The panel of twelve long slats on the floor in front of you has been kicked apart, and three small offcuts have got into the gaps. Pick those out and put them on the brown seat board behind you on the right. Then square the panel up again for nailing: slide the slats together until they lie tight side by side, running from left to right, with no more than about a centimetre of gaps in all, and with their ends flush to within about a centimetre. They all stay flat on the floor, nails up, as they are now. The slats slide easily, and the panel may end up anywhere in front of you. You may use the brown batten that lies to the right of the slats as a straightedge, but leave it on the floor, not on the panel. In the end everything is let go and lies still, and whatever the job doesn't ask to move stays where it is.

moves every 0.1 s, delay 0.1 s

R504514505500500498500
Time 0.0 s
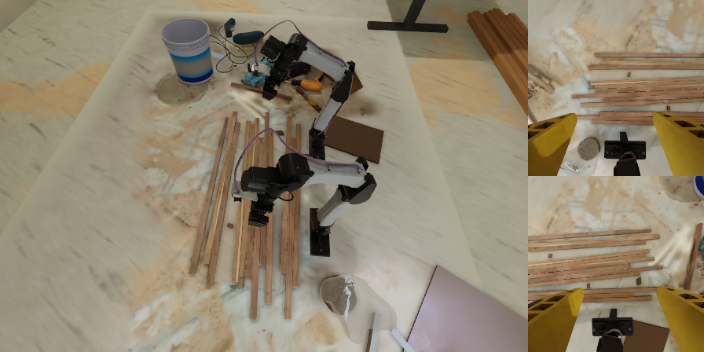C558 R498691482454589504512502599094 L485692341455589503505499600094

R507528509500499496500
R510538513500499494500
R509536515501498496491
R506533515501497499491
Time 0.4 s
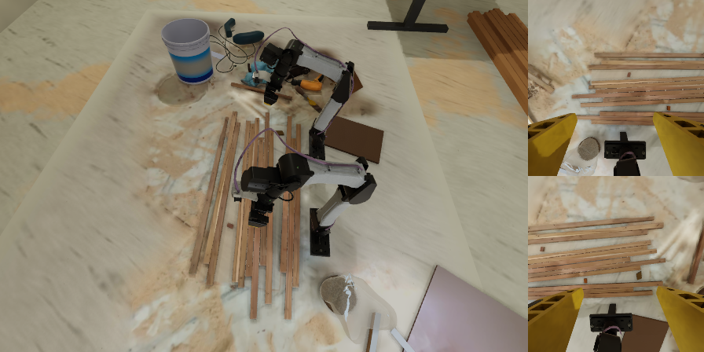C558 R502704486464593503514502599091 L485692341455589503505499600094

R505532514501496500495
R505532514501496500500
R504532513501496499500
R504533514501496499500
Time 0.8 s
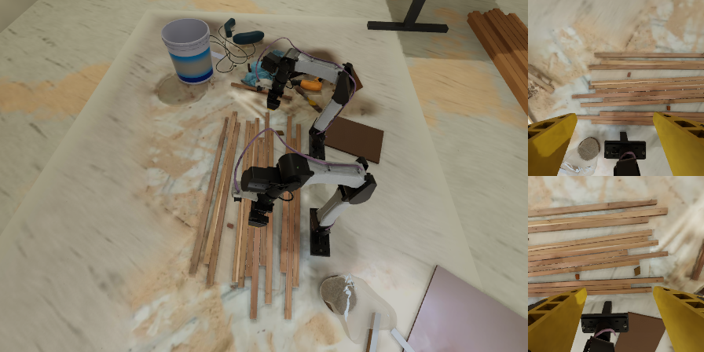C558 R506717490470595502513502599086 L485692341455589503505499600094

R504534514501496499491
R504536515501496498491
R504537515501496498495
R504539516501496497500
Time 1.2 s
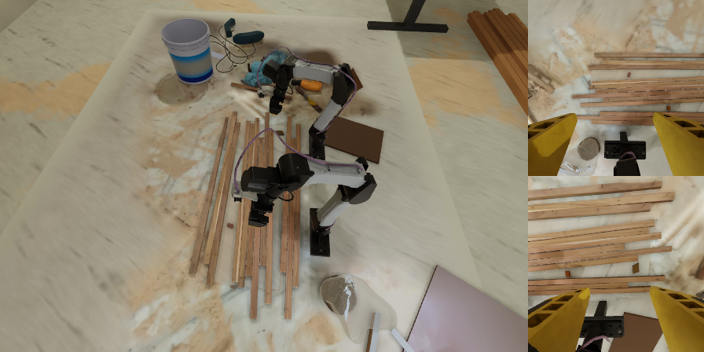C558 R509729494475597502511501599077 L485692341455589503505499600094

R505540517501496496500
R505540517501496496500
R506540518501497496492
R507541519502497495492
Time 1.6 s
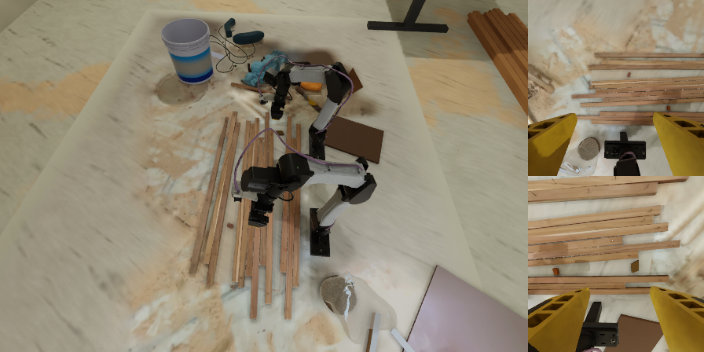C558 R512742498481598499510502600074 L485692341455589503505499600094

R507541519502497495495
R507541519502497495495
R508541519502497495495
R508541519502497494500
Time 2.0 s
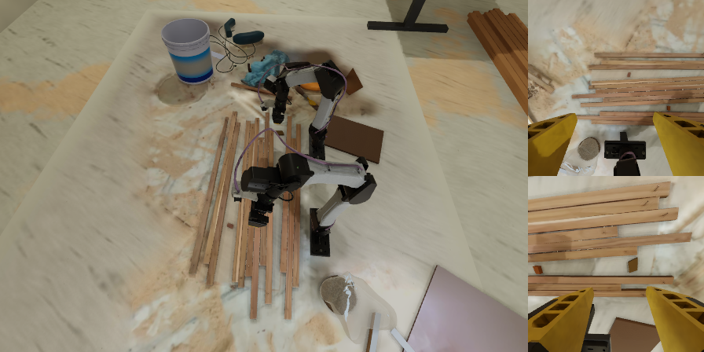C558 R515756503488599499509502600065 L485692341455589503505499600094

R509542519502497494495
R509539518502497495495
R509534516502497495500
R507527513502497496500
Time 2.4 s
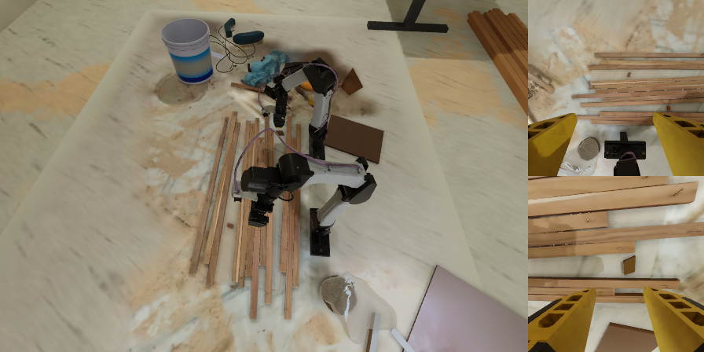C558 R518769507494600498507502600060 L485692341455589503505499600094

R504518510502497497500
R505516507501498498500
R506514505500499497500
R508515504500499497500
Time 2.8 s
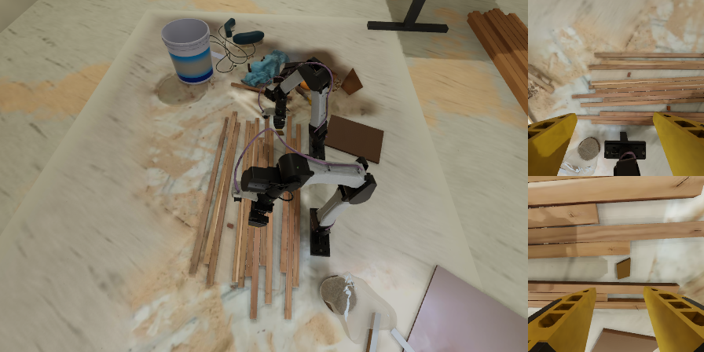C558 R518773511495600501506500600060 L485692341455589503505499600094

R508514502499499496500
R508513502499499496500
R507512502499499496500
R507512502499499497500
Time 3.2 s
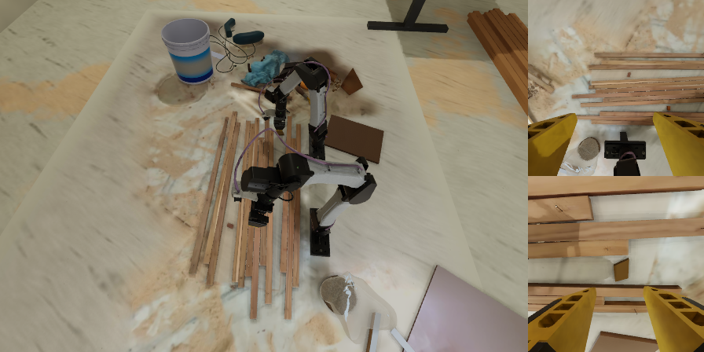C558 R519777511497600501505499600060 L485692341455589503505499600094

R507510502499499497500
R507508501
R507506499499500497500
R506504498499500497500
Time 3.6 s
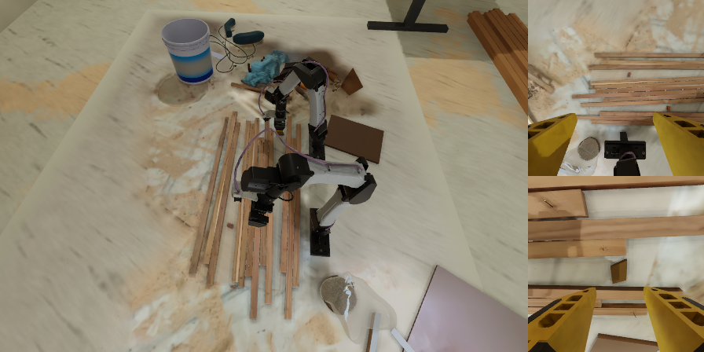C558 R519779513497600501505499600060 L485692341455589503505499600094

R506504497498500497500
R507504496498500497500
R507504496498500497500
R506503497
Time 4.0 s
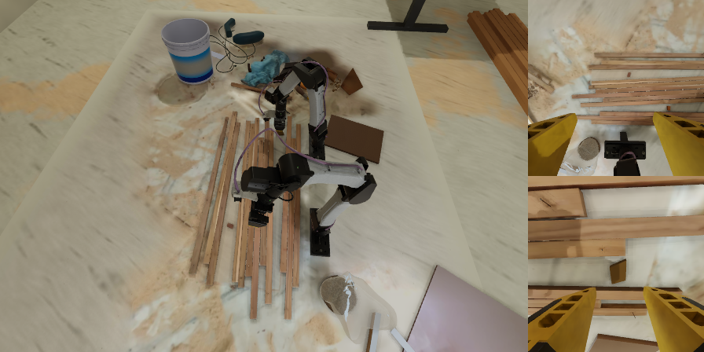C558 R519779513498600501505499600060 L485692341455589503505499600094

R504502498
R503501498
R502500498
R502500498
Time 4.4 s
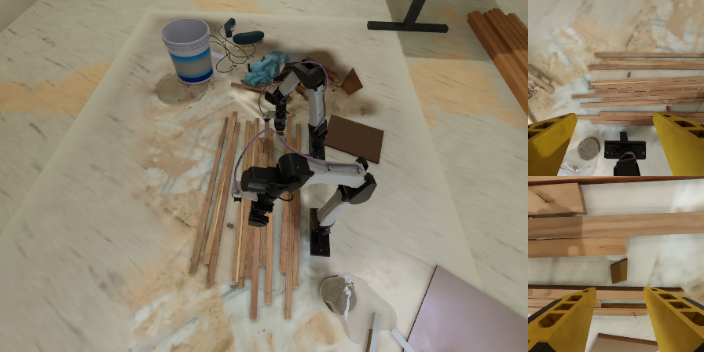C558 R520780512499600501505499600060 L485692341455589503505499600094

R502500499
hold
hold
hold
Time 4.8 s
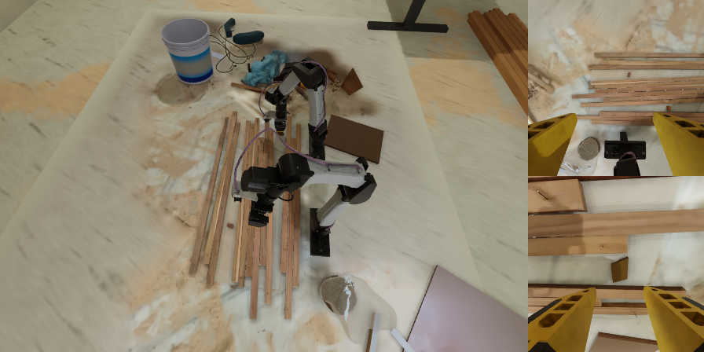C558 R520780512500600500505500600060 L485692341455589503505499600094

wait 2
R500512501
R501521502500501500500
R502527502
R500525505
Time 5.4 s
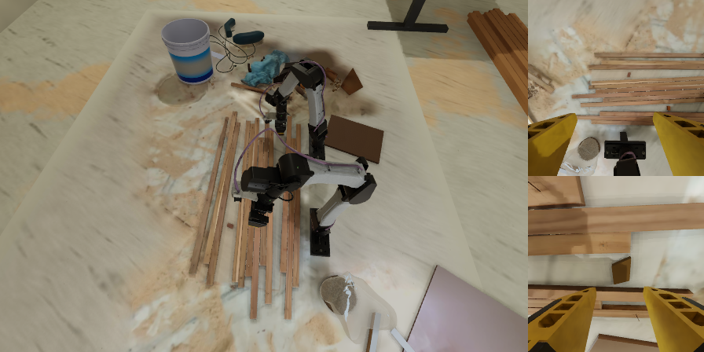C558 R522785511502600498505502600060 L485692341455589503505499600094

R496519508503501503500
R494513510504501504500
R494511508503501504500
R494510506503500503500
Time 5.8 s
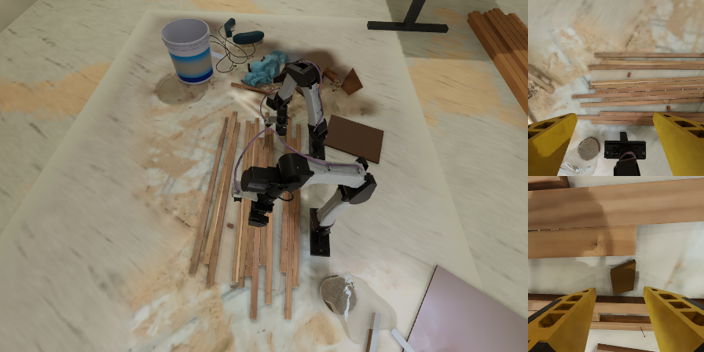C558 R523790512501600499506501600060 L485692341455589503505499600094

R495510505502500502500
R496510503
R496510503
R496508503
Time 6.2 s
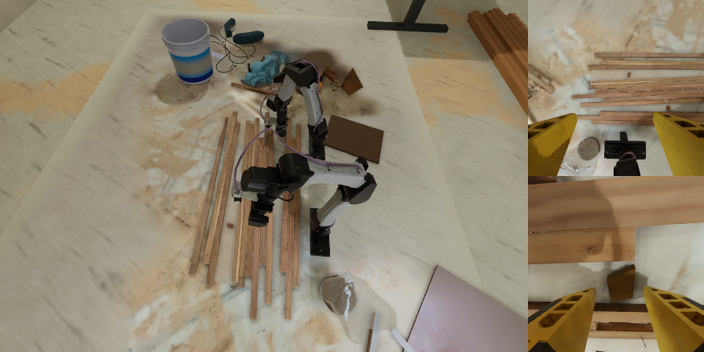C558 R522793512501600499506501600060 L485692341455589503505499600094

R496505503
R496503503
R496503503
R496503502
R497503502
R497502502
R497502502
R497502502
R497502502
R497502502
R497502502
R497502502
R497502502
R497502502501500502495
R497502502501500502495
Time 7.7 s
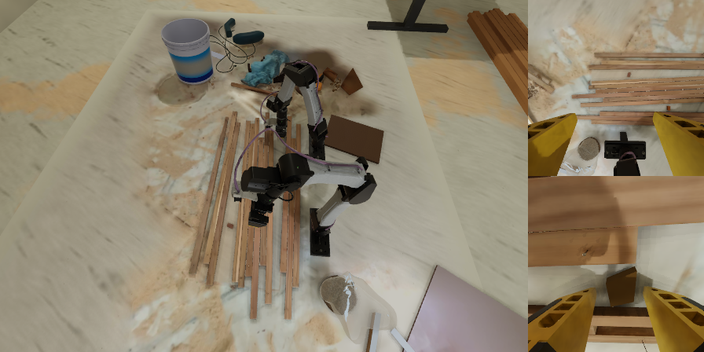C558 R523794512501600500506500600058 L485692341455589503505499600094

R497502501501500502492
R497502500500500502492
R497502500499500502492
R497501500499500501492
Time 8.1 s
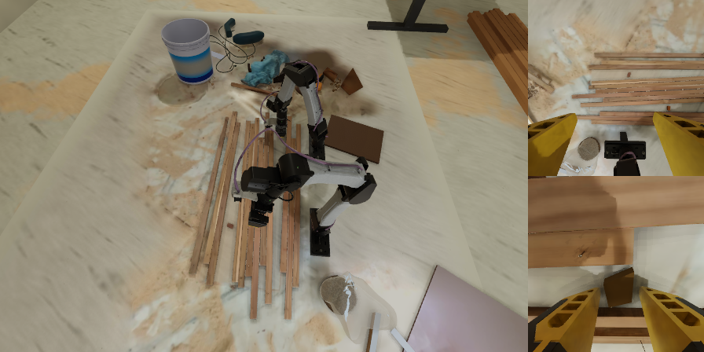C558 R522794513501600500506499600047 L485692341455589503505499600094

R497501499499500501492
R498501499499500501492
R498501499499500501492
R499501499499500501492
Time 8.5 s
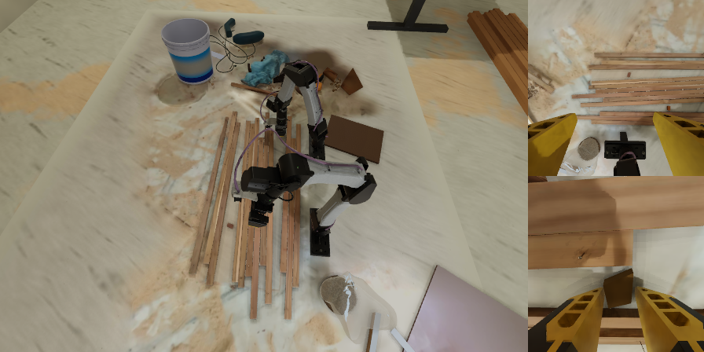C558 R522794513500600501506499600036 L485692341455589503505499600094

R499501499499500500492
R499501499499500500492
R499501499499500500492
R500501499499500500492
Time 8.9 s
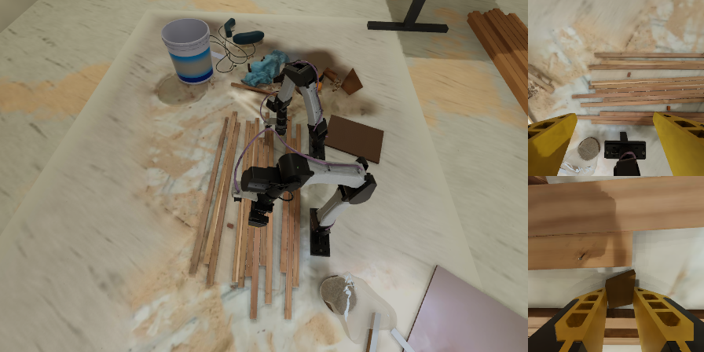C558 R522794513500600501506499600029 L485692341455589503505499600094

R500501499499500500495
R500501499499500500506
R500479499
R500456499
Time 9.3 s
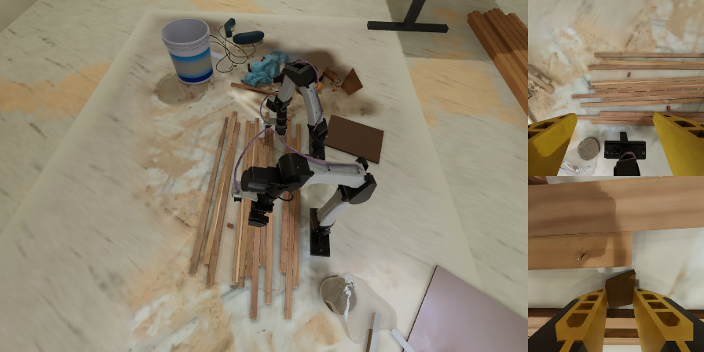C558 R522794513500600500506500600029 L485692341455589503505499600094

R514443505500504501500
R526437513501508502500
R539455515500511501500
R546475509497511499500
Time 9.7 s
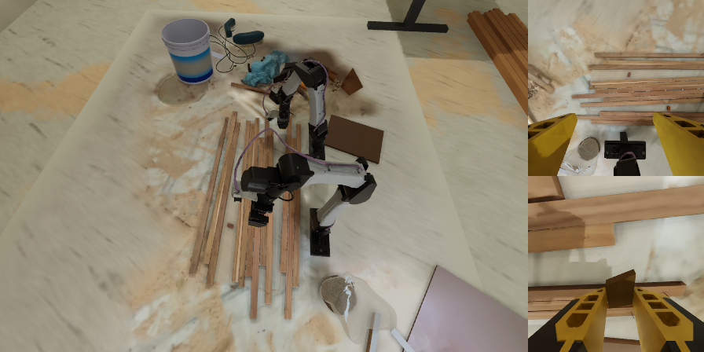C558 R528779518498600504515496599029 L485692341455589503505499600094

R546488505496510498500
R545491504497509499500
R543489506499509500500
R541488509500508501500
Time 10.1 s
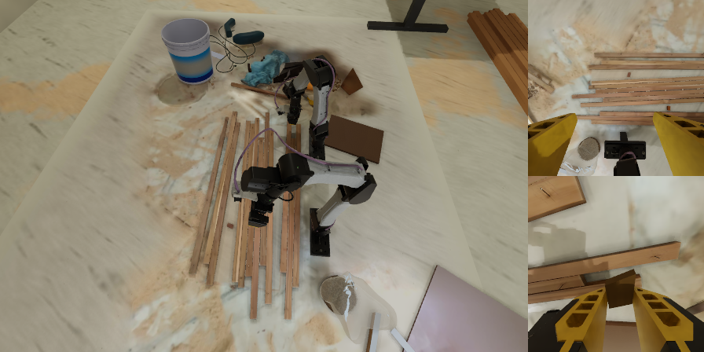C558 R543778521500600500529500596029 L485692341455589503505499600094

R541489507501507501500
R541490505501507501500
R541489503501507501500
R542489502501507501500
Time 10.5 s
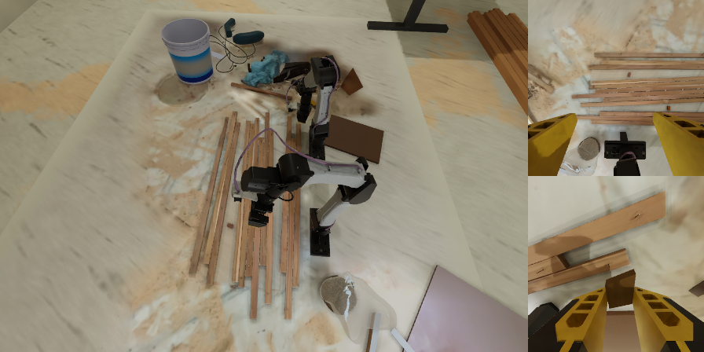C558 R558778523500600500541500591029 L485692341455589503505499600094

R542489500501508501500
R542490498501509501500
R541490497501509501500
R541490496501510501500
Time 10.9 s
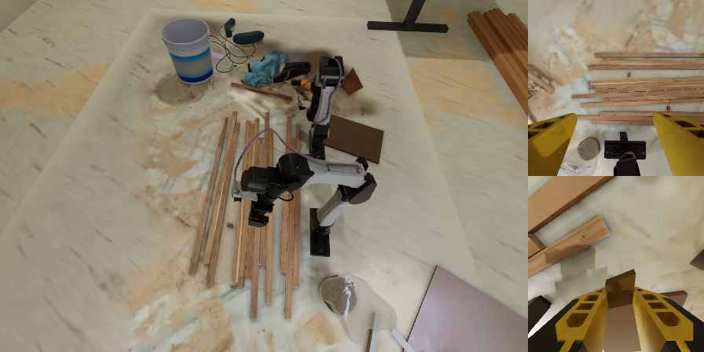C558 R573778524500600500553500585029 L485692341455589503505499600094

R540490496501510501500
R541490496501510501500
R541490497501509500500
R541491497501509500500
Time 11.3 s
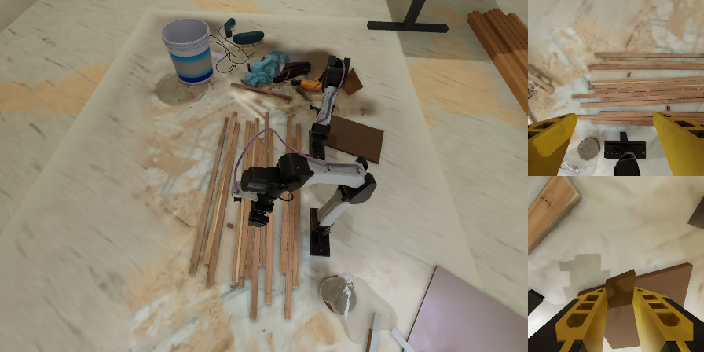C558 R587777522500600501565499576029 L485692341455589503505499600094

R541493495500509501500
R541494493499509501500
R542493493499509501500
R541493493500508501500
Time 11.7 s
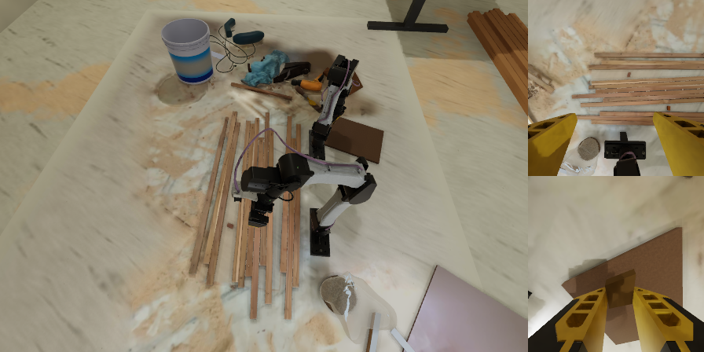C558 R602777520500600501574499567029 L485692341455589503505499600094

R541493492500509501500
R541493492500509501500
R540496492499510501500
R540498493499511501500
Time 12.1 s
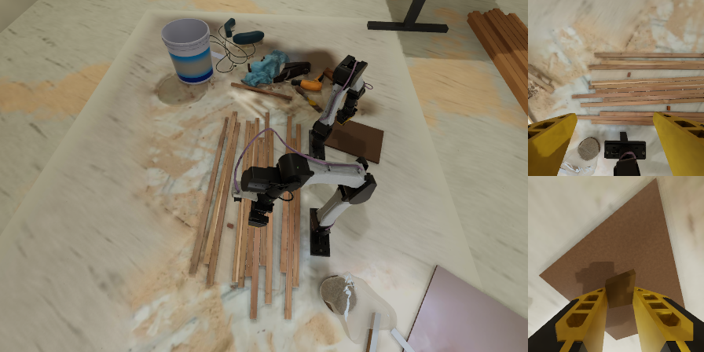C558 R616777517501600501582498557029 L485692341455589503505499600094

R537500493499511502500
R524498494499507502500
R512504496500503501500
R503509498
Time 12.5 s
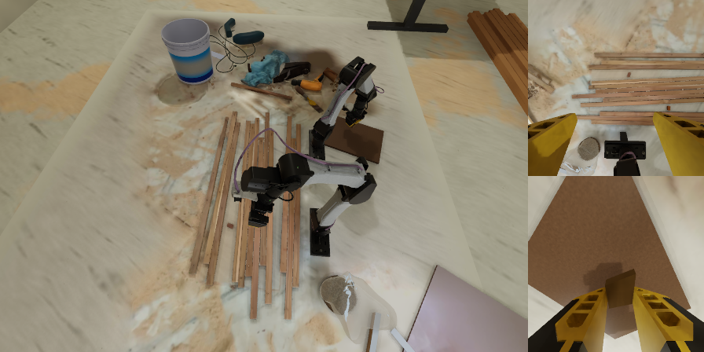C558 R627780515501600501588499548029 L485692341455589503505499600094

R502514499
R502515499
R503511499
R503507499
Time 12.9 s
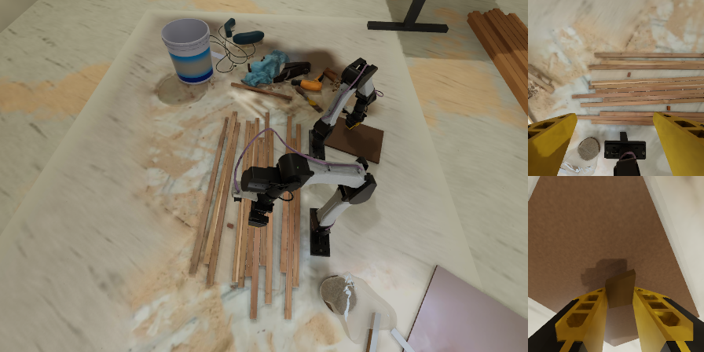C558 R627786515500600500587500549029 L485692341455589503505499600094

R502503499
R500503499
R499504499
R498505498
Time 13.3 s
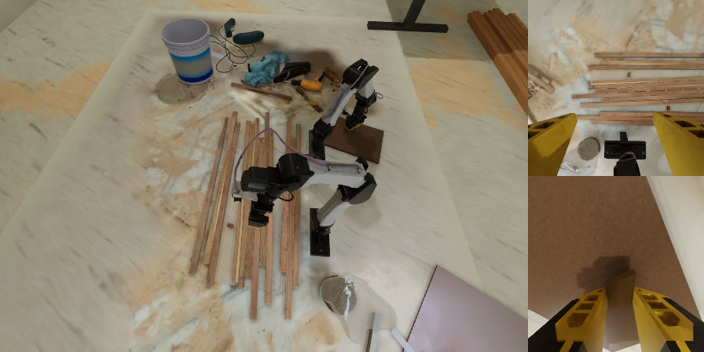C558 R628788515501600501587499549029 L485692341455589503505499600094

R498506498
R498502498
R498500498
R498497498
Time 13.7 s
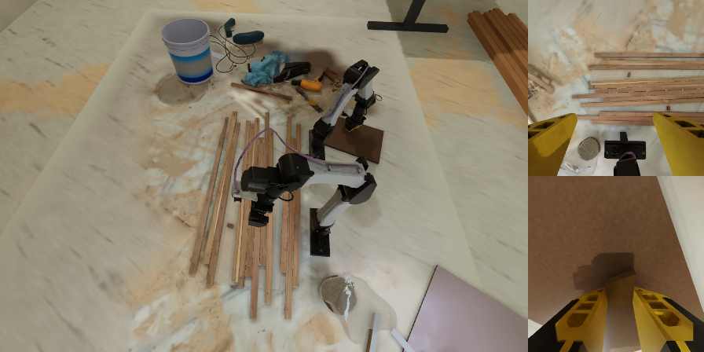C558 R628790515501600501587499549029 L485692341455589503505499600094

R498497498
R498497498
R498497498
R497497498
R497497498
R497497499
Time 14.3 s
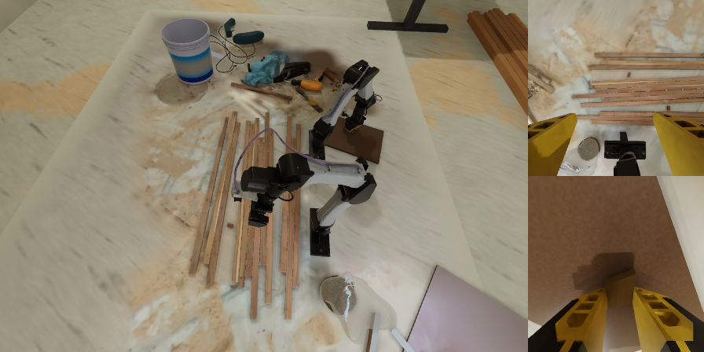C558 R628790515501600501587499549029 L485692341455589503505499600094

R498497500
R500497500
R501497501
R501497501
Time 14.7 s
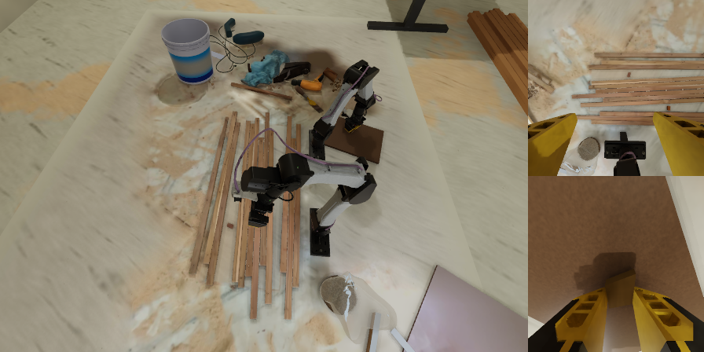C558 R627790514499600500587501549029 L485692341455589503505499600094

R501497502
R502497502
R502497502
R502497502
R501498501
hold
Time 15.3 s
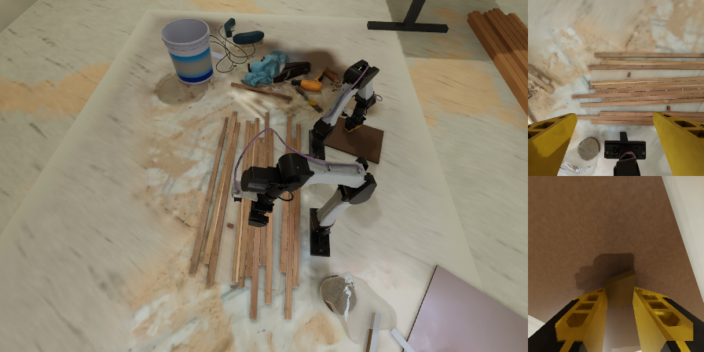C558 R628789515500600501587500549029 L485692341455589503505499600094

hold
hold
R500500500500500500527
R500500500500500500527
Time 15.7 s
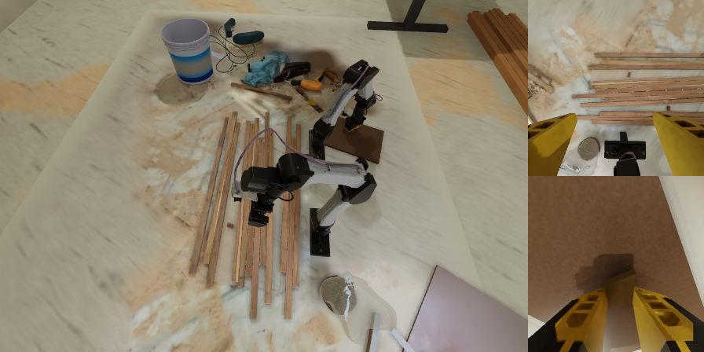C558 R628789515500600501587500549039 L485692341455589503505499600094

R500500500500500500517
hold
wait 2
R497479501
R493458501
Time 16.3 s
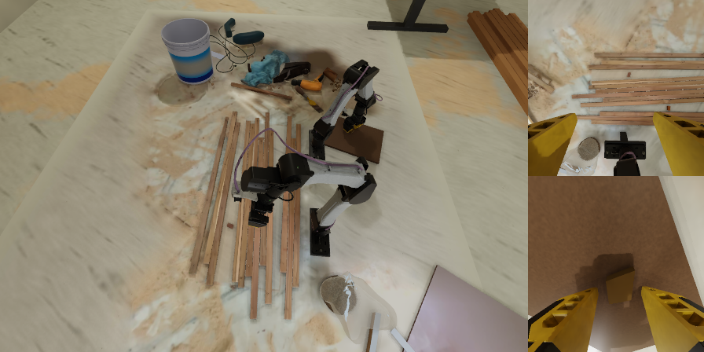C558 R627789515500600501587500549056 L485692341455589503505499600094

R479457504500498500500
R466469506499496501500
R453487505497494503500
R447500502496494505500
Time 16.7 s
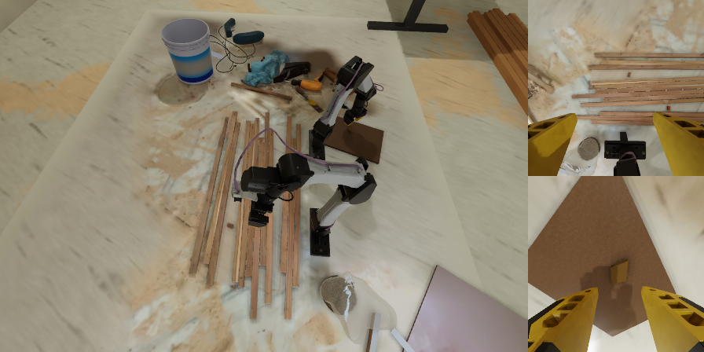C558 R621776517502600503584496553056 L485692341455589503505499600094

R451501503497496503500
R455500507499497501500
R456499510500497500500
R457500510500497500500
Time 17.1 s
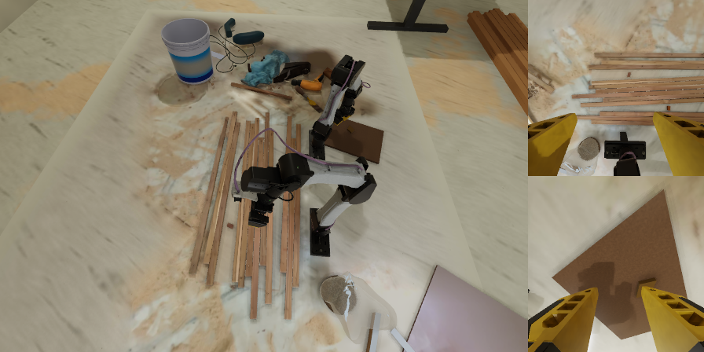C558 R605776518499600500580501560056 L485692341455589503505499600094

R458500511501498499500
R458500511501498499500
R458500511501498499500
R458501511501498499500
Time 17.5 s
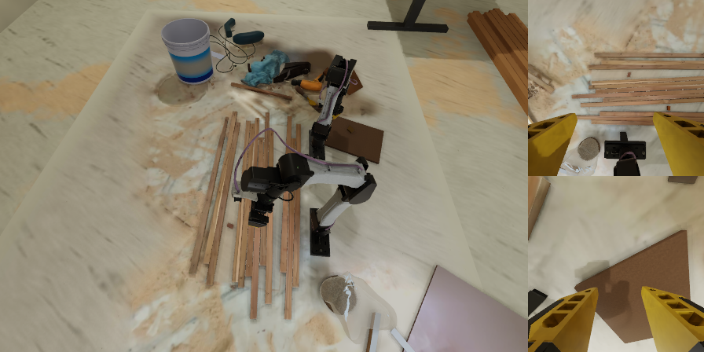C558 R590775520499600499575501566056 L485692341455589503505499600094

R458501510502499499500
R457501508502499499500
R458500507501499499500
R457500507501498499500
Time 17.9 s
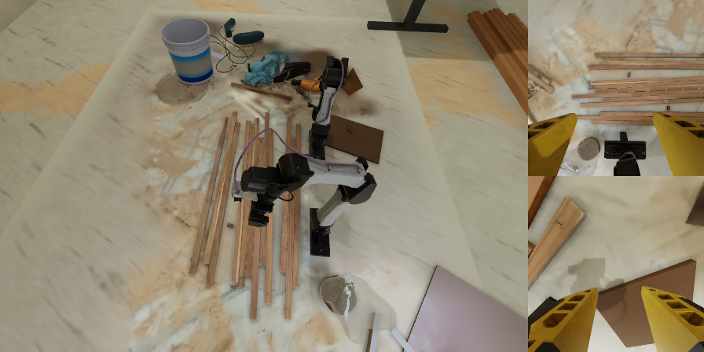C558 R575775522499600499570501572056 L485692341455589503505499600094

R457500505501498500500
R457500503501498500500
R457500500501498500500
R456501497501499500500
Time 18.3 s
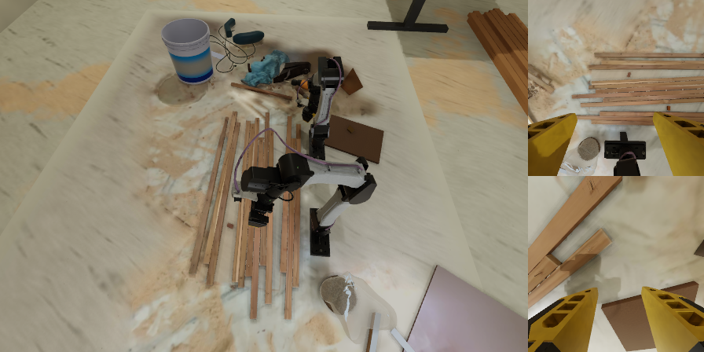C558 R561775523500600500564501577056 L485692341455589503505499600094

R456501496501499500500
R456501493501499500495
R457500491501500500500
R457500490501500500500
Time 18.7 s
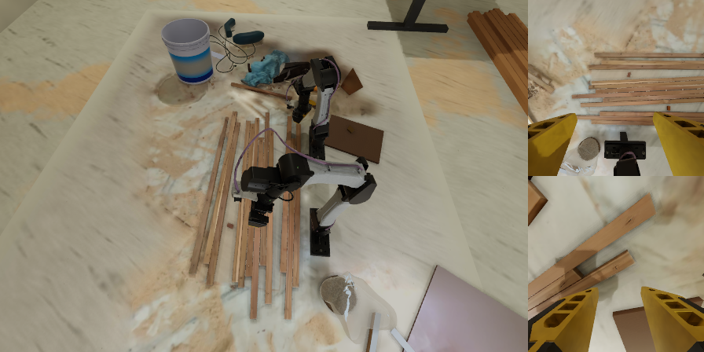C558 R547775520500600500558500581051 L485692341455589503505499600094

R458500487501500500500
R459500485501500500500
R459500484501499500500
R461500481501499500500
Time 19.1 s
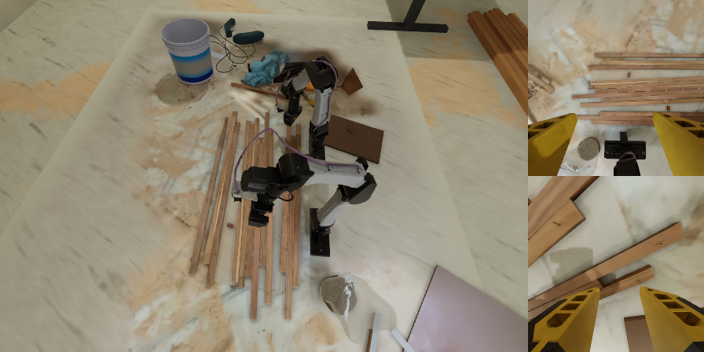C558 R534775514500600500553500585051 L485692341455589503505499600094

R462500478501499500500
R463500477501499500500
R465500474501499500500
R466500473501499500500
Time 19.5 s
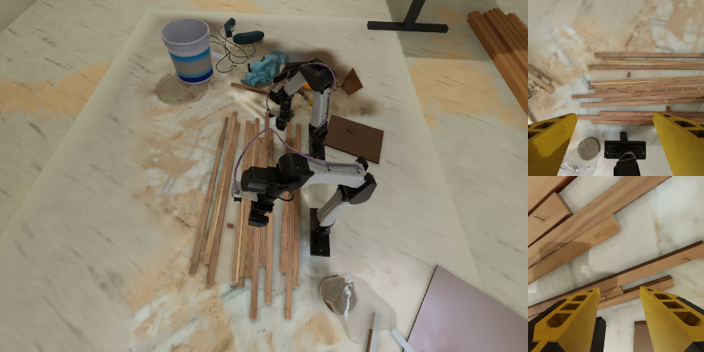C558 R523775505500600500547500588051 L485692341455589503505499600094

R468500471501499500500
R470500469501499501500
R472501467501499501500
R474501466501499501500
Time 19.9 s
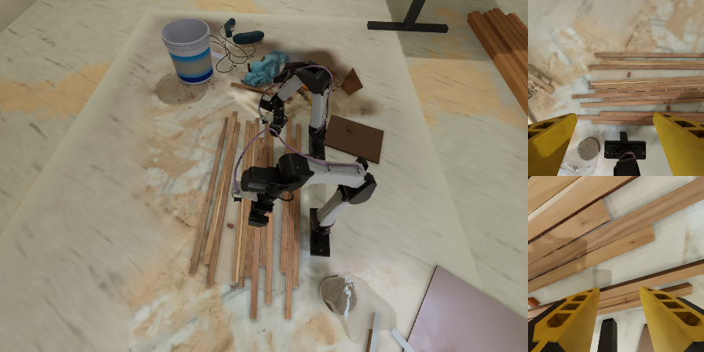C558 R514775493500600500540500591051 L485692341455589503505499600094

R477501464501499501500
R479501462501499501500
R480501461502499501500
R483501460502499501500
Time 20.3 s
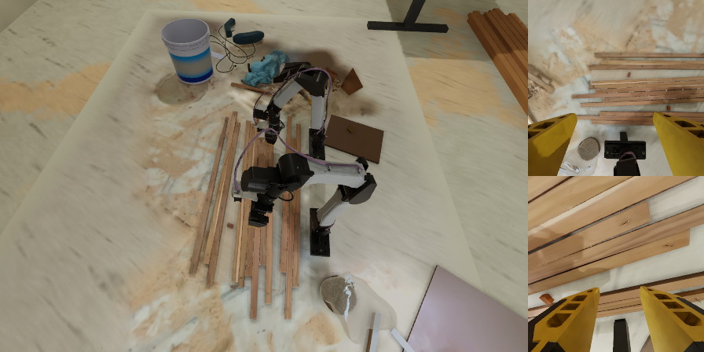C558 R509775480500600499534500594051 L485692341455589503505499600094

R485501460502499501500
R486502460502499501500
R489502459501499501500
R491503459501499501500
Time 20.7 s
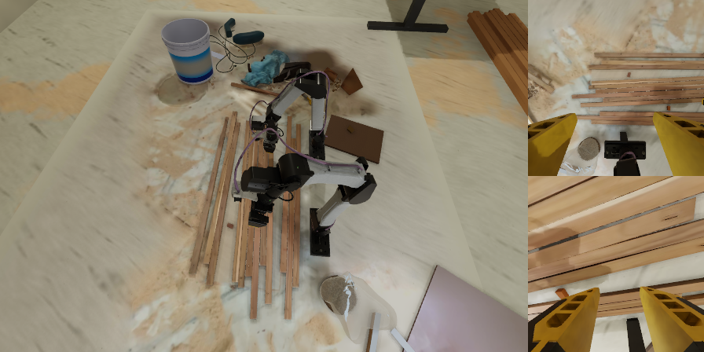C558 R507775465501600500527500596051 L485692341455589503505499600094

R492504459501499501500
R496505458502499501495
R499507457502499501495
R502507458501499501500
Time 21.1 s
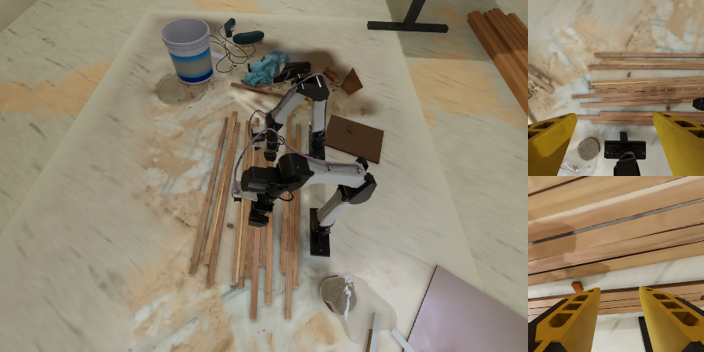C558 R508775451501600500520500598047 L485692341455589503505499600094

R506509460501499501500
R509509462501499502500
R510510465502500502500
R509510474502501501500
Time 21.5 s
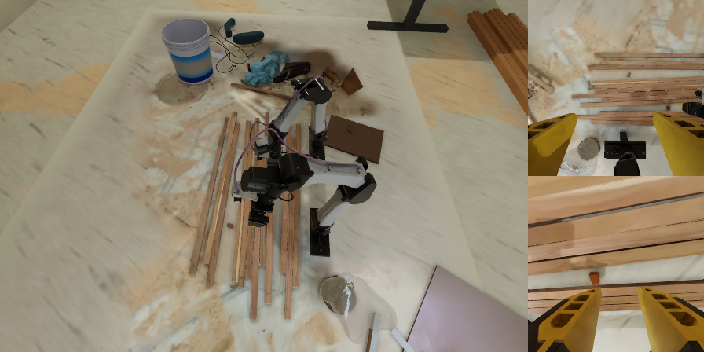C558 R512776438500600499514500599047 L485692341455589503505499600094

R508510480502502500500
R506510484502502500500
R506509485
R505509486502501501500
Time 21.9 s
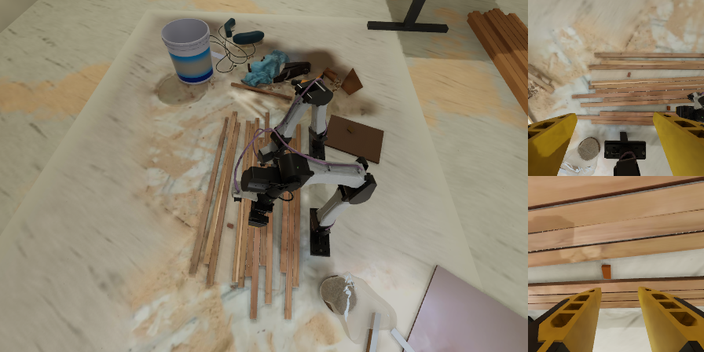C558 R515777432501600500513500599047 L485692341455589503505499600094

R503508488
R502508490502500501500
R502508492
R501508492
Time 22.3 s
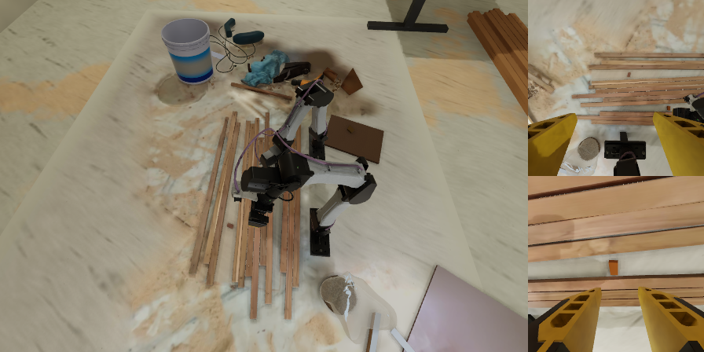C558 R517777429501600499512500599047 L485692341455589503505499600094

R501507491
R500507493
R498506495
R496506497
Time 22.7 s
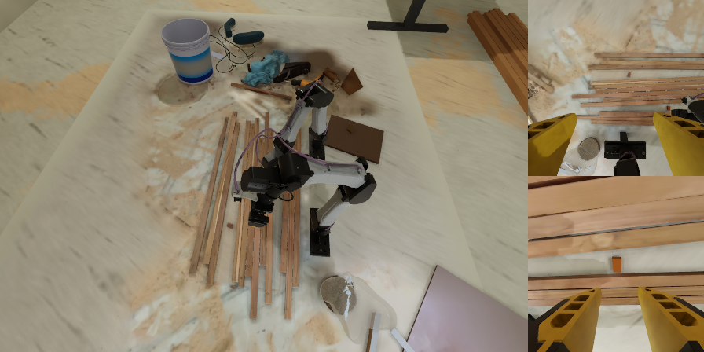C558 R519778427501600500512500599047 L485692341455589503505499600094

R496506497
R496506497
R495504498
R494501498
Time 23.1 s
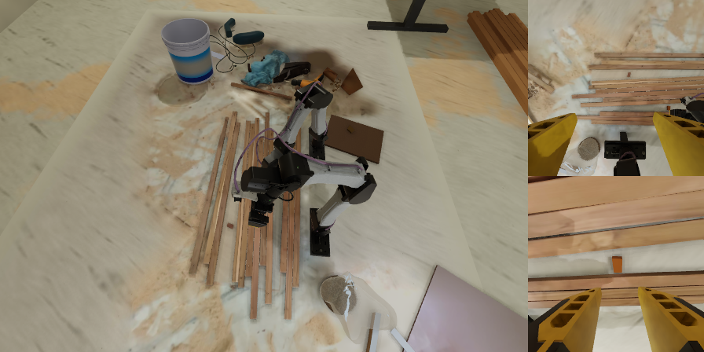C558 R519779427503600501512499599047 L485692341455589503505499600094

R494499498
R496500500
hold
R500501502
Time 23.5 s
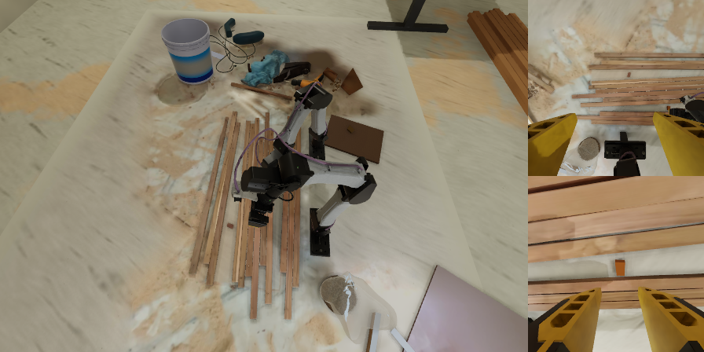C558 R517779426500600501513499599047 L485692341455589503505499600094

hold
hold
hold
R500512501500498500500
R499522502500497500500
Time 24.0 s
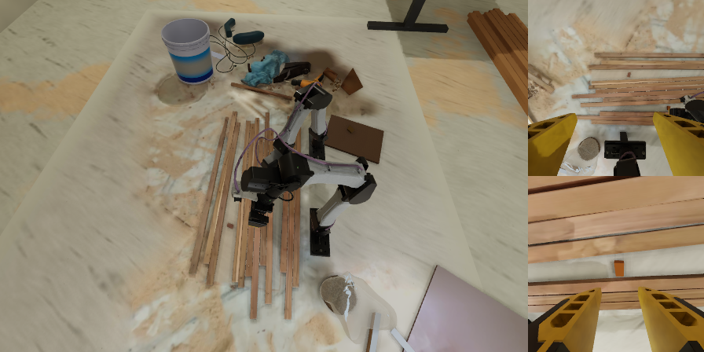C558 R517780426500600501513499599047 L485692341455589503505499600094

R499527502500496500500
R499525503499496500500
R498520502499497501500
R499515502499497501500
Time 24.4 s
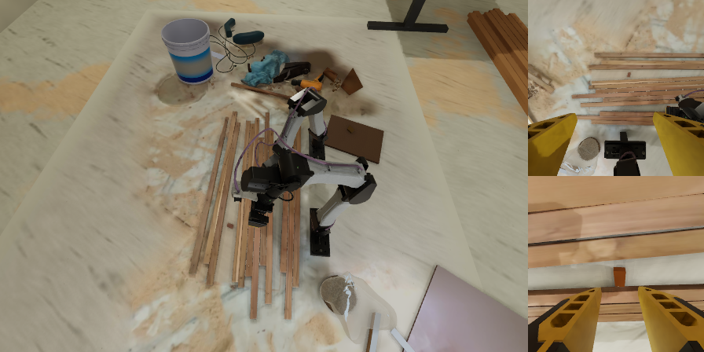C558 R517788426501600502509498600047 L485692341455589503505499600094

R499513502
R501511503
R502511504
R502511505
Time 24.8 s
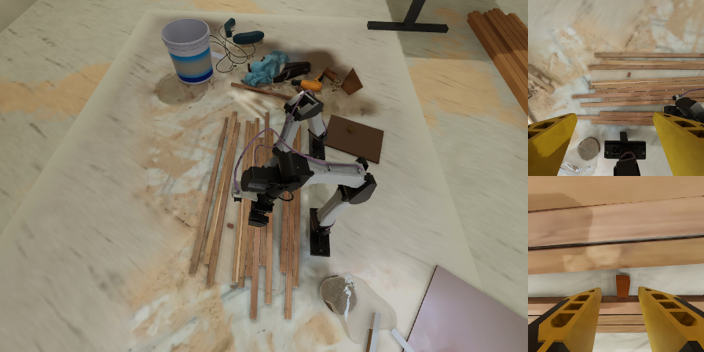C558 R516791425500600501508499600047 L485692341455589503505499600094

R503511505
R503510505
R503507505
R503504505
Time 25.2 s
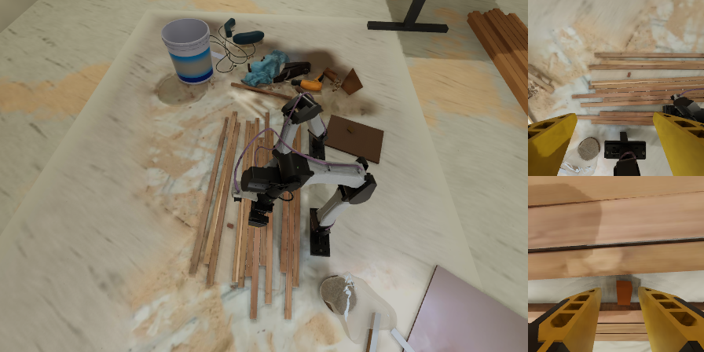C558 R516794425499600501508499600047 L485692341455589503505499600094

R503503505
R504502506
R504502506
R505502506
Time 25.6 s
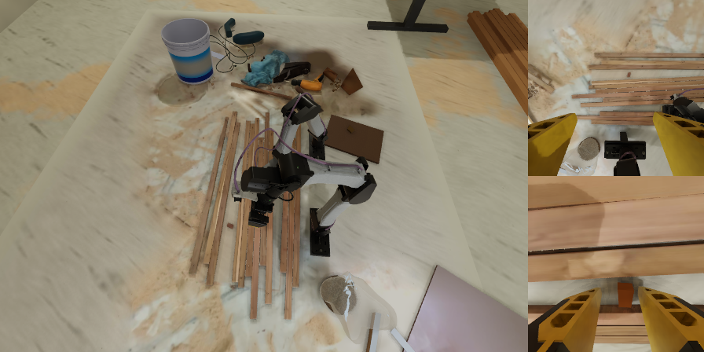C558 R516794425499600501508499600047 L485692341455589503505499600094

R504502506
R502501504
R503501504
R503501504
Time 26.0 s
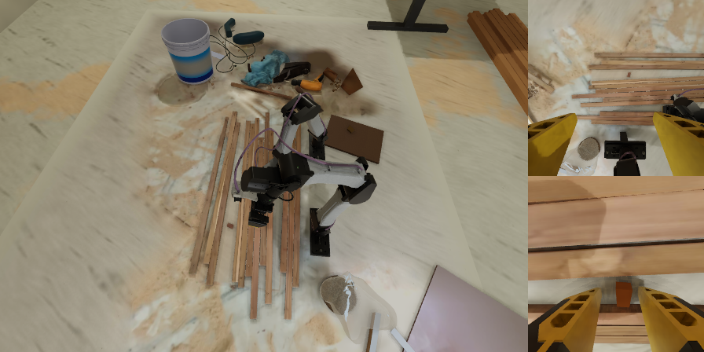C558 R516794426499600500507500600047 L485692341455589503505499600094

R502501504
R503501504
R503501504
R503501504
R503501504
R503501504
R503501504
R503501504500501499495
R503501504500501499495
R503501503500501499492
R503501502500500499492
R503501502500500499492
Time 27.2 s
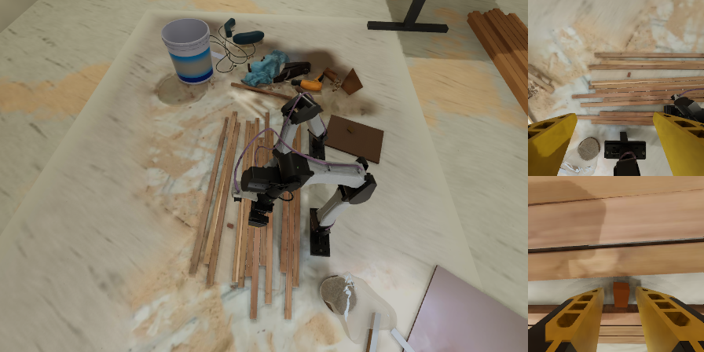C558 R516794426499600501508499600036 L485692341455589503505499600094

R503500501500500499492
R502500501500500499492
R502500500500500499492
R502500500500500499492
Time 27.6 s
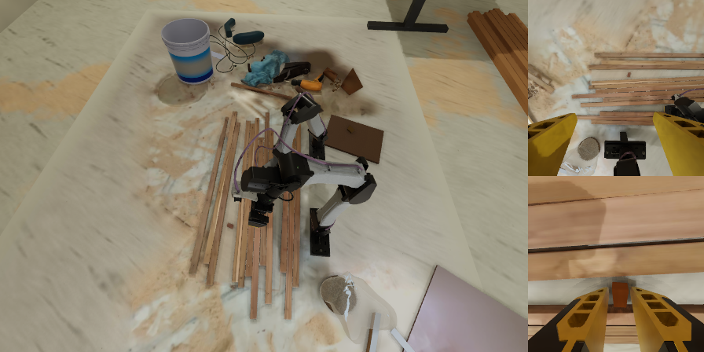C558 R516794427499600501508499600025 L485692341455589503505499600094

R502500499500500499492
R501500499500500499492
R501500499500500499492
R501500499500500499492
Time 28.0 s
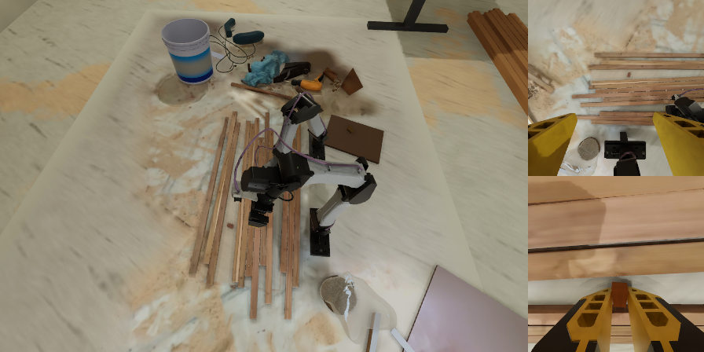C558 R516794427499600501508499600016 L485692341455589503505499600094

R501500499500500499495
R501500499500500499495
R501478499500500499506
R501456500
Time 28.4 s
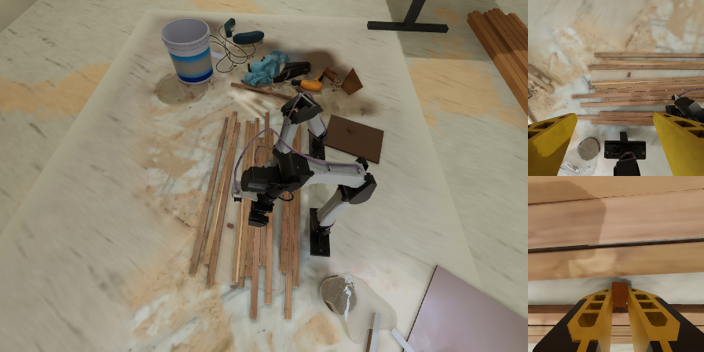C558 R517794427500600502508498600016 L485692341455589503505499600094

R492443512499503500500
R480439522498505503500
R478459535499506501500
R484478542500505499500
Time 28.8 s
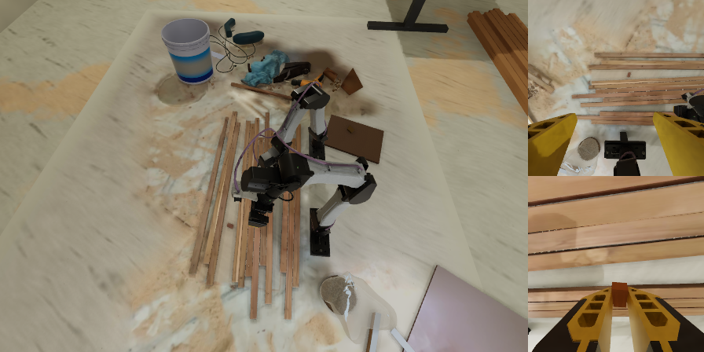C558 R512778433498600500515500599016 L485692341455589503505499600094

R486489541501503498500
R485491539499503500500
R483491537499502502500
R481490537498502504500
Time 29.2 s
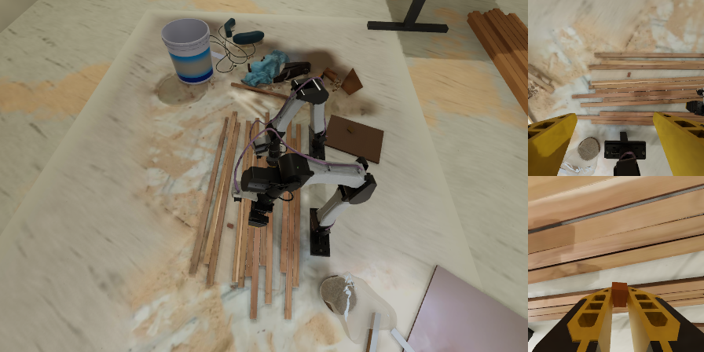C558 R509777448504600502524497597016 L485692341455589503505499600094

R483490537498502504500
R485490539499502505500
R486490539499502505500
R490490540499503505500
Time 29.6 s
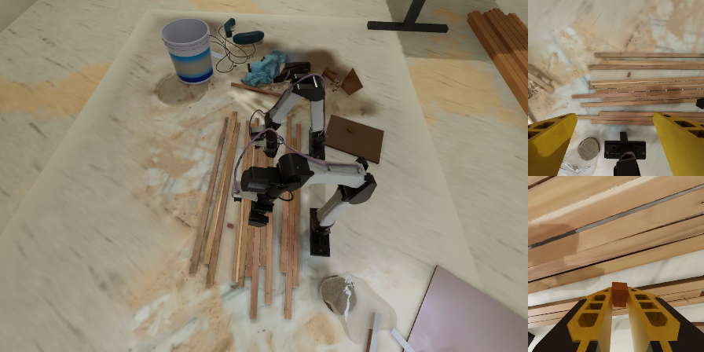C558 R508777462505600501531498595016 L485692341455589503505499600094

R492490541499503505500
R494490542500503506500
R497490542500502506500
R499490542500502506500
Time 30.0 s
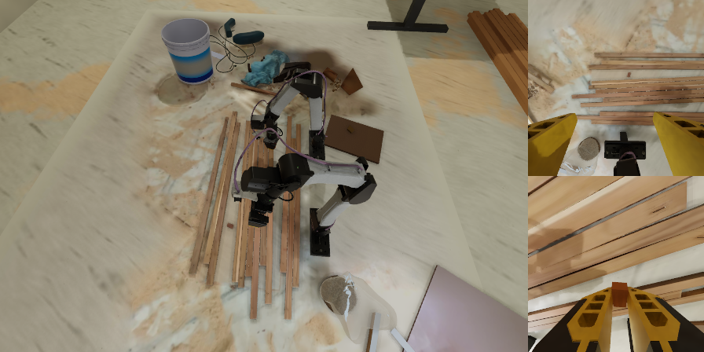C558 R509777476505600500539498592016 L485692341455589503505499600094

R501490542501502506500
R505490541501502505500
R507490540501502505500
R509490541502502505500
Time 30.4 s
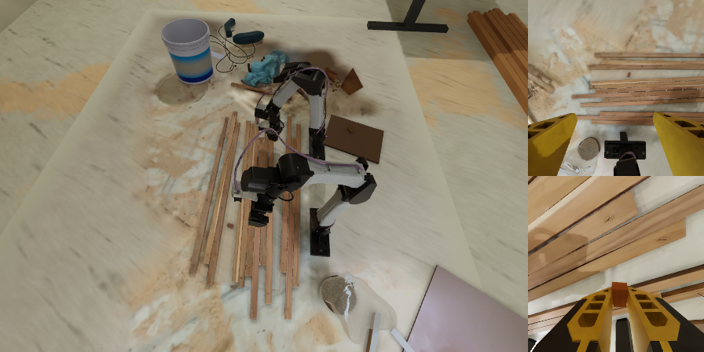C558 R514777489504600498546499589016 L485692341455589503505499600094

R512491540502503505500
R514490539502503505500
R516490539503502505500
R519491537503502505500
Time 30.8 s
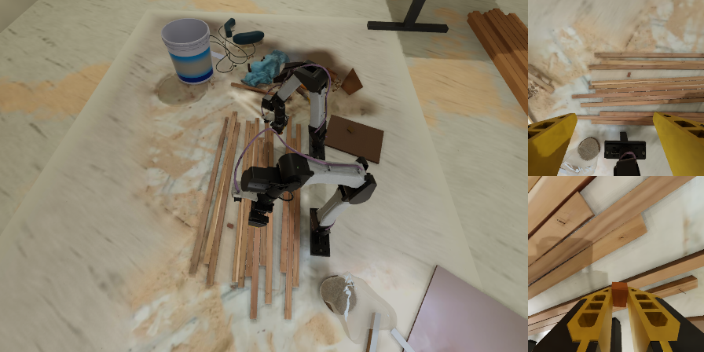C558 R521777501504600497554500584016 L485692341455589503505499600094

R521490536503502505500
R522490535504502505500
R525491533504502504500
R527491531504502504500
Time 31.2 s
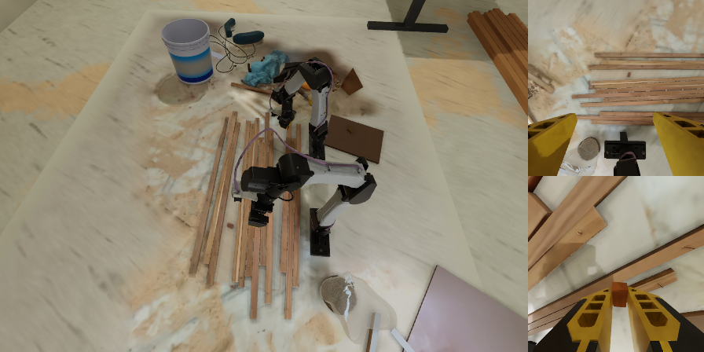C558 R531777511503600497560501580016 L485692341455589503505499600094

R529491531504502504500
R531491528504502503500
R532491526505502503500
R533491525505502503500
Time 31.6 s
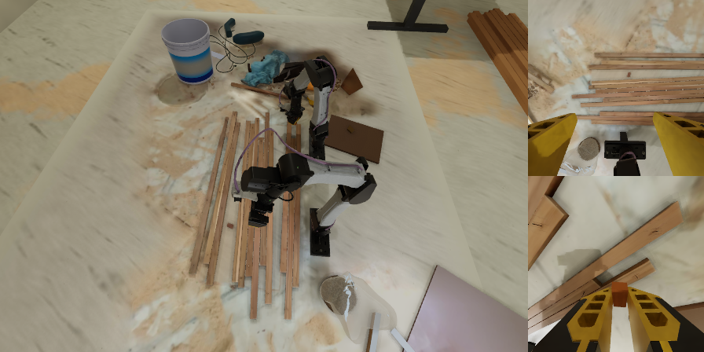C558 R544777518502600496566502575016 L485692341455589503505499600094

R536491522505503503500
R537491520505503502500
R538491518505502502500
R538491515505502502500
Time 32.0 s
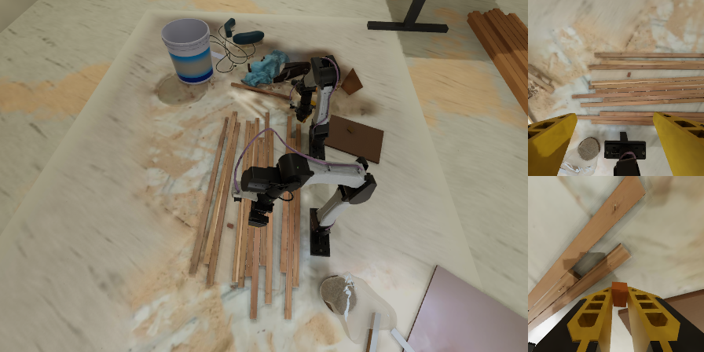C558 R557777522501600496572503569016 L485692341455589503505499600094

R540491513505502501500
R540491511505502501500
R541491509505503501500
R542491507506503500500
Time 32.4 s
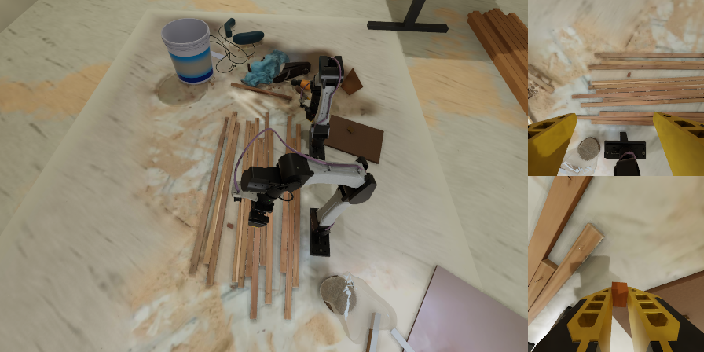C558 R571777522499600496577503563016 L485692341455589503505499600094

R542491506506503500500
R541492502505502500500
R542492500505502499500
R542492498505502499500
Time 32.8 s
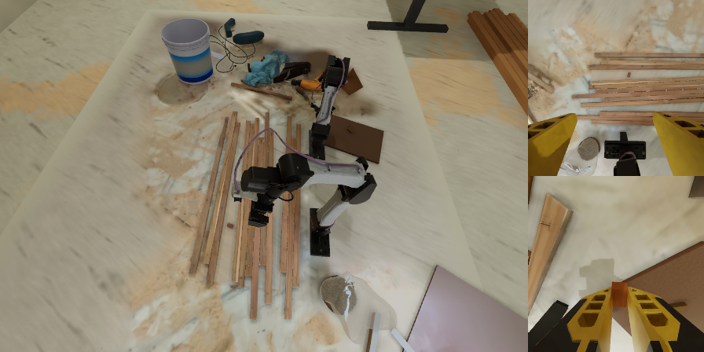C558 R585777519499600496582503557016 L485692341455589503505499600094

R541493493505502499500
R540494489505502499500
R539495486505502499500
R533504488505501498500
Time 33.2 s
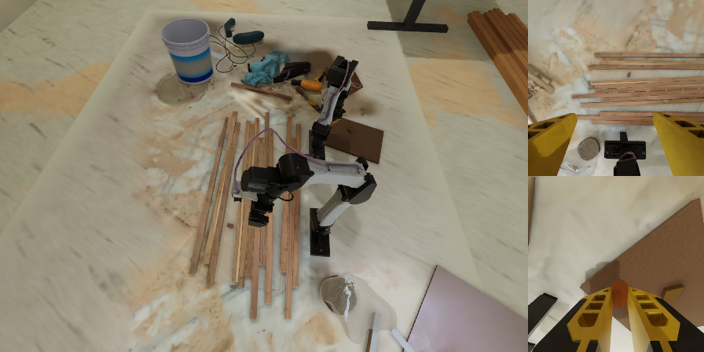C558 R598777513498600497587503550016 L485692341455589503505499600094

R526512491504500498500
R519517494503499498500
R516518495503499499500
R512510499503499499500
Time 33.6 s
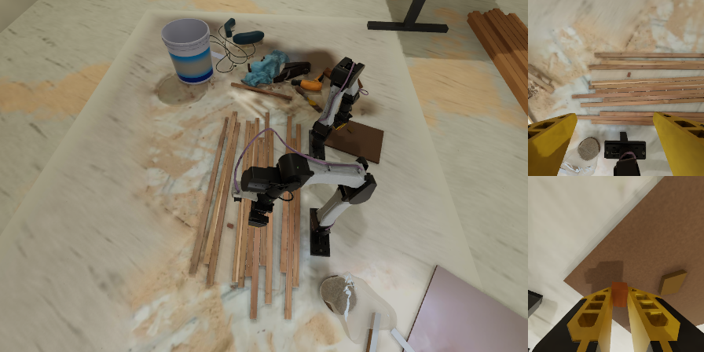C558 R605782509498600497588503548016 L485692341455589503505499600094

R508509503504498498500
R504509506504498498500
R502511505503498499500
R501509504
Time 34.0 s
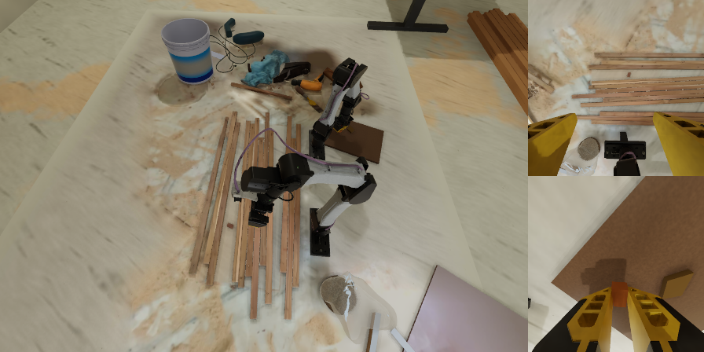C558 R606785508499600498588502548016 L485692341455589503505499600094

R502508505503499499500
R501507505503499499500
R501508504
R501509504
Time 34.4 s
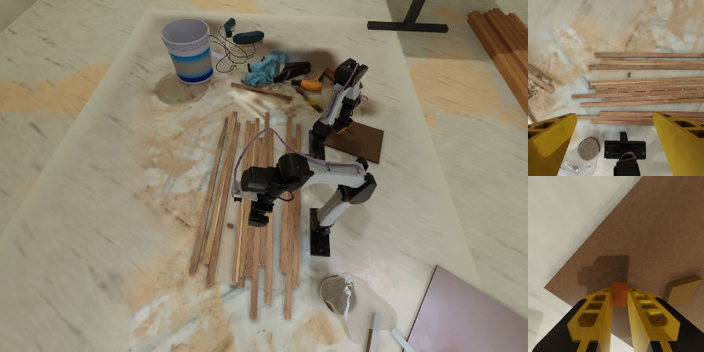C558 R607788508499600499587502549016 L485692341455589503505499600094

R501506504
R501503504
R501500504
R500499503
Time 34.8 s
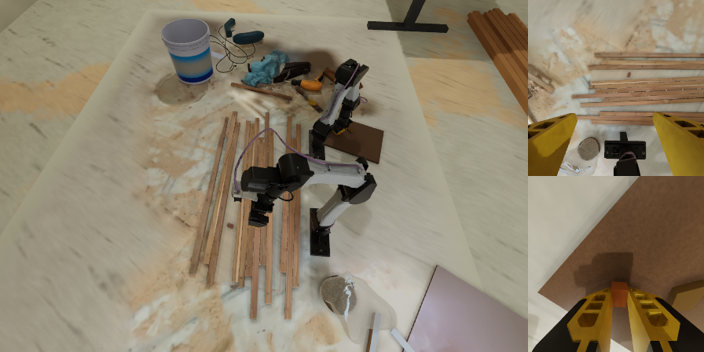C558 R607789509499600499587501549016 L485692341455589503505499600094

R499499502
R499499502
R500498503
R500498503
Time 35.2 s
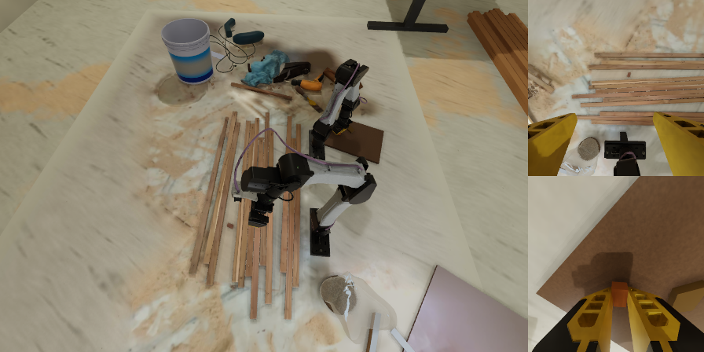C558 R607790509500600500587501549016 L485692341455589503505499600094

R500498502
R500498502
R500498502
R501498502
R501498501
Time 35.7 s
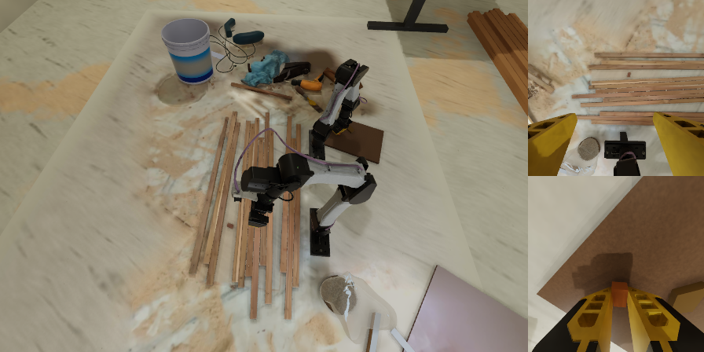C558 R607790509499600500587501549016 L485692341455589503505499600094

R501498501500501499527
R501498501500501499527
R501499500500501500517
hold
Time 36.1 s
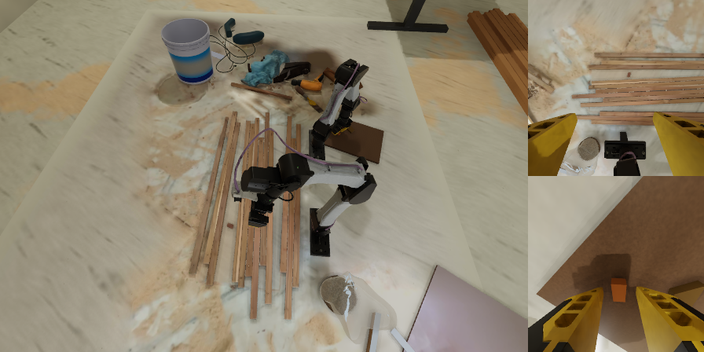C558 R607789509500600501587500549043 L485692341455589503505499600094

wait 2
R497479502
R494457504
R483456513501499501500
R472467520501497502500
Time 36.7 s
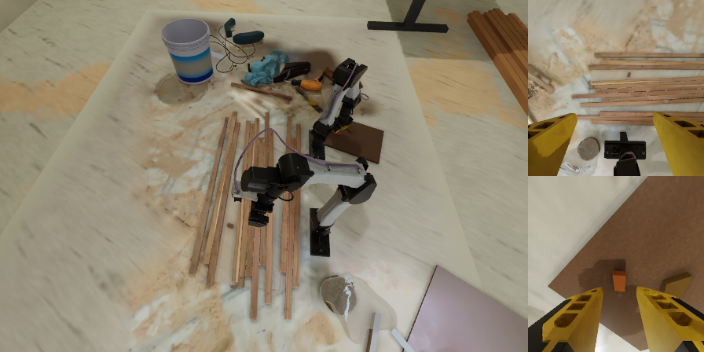C558 R607779511502600504587496549043 L485692341455589503505499600094

R460486518498496505500
R454496514497497507500
R457497517499498506500
R459496521501499504500
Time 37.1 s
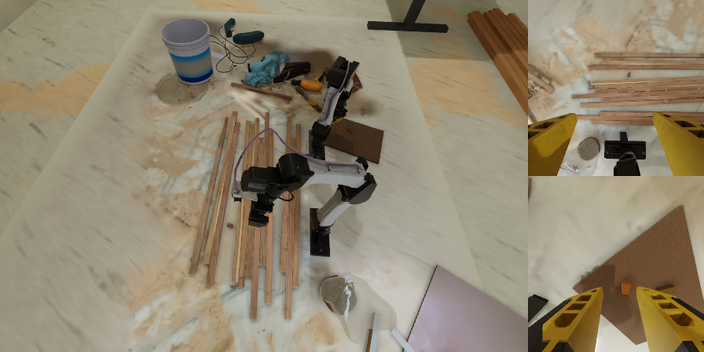C558 R594776517498600502583501555043 L485692341455589503505499600094

R458496519502499504500
R457496517503499504500
R456496515503499504500
R455498510503499504500
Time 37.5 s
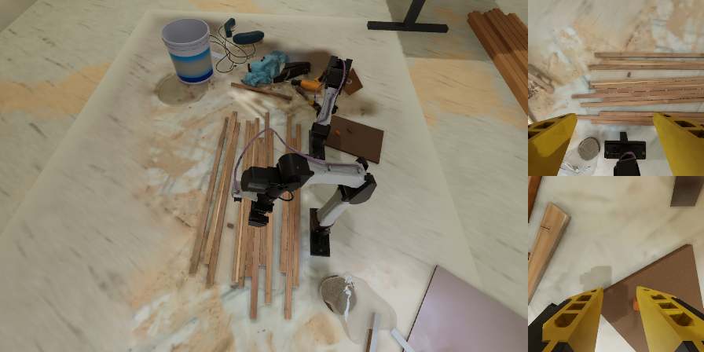C558 R581775523494600504580502560043 L485692341455589503505499600094

R453500506502499504500
R453501503502499504500
R453501502503499504500
R454501501503500504500
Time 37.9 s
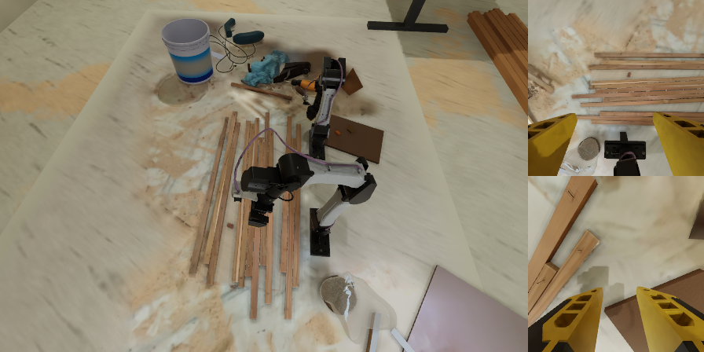C558 R566775524491599504577504564043 L485692341455589503505499600094

R454501500503500504500
R454500497504500504500
R454500494504500504500
R455500492504500504500
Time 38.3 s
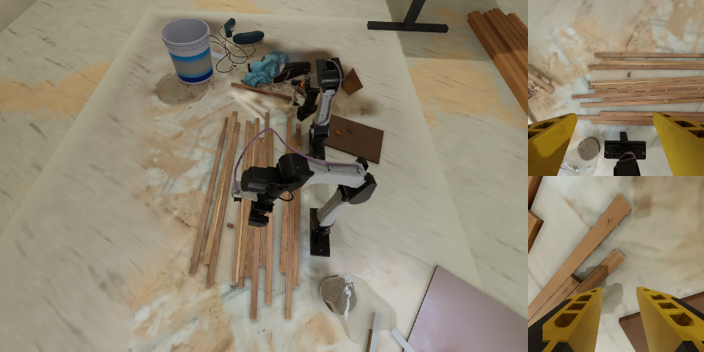C558 R551775521488599505573505568043 L485692341455589503505499600094

R456500490504500504500
R457501488504500505500
R458500486504500505500
R459500483504500505500
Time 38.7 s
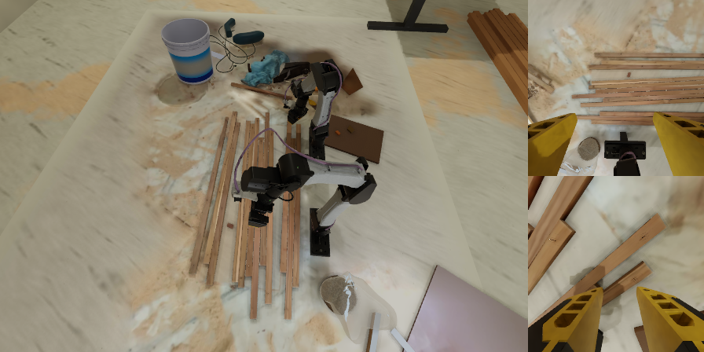C558 R538775516485599507570506572043 L485692341455589503505499600094

R460500481504500505500
R462500479504500504500
R465500476504501504500
R468500474504501504500
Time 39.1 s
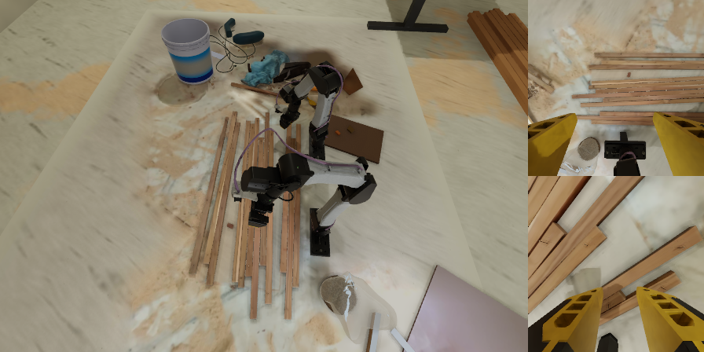C558 R526775507481598507565508575043 L485692341455589503505499600094

R471500473505502503500
R473501473505502503500
R474501472505502503500
R475501472505503504500
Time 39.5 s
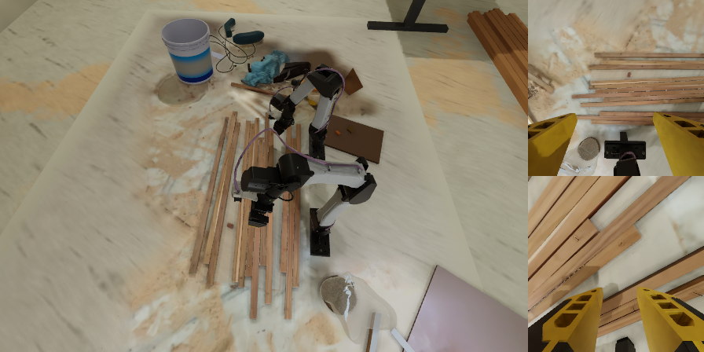C558 R517775495479597506561509579043 L485692341455589503505499600094

R476500471506502504500
R476500471507502505500
R476500471507501506500
R476500471507501506500
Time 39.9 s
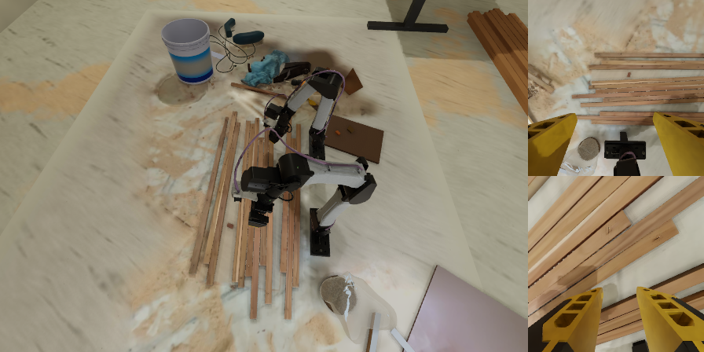C558 R511776481476597507557508582043 L485692341455589503505499600094

R476500470507502507500
R476500470506502507500
R477502469506502506500
R477503469506502506500
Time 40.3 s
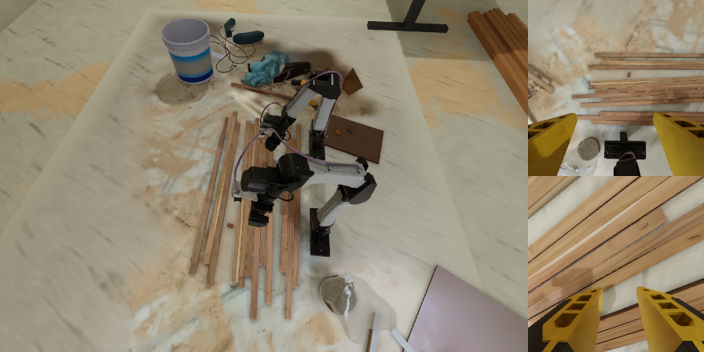C558 R506776469473596508552508585043 L485692341455589503505499600094

R474501468506502507500
R470498467506502508500
R469497466506502509500
R471498466505502508500
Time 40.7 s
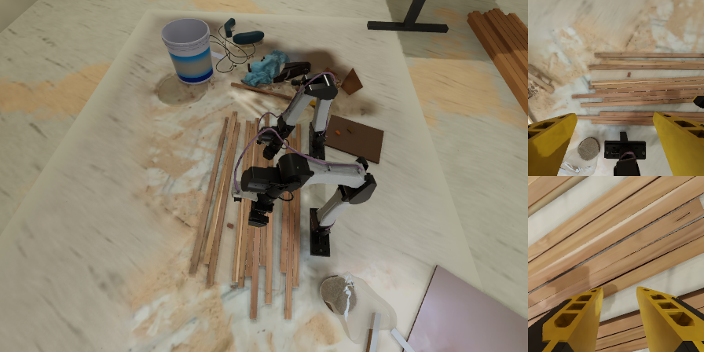C558 R501777455470595509547506588043 L485692341455589503505499600094

R473499466505502508500
R474500465505502508500
R475501464505501507500
R475501464506501507500
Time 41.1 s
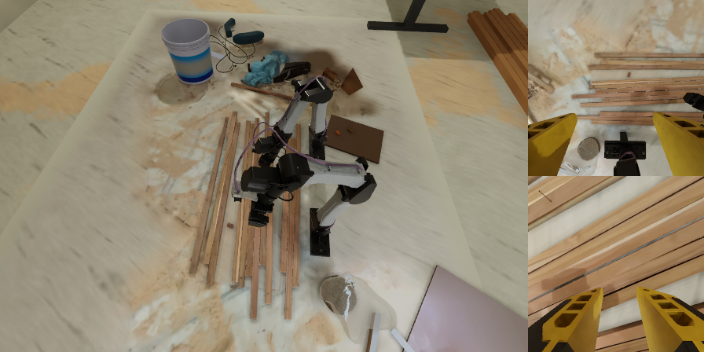C558 R495777442466594509544507590043 L485692341455589503505499600094

R476501464506501507500
R478502465506500506500
R480503465506500506500
R480503465506500506500
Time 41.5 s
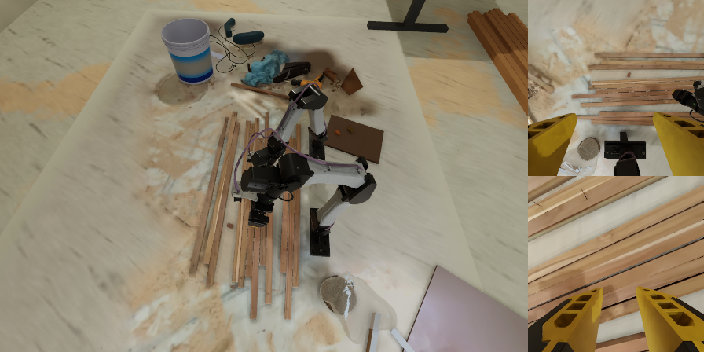C558 R489777428462592509540507591043 L485692341455589503505499600094

R480504465507499506500
R480504464507499506500
R480504464507499506500
R481504465507499506500
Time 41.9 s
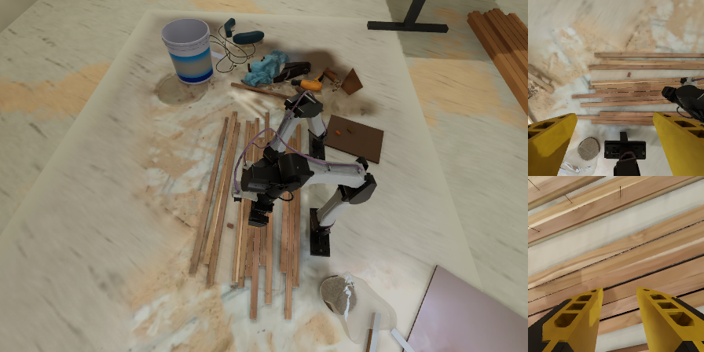C558 R484778414459590510536507593043 L485692341455589503505499600094

R482505465507499506500
R482505465507498506500
R482506465507498505500
R482506465507498505500
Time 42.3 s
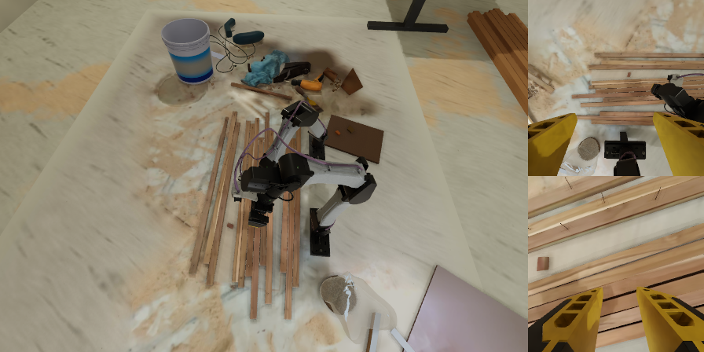C558 R478778400455589509532506595043 L485692341455589503505499600094

R483507465507498506500
R484508465508498506500
R485508465508498506500
R484508464508498506500
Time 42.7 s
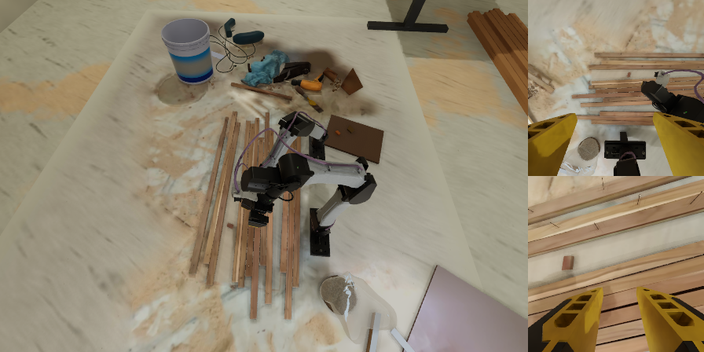C558 R473778386452587508528506596043 L485692341455589503505499600094

R484508465508498506500
R484509468508498505500
R487510473508498505500
R490511480508498504500
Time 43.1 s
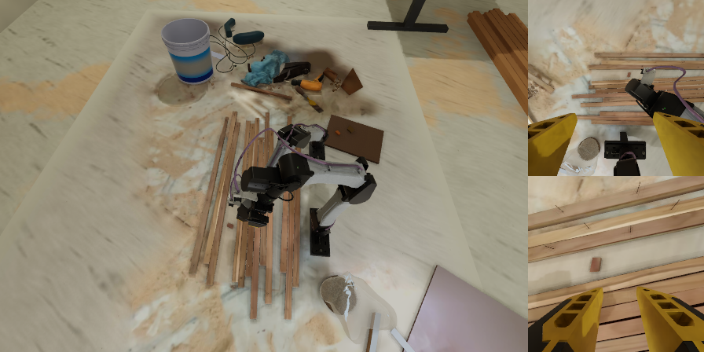C558 R467778373449585507524506597043 L485692341455589503505499600094

R493511486509498504500
R494510488508499504500
R495510493508499504500
R496510494507499504500
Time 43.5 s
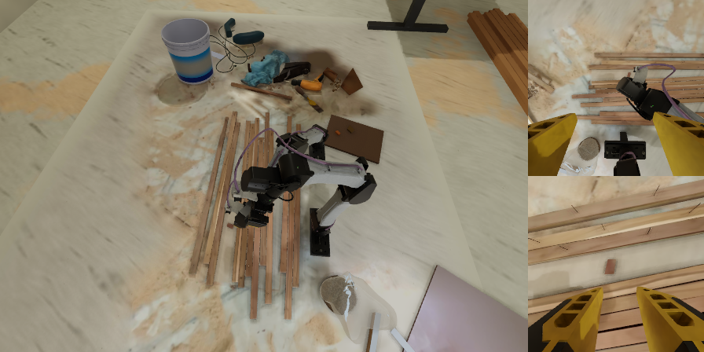C558 R465779367448585508523505597043 L485692341455589503505499600094

R496510496507499504500
R496511495507499504500
R496511494506499504500
R497511494506499504500
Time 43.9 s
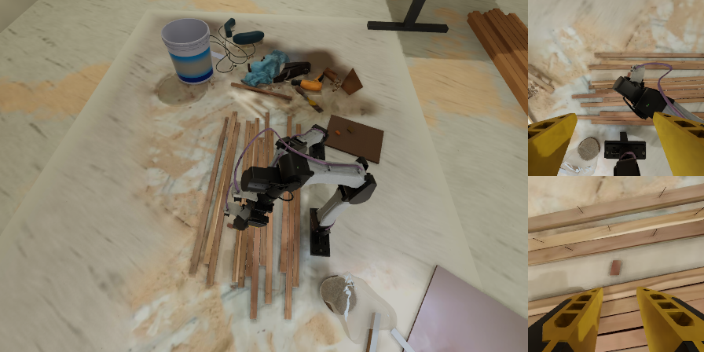C558 R464779364447585509522504597043 L485692341455589503505499600094

R497510494506498504500
R497510496506499504500
R498510499506499504500
R498510501506499504500
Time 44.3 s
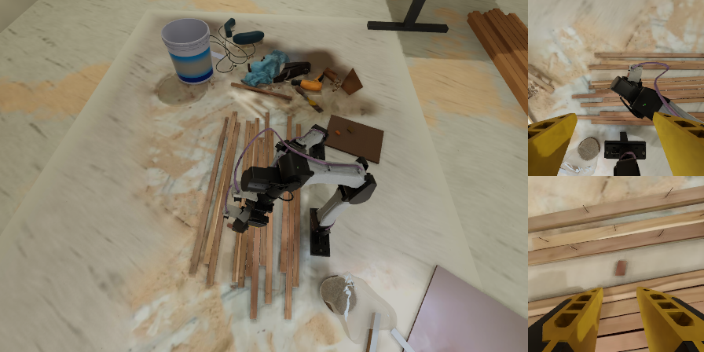C558 R463779362447584509521503598043 L485692341455589503505499600094

R499511502506499504500
R498511502505500504500
R498510501505500504500
R498509501504500503500
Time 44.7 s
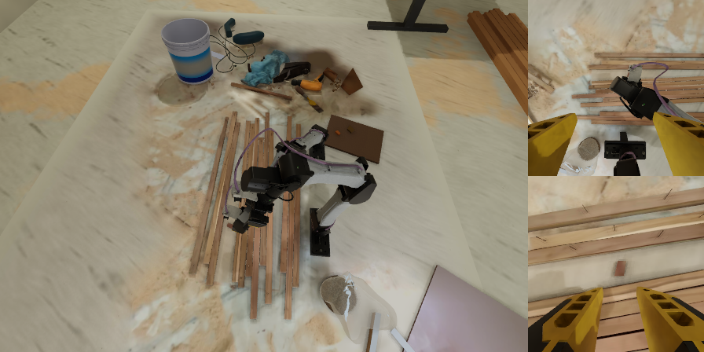C558 R463780363446584511521501598043 L485692341455589503505499600094

R498505500503500503500
R498499500
R497496499
R498497499
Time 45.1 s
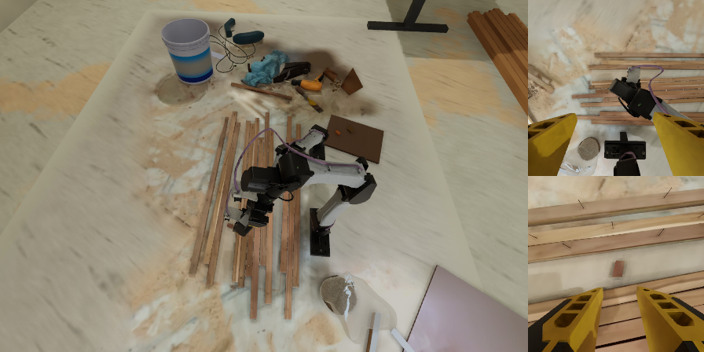C558 R463782363445582514521498598043 L485692341455589503505499600094

R499498499
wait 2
R493509501
R487517503
R483522505
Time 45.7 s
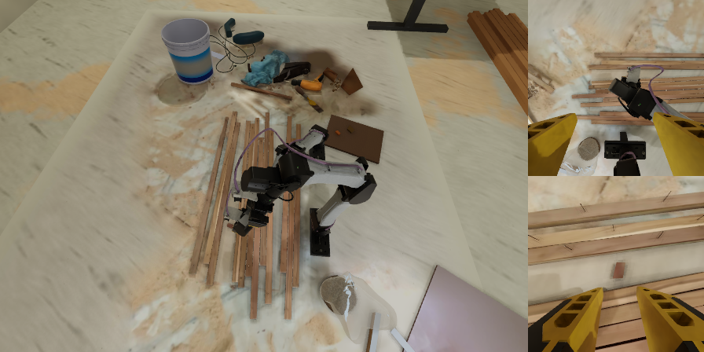C558 R462782362443582513520499598043 L485692341455589503505499600094

R484524507
R484521509
R486514507
R488510504
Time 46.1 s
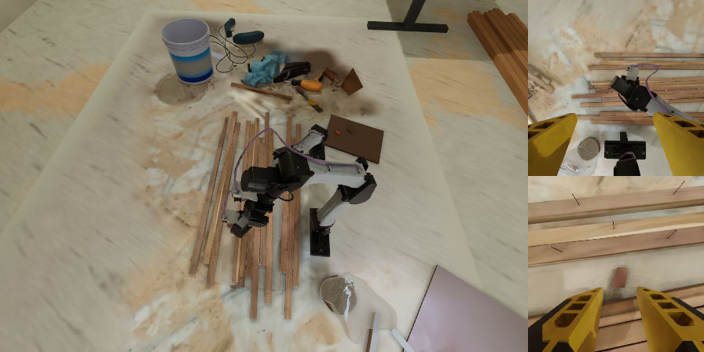C558 R459789364444581514520497598043 L485692341455589503505499600094

R490509502
R491510502
R491512503
R491513505
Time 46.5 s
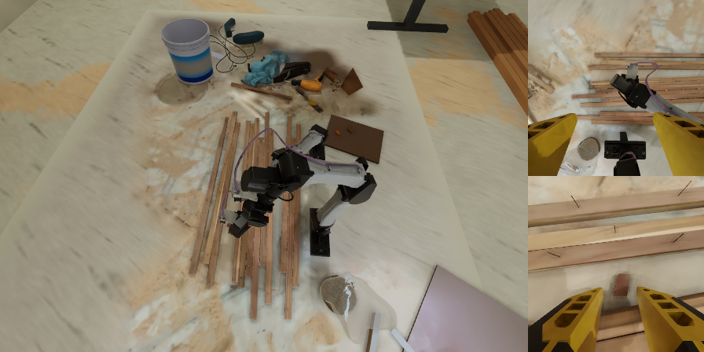C558 R457790364443581513520498598043 L485692341455589503505499600094

R492512504
R494509505
R496507504
R497505503
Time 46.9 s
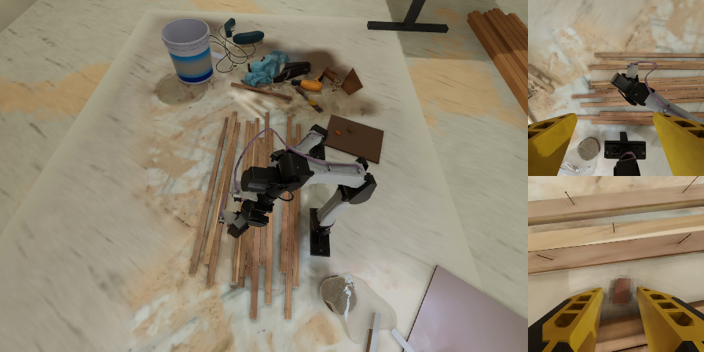C558 R456792364443581514520497598043 L485692341455589503505499600094

R497505503
R497505503
R497505503
R498505503
R499504501
R501504500
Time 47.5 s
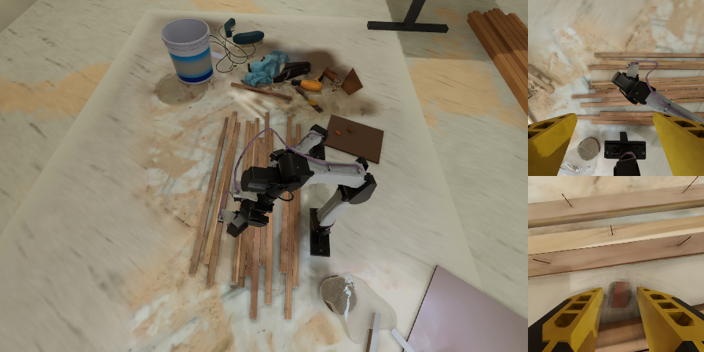C558 R454793365444581513521498598043 L485692341455589503505499600094

R502503499
R501501498
hold
hold
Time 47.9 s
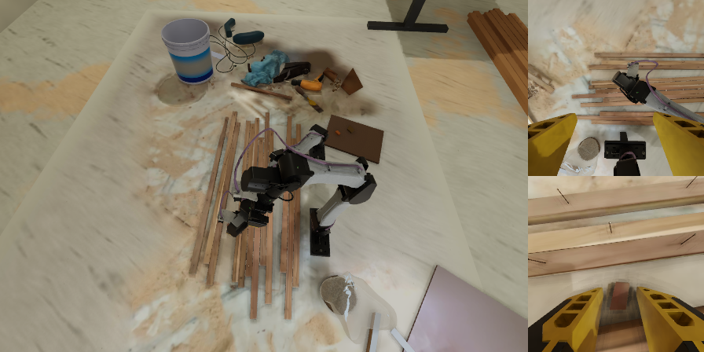C558 R455794365444582513520499598043 L485692341455589503505499600094

hold
hold
hold
hold
hold
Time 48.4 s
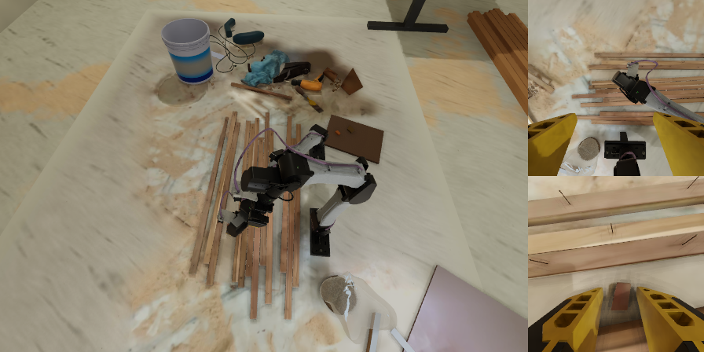C558 R454793365444582512520499598043 L485692341455589503505499600094

hold
R501500502
R501500501500500500495
R501500501500500500495
R501500501500500500492
R501500502500500500492
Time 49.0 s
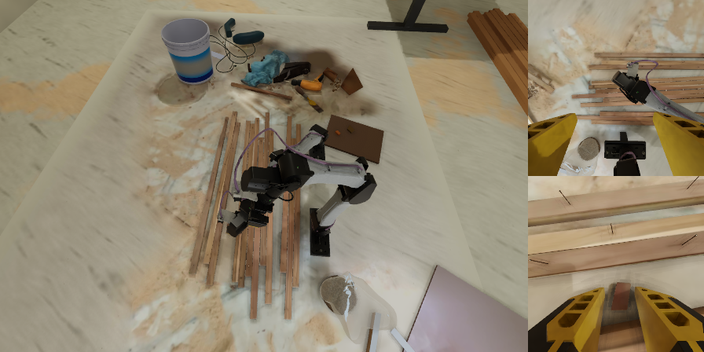C558 R455794365444582513520499598036 L485692341455589503505499600094

R500499501500500500492
R500498501500500500492
R501498501500500499492
R502499501501500499492
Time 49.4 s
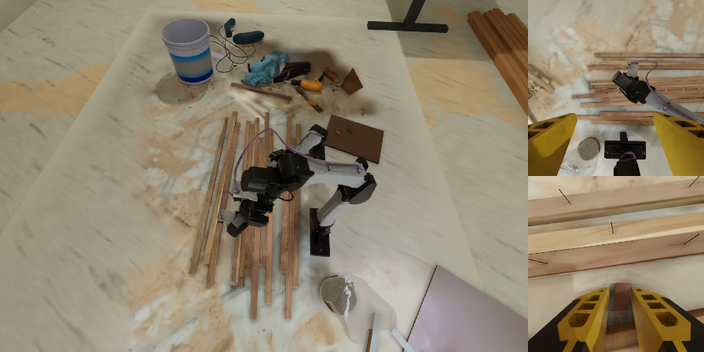C558 R454794365444582512520500598024 L485692341455589503505499600094

R502499501501500499492
R502499502501500499492
R501499502501500499492
R501499502501500499492
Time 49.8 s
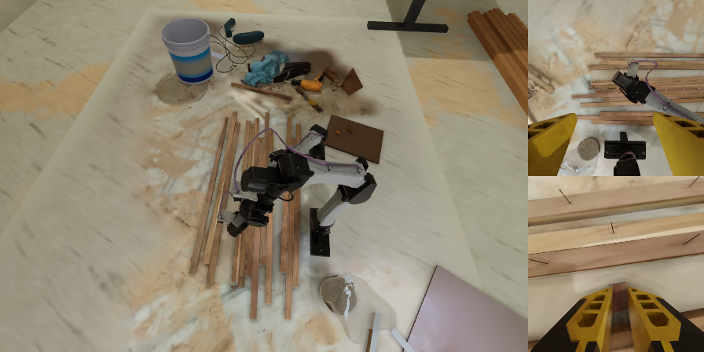C558 R454794365444582512520500598017 L485692341455589503505499600094

R501499501500500499495
R501498500500500500506
R501476501
R501454501
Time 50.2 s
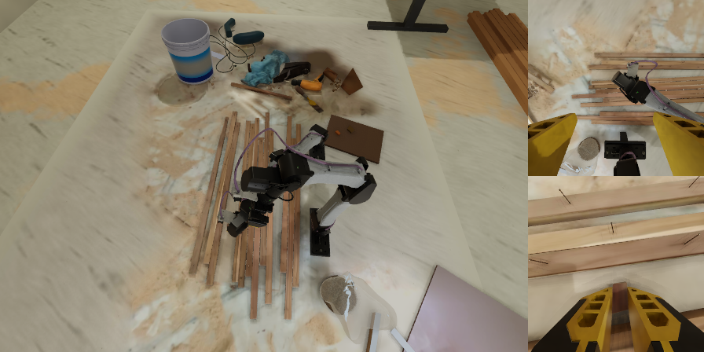C558 R455794365444582513520498598017 L485692341455589503505499600094

R504443516499501500500
R504434525496503503500
R504446533495504505500
R496461531492505508500
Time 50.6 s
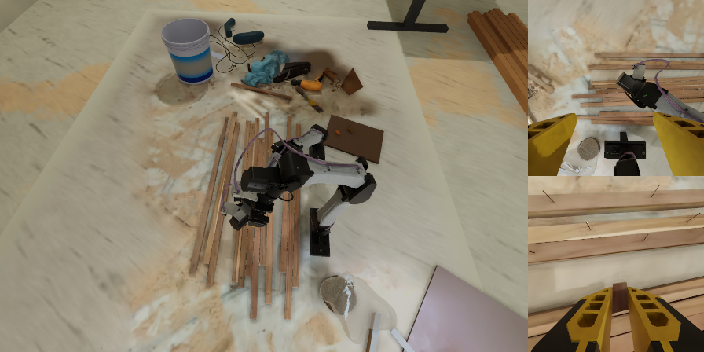C558 R462781376450585520521490597017 L485692341455589503505499600094

R493479529491505508500
R496489530492505508500
R496489529492505508500
R495483526491504509500
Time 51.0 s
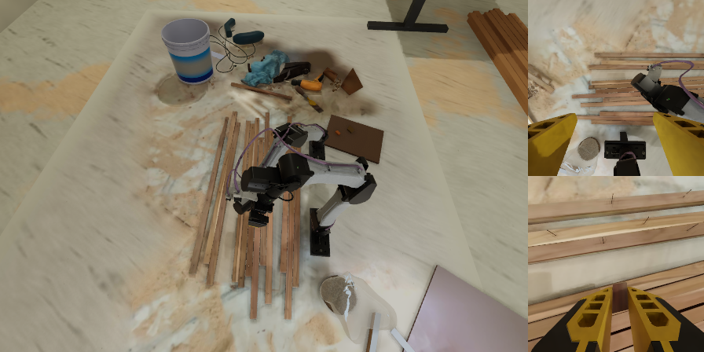C558 R467781392453585523526488596017 L485692341455589503505499600094

R492479524490504510500
R492479524491504510500
R493482525491504510500
R494484527492504509500
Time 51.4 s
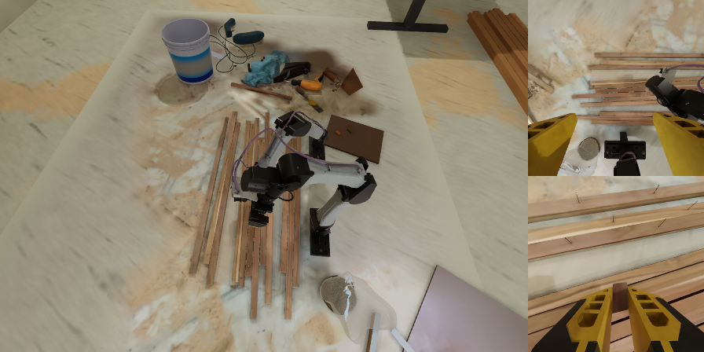C558 R471779405452584524531491595017 L485692341455589503505499600094

R495486529493504508500
R494485528493504509500
R494485529493504509500
R495486529493504509500
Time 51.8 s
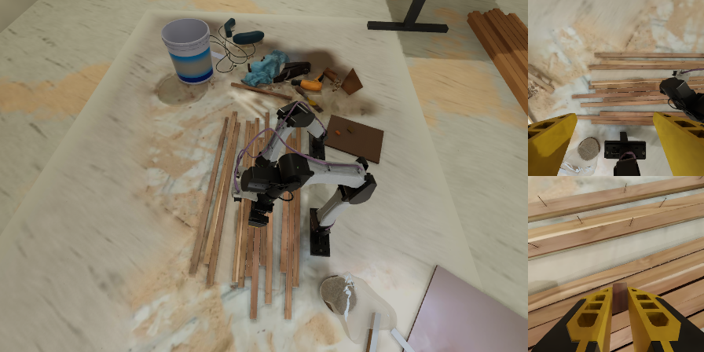C558 R475779419453584526535491593017 L485692341455589503505499600094

R495487529493504509500
R495487530493504509500
R495487530494503508500
R494488530494503508500
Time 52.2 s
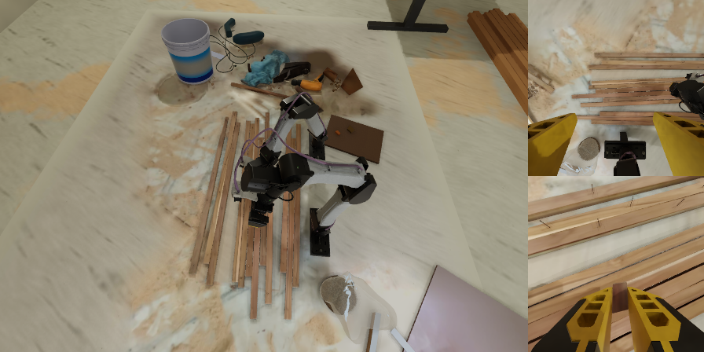C558 R480778433454585528540492591017 L485692341455589503505499600094

R494488530495503509500
R495489531495503509500
R495489532495503509500
R494488532495502509500
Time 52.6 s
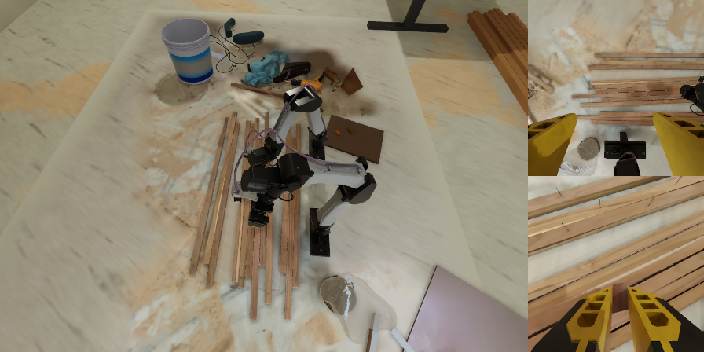C558 R485778446456585530545492589017 L485692341455589503505499600094

R493488532496502509500
R493489532496502509500
R493489532496502509500
R494490534497502509500
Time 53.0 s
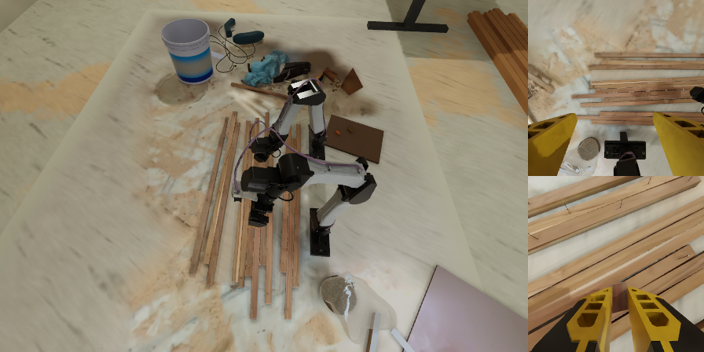C558 R489778460458585531550493586017 L485692341455589503505499600094

R494489534497501509500
R494489534498501509500
R494489535498501509500
R493489535499500510500
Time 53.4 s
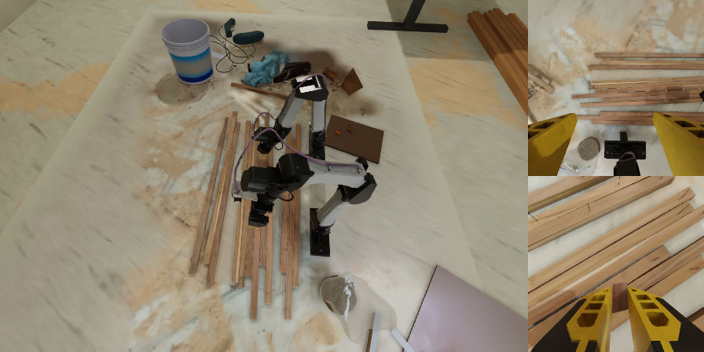C558 R494778473460586532555494583017 L485692341455589503505499600094

R495489536499500510500
R495489537499500510500
R495488538500500510500
R495487538501500510500
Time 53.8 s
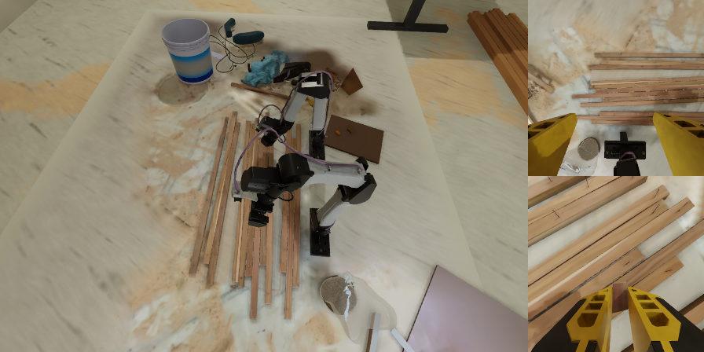C558 R499778486461586533560496580017 L485692341455589503505499600094

R496487538501500509500
R497488539501500509500
R499488540502500509500
R501489540503499509500
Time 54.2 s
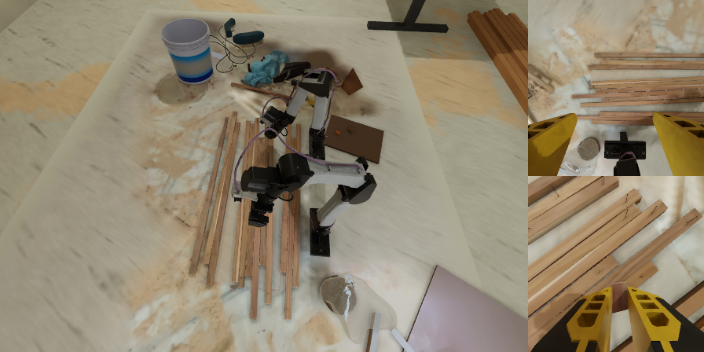C558 R505778499463586535565497576017 L485692341455589503505499600094

R502488539503498509500
R503487540504497509500
R505487540504497509500
R506487541505497508500
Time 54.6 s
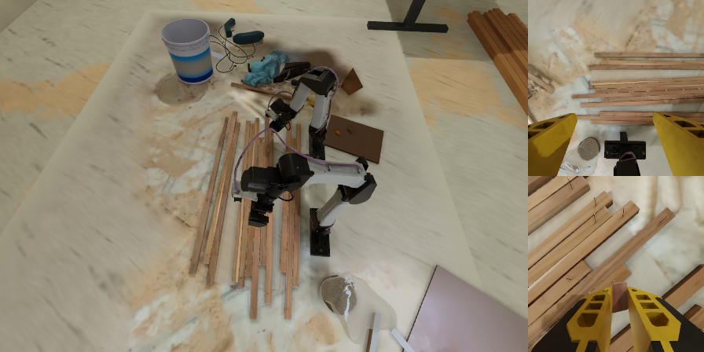C558 R512778510464587535568499573017 L485692341455589503505499600094

R509487539505497508500
R510487539505497508500
R512487540506497508500
R514487538506497507500
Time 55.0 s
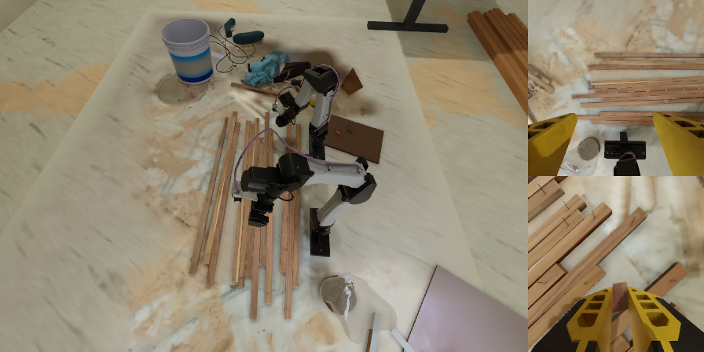C558 R522778520464586536572500570017 L485692341455589503505499600094

R518489536506497506500
R520491534505497505500
R523492531504498505500
R525492529504498505500
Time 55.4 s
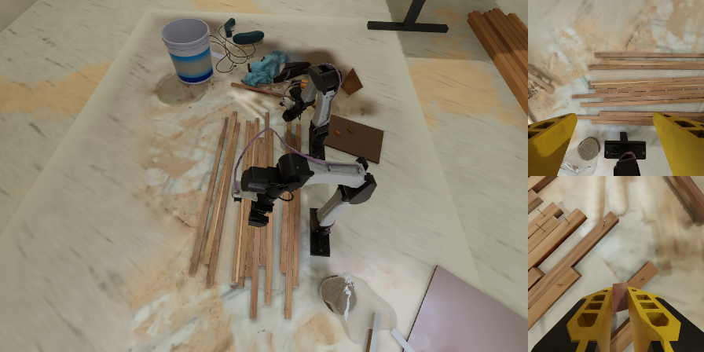C558 R532777529465585539574501567017 L485692341455589503505499600094

R527492528505498504500
R529493525505498504500
R530494524505497504500
R532494522505498504500
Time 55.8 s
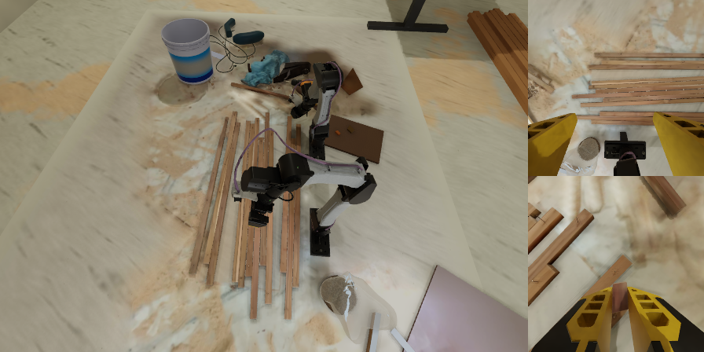C558 R545776534466585540578501563017 L485692341455589503505499600094

R533494521505498503500
R534493518505497503500
R534493517505497503500
R536494514505498503500
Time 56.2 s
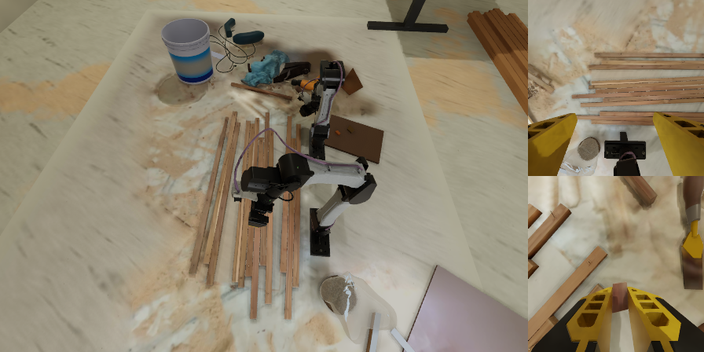C558 R559776537467585542580501560017 L485692341455589503505499600094

R536495511505498503500
R537495510505498503500
R537495507505498503500
R538495506505498503500
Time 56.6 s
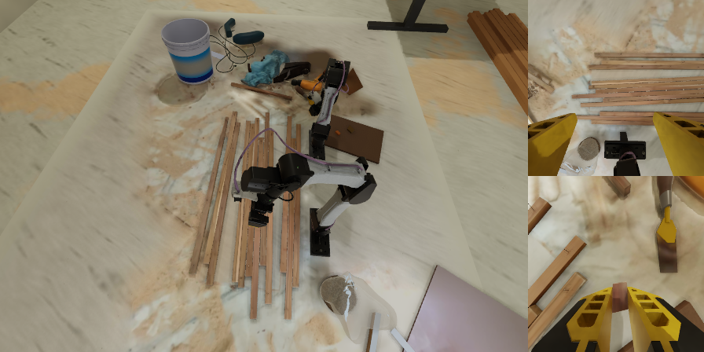C558 R573776538469584543583502556017 L485692341455589503505499600094

R538496503505498502500
R537496500505499502500
R537496497505499502500
R537496495505499502500
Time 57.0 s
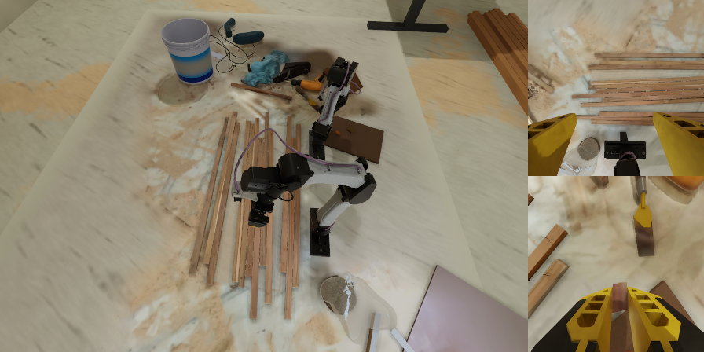C558 R587776535471584545585502552017 L485692341455589503505499600094

R538497493505499502500
R537497492505499502500
R537497490505499502500
R535504490505499502500
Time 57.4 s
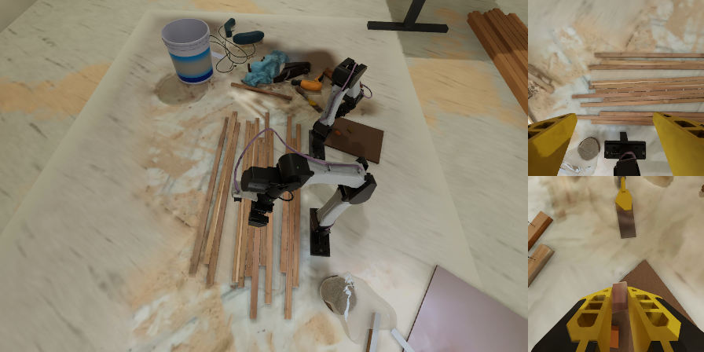C558 R601776530473584546587502549017 L485692341455589503505499600094

R532509491505499502500
R527513493505498502500
R519509498505498502500
R512510504506498501500
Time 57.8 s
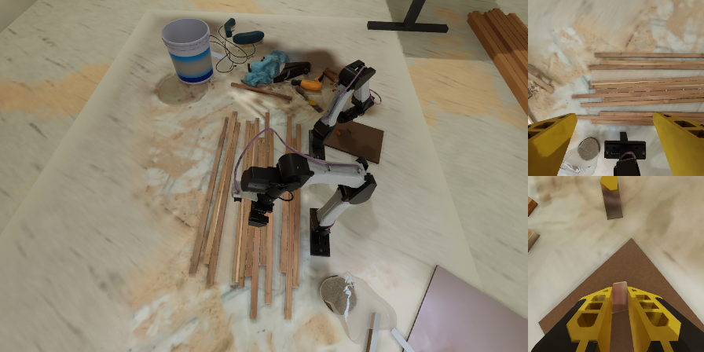C558 R610780524473584546588503547017 L485692341455589503505499600094

R506512508506498501500
R503514509506498501500
R505513510506499500500
R507510511507499499500
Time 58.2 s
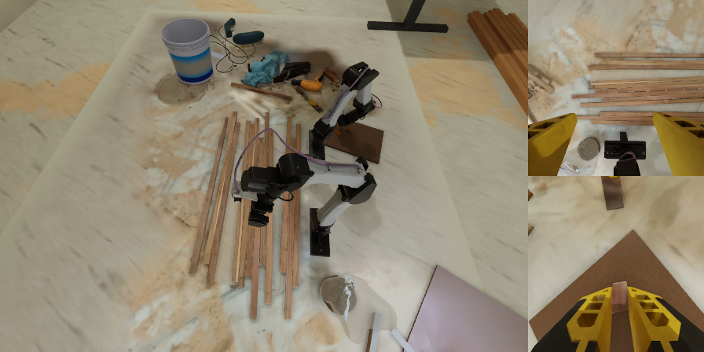C558 R610784524471584545587504549017 L485692341455589503505499600094

R507508511507500499500
R506508510506500500500
R505508509506500500500
R504509509506500500500
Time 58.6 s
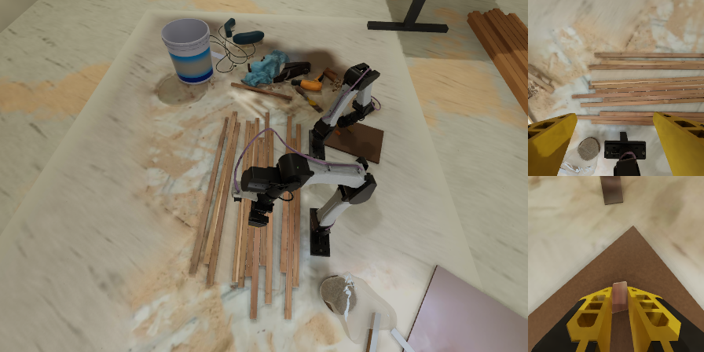C558 R611787524471584546587503549017 L485692341455589503505499600094

R505506509506500500500
R504503509506500500500
R504501509506500500500
R504500508506500501500
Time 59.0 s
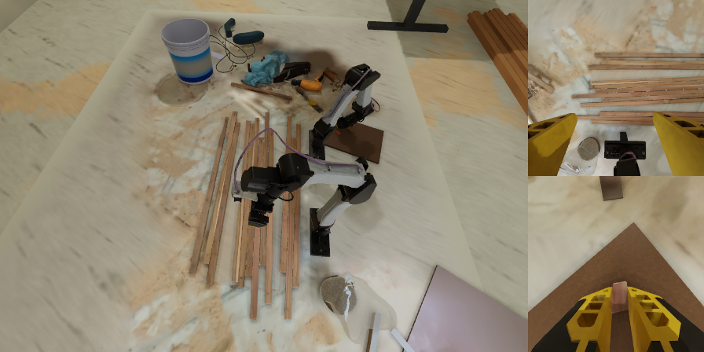C558 R611789524472584546587502549017 L485692341455589503505499600094

R503500508505500501500
R502500508505501501500
R503500507504501501500
R503499506504501500500
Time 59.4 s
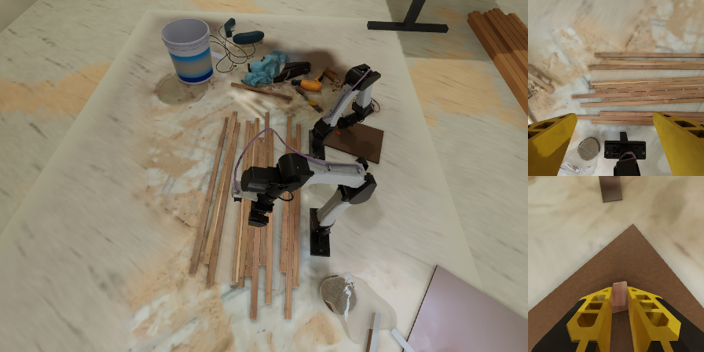C558 R611789525471583548587502549017 L485692341455589503505499600094

R503499504
R502499502
hold
hold
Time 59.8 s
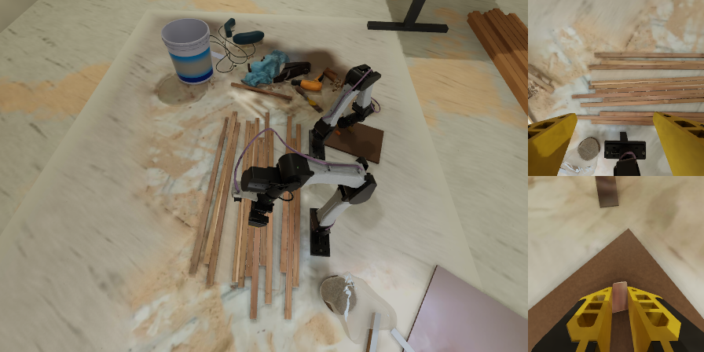C558 R612789527471581551587500549017 L485692341455589503505499600094

hold
hold
R500501499499500500527
R500500499499500500527
R500501499499500500517
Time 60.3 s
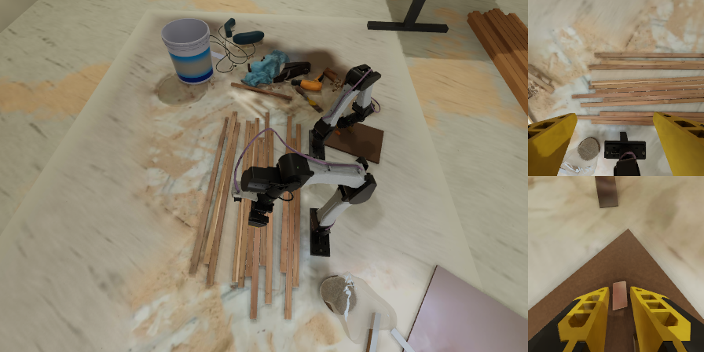C558 R612789527471581551587500549043 L485692341455589503505499600094

hold
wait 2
R497486499 L508511493500500498491
R494472499 L516521486500500496491
R493459500 L523530480500501495495
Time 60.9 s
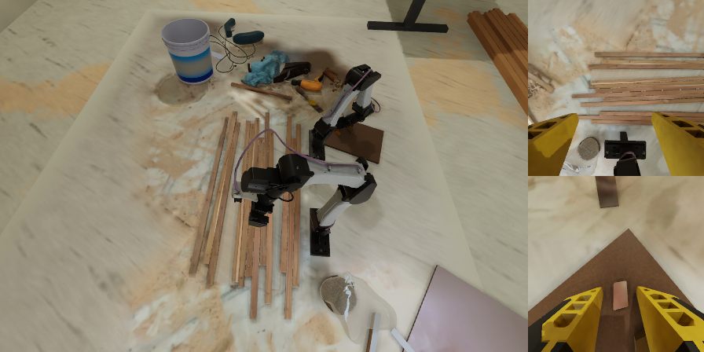C558 R611787526470581550587502549043 L487695339458591502503499600086

R488460502499495496495 L525530480500502496490
R480472500497491495495 L523528482499504497490
R471485498493487494500 L522527483499505497494
R467493495492485493494 L521528483500506497490
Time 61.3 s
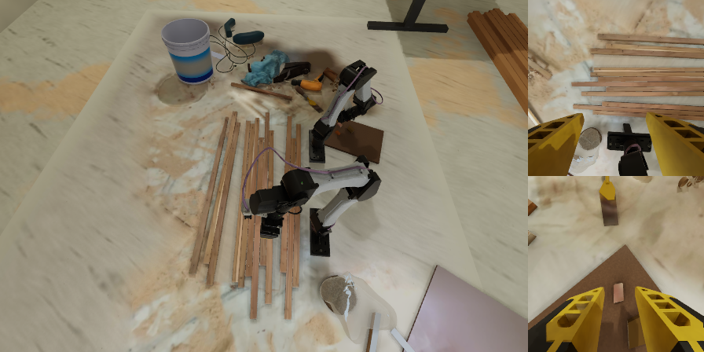C558 R608777528471582549585498553039 L496705331464593501501499600076

R468493495492484490495 L521529482500505497490
R470493496493484489500 L522530483500506497494
R470494497493484488493 L522530483500506497490
R471495497493484487495 L522530483500506497490
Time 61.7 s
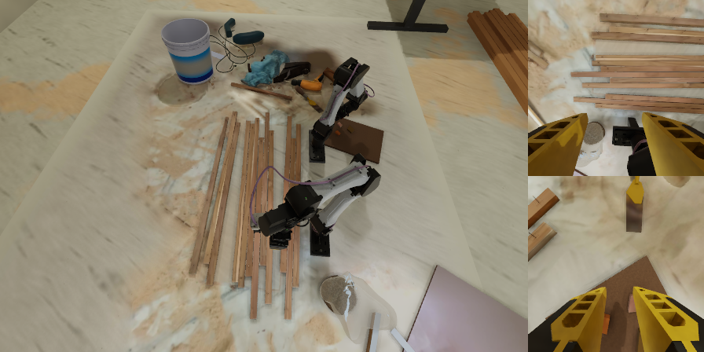C558 R598775529470587538575497566031 L504716324470596501501499600062

R471496496493484487500 L521530483500506497494
R473496495494484487493 L521530483499507497490
R475496494494485487495 L521529483499507497490
R476496494494485488495 L522529483499506497495
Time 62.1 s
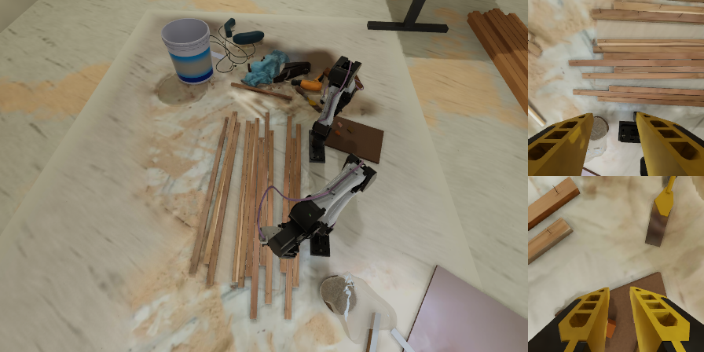C558 R588774529473592528562494578023 L512726317476597502501498600048

R476496492494485488493 L522530482499506497490
R476496490494485487495 L522532482500506496490
R476497489494485487500 L522533481500506495494
R475497486494486487493 L523536482500506494488
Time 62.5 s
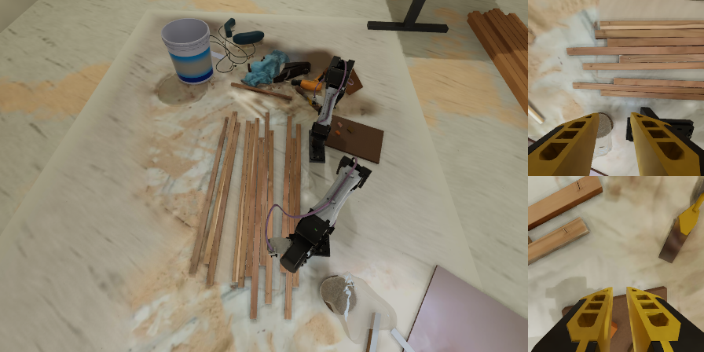C558 R579773529477596519547494588017 L520735311480598502502498600038

R475497484494486487495 L524537483499506493488
R475497481494486487495 L524537484499505493494
R478498480494486487495 L524538485499505493491
R482500478495487487500 L523539486499505494491
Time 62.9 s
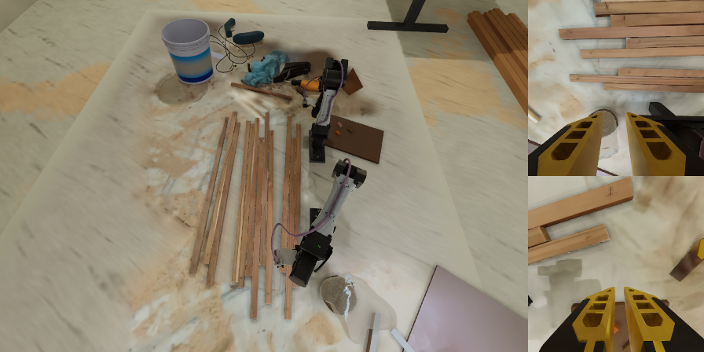C558 R569773525484598510530496595007 L527747305486599502503498600023

R484501477495487487500 L523540488499505494495
R486504478496488488496 L521541491498504494491
R487508482496489489500 L520543494498504494491
R488510483497490489500 L520543495498503494495
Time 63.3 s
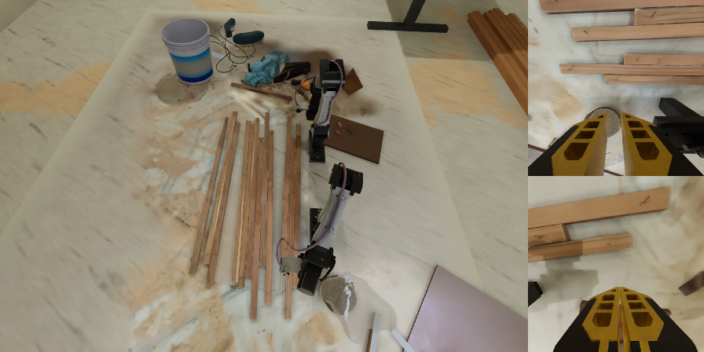C558 R562775519492600502516499599000 L533760303492600502505498600009

R493522488498493492500 L518544495498503494491
R498533491499496494500 L516544495498503494492
R503541496501499495506 L515544496498503494500
R502534502504499496500 L511543496498502496500
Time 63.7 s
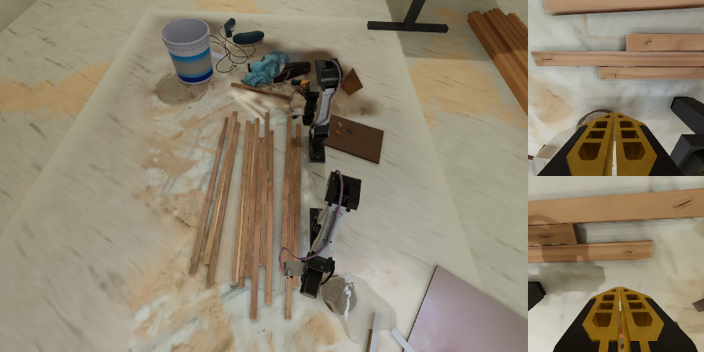C558 R559784514496600495511505599000 L539774303498600503506497600000

R501525508506499497500 L508540496497501498500
R501517512507499498500 L504534495497501499500
R501511509506498498500 L502523495
R501506505504498497500 L502518496
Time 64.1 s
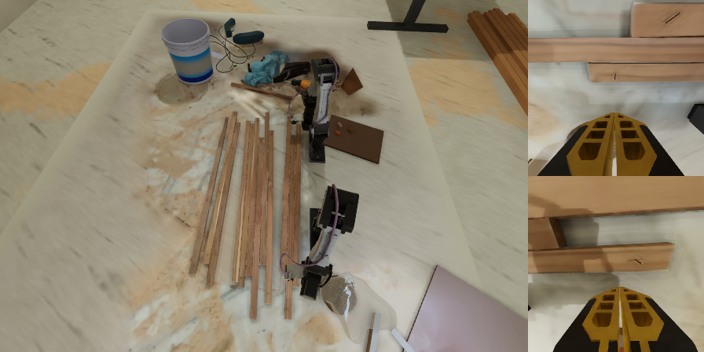C558 R559791515497600498512503599000 L540785302500600502507498600000

R502502502503498497500 L502517499
R502501500502498497500 L504517504
R502501498501498497500 L504516507
R502501498501498497500 L504513506
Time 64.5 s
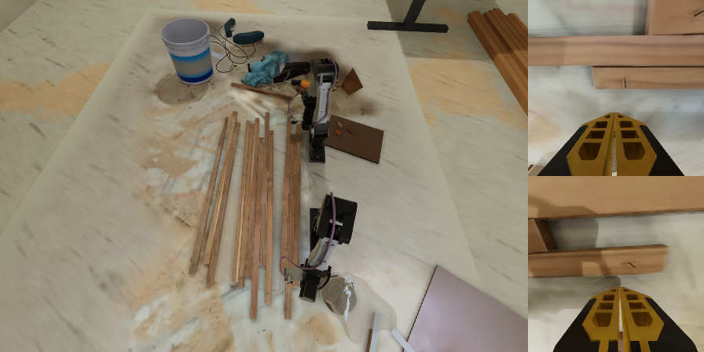C558 R559791517497600500511500599000 L540789300500600499507501600000

R502501497 L504512507
R502500499 L504512508
L505512509503501499500
L505512509503501499500
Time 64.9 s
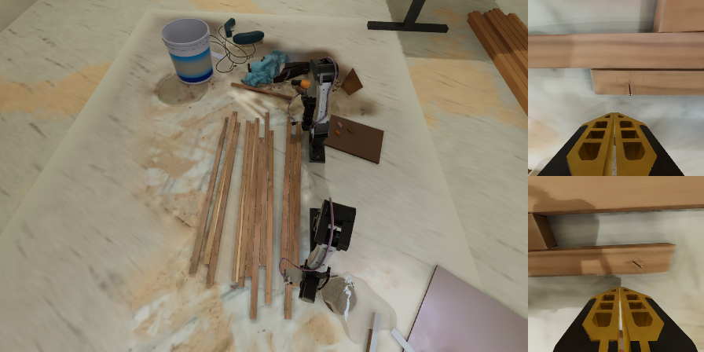C558 R560792516499600500510500599000 L540792300499600498507502600000

L505509509503501499500
L504506509504501499500
L504504510504500499500
L504503511504500499500
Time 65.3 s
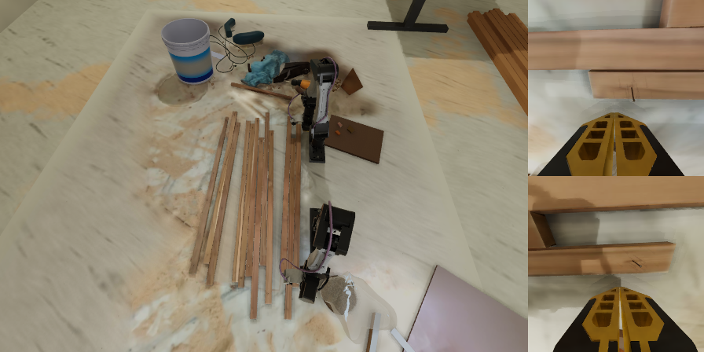C558 R560792516500600500510500599000 L540793300499600497508503600000

L504503510504500499500
L504503511504500499500
L504503511504500499500
L503502509504500499500
L502501506
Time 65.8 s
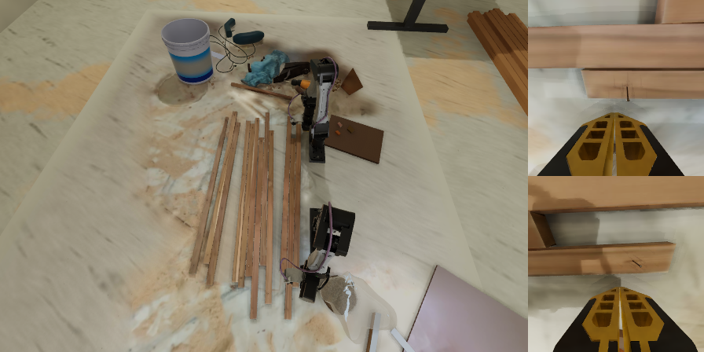C558 R560792516500600500510500599000 L540794301500600499507501600000

L501500503
hold
hold
hold
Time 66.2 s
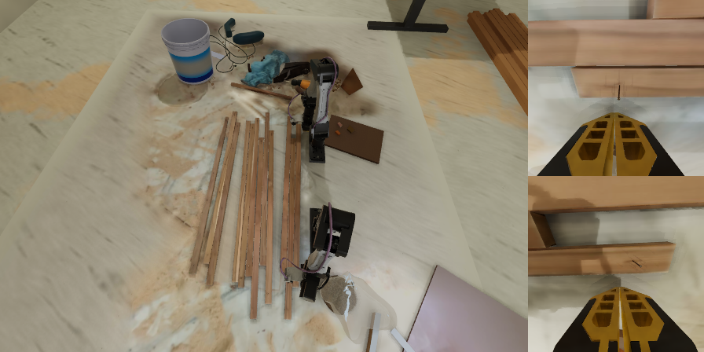C558 R560792516500600500510500599000 L541794302500600501507499600000

hold
L499500498
L499500498
L499500498
L499500498
L499500498
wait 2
R493502500 L493499499
R487503501 L487499500
R483503501 L483499501
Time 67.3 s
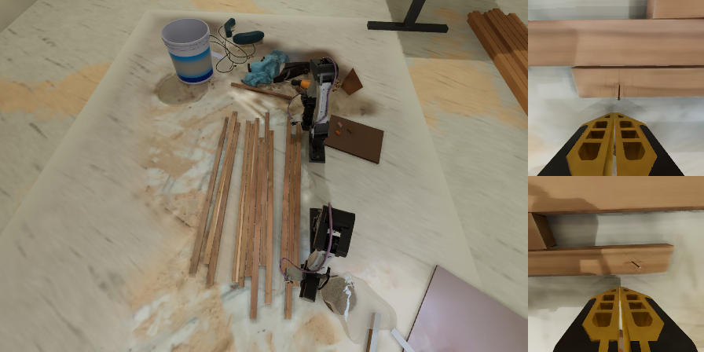C558 R558791516500600500508500600000 L540794302500600501508499600000

R482503503 L481499503
R483503504500504500500 L481500504
R482504503499504500500 L481500505
R482505500498505500500 L481500505
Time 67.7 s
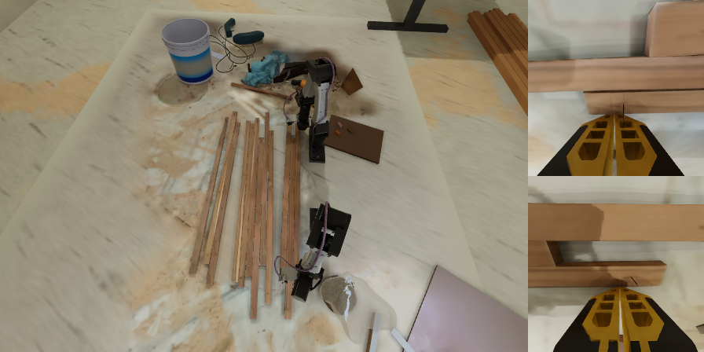C558 R552791517500600502506498600000 L534794302500600500509500600000

R481506500498504500500 L481500505
R481506499498504501500 L481500504
R481506499498504501500 L480500503
R481506499498504501500 L479500503
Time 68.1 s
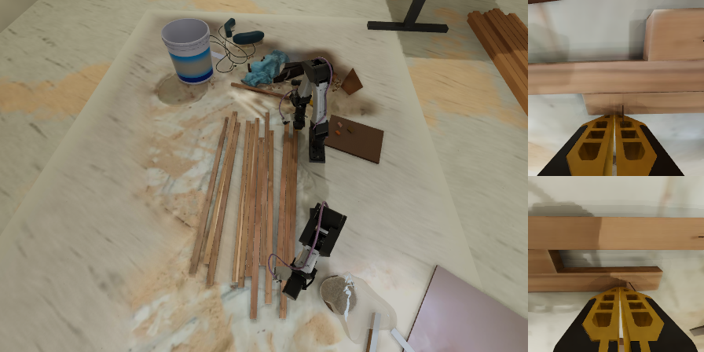C558 R546791518500600503507497600000 L528794303501600501509499600000

R480506499497504501500 L479500503
R480506499497504501500 L479500503
R480506499497504501500 L478500503
R480506498497504501500 L476499502
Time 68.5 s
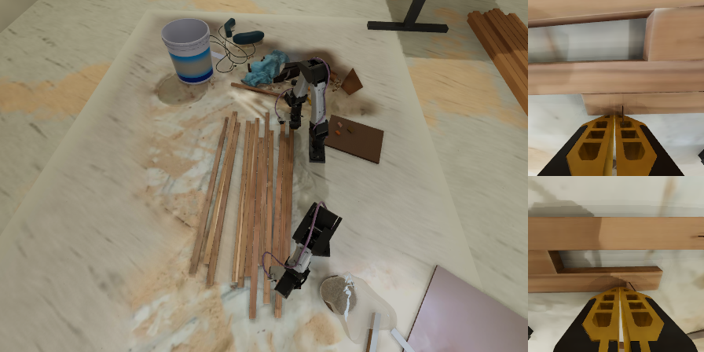C558 R540791519500600503507497600000 L524794304503600501508498600000

R480506498497503501500 L473499502499499503500
R480506498498503501500 L472499501499499503500
R480506499498503501500 L471500501499499504500
R480506500498503501500 L470500500499498504500
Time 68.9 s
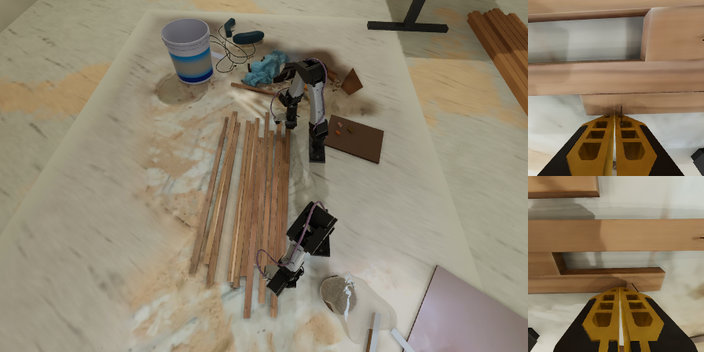C558 R534791518500600502507498600000 L519794305505600501509498600000

R481505501498504500500 L470500500499498505500
R482506500497504500500 L469499500499498505500
R482506500498504500500 L467500500499499505500
R483506499498504500500 L466499500500499506500
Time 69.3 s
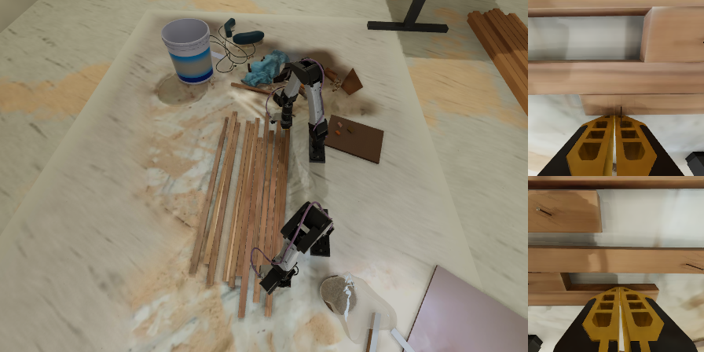C558 R528791520499600503507497600000 L514794305507600501508498600000

R483506498497504499500 L466499500499499506500
R483506498497504499500 L466499500499498506500
R483506499497504499500 L466499500499498506500
R485506498497504499500 L467499500499498506500
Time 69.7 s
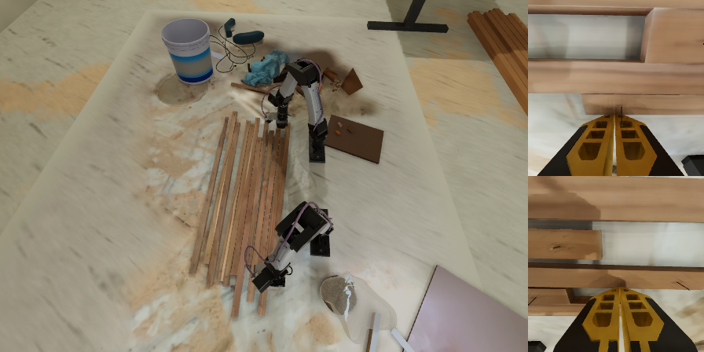C558 R521790520498600503507497600000 L508794306507600501509498600000

R488507498497504499500 L469499500499499506500
R491507498497503498500 L471500500499499506500
R495507497497503498500 L475500499499499506500
R496507497497503498500 L475500499499499507500
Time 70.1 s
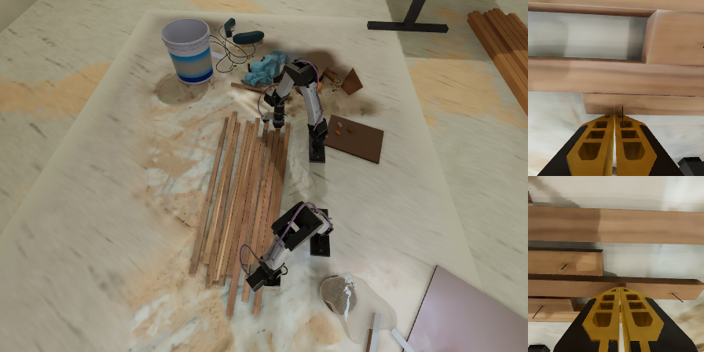C558 R517790521498600502508498600000 L505794306508600502508498600000

R495507498498503499500 L474500499499499507500
R493507498498503499500 L471500499499500508500
R492507499498502499500 L470500499499500508500
R494507499498502499500 L471500499498500508500
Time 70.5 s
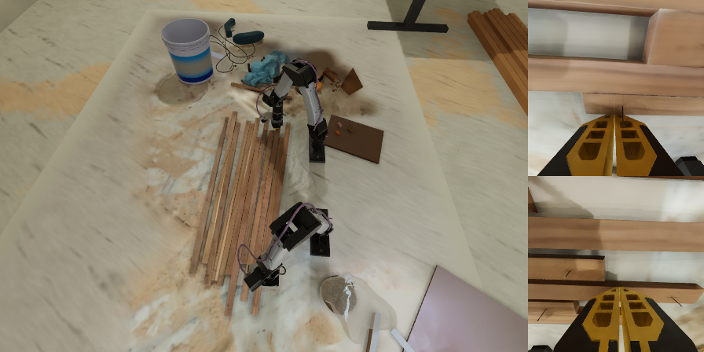C558 R515790520498600502508498600000 L503794306509600502508497600000

R498507499498503499500 L474500499498500508500
R501507498498503499500 L475500498498499508500
R501508498498503499500 L477500498499499508500
R501508498498502499500 L477500498499500508500
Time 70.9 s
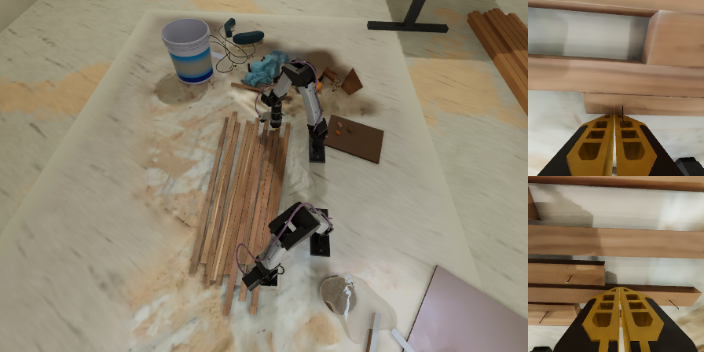C558 R514790521498600502508498600000 L502794306509600502507497600000

R501508498498502499500 L477500498499500509500
R501506499 L479501498498500508500
R501505499 L482501497499500508500
R501505498 L486500497499500506500
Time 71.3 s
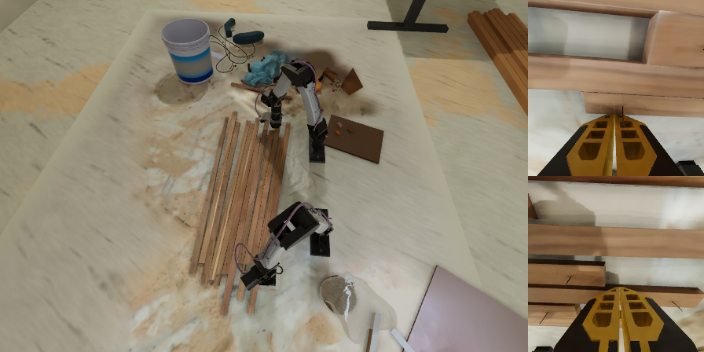C558 R514791520499600501510499600000 L499794307506600502507498600000

R502505498 L490500497499500504500
R503505498 L493499497499500503500
R503505498 L494499497
R503505498 L495499497
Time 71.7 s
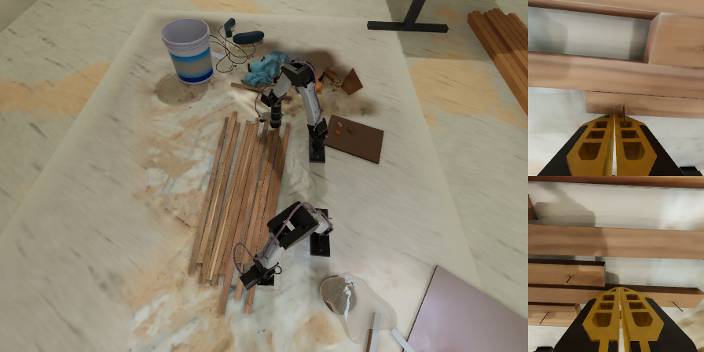C558 R514791520499600501510499599000 L498794307503600502507498600000

R503505498 L497499497
R503505498 L498499497
R503505498 L499499498
R503505498 L500499498
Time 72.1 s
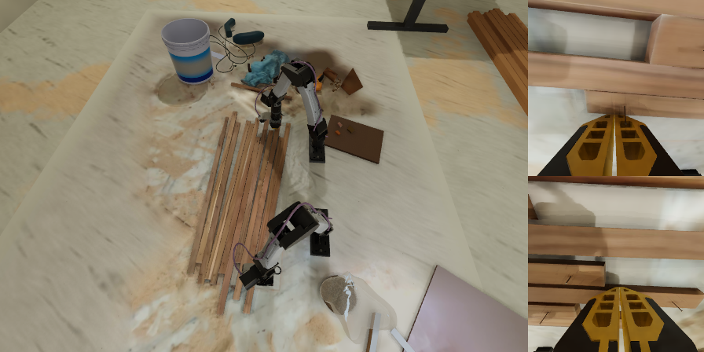C558 R514791520499600501510499599000 L497794306502600502507498600000

R503505498 L500500498
R503504498 L500500498
R503504498
R503504498
R503505498
R503504498
R504505498 L502500500
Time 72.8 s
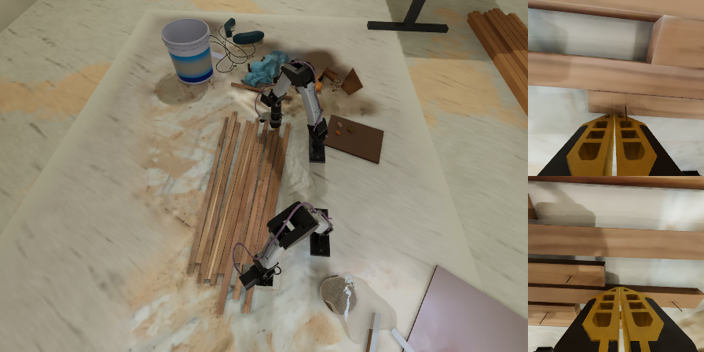C558 R514791521499600501510499599000 L496794306501600501507499600000

R503505498 L502500500
R504483496 L502500500
R505462493 L502500500
R513462482 L502500500
R518465473
R524477465
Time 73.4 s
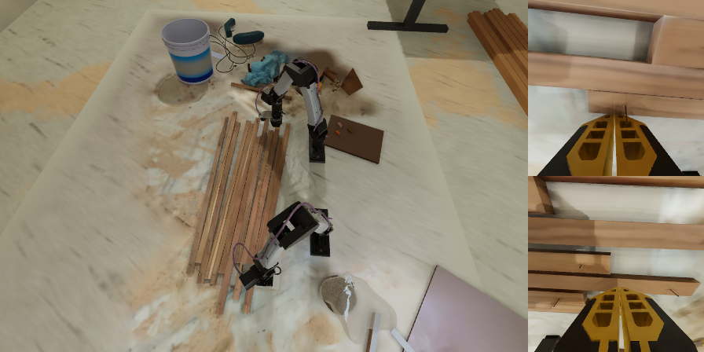C558 R516784517499600501510499599000 L496794306501600501507499600000

R527487461
R525490465
R521489469503500502500
R519490471504500503500
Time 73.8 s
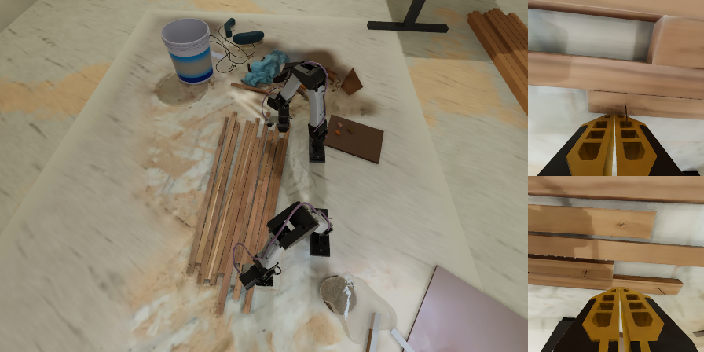C558 R527783502503600497510503599000 L496794306501600501507499600000

R518491472504501504500
R519492471504501504500
R510493483504501504500
R506502488504501504500
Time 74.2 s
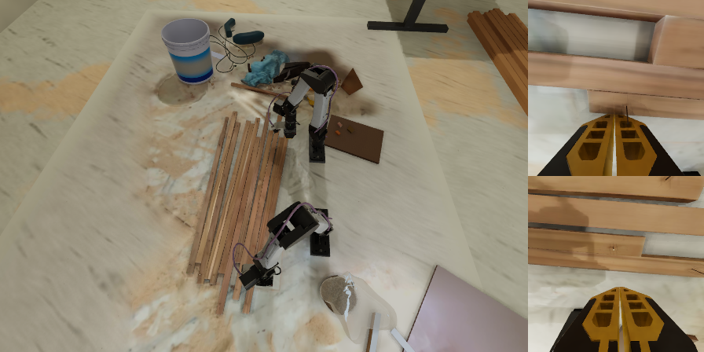C558 R535782491502600498509502600000 L496794306501600501507499600000

R504509492503501503500
R506512490503501503500
R502514495503500503500
R496513502503500504500
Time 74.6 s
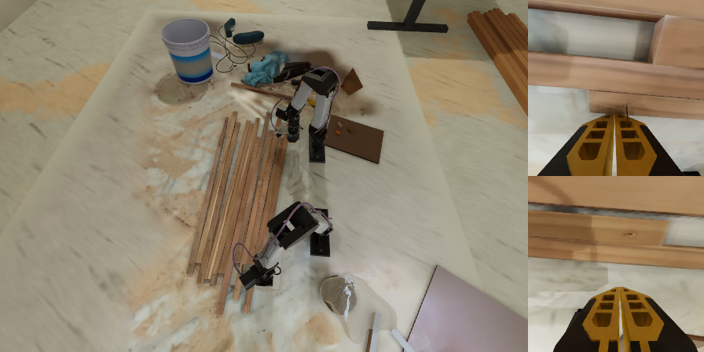C558 R538786487503600497510502599000 L496794306501600501507499600000

R493512506503500504500
R491509507504500504500
R493507506504500504500
R494506505503500504500
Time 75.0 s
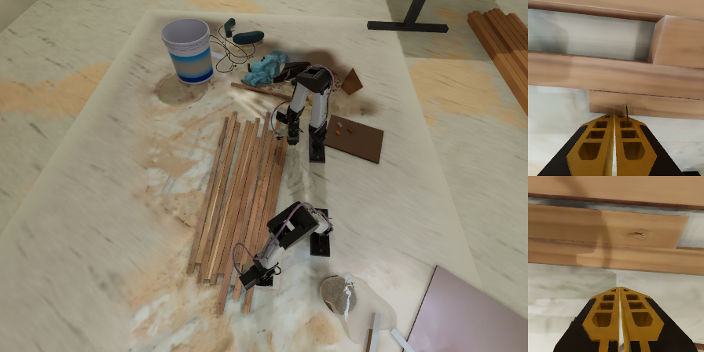C558 R537790487502600498510502599000 L496794306501600501507499600000

R496507504503500503500
R496507504503500503500
R496504504503500503500
R496501504503500503500
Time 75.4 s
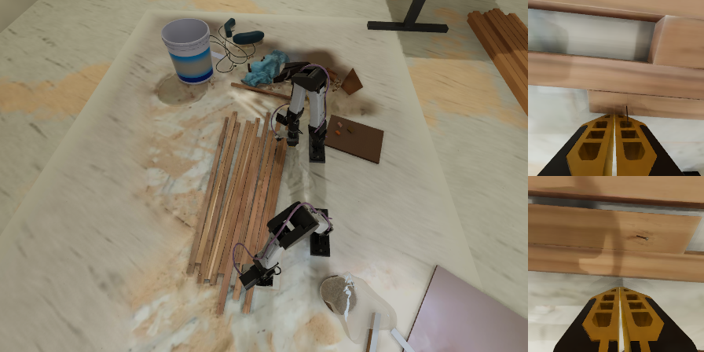C558 R537793487502600498510502599000 L496794306501600501507499600000

R495498504503500503500
R497498503
R498498502
R499498502
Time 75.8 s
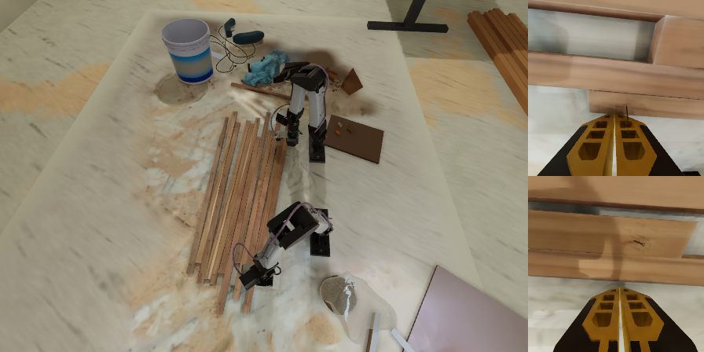C558 R536793488500600500510500599000 L496794306501600501507499600000

R499498502
R498498502
R498498502
R498498503
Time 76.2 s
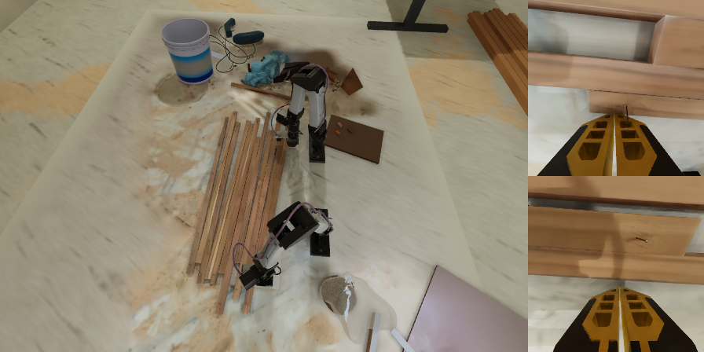C558 R537793488500600500510500599000 L496794306501600501507499600000

R498498502
hold
hold
hold
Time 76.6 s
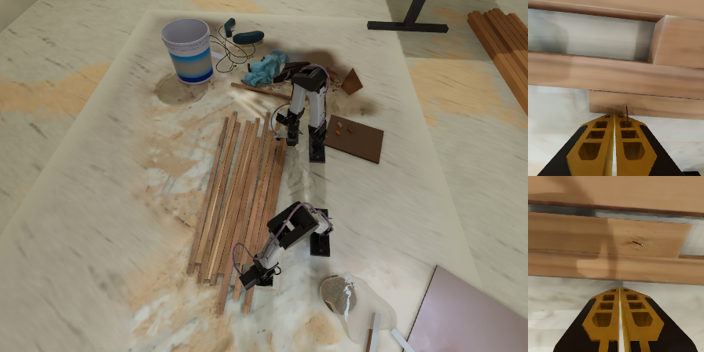C558 R536793488499600501510500599000 L496794306501600501507499600000

hold
R494500501
R488501502
R483501503
R482501503
R484502501499502498500
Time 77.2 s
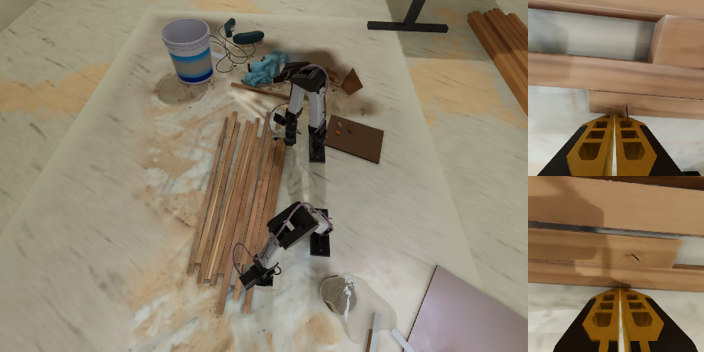C558 R532792488498600501509499600000 L496794306501600501507499600000

R483502501
R480502502
R477502503
R475502504
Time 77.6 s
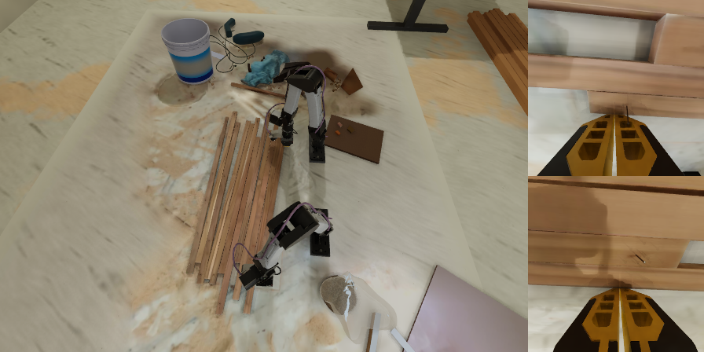C558 R528792488502600501509499600000 L496794306501600500507499600000

R474502504
R470502505499500503500
R465502506500500505500
R463502506500500507500
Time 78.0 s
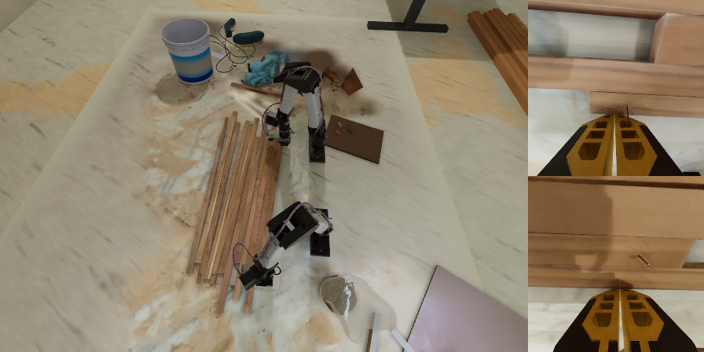C558 R526792488507600500510500600000 L496794306501600500507500600000

R463502506500500508500
R466502506500500508500
R471502505500501508500
R471502505500500508500
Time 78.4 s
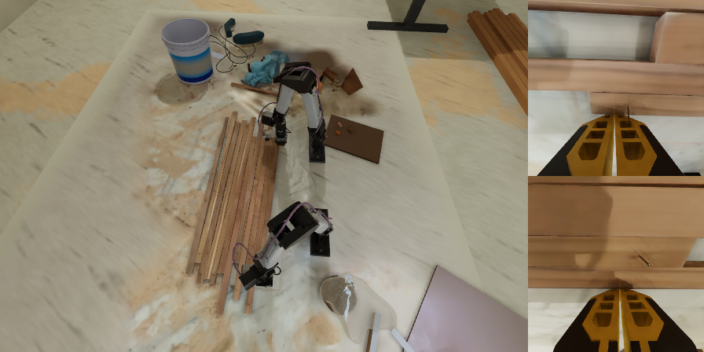C558 R521792489507600500510499600000 L496794305501600500507500600000

R471502505500500507500
R468502505500500507500
R467502505500500508500
R470502505500500508500
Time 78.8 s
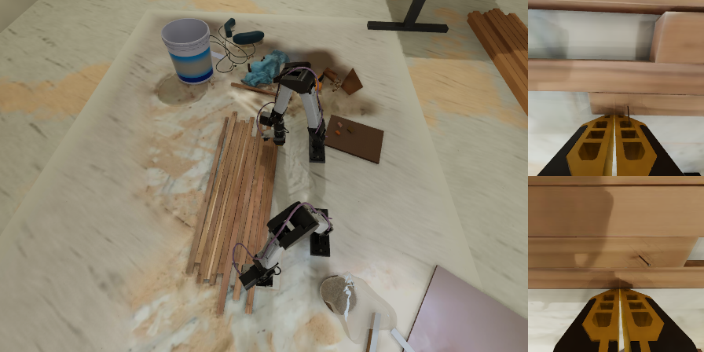C558 R519792489508600500510499599000 L496794305501600500507500600000

R473502505500500509500
R474502505500500509500
R474502505501500509500
R474502505501500509500
R474502505501499509500
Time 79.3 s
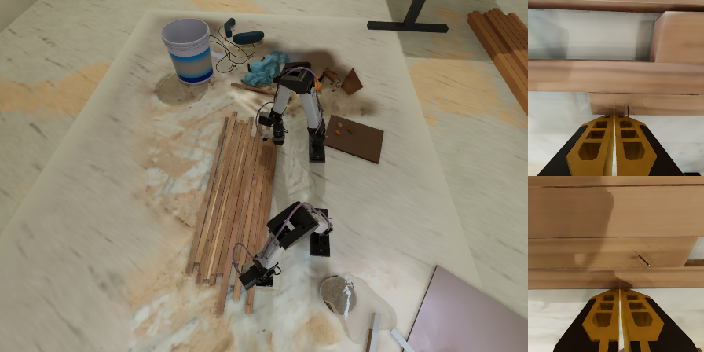C558 R519792489508600500511499599000 L496794305501600500507500600000

R475502505501499509500
R477501505501499509500
R479501505501500508500
R481501505501500508500
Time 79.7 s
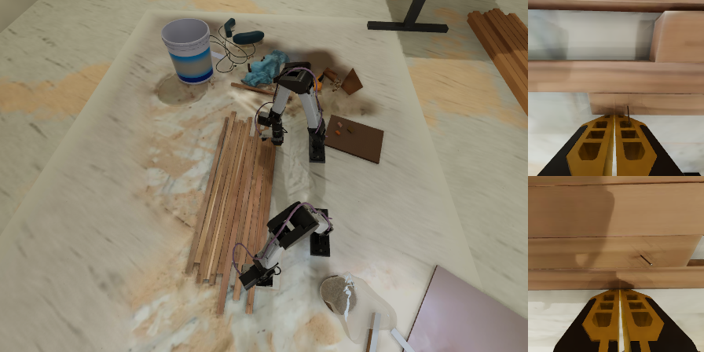C558 R517793489507600500510500599000 L496794306501600500507500600000

R483501504501500507500
R486500504501500506500
R489500503501500505500
R492500503501500503500
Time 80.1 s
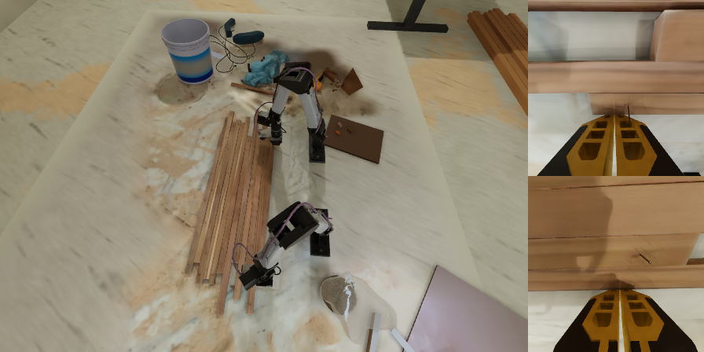C558 R514793490502600500510500599000 L496794306501600500507500600000

R495500502
R496500502
R498500502
hold
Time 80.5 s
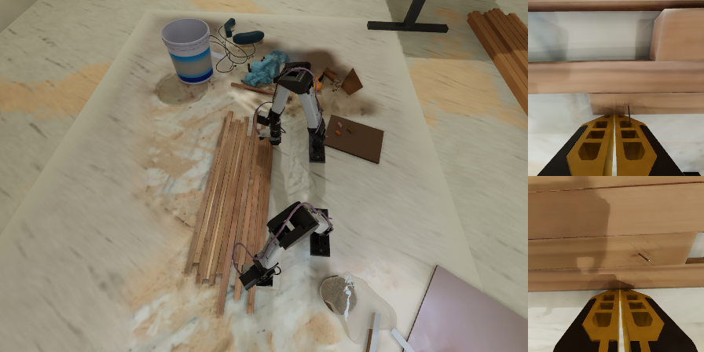C558 R513793490501600500510500599000 L496794306501600500507499600000

hold
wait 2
R507498500 L503500500
R513496499 L506499499
R514481501500501502514 L508499499
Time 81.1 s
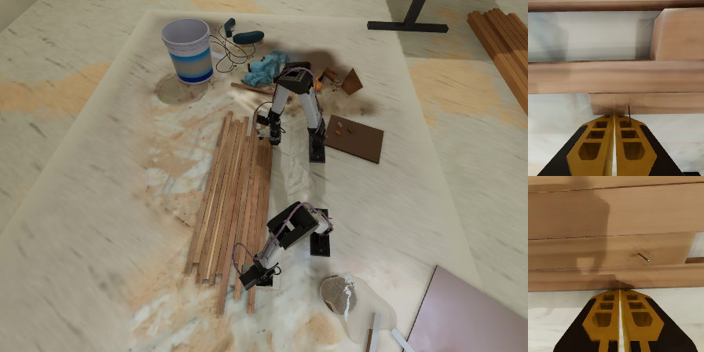C558 R512793490500600500510500599000 L496794306501600501507499600000

R514466503501502503507 L509499500
R515454503500502503500 L508498499
R523459509499502500500 L505497497
R535470513496503494505 L502496496
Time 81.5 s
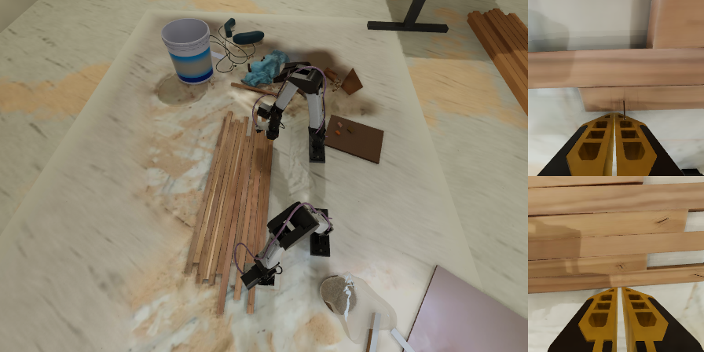C558 R505779495481598508512495599004 L499795307503600502508498600000

R541481514494503491505 L500496496
R536490518494502491508 L500496496
R530496521494500492505 L500497496
R526501524494500493500 L499499497
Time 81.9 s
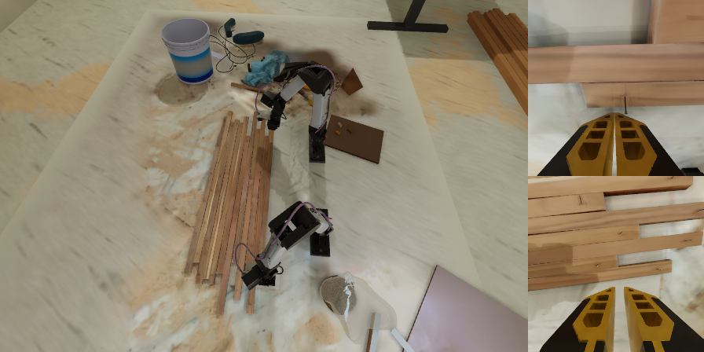C558 R507772508476597511518493598013 L499794306502600501508499600000

R525506524493499493505
R525510521492499493505
R523511521492499494500
R520511521492499495500
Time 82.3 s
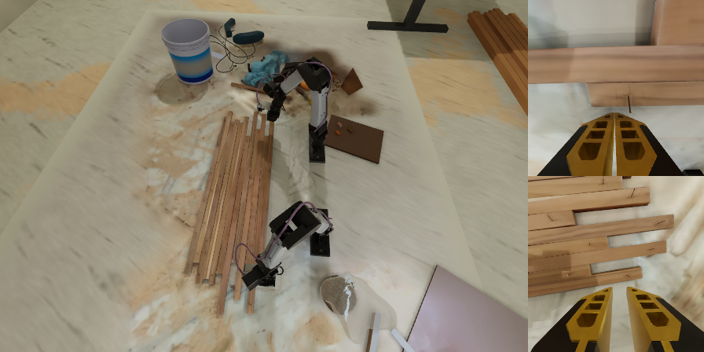C558 R506771523473595513521492598017 L499794306501600500508499600000

R518510522492500496500
R517510521492500497500
R517510521491500498508
R516511520491500498508
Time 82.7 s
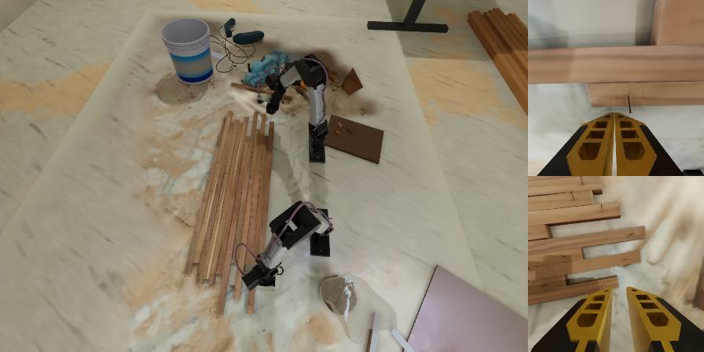C558 R504771538467593516522491597021 L499794306501600500508499600000

R516512520490501498505
R515513518490501498505
R515513517489501498505
R516514516488501497500
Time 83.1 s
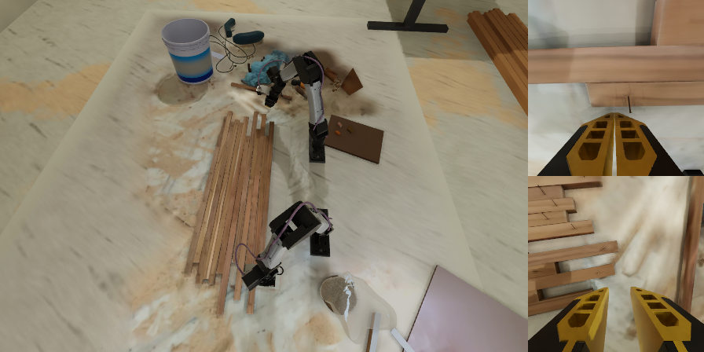C558 R502770554461590520525489596030 L499794306501600500508499600000

R516515515488501498505
R516516515487502498500
R516517513487502498500
R515518514487502498500
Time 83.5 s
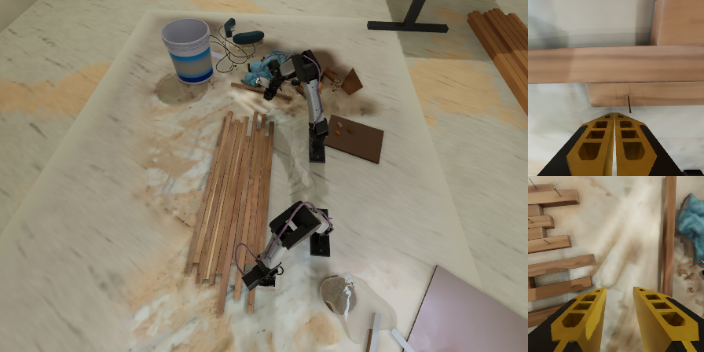C558 R500769569456587523527489596034 L499794306501600500508499600000

R515518514486502499500
R515519514486502499500
R515519514486502499509
R514520513486502499509
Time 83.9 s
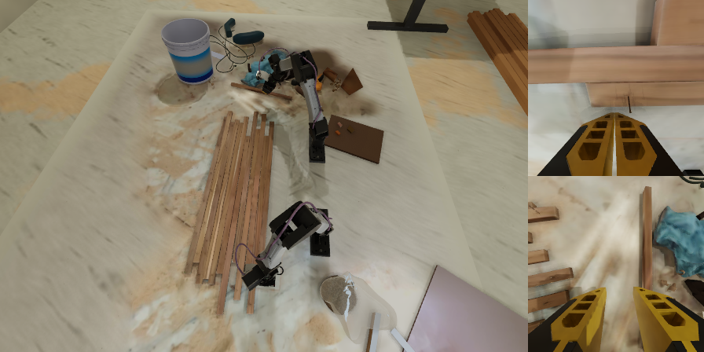C558 R498768584451583525530488595038 L499794306501600500508499600000

R513521512485502499505
R516522498484501497500
R517523494484501497500
R518524491483501497500
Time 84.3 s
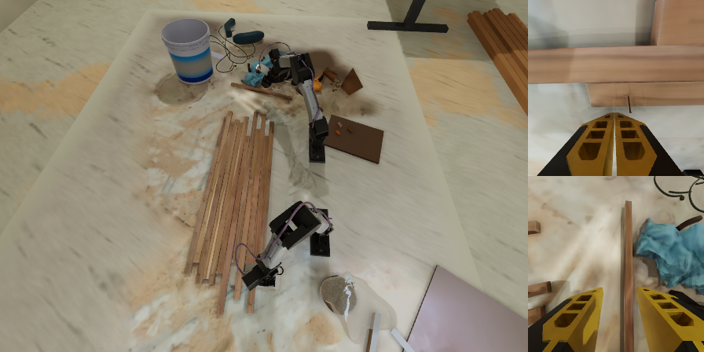C558 R496768595447581527531489594043 L499794306501600500508499600000

R516523495485502497500
R517524494485502497500
R518524489484502496500
R518524486484502496500
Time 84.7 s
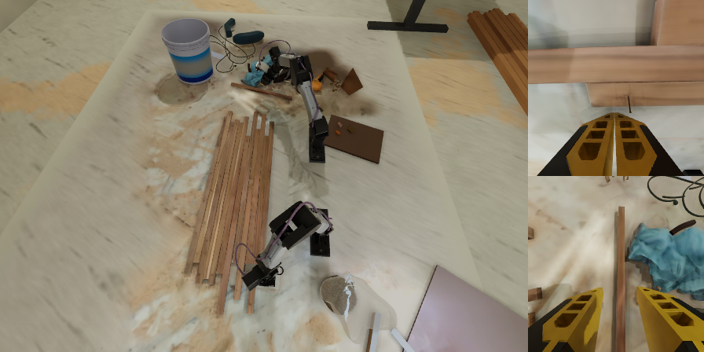C558 R495767601445579528532489594043 L499794306501600500508499600000

R519525484484502495505
R519525483484502495505
R519525484484502495500
R519526484484502495500
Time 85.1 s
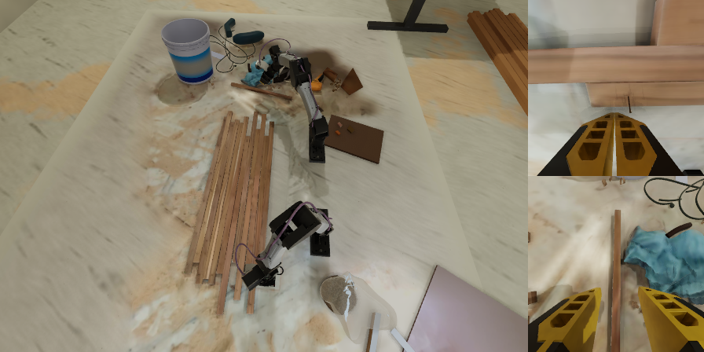C558 R494767604444578528532489594047 L499794306501600500508499600000

R519526484484502496500
R520526481484502495500
R520526478484502495500
R520525477484502494500
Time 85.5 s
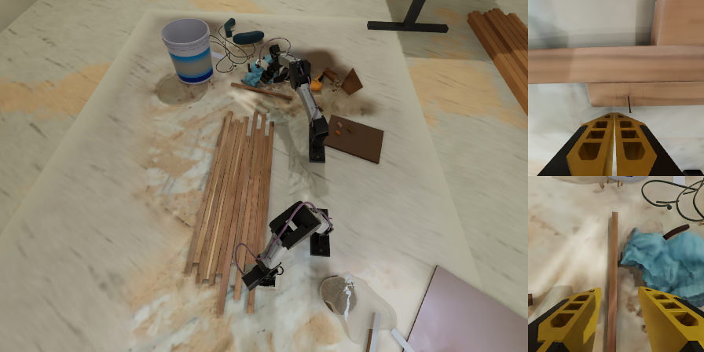C558 R494767606443577527532490594047 L499794306501600500508499600000

R519525477484502495500
R519525478485502495500
R519525478485502495500
R518524479486502495500
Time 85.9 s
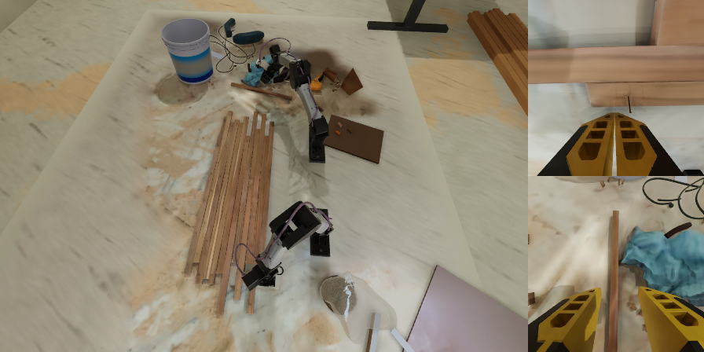C558 R495768605443578526532492594047 L499794306501600500508499600000

R515522479487502495500
R509518481489501496500
R504512485492500497500
R501505492496500498500
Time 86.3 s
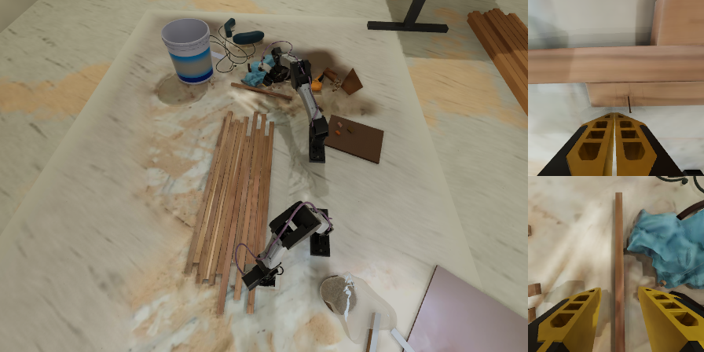C558 R499773601446582519534500594047 L499794306501600500508499600000

R500500496
R499497500
R499497501
R499496502
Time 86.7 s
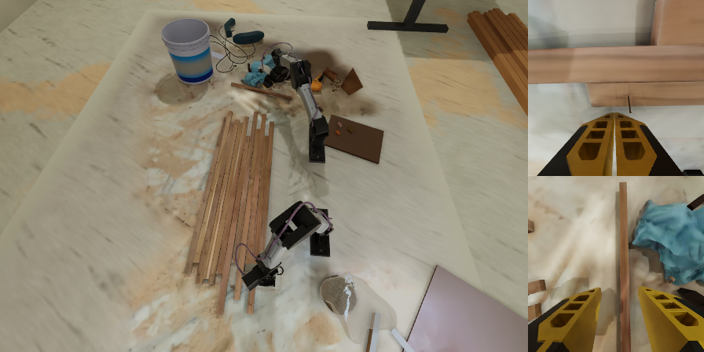C558 R500774600447583517534503594047 L499794306501600500508499600000

R500496502
R500496502
R500496502
R500496503
R500495503
R500495503
R501510505
R503523506502501500500
R503532506
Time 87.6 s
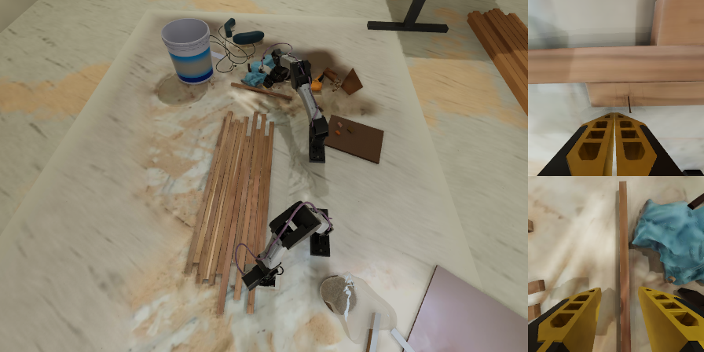C558 R499775601447583518534501594047 L499794306501600500508499600000

R503538503500502500500
R504539503
R505537502
R505532503
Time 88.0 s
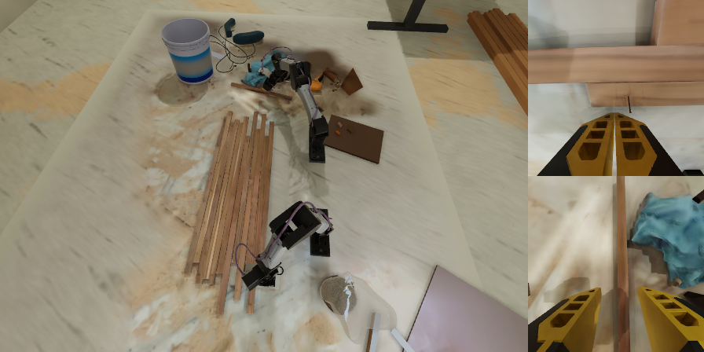C558 R499782601447582519534501594047 L499794306501600500508499600000

R505524503
R505520503
R505519503
R504519502
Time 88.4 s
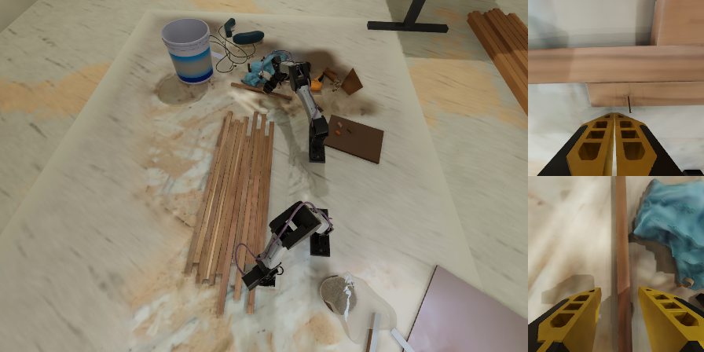C558 R500786601447582519535501594047 L499794306501600500508499600000

R504521502
R504522501
R504522500
R504518500
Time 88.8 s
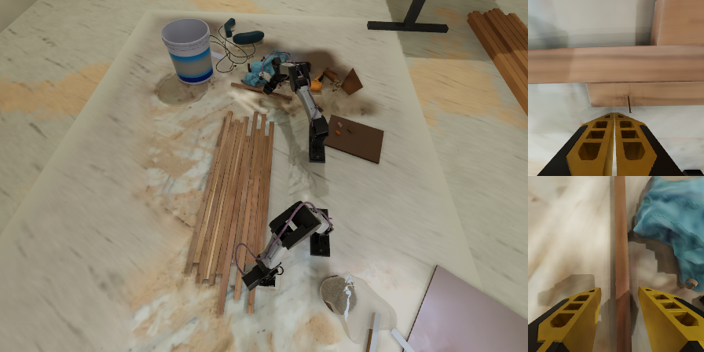C558 R500789602447582519535501594047 L499794306501600500508499600000

R504514501
R504512501
R504512501
R504512500
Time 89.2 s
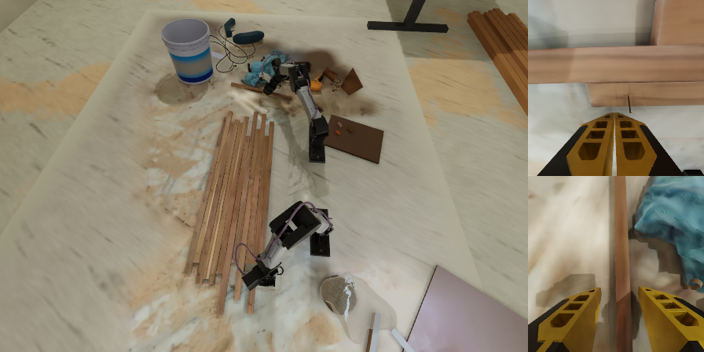C558 R499790602447582520535500594047 L499794306501600500508499600000

R504512500
R504511500
R503507501
R501501502
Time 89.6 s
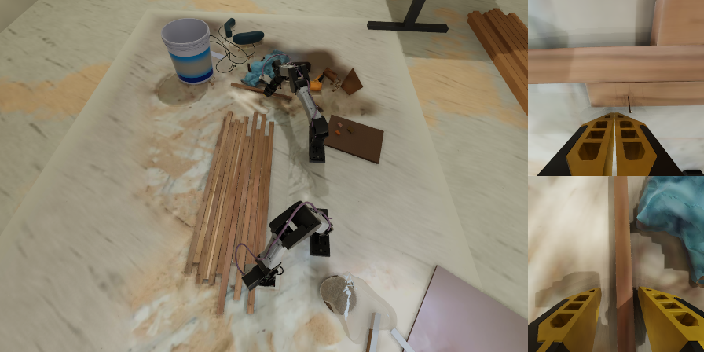C558 R501794601447583518535502594047 L499794306501600500508499600000

R499496503
R499496502
R499497501
R499498501
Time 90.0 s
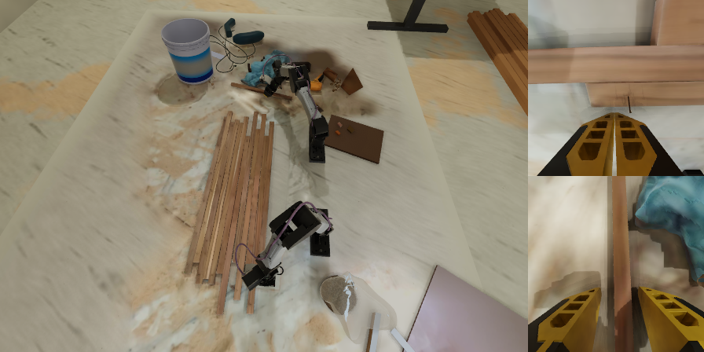C558 R501793602447583519536501593047 L499794306501600500508499600000

R499498501
hold
hold
hold
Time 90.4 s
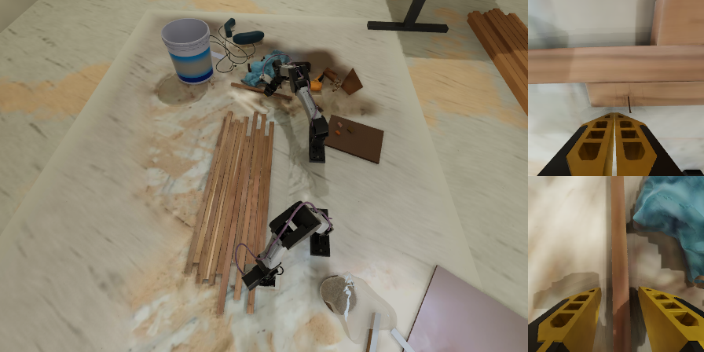C558 R501793602447583520536501593047 L499794306501600500508499600000

hold
R500501498499500499460
R500501498499500499460
R500501498499500499471
R500501498499500500482
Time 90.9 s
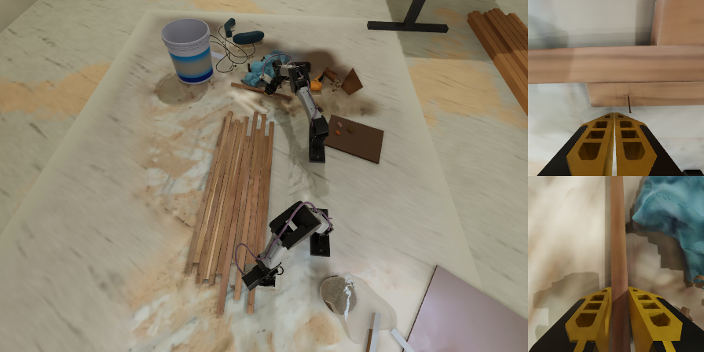C558 R501792602447583520536501593019 L499794306501600500508499600000

R500501498499500500482
R500501498499500500482
R496486489499498500490
R492470481499497500490
R488470468499495500490
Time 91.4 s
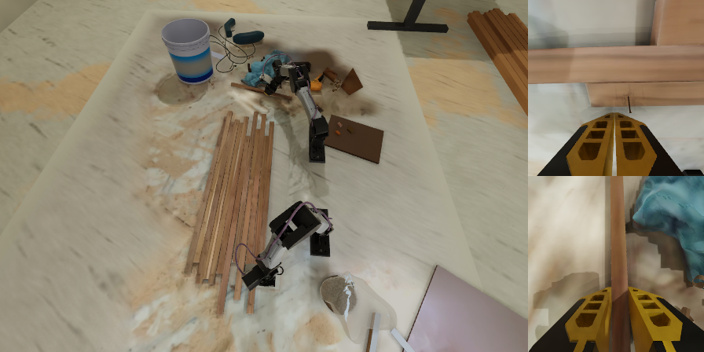C558 R501792601447583519536502593019 L499794306501600500508499600000

R481471461501492500490
R474474460503490501490
R470477463506489502490
R471477465507489503490
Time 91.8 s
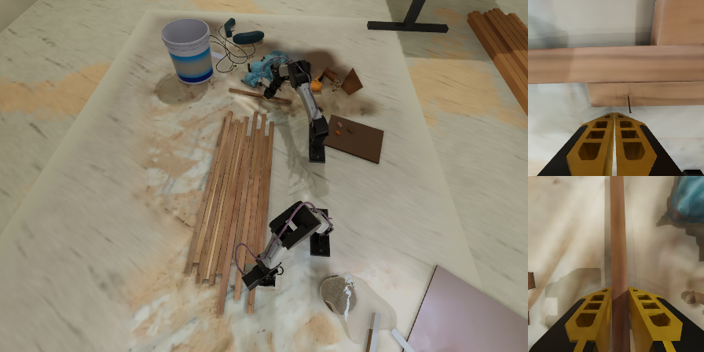C558 R497791586449585510530507595019 L499794306501600500508499600000

R474476467507490503490
R474475468508490503490
R474475470508490504490
R475475473508490504490
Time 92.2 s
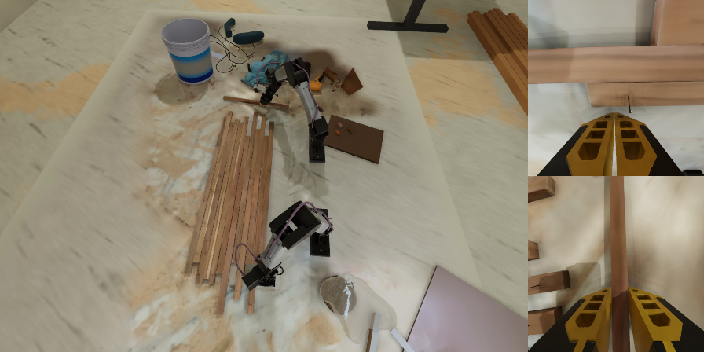C558 R491791572448586505522508597019 L499794306501600500508499600000

R478475481508492505490
R482480489508493505490
R485484495508495505490
R487487498508495505490
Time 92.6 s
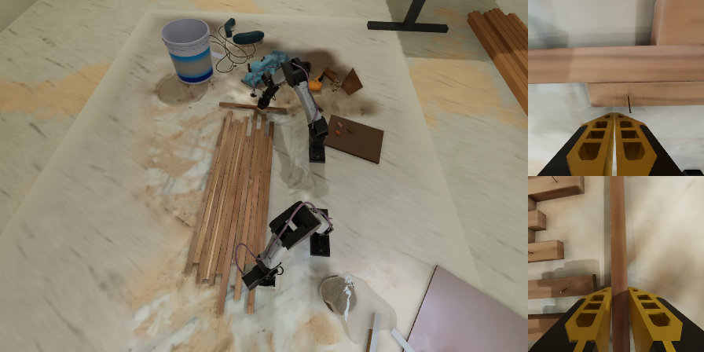C558 R488792565448585502516507598019 L499794306501600501508499600000

R488488497507496504490
R488489496506496504490
R488490495505496504490
R488493495505496504490
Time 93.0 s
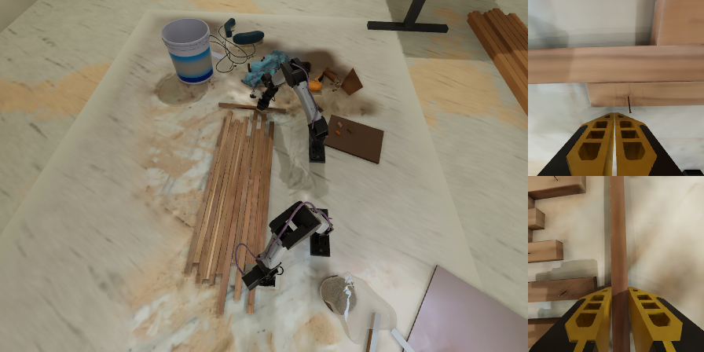C558 R487792564447585504515505599019 L499794306501600501508499600000

R489495495504496504490
R489498495504496504490
R489499495503496504490
R490499495503496504490
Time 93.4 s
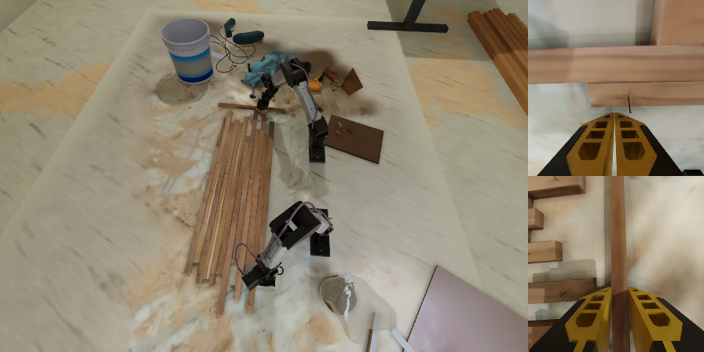C558 R486792565447585506515503599019 L499794306501600501508499600000

R491499494502496503490
R492499495502496503490
R492499495502496503490
R493499495502496503490
R493499495502497503490
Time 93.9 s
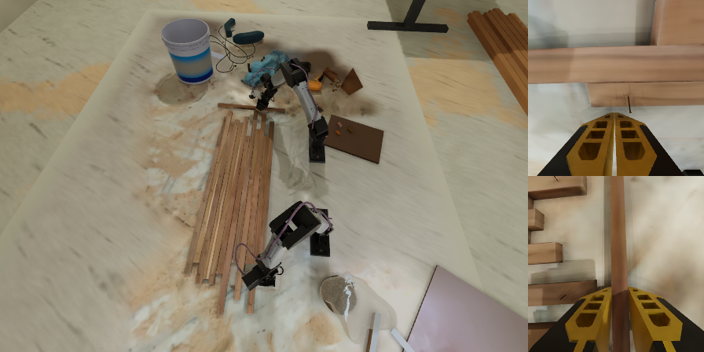C558 R486792564447584506514502599019 L499794306501600501508499600000

R494499495501497503490
R495499495500497502490
R497499495
R498499495
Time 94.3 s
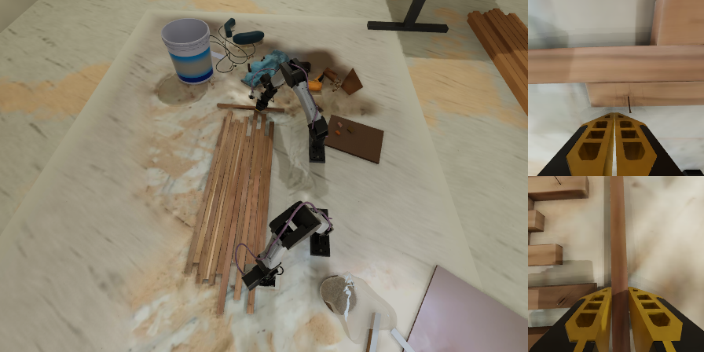C558 R484792564445583507512500599019 L499794306501600501508499600000

R499499497
R500499498
R500499498
R500499498
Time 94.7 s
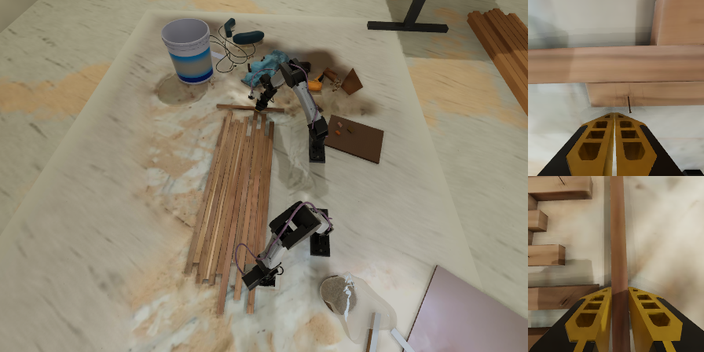C558 R484792564445583506511500599019 L499794306501600501508499600000

hold
hold
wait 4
R501499500499501500532
R501499500499501500532
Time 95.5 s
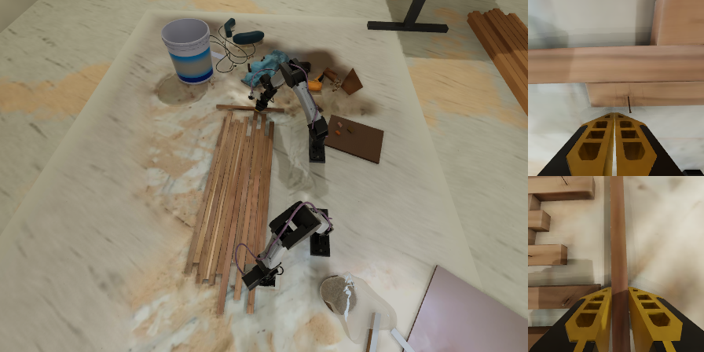C558 R484792563444583505510501599023 L499794306501600501508499600000

R501500500500501500526
R504502501
R504502502501501497500
R504502502501501497500
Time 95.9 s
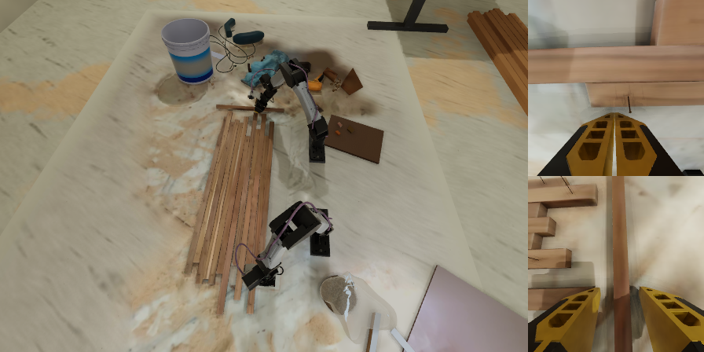C558 R483792563442582504510503599049 L499794306501600501508499600000

R504482502501501497500
R504462502501501497500
R501463506501509497508
R496467512502517498508
R491479516502524498509
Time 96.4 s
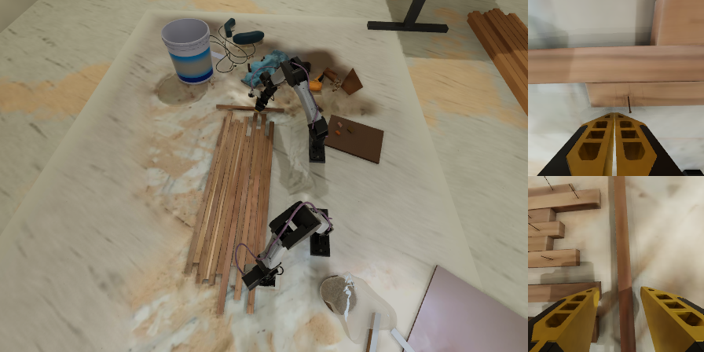C558 R484785562445583505516505599057 L499794306501600501508499600000

R490489517501528497505
R490490520502531497509
R490488524504532498506
R491487526504533499509
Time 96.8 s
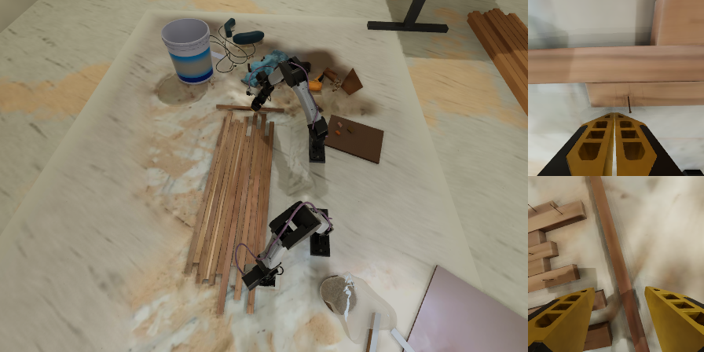C558 R481786562453587513540508591067 L499794306501600501508499600000

R491486527504533499506
R490485528505533499508
R488484529505533499505
R488486529505533499508
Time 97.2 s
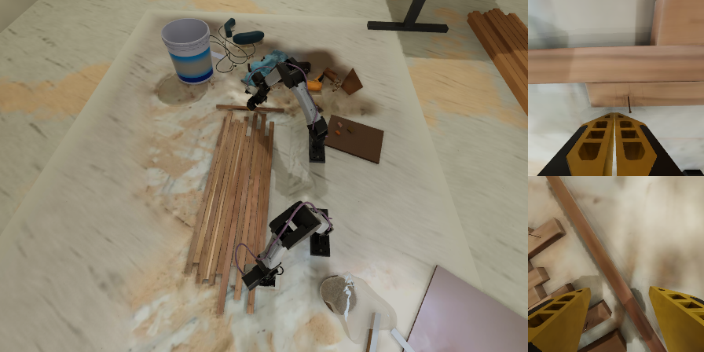C558 R479785565461589525565507576077 L499794306501600501508499600000

R490491526503533498506
R494499522501533497509
R498504519500534496506
R500506516500534496509
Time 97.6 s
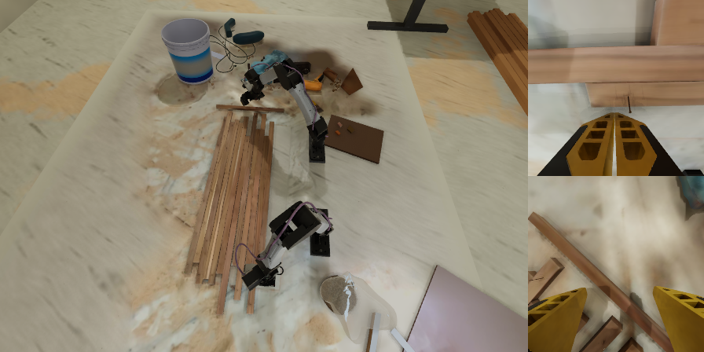C558 R474782569471589534584507555088 L499794306501600501508499600000

R501505515500534495506
R502505515501533495500
R503506514501533495500
R506509511501533495500
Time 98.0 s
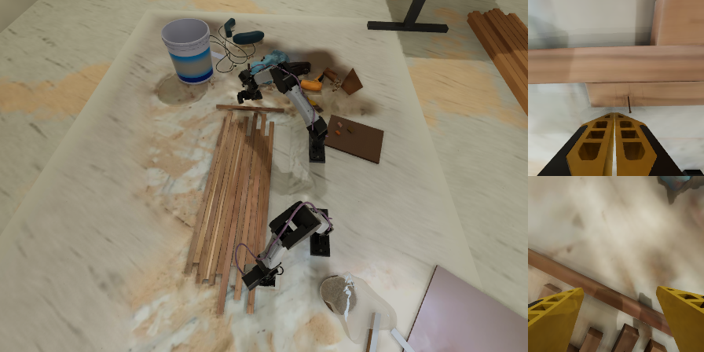C558 R471784572484591538596505528093 L499794306501600501508499600000

R508512508501533495500
R510512506501531494500
R510510506501528494500
R510509506502520495500
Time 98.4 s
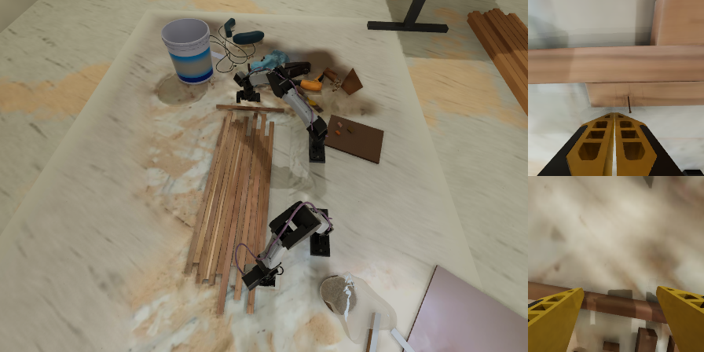C558 R471788572497593537600503500093 L499794306501600501508499600000

R510508506503513496500
R510509505504508496500
R506509507504505497500
R505511508505503496500
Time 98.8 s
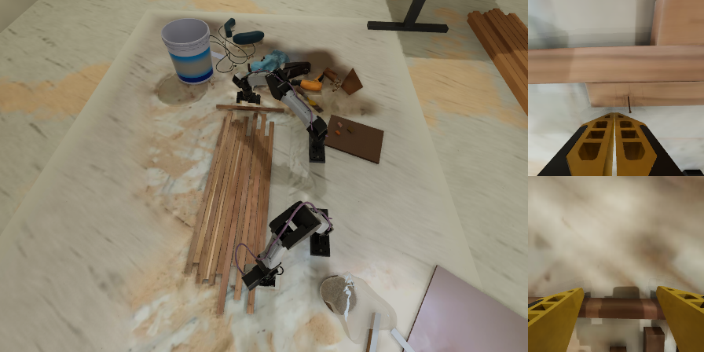C558 R472789572502593536600502491093 L499794306501600501508499600000

R504510508505502496500
R503506509505502497500
R501501510506502498500
R501498511506502498500
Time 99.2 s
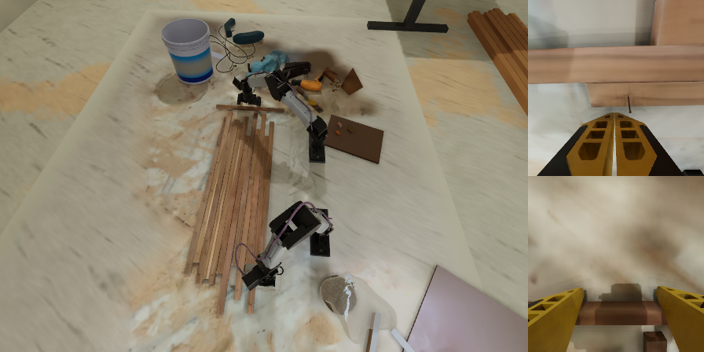C558 R473792571503594535600500490093 L499794306501600501508499600000

R501498511506501498500
R501498511506501498500
R500498510505501499500
R499499508504501499500
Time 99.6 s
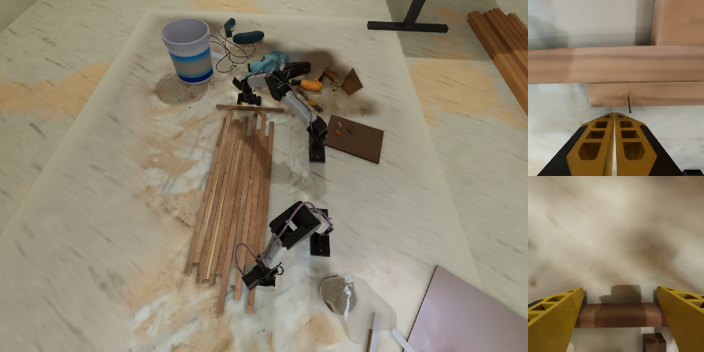C558 R473792572505593538599499489093 L499794306501600501508499600000

R499499505
R500500502
hold
hold
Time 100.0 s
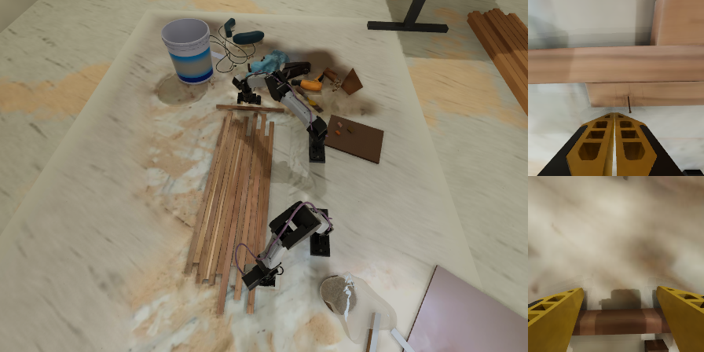C558 R473792574506591540599499489093 L499794306501600501508499600000

hold
R500501498
hold
R500501498
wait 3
R500501490496500500500
R499502482494500501500
R499502475491500501500
R498500470489499502500
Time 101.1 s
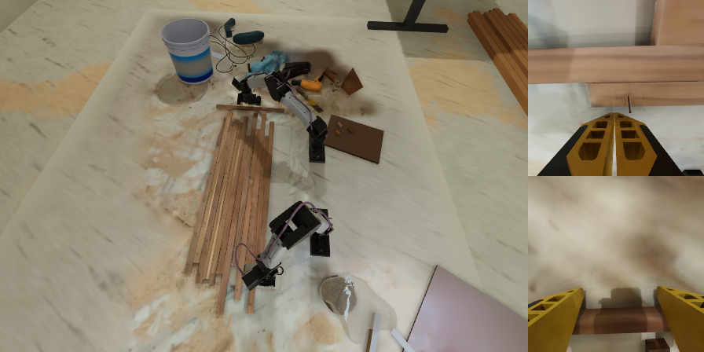C558 R473794571507592538599498487093 L499794306501600501508499600000

R495494469488499503500
R495494464486498502500
R494494462486498502500
R496494460485498502500
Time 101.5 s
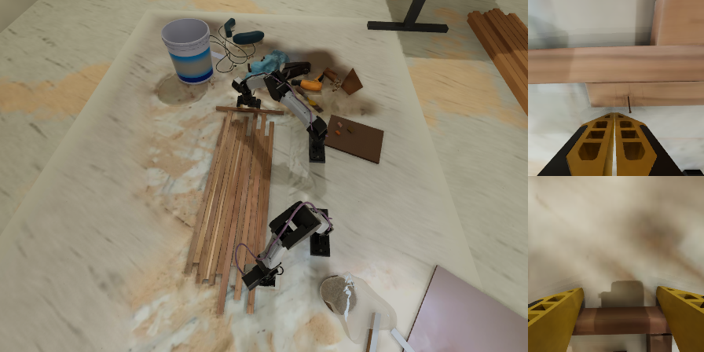C558 R472794566505595532599499487093 L499794306501600501508499600000

R497494459485499502500
R498494458485499502500
R497494456484498501500
R496494453484498501500
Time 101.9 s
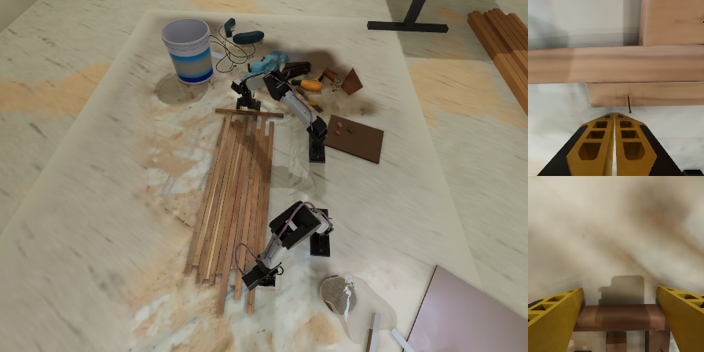C558 R472794560504597526599499487093 L499794306501600501508499600000

R495494453484498502500
R496494451483498502500
R496494452484499502500
R496494452484499502500
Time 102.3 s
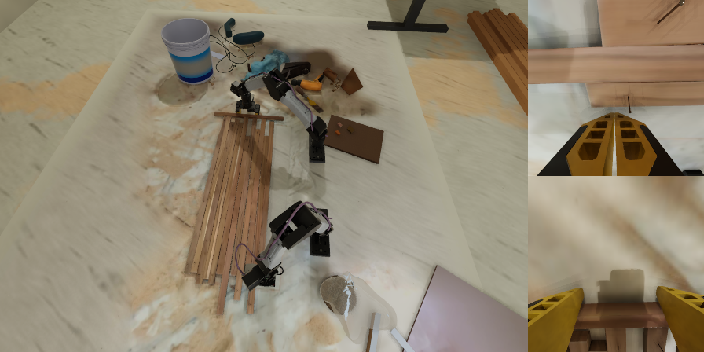C558 R471794552504598519599499488093 L499794306501600501508499600000

R496494451484499502500
R495494450484498502500
R495494448484498502500
R494494446484498502500
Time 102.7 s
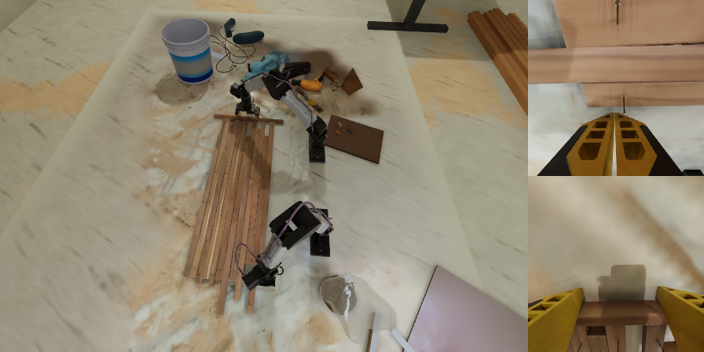C558 R471794546503599514599499487093 L499794306501600501508499600000

R494495444484498502500
R493495443485497502500
R493495443486497501500
R494495442487497501500
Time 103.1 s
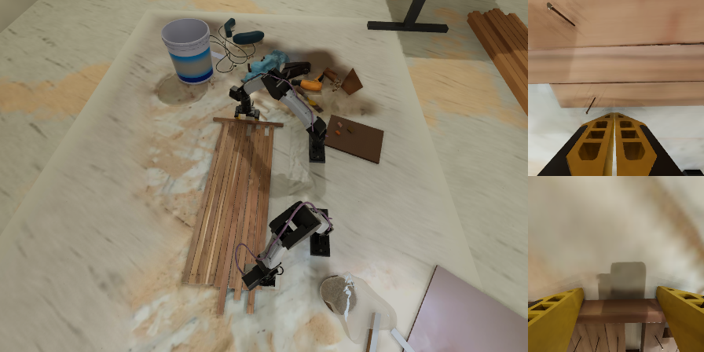C558 R470794539503599511599499486093 L499794306501600501508499600000

R494496441487497501500
R495496440487497501500
R495497439486497501500
R495497439486497501500
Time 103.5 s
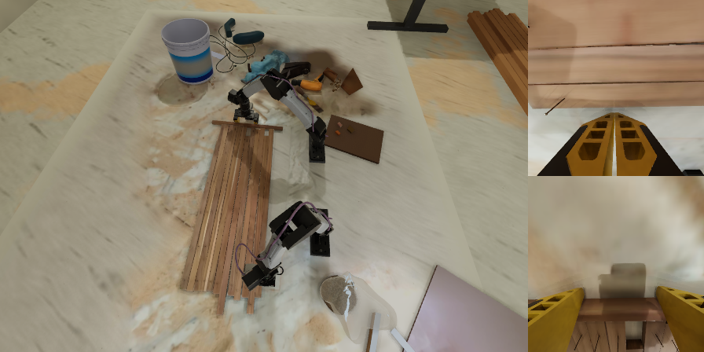C558 R469793531502599512599499486093 L499794306501600501508499600000

R496497440486497501500
R496497440486497501500
R497498447486497500500
R498498448486497500500
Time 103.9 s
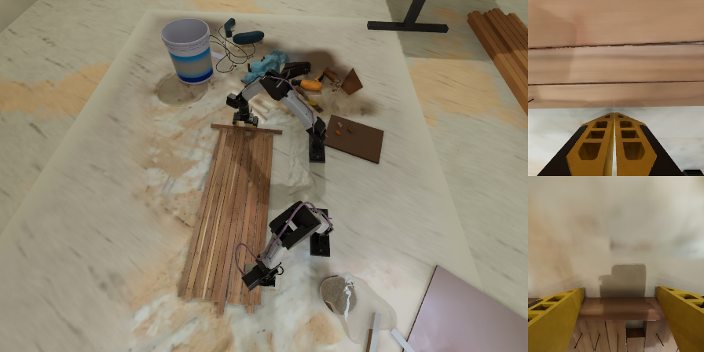C558 R468793524501599512599500487093 L499794306501600501508499600000

R499498449486498500500
R500498450486498500500
R500498452486497500500
R500498452486497499500
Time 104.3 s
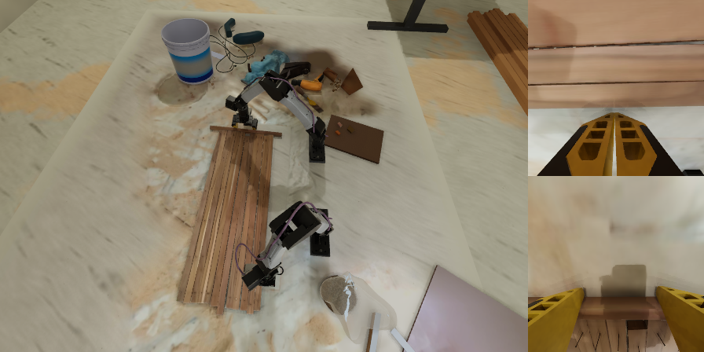C558 R467793521501599512599501486093 L499794306501600501508499600000

R500499452486496499500
R501499452486497499500
R501499452486496500500
R501499452486496499500
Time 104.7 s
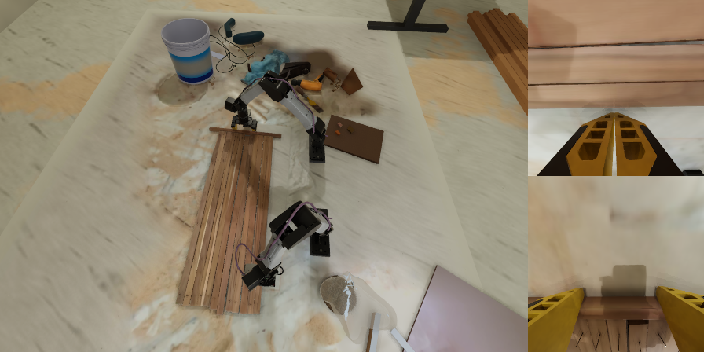C558 R467793518501599512599501486093 L499794306501600501508499600000

R502499455485497499500
R502499457485497499500
R503499459485497499500
R503499459485497499500
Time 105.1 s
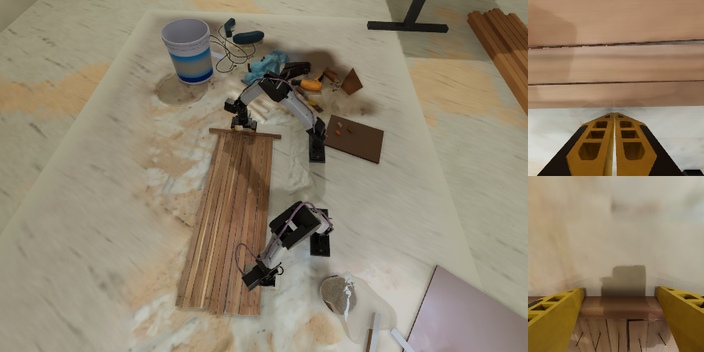C558 R466793517501599512599501486094 L499794306501600501508499600000

R503499459485497499500
R503499459485497499500
R503499459485497499500
R503499459485497499500
R503499459485497499500
R503499459485497499500
R503499459485497499500
R503499459485497499500
R503499459485497499500
R500500500500500500500
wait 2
R500500496
R501497492496499499500
R501495488492498499500
R500495486491498500500
R500495484490498499500
R501496481489497499500
R501497481489497500500
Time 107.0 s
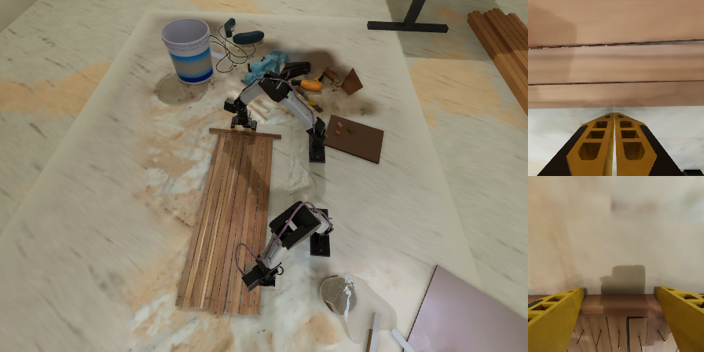C558 R466792516501599511599500486094 L499794306501600501508499600000

R502498479488497500500
R502499476486496499500
R502499476486496499500
R502499477487496499500
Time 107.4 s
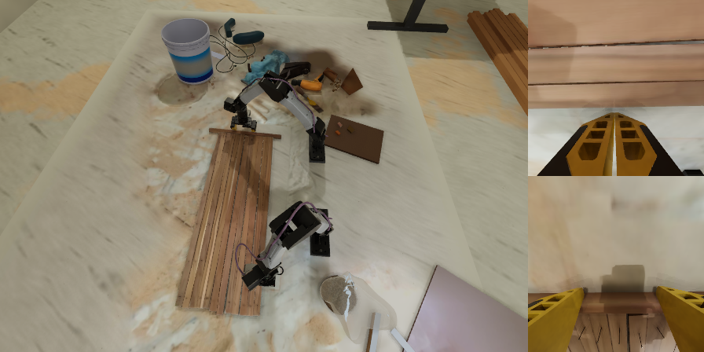C558 R466791516501600509599500486094 L499794306501600501508499600000

R502500478488497500500
R502501478488497500500
R502501478488497500500
R502501478488497500500
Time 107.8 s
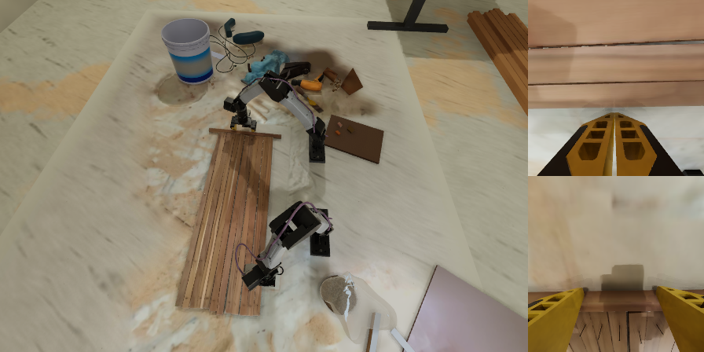C558 R466791516501600509599500486094 L499794306501600501508499600000

R502501479488497499500
R503501479489497499500
R503502481491497499500
R503504484492498499500
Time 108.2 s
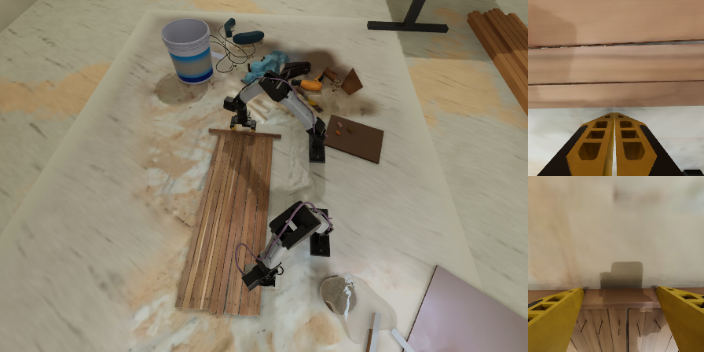C558 R466790514501600504599500488094 L499794306501600501508499600000

R503504486494499499500
R504504487494500499500
R504504488495500499500
R504504489496500499500
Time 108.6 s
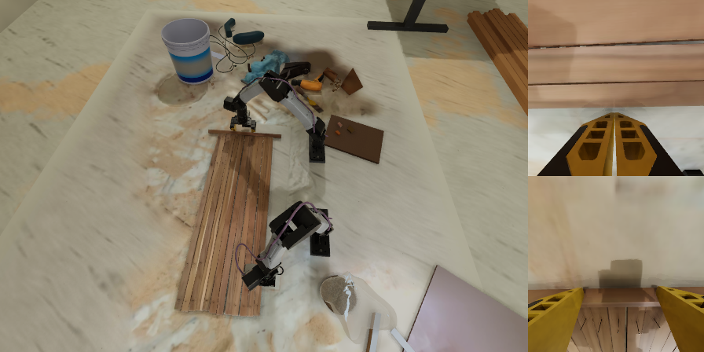C558 R465790514500600502599500490094 L499794306501600501508499600000

R504504489496501499500
R504504490496501499500
R504504490496501499500
R504504490496501499500
R504504490496501499500
R504504490496501499500
R504504490496501499500
R504504490496501499500
R504504490496501499500
R503501501496501499500
R502498512496501499500
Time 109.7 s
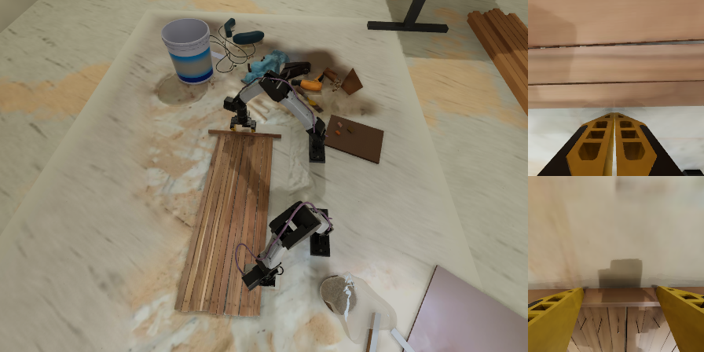C558 R465790513500600502599500490094 L499794306501600501508499600000

R502487512497501499500
R502478514
R505464513502492500500
R508453513504484501500
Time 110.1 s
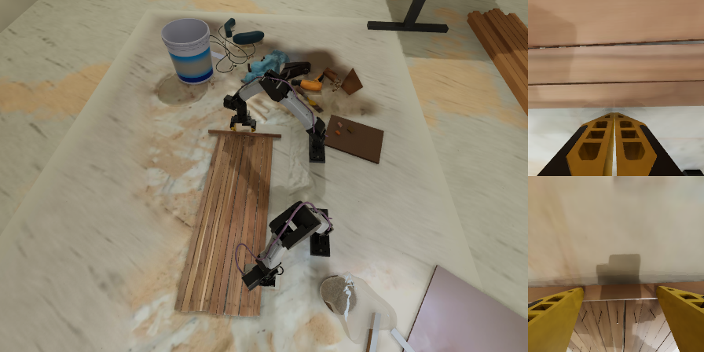C558 R466788512502600493600497492094 L499794306501600501508499600000

R514450507506477502495
R518453503508475504495
R520464499510473505487
R518475496511473506489
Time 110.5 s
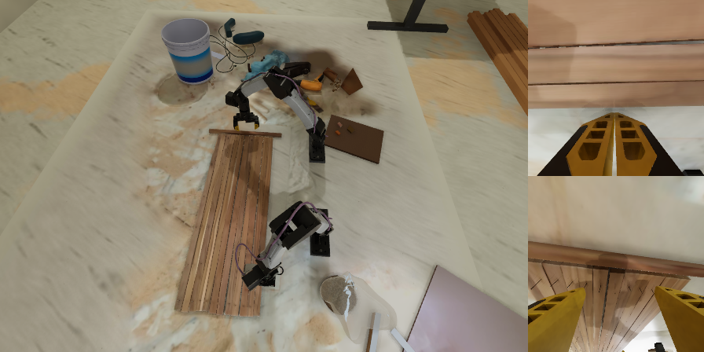C558 R474777505506599487599496517085 L499794306501600501508499600000

R516483495512473507484
R514487495513473509489
R502487506514481511494
R500487507514481512489
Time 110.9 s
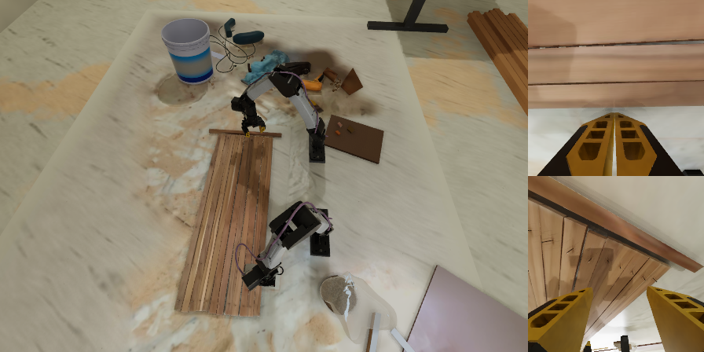C558 R485776493511598486590496544069 L499794306501600501508499600000

R499488506514480513489
R499489509513485511494
R500489505513483511489
R500490503513481512490
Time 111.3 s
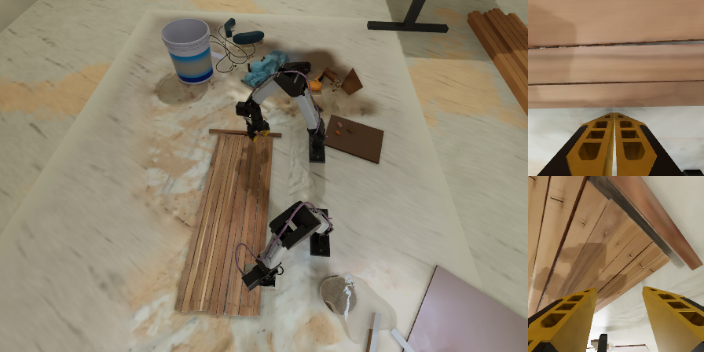C558 R491776486510599487580500560053 L499794306501600501508499600000

R500491506513485511494
R500490503513483512489
R499491501513482513489
R498492505512485512494
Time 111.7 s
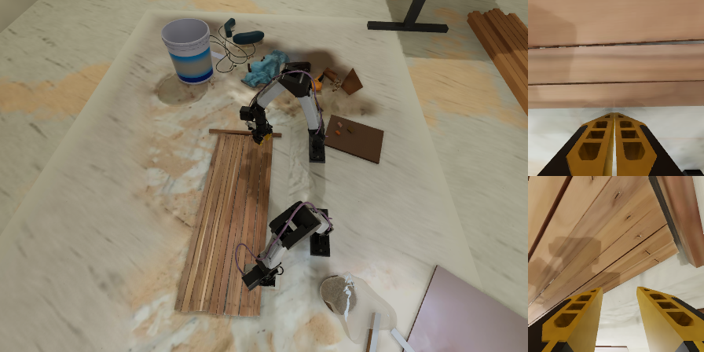C558 R498776478510599488566502575038 L499794306501600501508499600000

R498492502512484512490
R498493500512482513490
R497493503512485512494
R498493499511484512489
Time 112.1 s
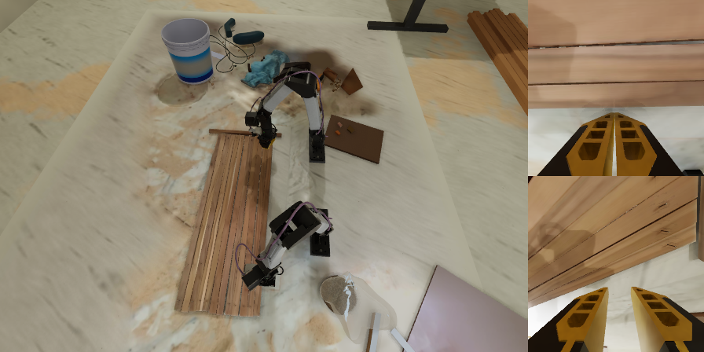C558 R506776470511599489549504587028 L499794306501600501508499600000

R497494498511483513489
R495495501511486512494
R497496498510484512491
R496497497510482513491
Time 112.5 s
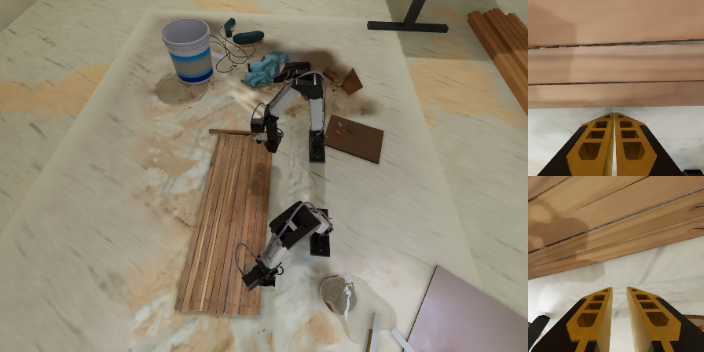C558 R511775463511599490532506594013 L499794306501600501508499600000

R500504492509480513487
R499510491509481514492
R488519501509489514500
R479523508509496515500
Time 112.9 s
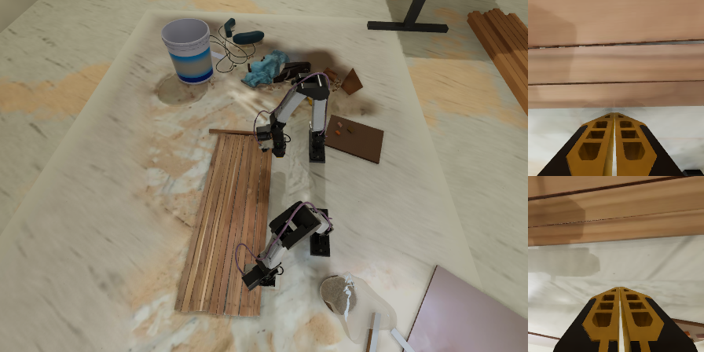C558 R521779455513599492509507599000 L499794306501600501508499600000

R470523513508501515500
R470521514508502514500
R471517514508502514500
R471514514508503514500
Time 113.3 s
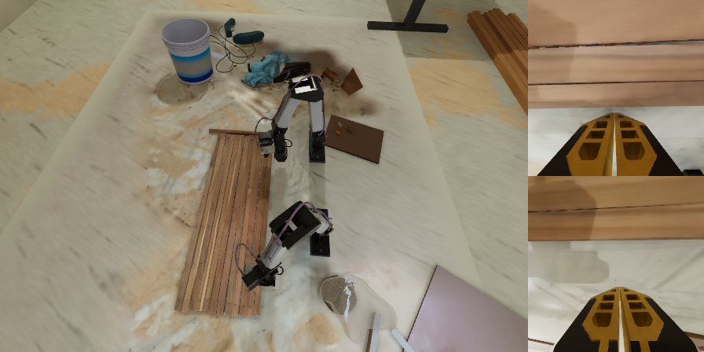C558 R520786455511599492508507599000 L499794306501600501508499600000

R473511515509503513500
R474510515509503513500
R474509515509503512500
R476509515509503512500
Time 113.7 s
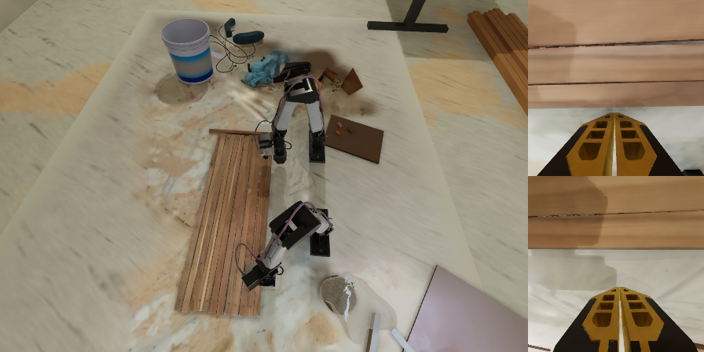C558 R520790454510599492507507599000 L499794306501600501508499600000

R476509516508503511500
R476506516508504511500
R476503516509504511500
R476500516509504511500
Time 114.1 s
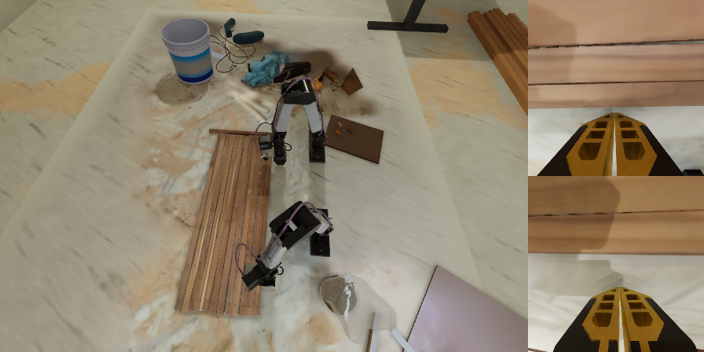C558 R520792454510599492507507599000 L499794306501600501508499600000

R477500517509504511500
R477500516509504511500
R478500516509503511500
R480499516508503509500
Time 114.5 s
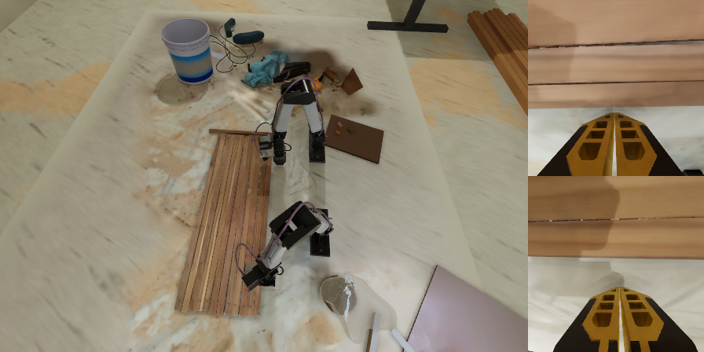C558 R518792455507600493507507600000 L499794306501600501508499600000

R484499514507503508500
R488498511506502506500
R492498508504502504500
R495498504502501502500
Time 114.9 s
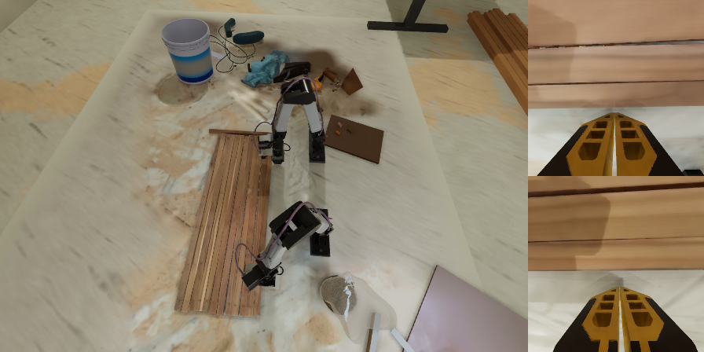C558 R515792457502600498509501600000 L499794306501600501508499600000

R497498502
hold
hold
hold
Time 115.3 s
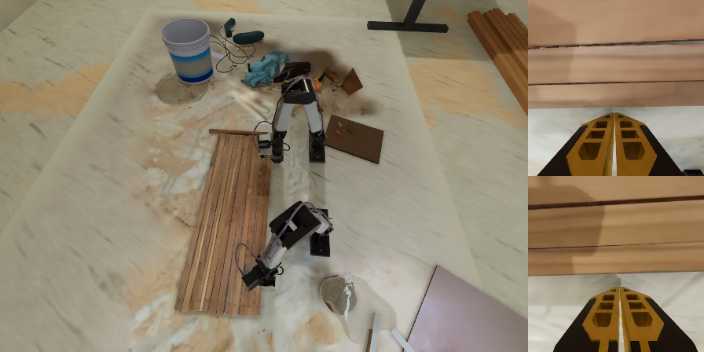C558 R514792458500600499509500600000 L499794306501600501508499600000

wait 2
R494501499 L497500500
R489502500 L493501501
R485502500 L490501501
R488503500 L488501500
R497505500501499497500 L490500501
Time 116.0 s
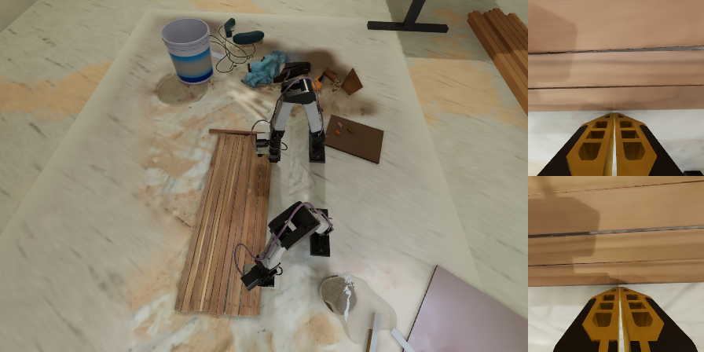C558 R509791458497600499511501599000 L497794305501600500508500600000

R501506499501499496500 L491500501
R499506499500499497500 L491500501
R497506499500498497500 L489501501
R495506499 L486500501
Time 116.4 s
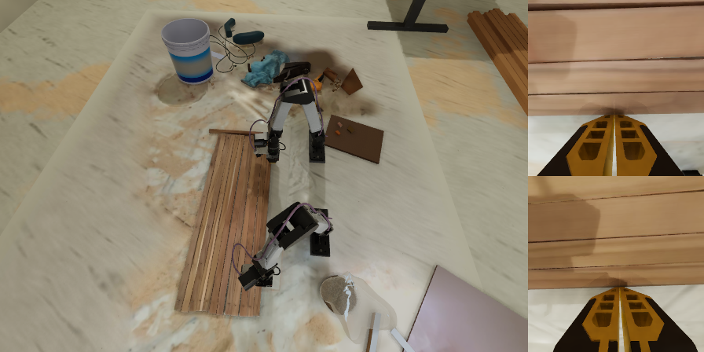C558 R508791458499600499511501599000 L496794305503600501507499600000

R493506499 L484500500
R492506499 L484500499
R493506499 L486500499499500503500
R493505499 L488500499499500504500
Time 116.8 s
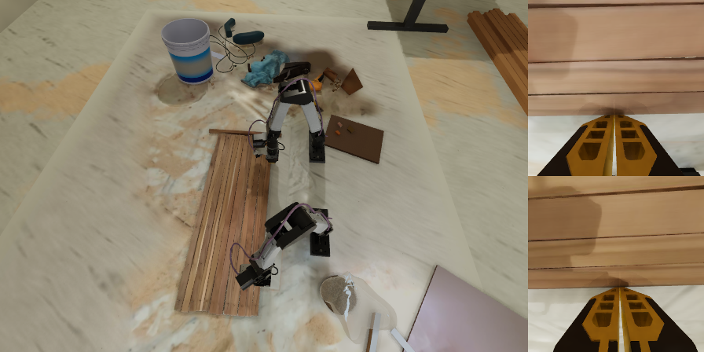C558 R508791458502600500510500599000 L495794306504600501507498600000

R493505499 L488500499499500504500
R493505499 L489500499499500504500
R493505499 L489500499499500503500
R493504499 L490500499500501503500
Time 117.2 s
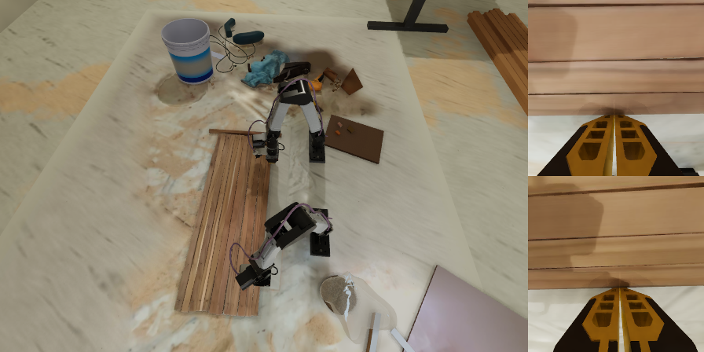C558 R508792458503600500510500600000 L495794306504600501507499600000

R493502499 L490500499500501503500
R493500499 L492500499500500503500
R493500499 L492500499500500503500
R493500499 L492500499500500503500
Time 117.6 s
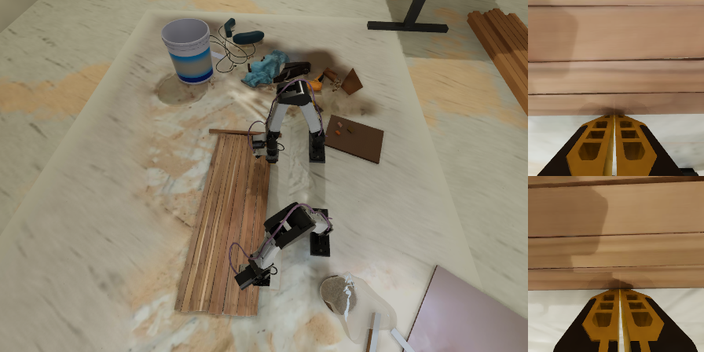C558 R508793458503600500509500600000 L494794306504600501507499600000

R493500499 L493500499500500503500
R494500499 L495500499
R494499499 L496500499
R494499499 L496500499
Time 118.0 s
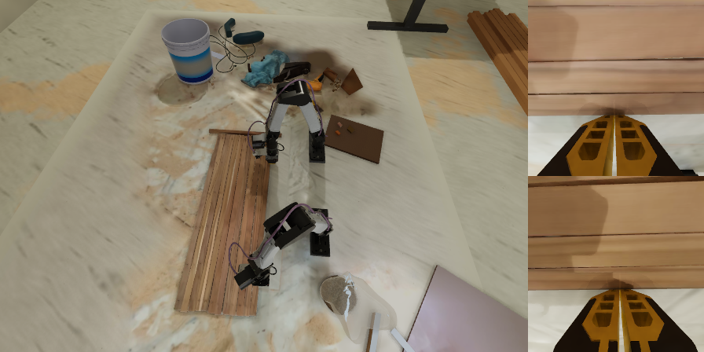C558 R508793458503600500509500600000 L493794306503600501507499600000

R495499499 L497500499
R496499499
R497500499
R499500500
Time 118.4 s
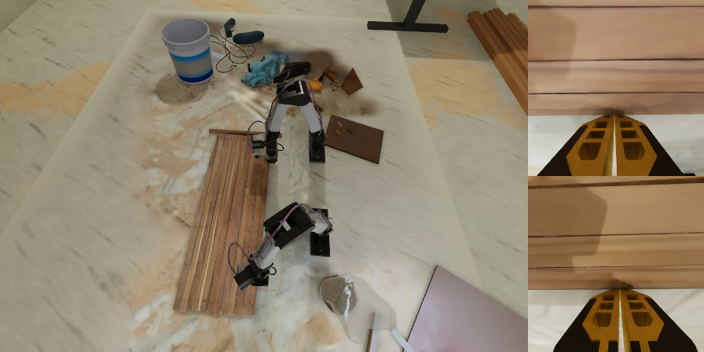C558 R507793458501600499509500600000 L492794306501600501507499600000

L502500499
L502500499
L502500499
L502500499
L502500499
L502500499
R507498499 L508498499
R514496498 L514497499
R516485498 L516486499
R517473498 L516475500
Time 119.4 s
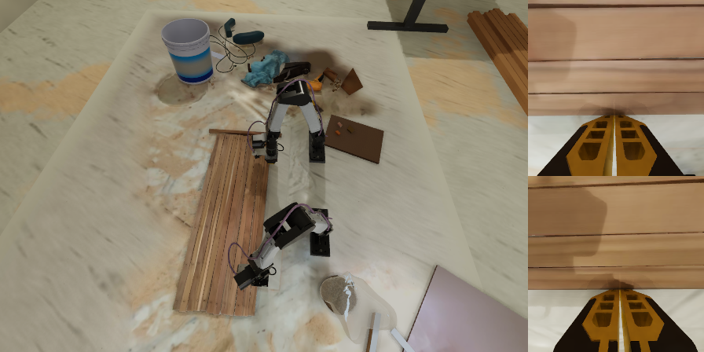C558 R506792458498600499509501600000 L492794306500600501507499600000

R517454499501501500516 L514453500500501502516
R523442500502501500516 L516438503501501503516
R526438503503500498529 L514432507503501504529
R525441507504500496518 L511434510505501503518
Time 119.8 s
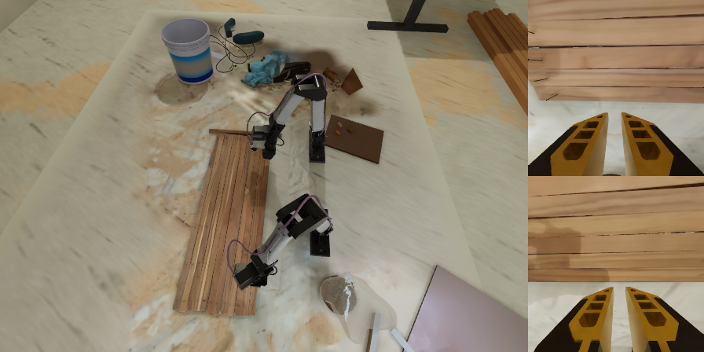C558 R499773457479598497509505599023 L487777302486599496507505600023

R520446510504500494526 L504439511507501502526
R514448512505500494517 L497440509507501503518
R511449513505500495526 L494440508506500504526
R509449514505500496517 L493439509506500504517
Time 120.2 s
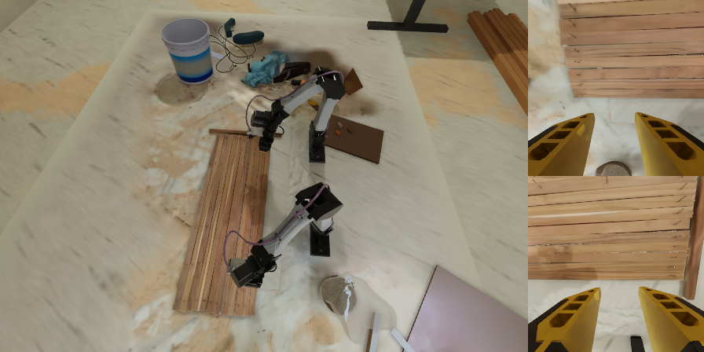C558 R492752458468595498510505599056 L480757301475597499508504600057

R508450514505500496526 L493439510506500504525
R506450514504500497517 L492439509506499504517
R508456512504499496521 L494445511506499503521
R510462511504499496512 L496450512506500503513
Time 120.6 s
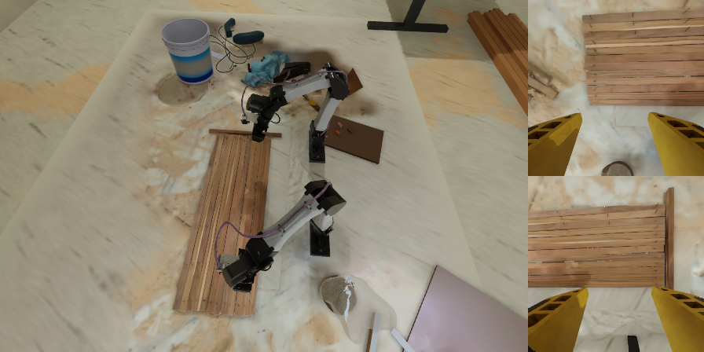C558 R484733461457590500510505599087 L471737299464593500508503600087

R518481507504499492507 L505470513505500499507
R524497505503499490500 L513487513505499496500
R528509504503499488500 L518499512505499494500
R528512503502500488500 L518501510504499494500
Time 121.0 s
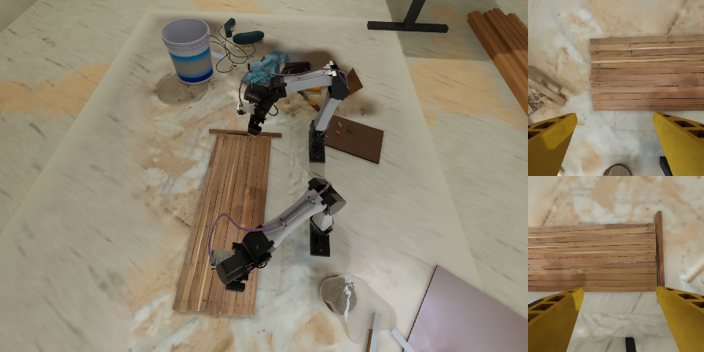C558 R482725462455589501509504600093 L468729300460592502508501600094

R526511503502500489500 L516500508503499495500
R525510503502500489500 L515500507502499495500
R523509503502500490500 L513499506501499496500
R520508502502500492500 L510499504
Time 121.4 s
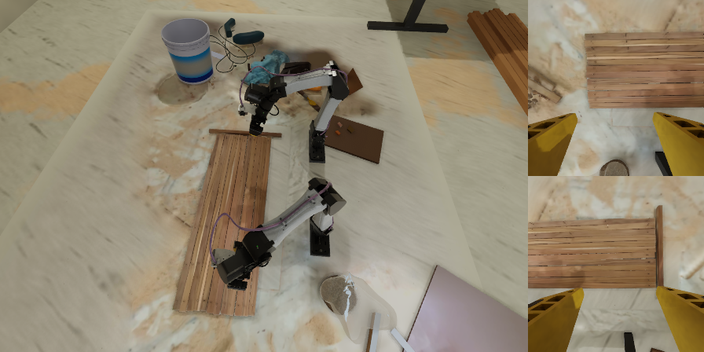C558 R484726463459591502509502600093 L470730302463593505508498600094

R516506502501500494500 L507500502
R511505501500500496500 L505503500
R506504500 L503505499
R502503500 L502504499
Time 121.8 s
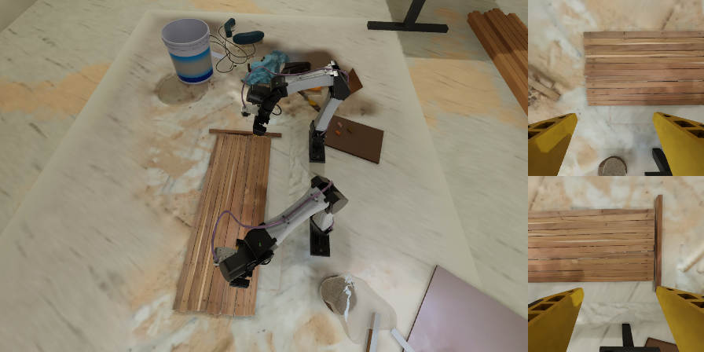C558 R488727463463593503509501600093 L472729303464593505508498600094

L501502498
L500502498
R498500499
R498500499
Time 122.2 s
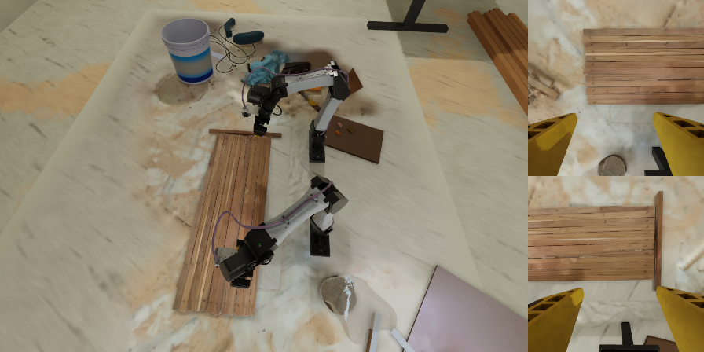C558 R489728463464593503510501600093 L472729303464593504507499600094

R498500499
R498500499
R498500499
R498500499
R498500499
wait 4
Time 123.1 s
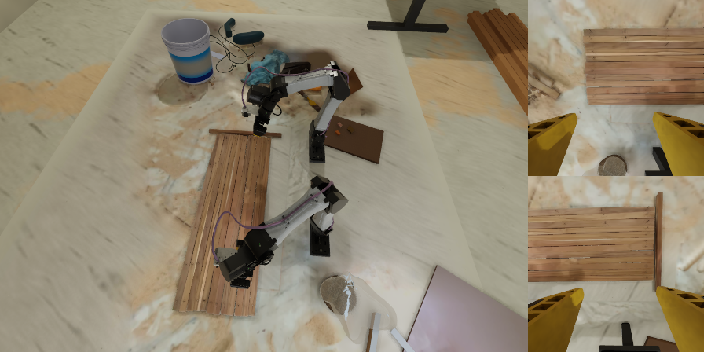C558 R488728463463593503510501600093 L472729303464593504507499600094

hold
hold
hold
hold
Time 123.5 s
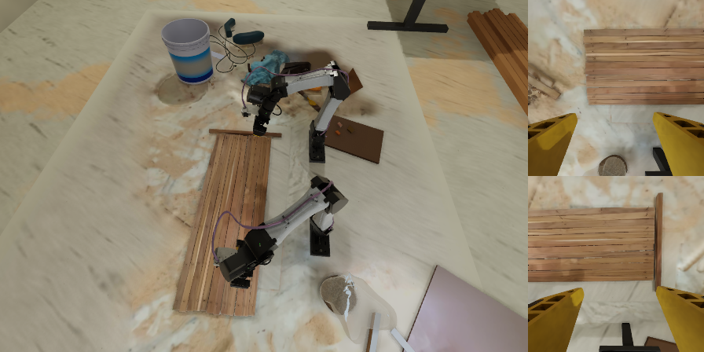C558 R488728463463593503510501600093 L472729303464593504507499600094

hold
hold
hold
hold
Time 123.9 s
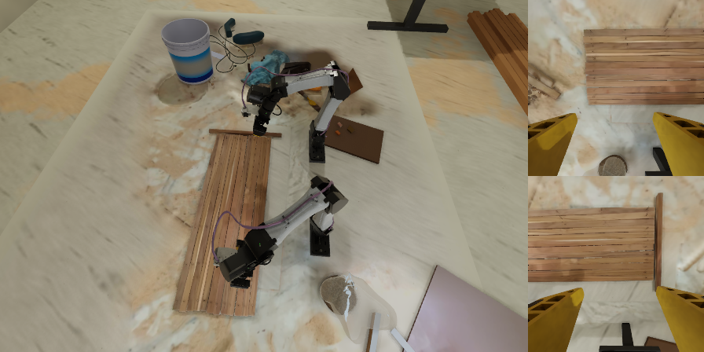C558 R488728463463593503510501600093 L472729303464593504507499600094

hold
hold
hold
hold
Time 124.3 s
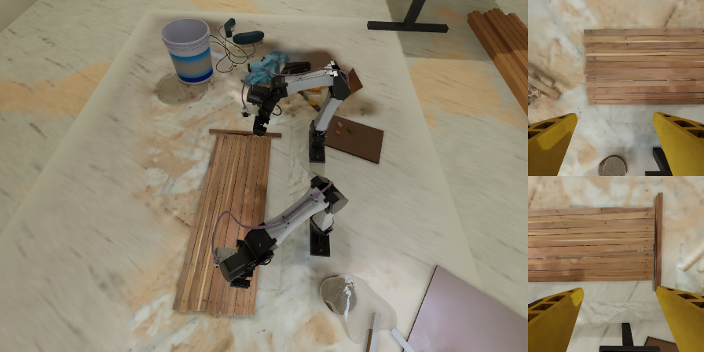C558 R488728463463593503510501600093 L472729303464593504507499600094

done
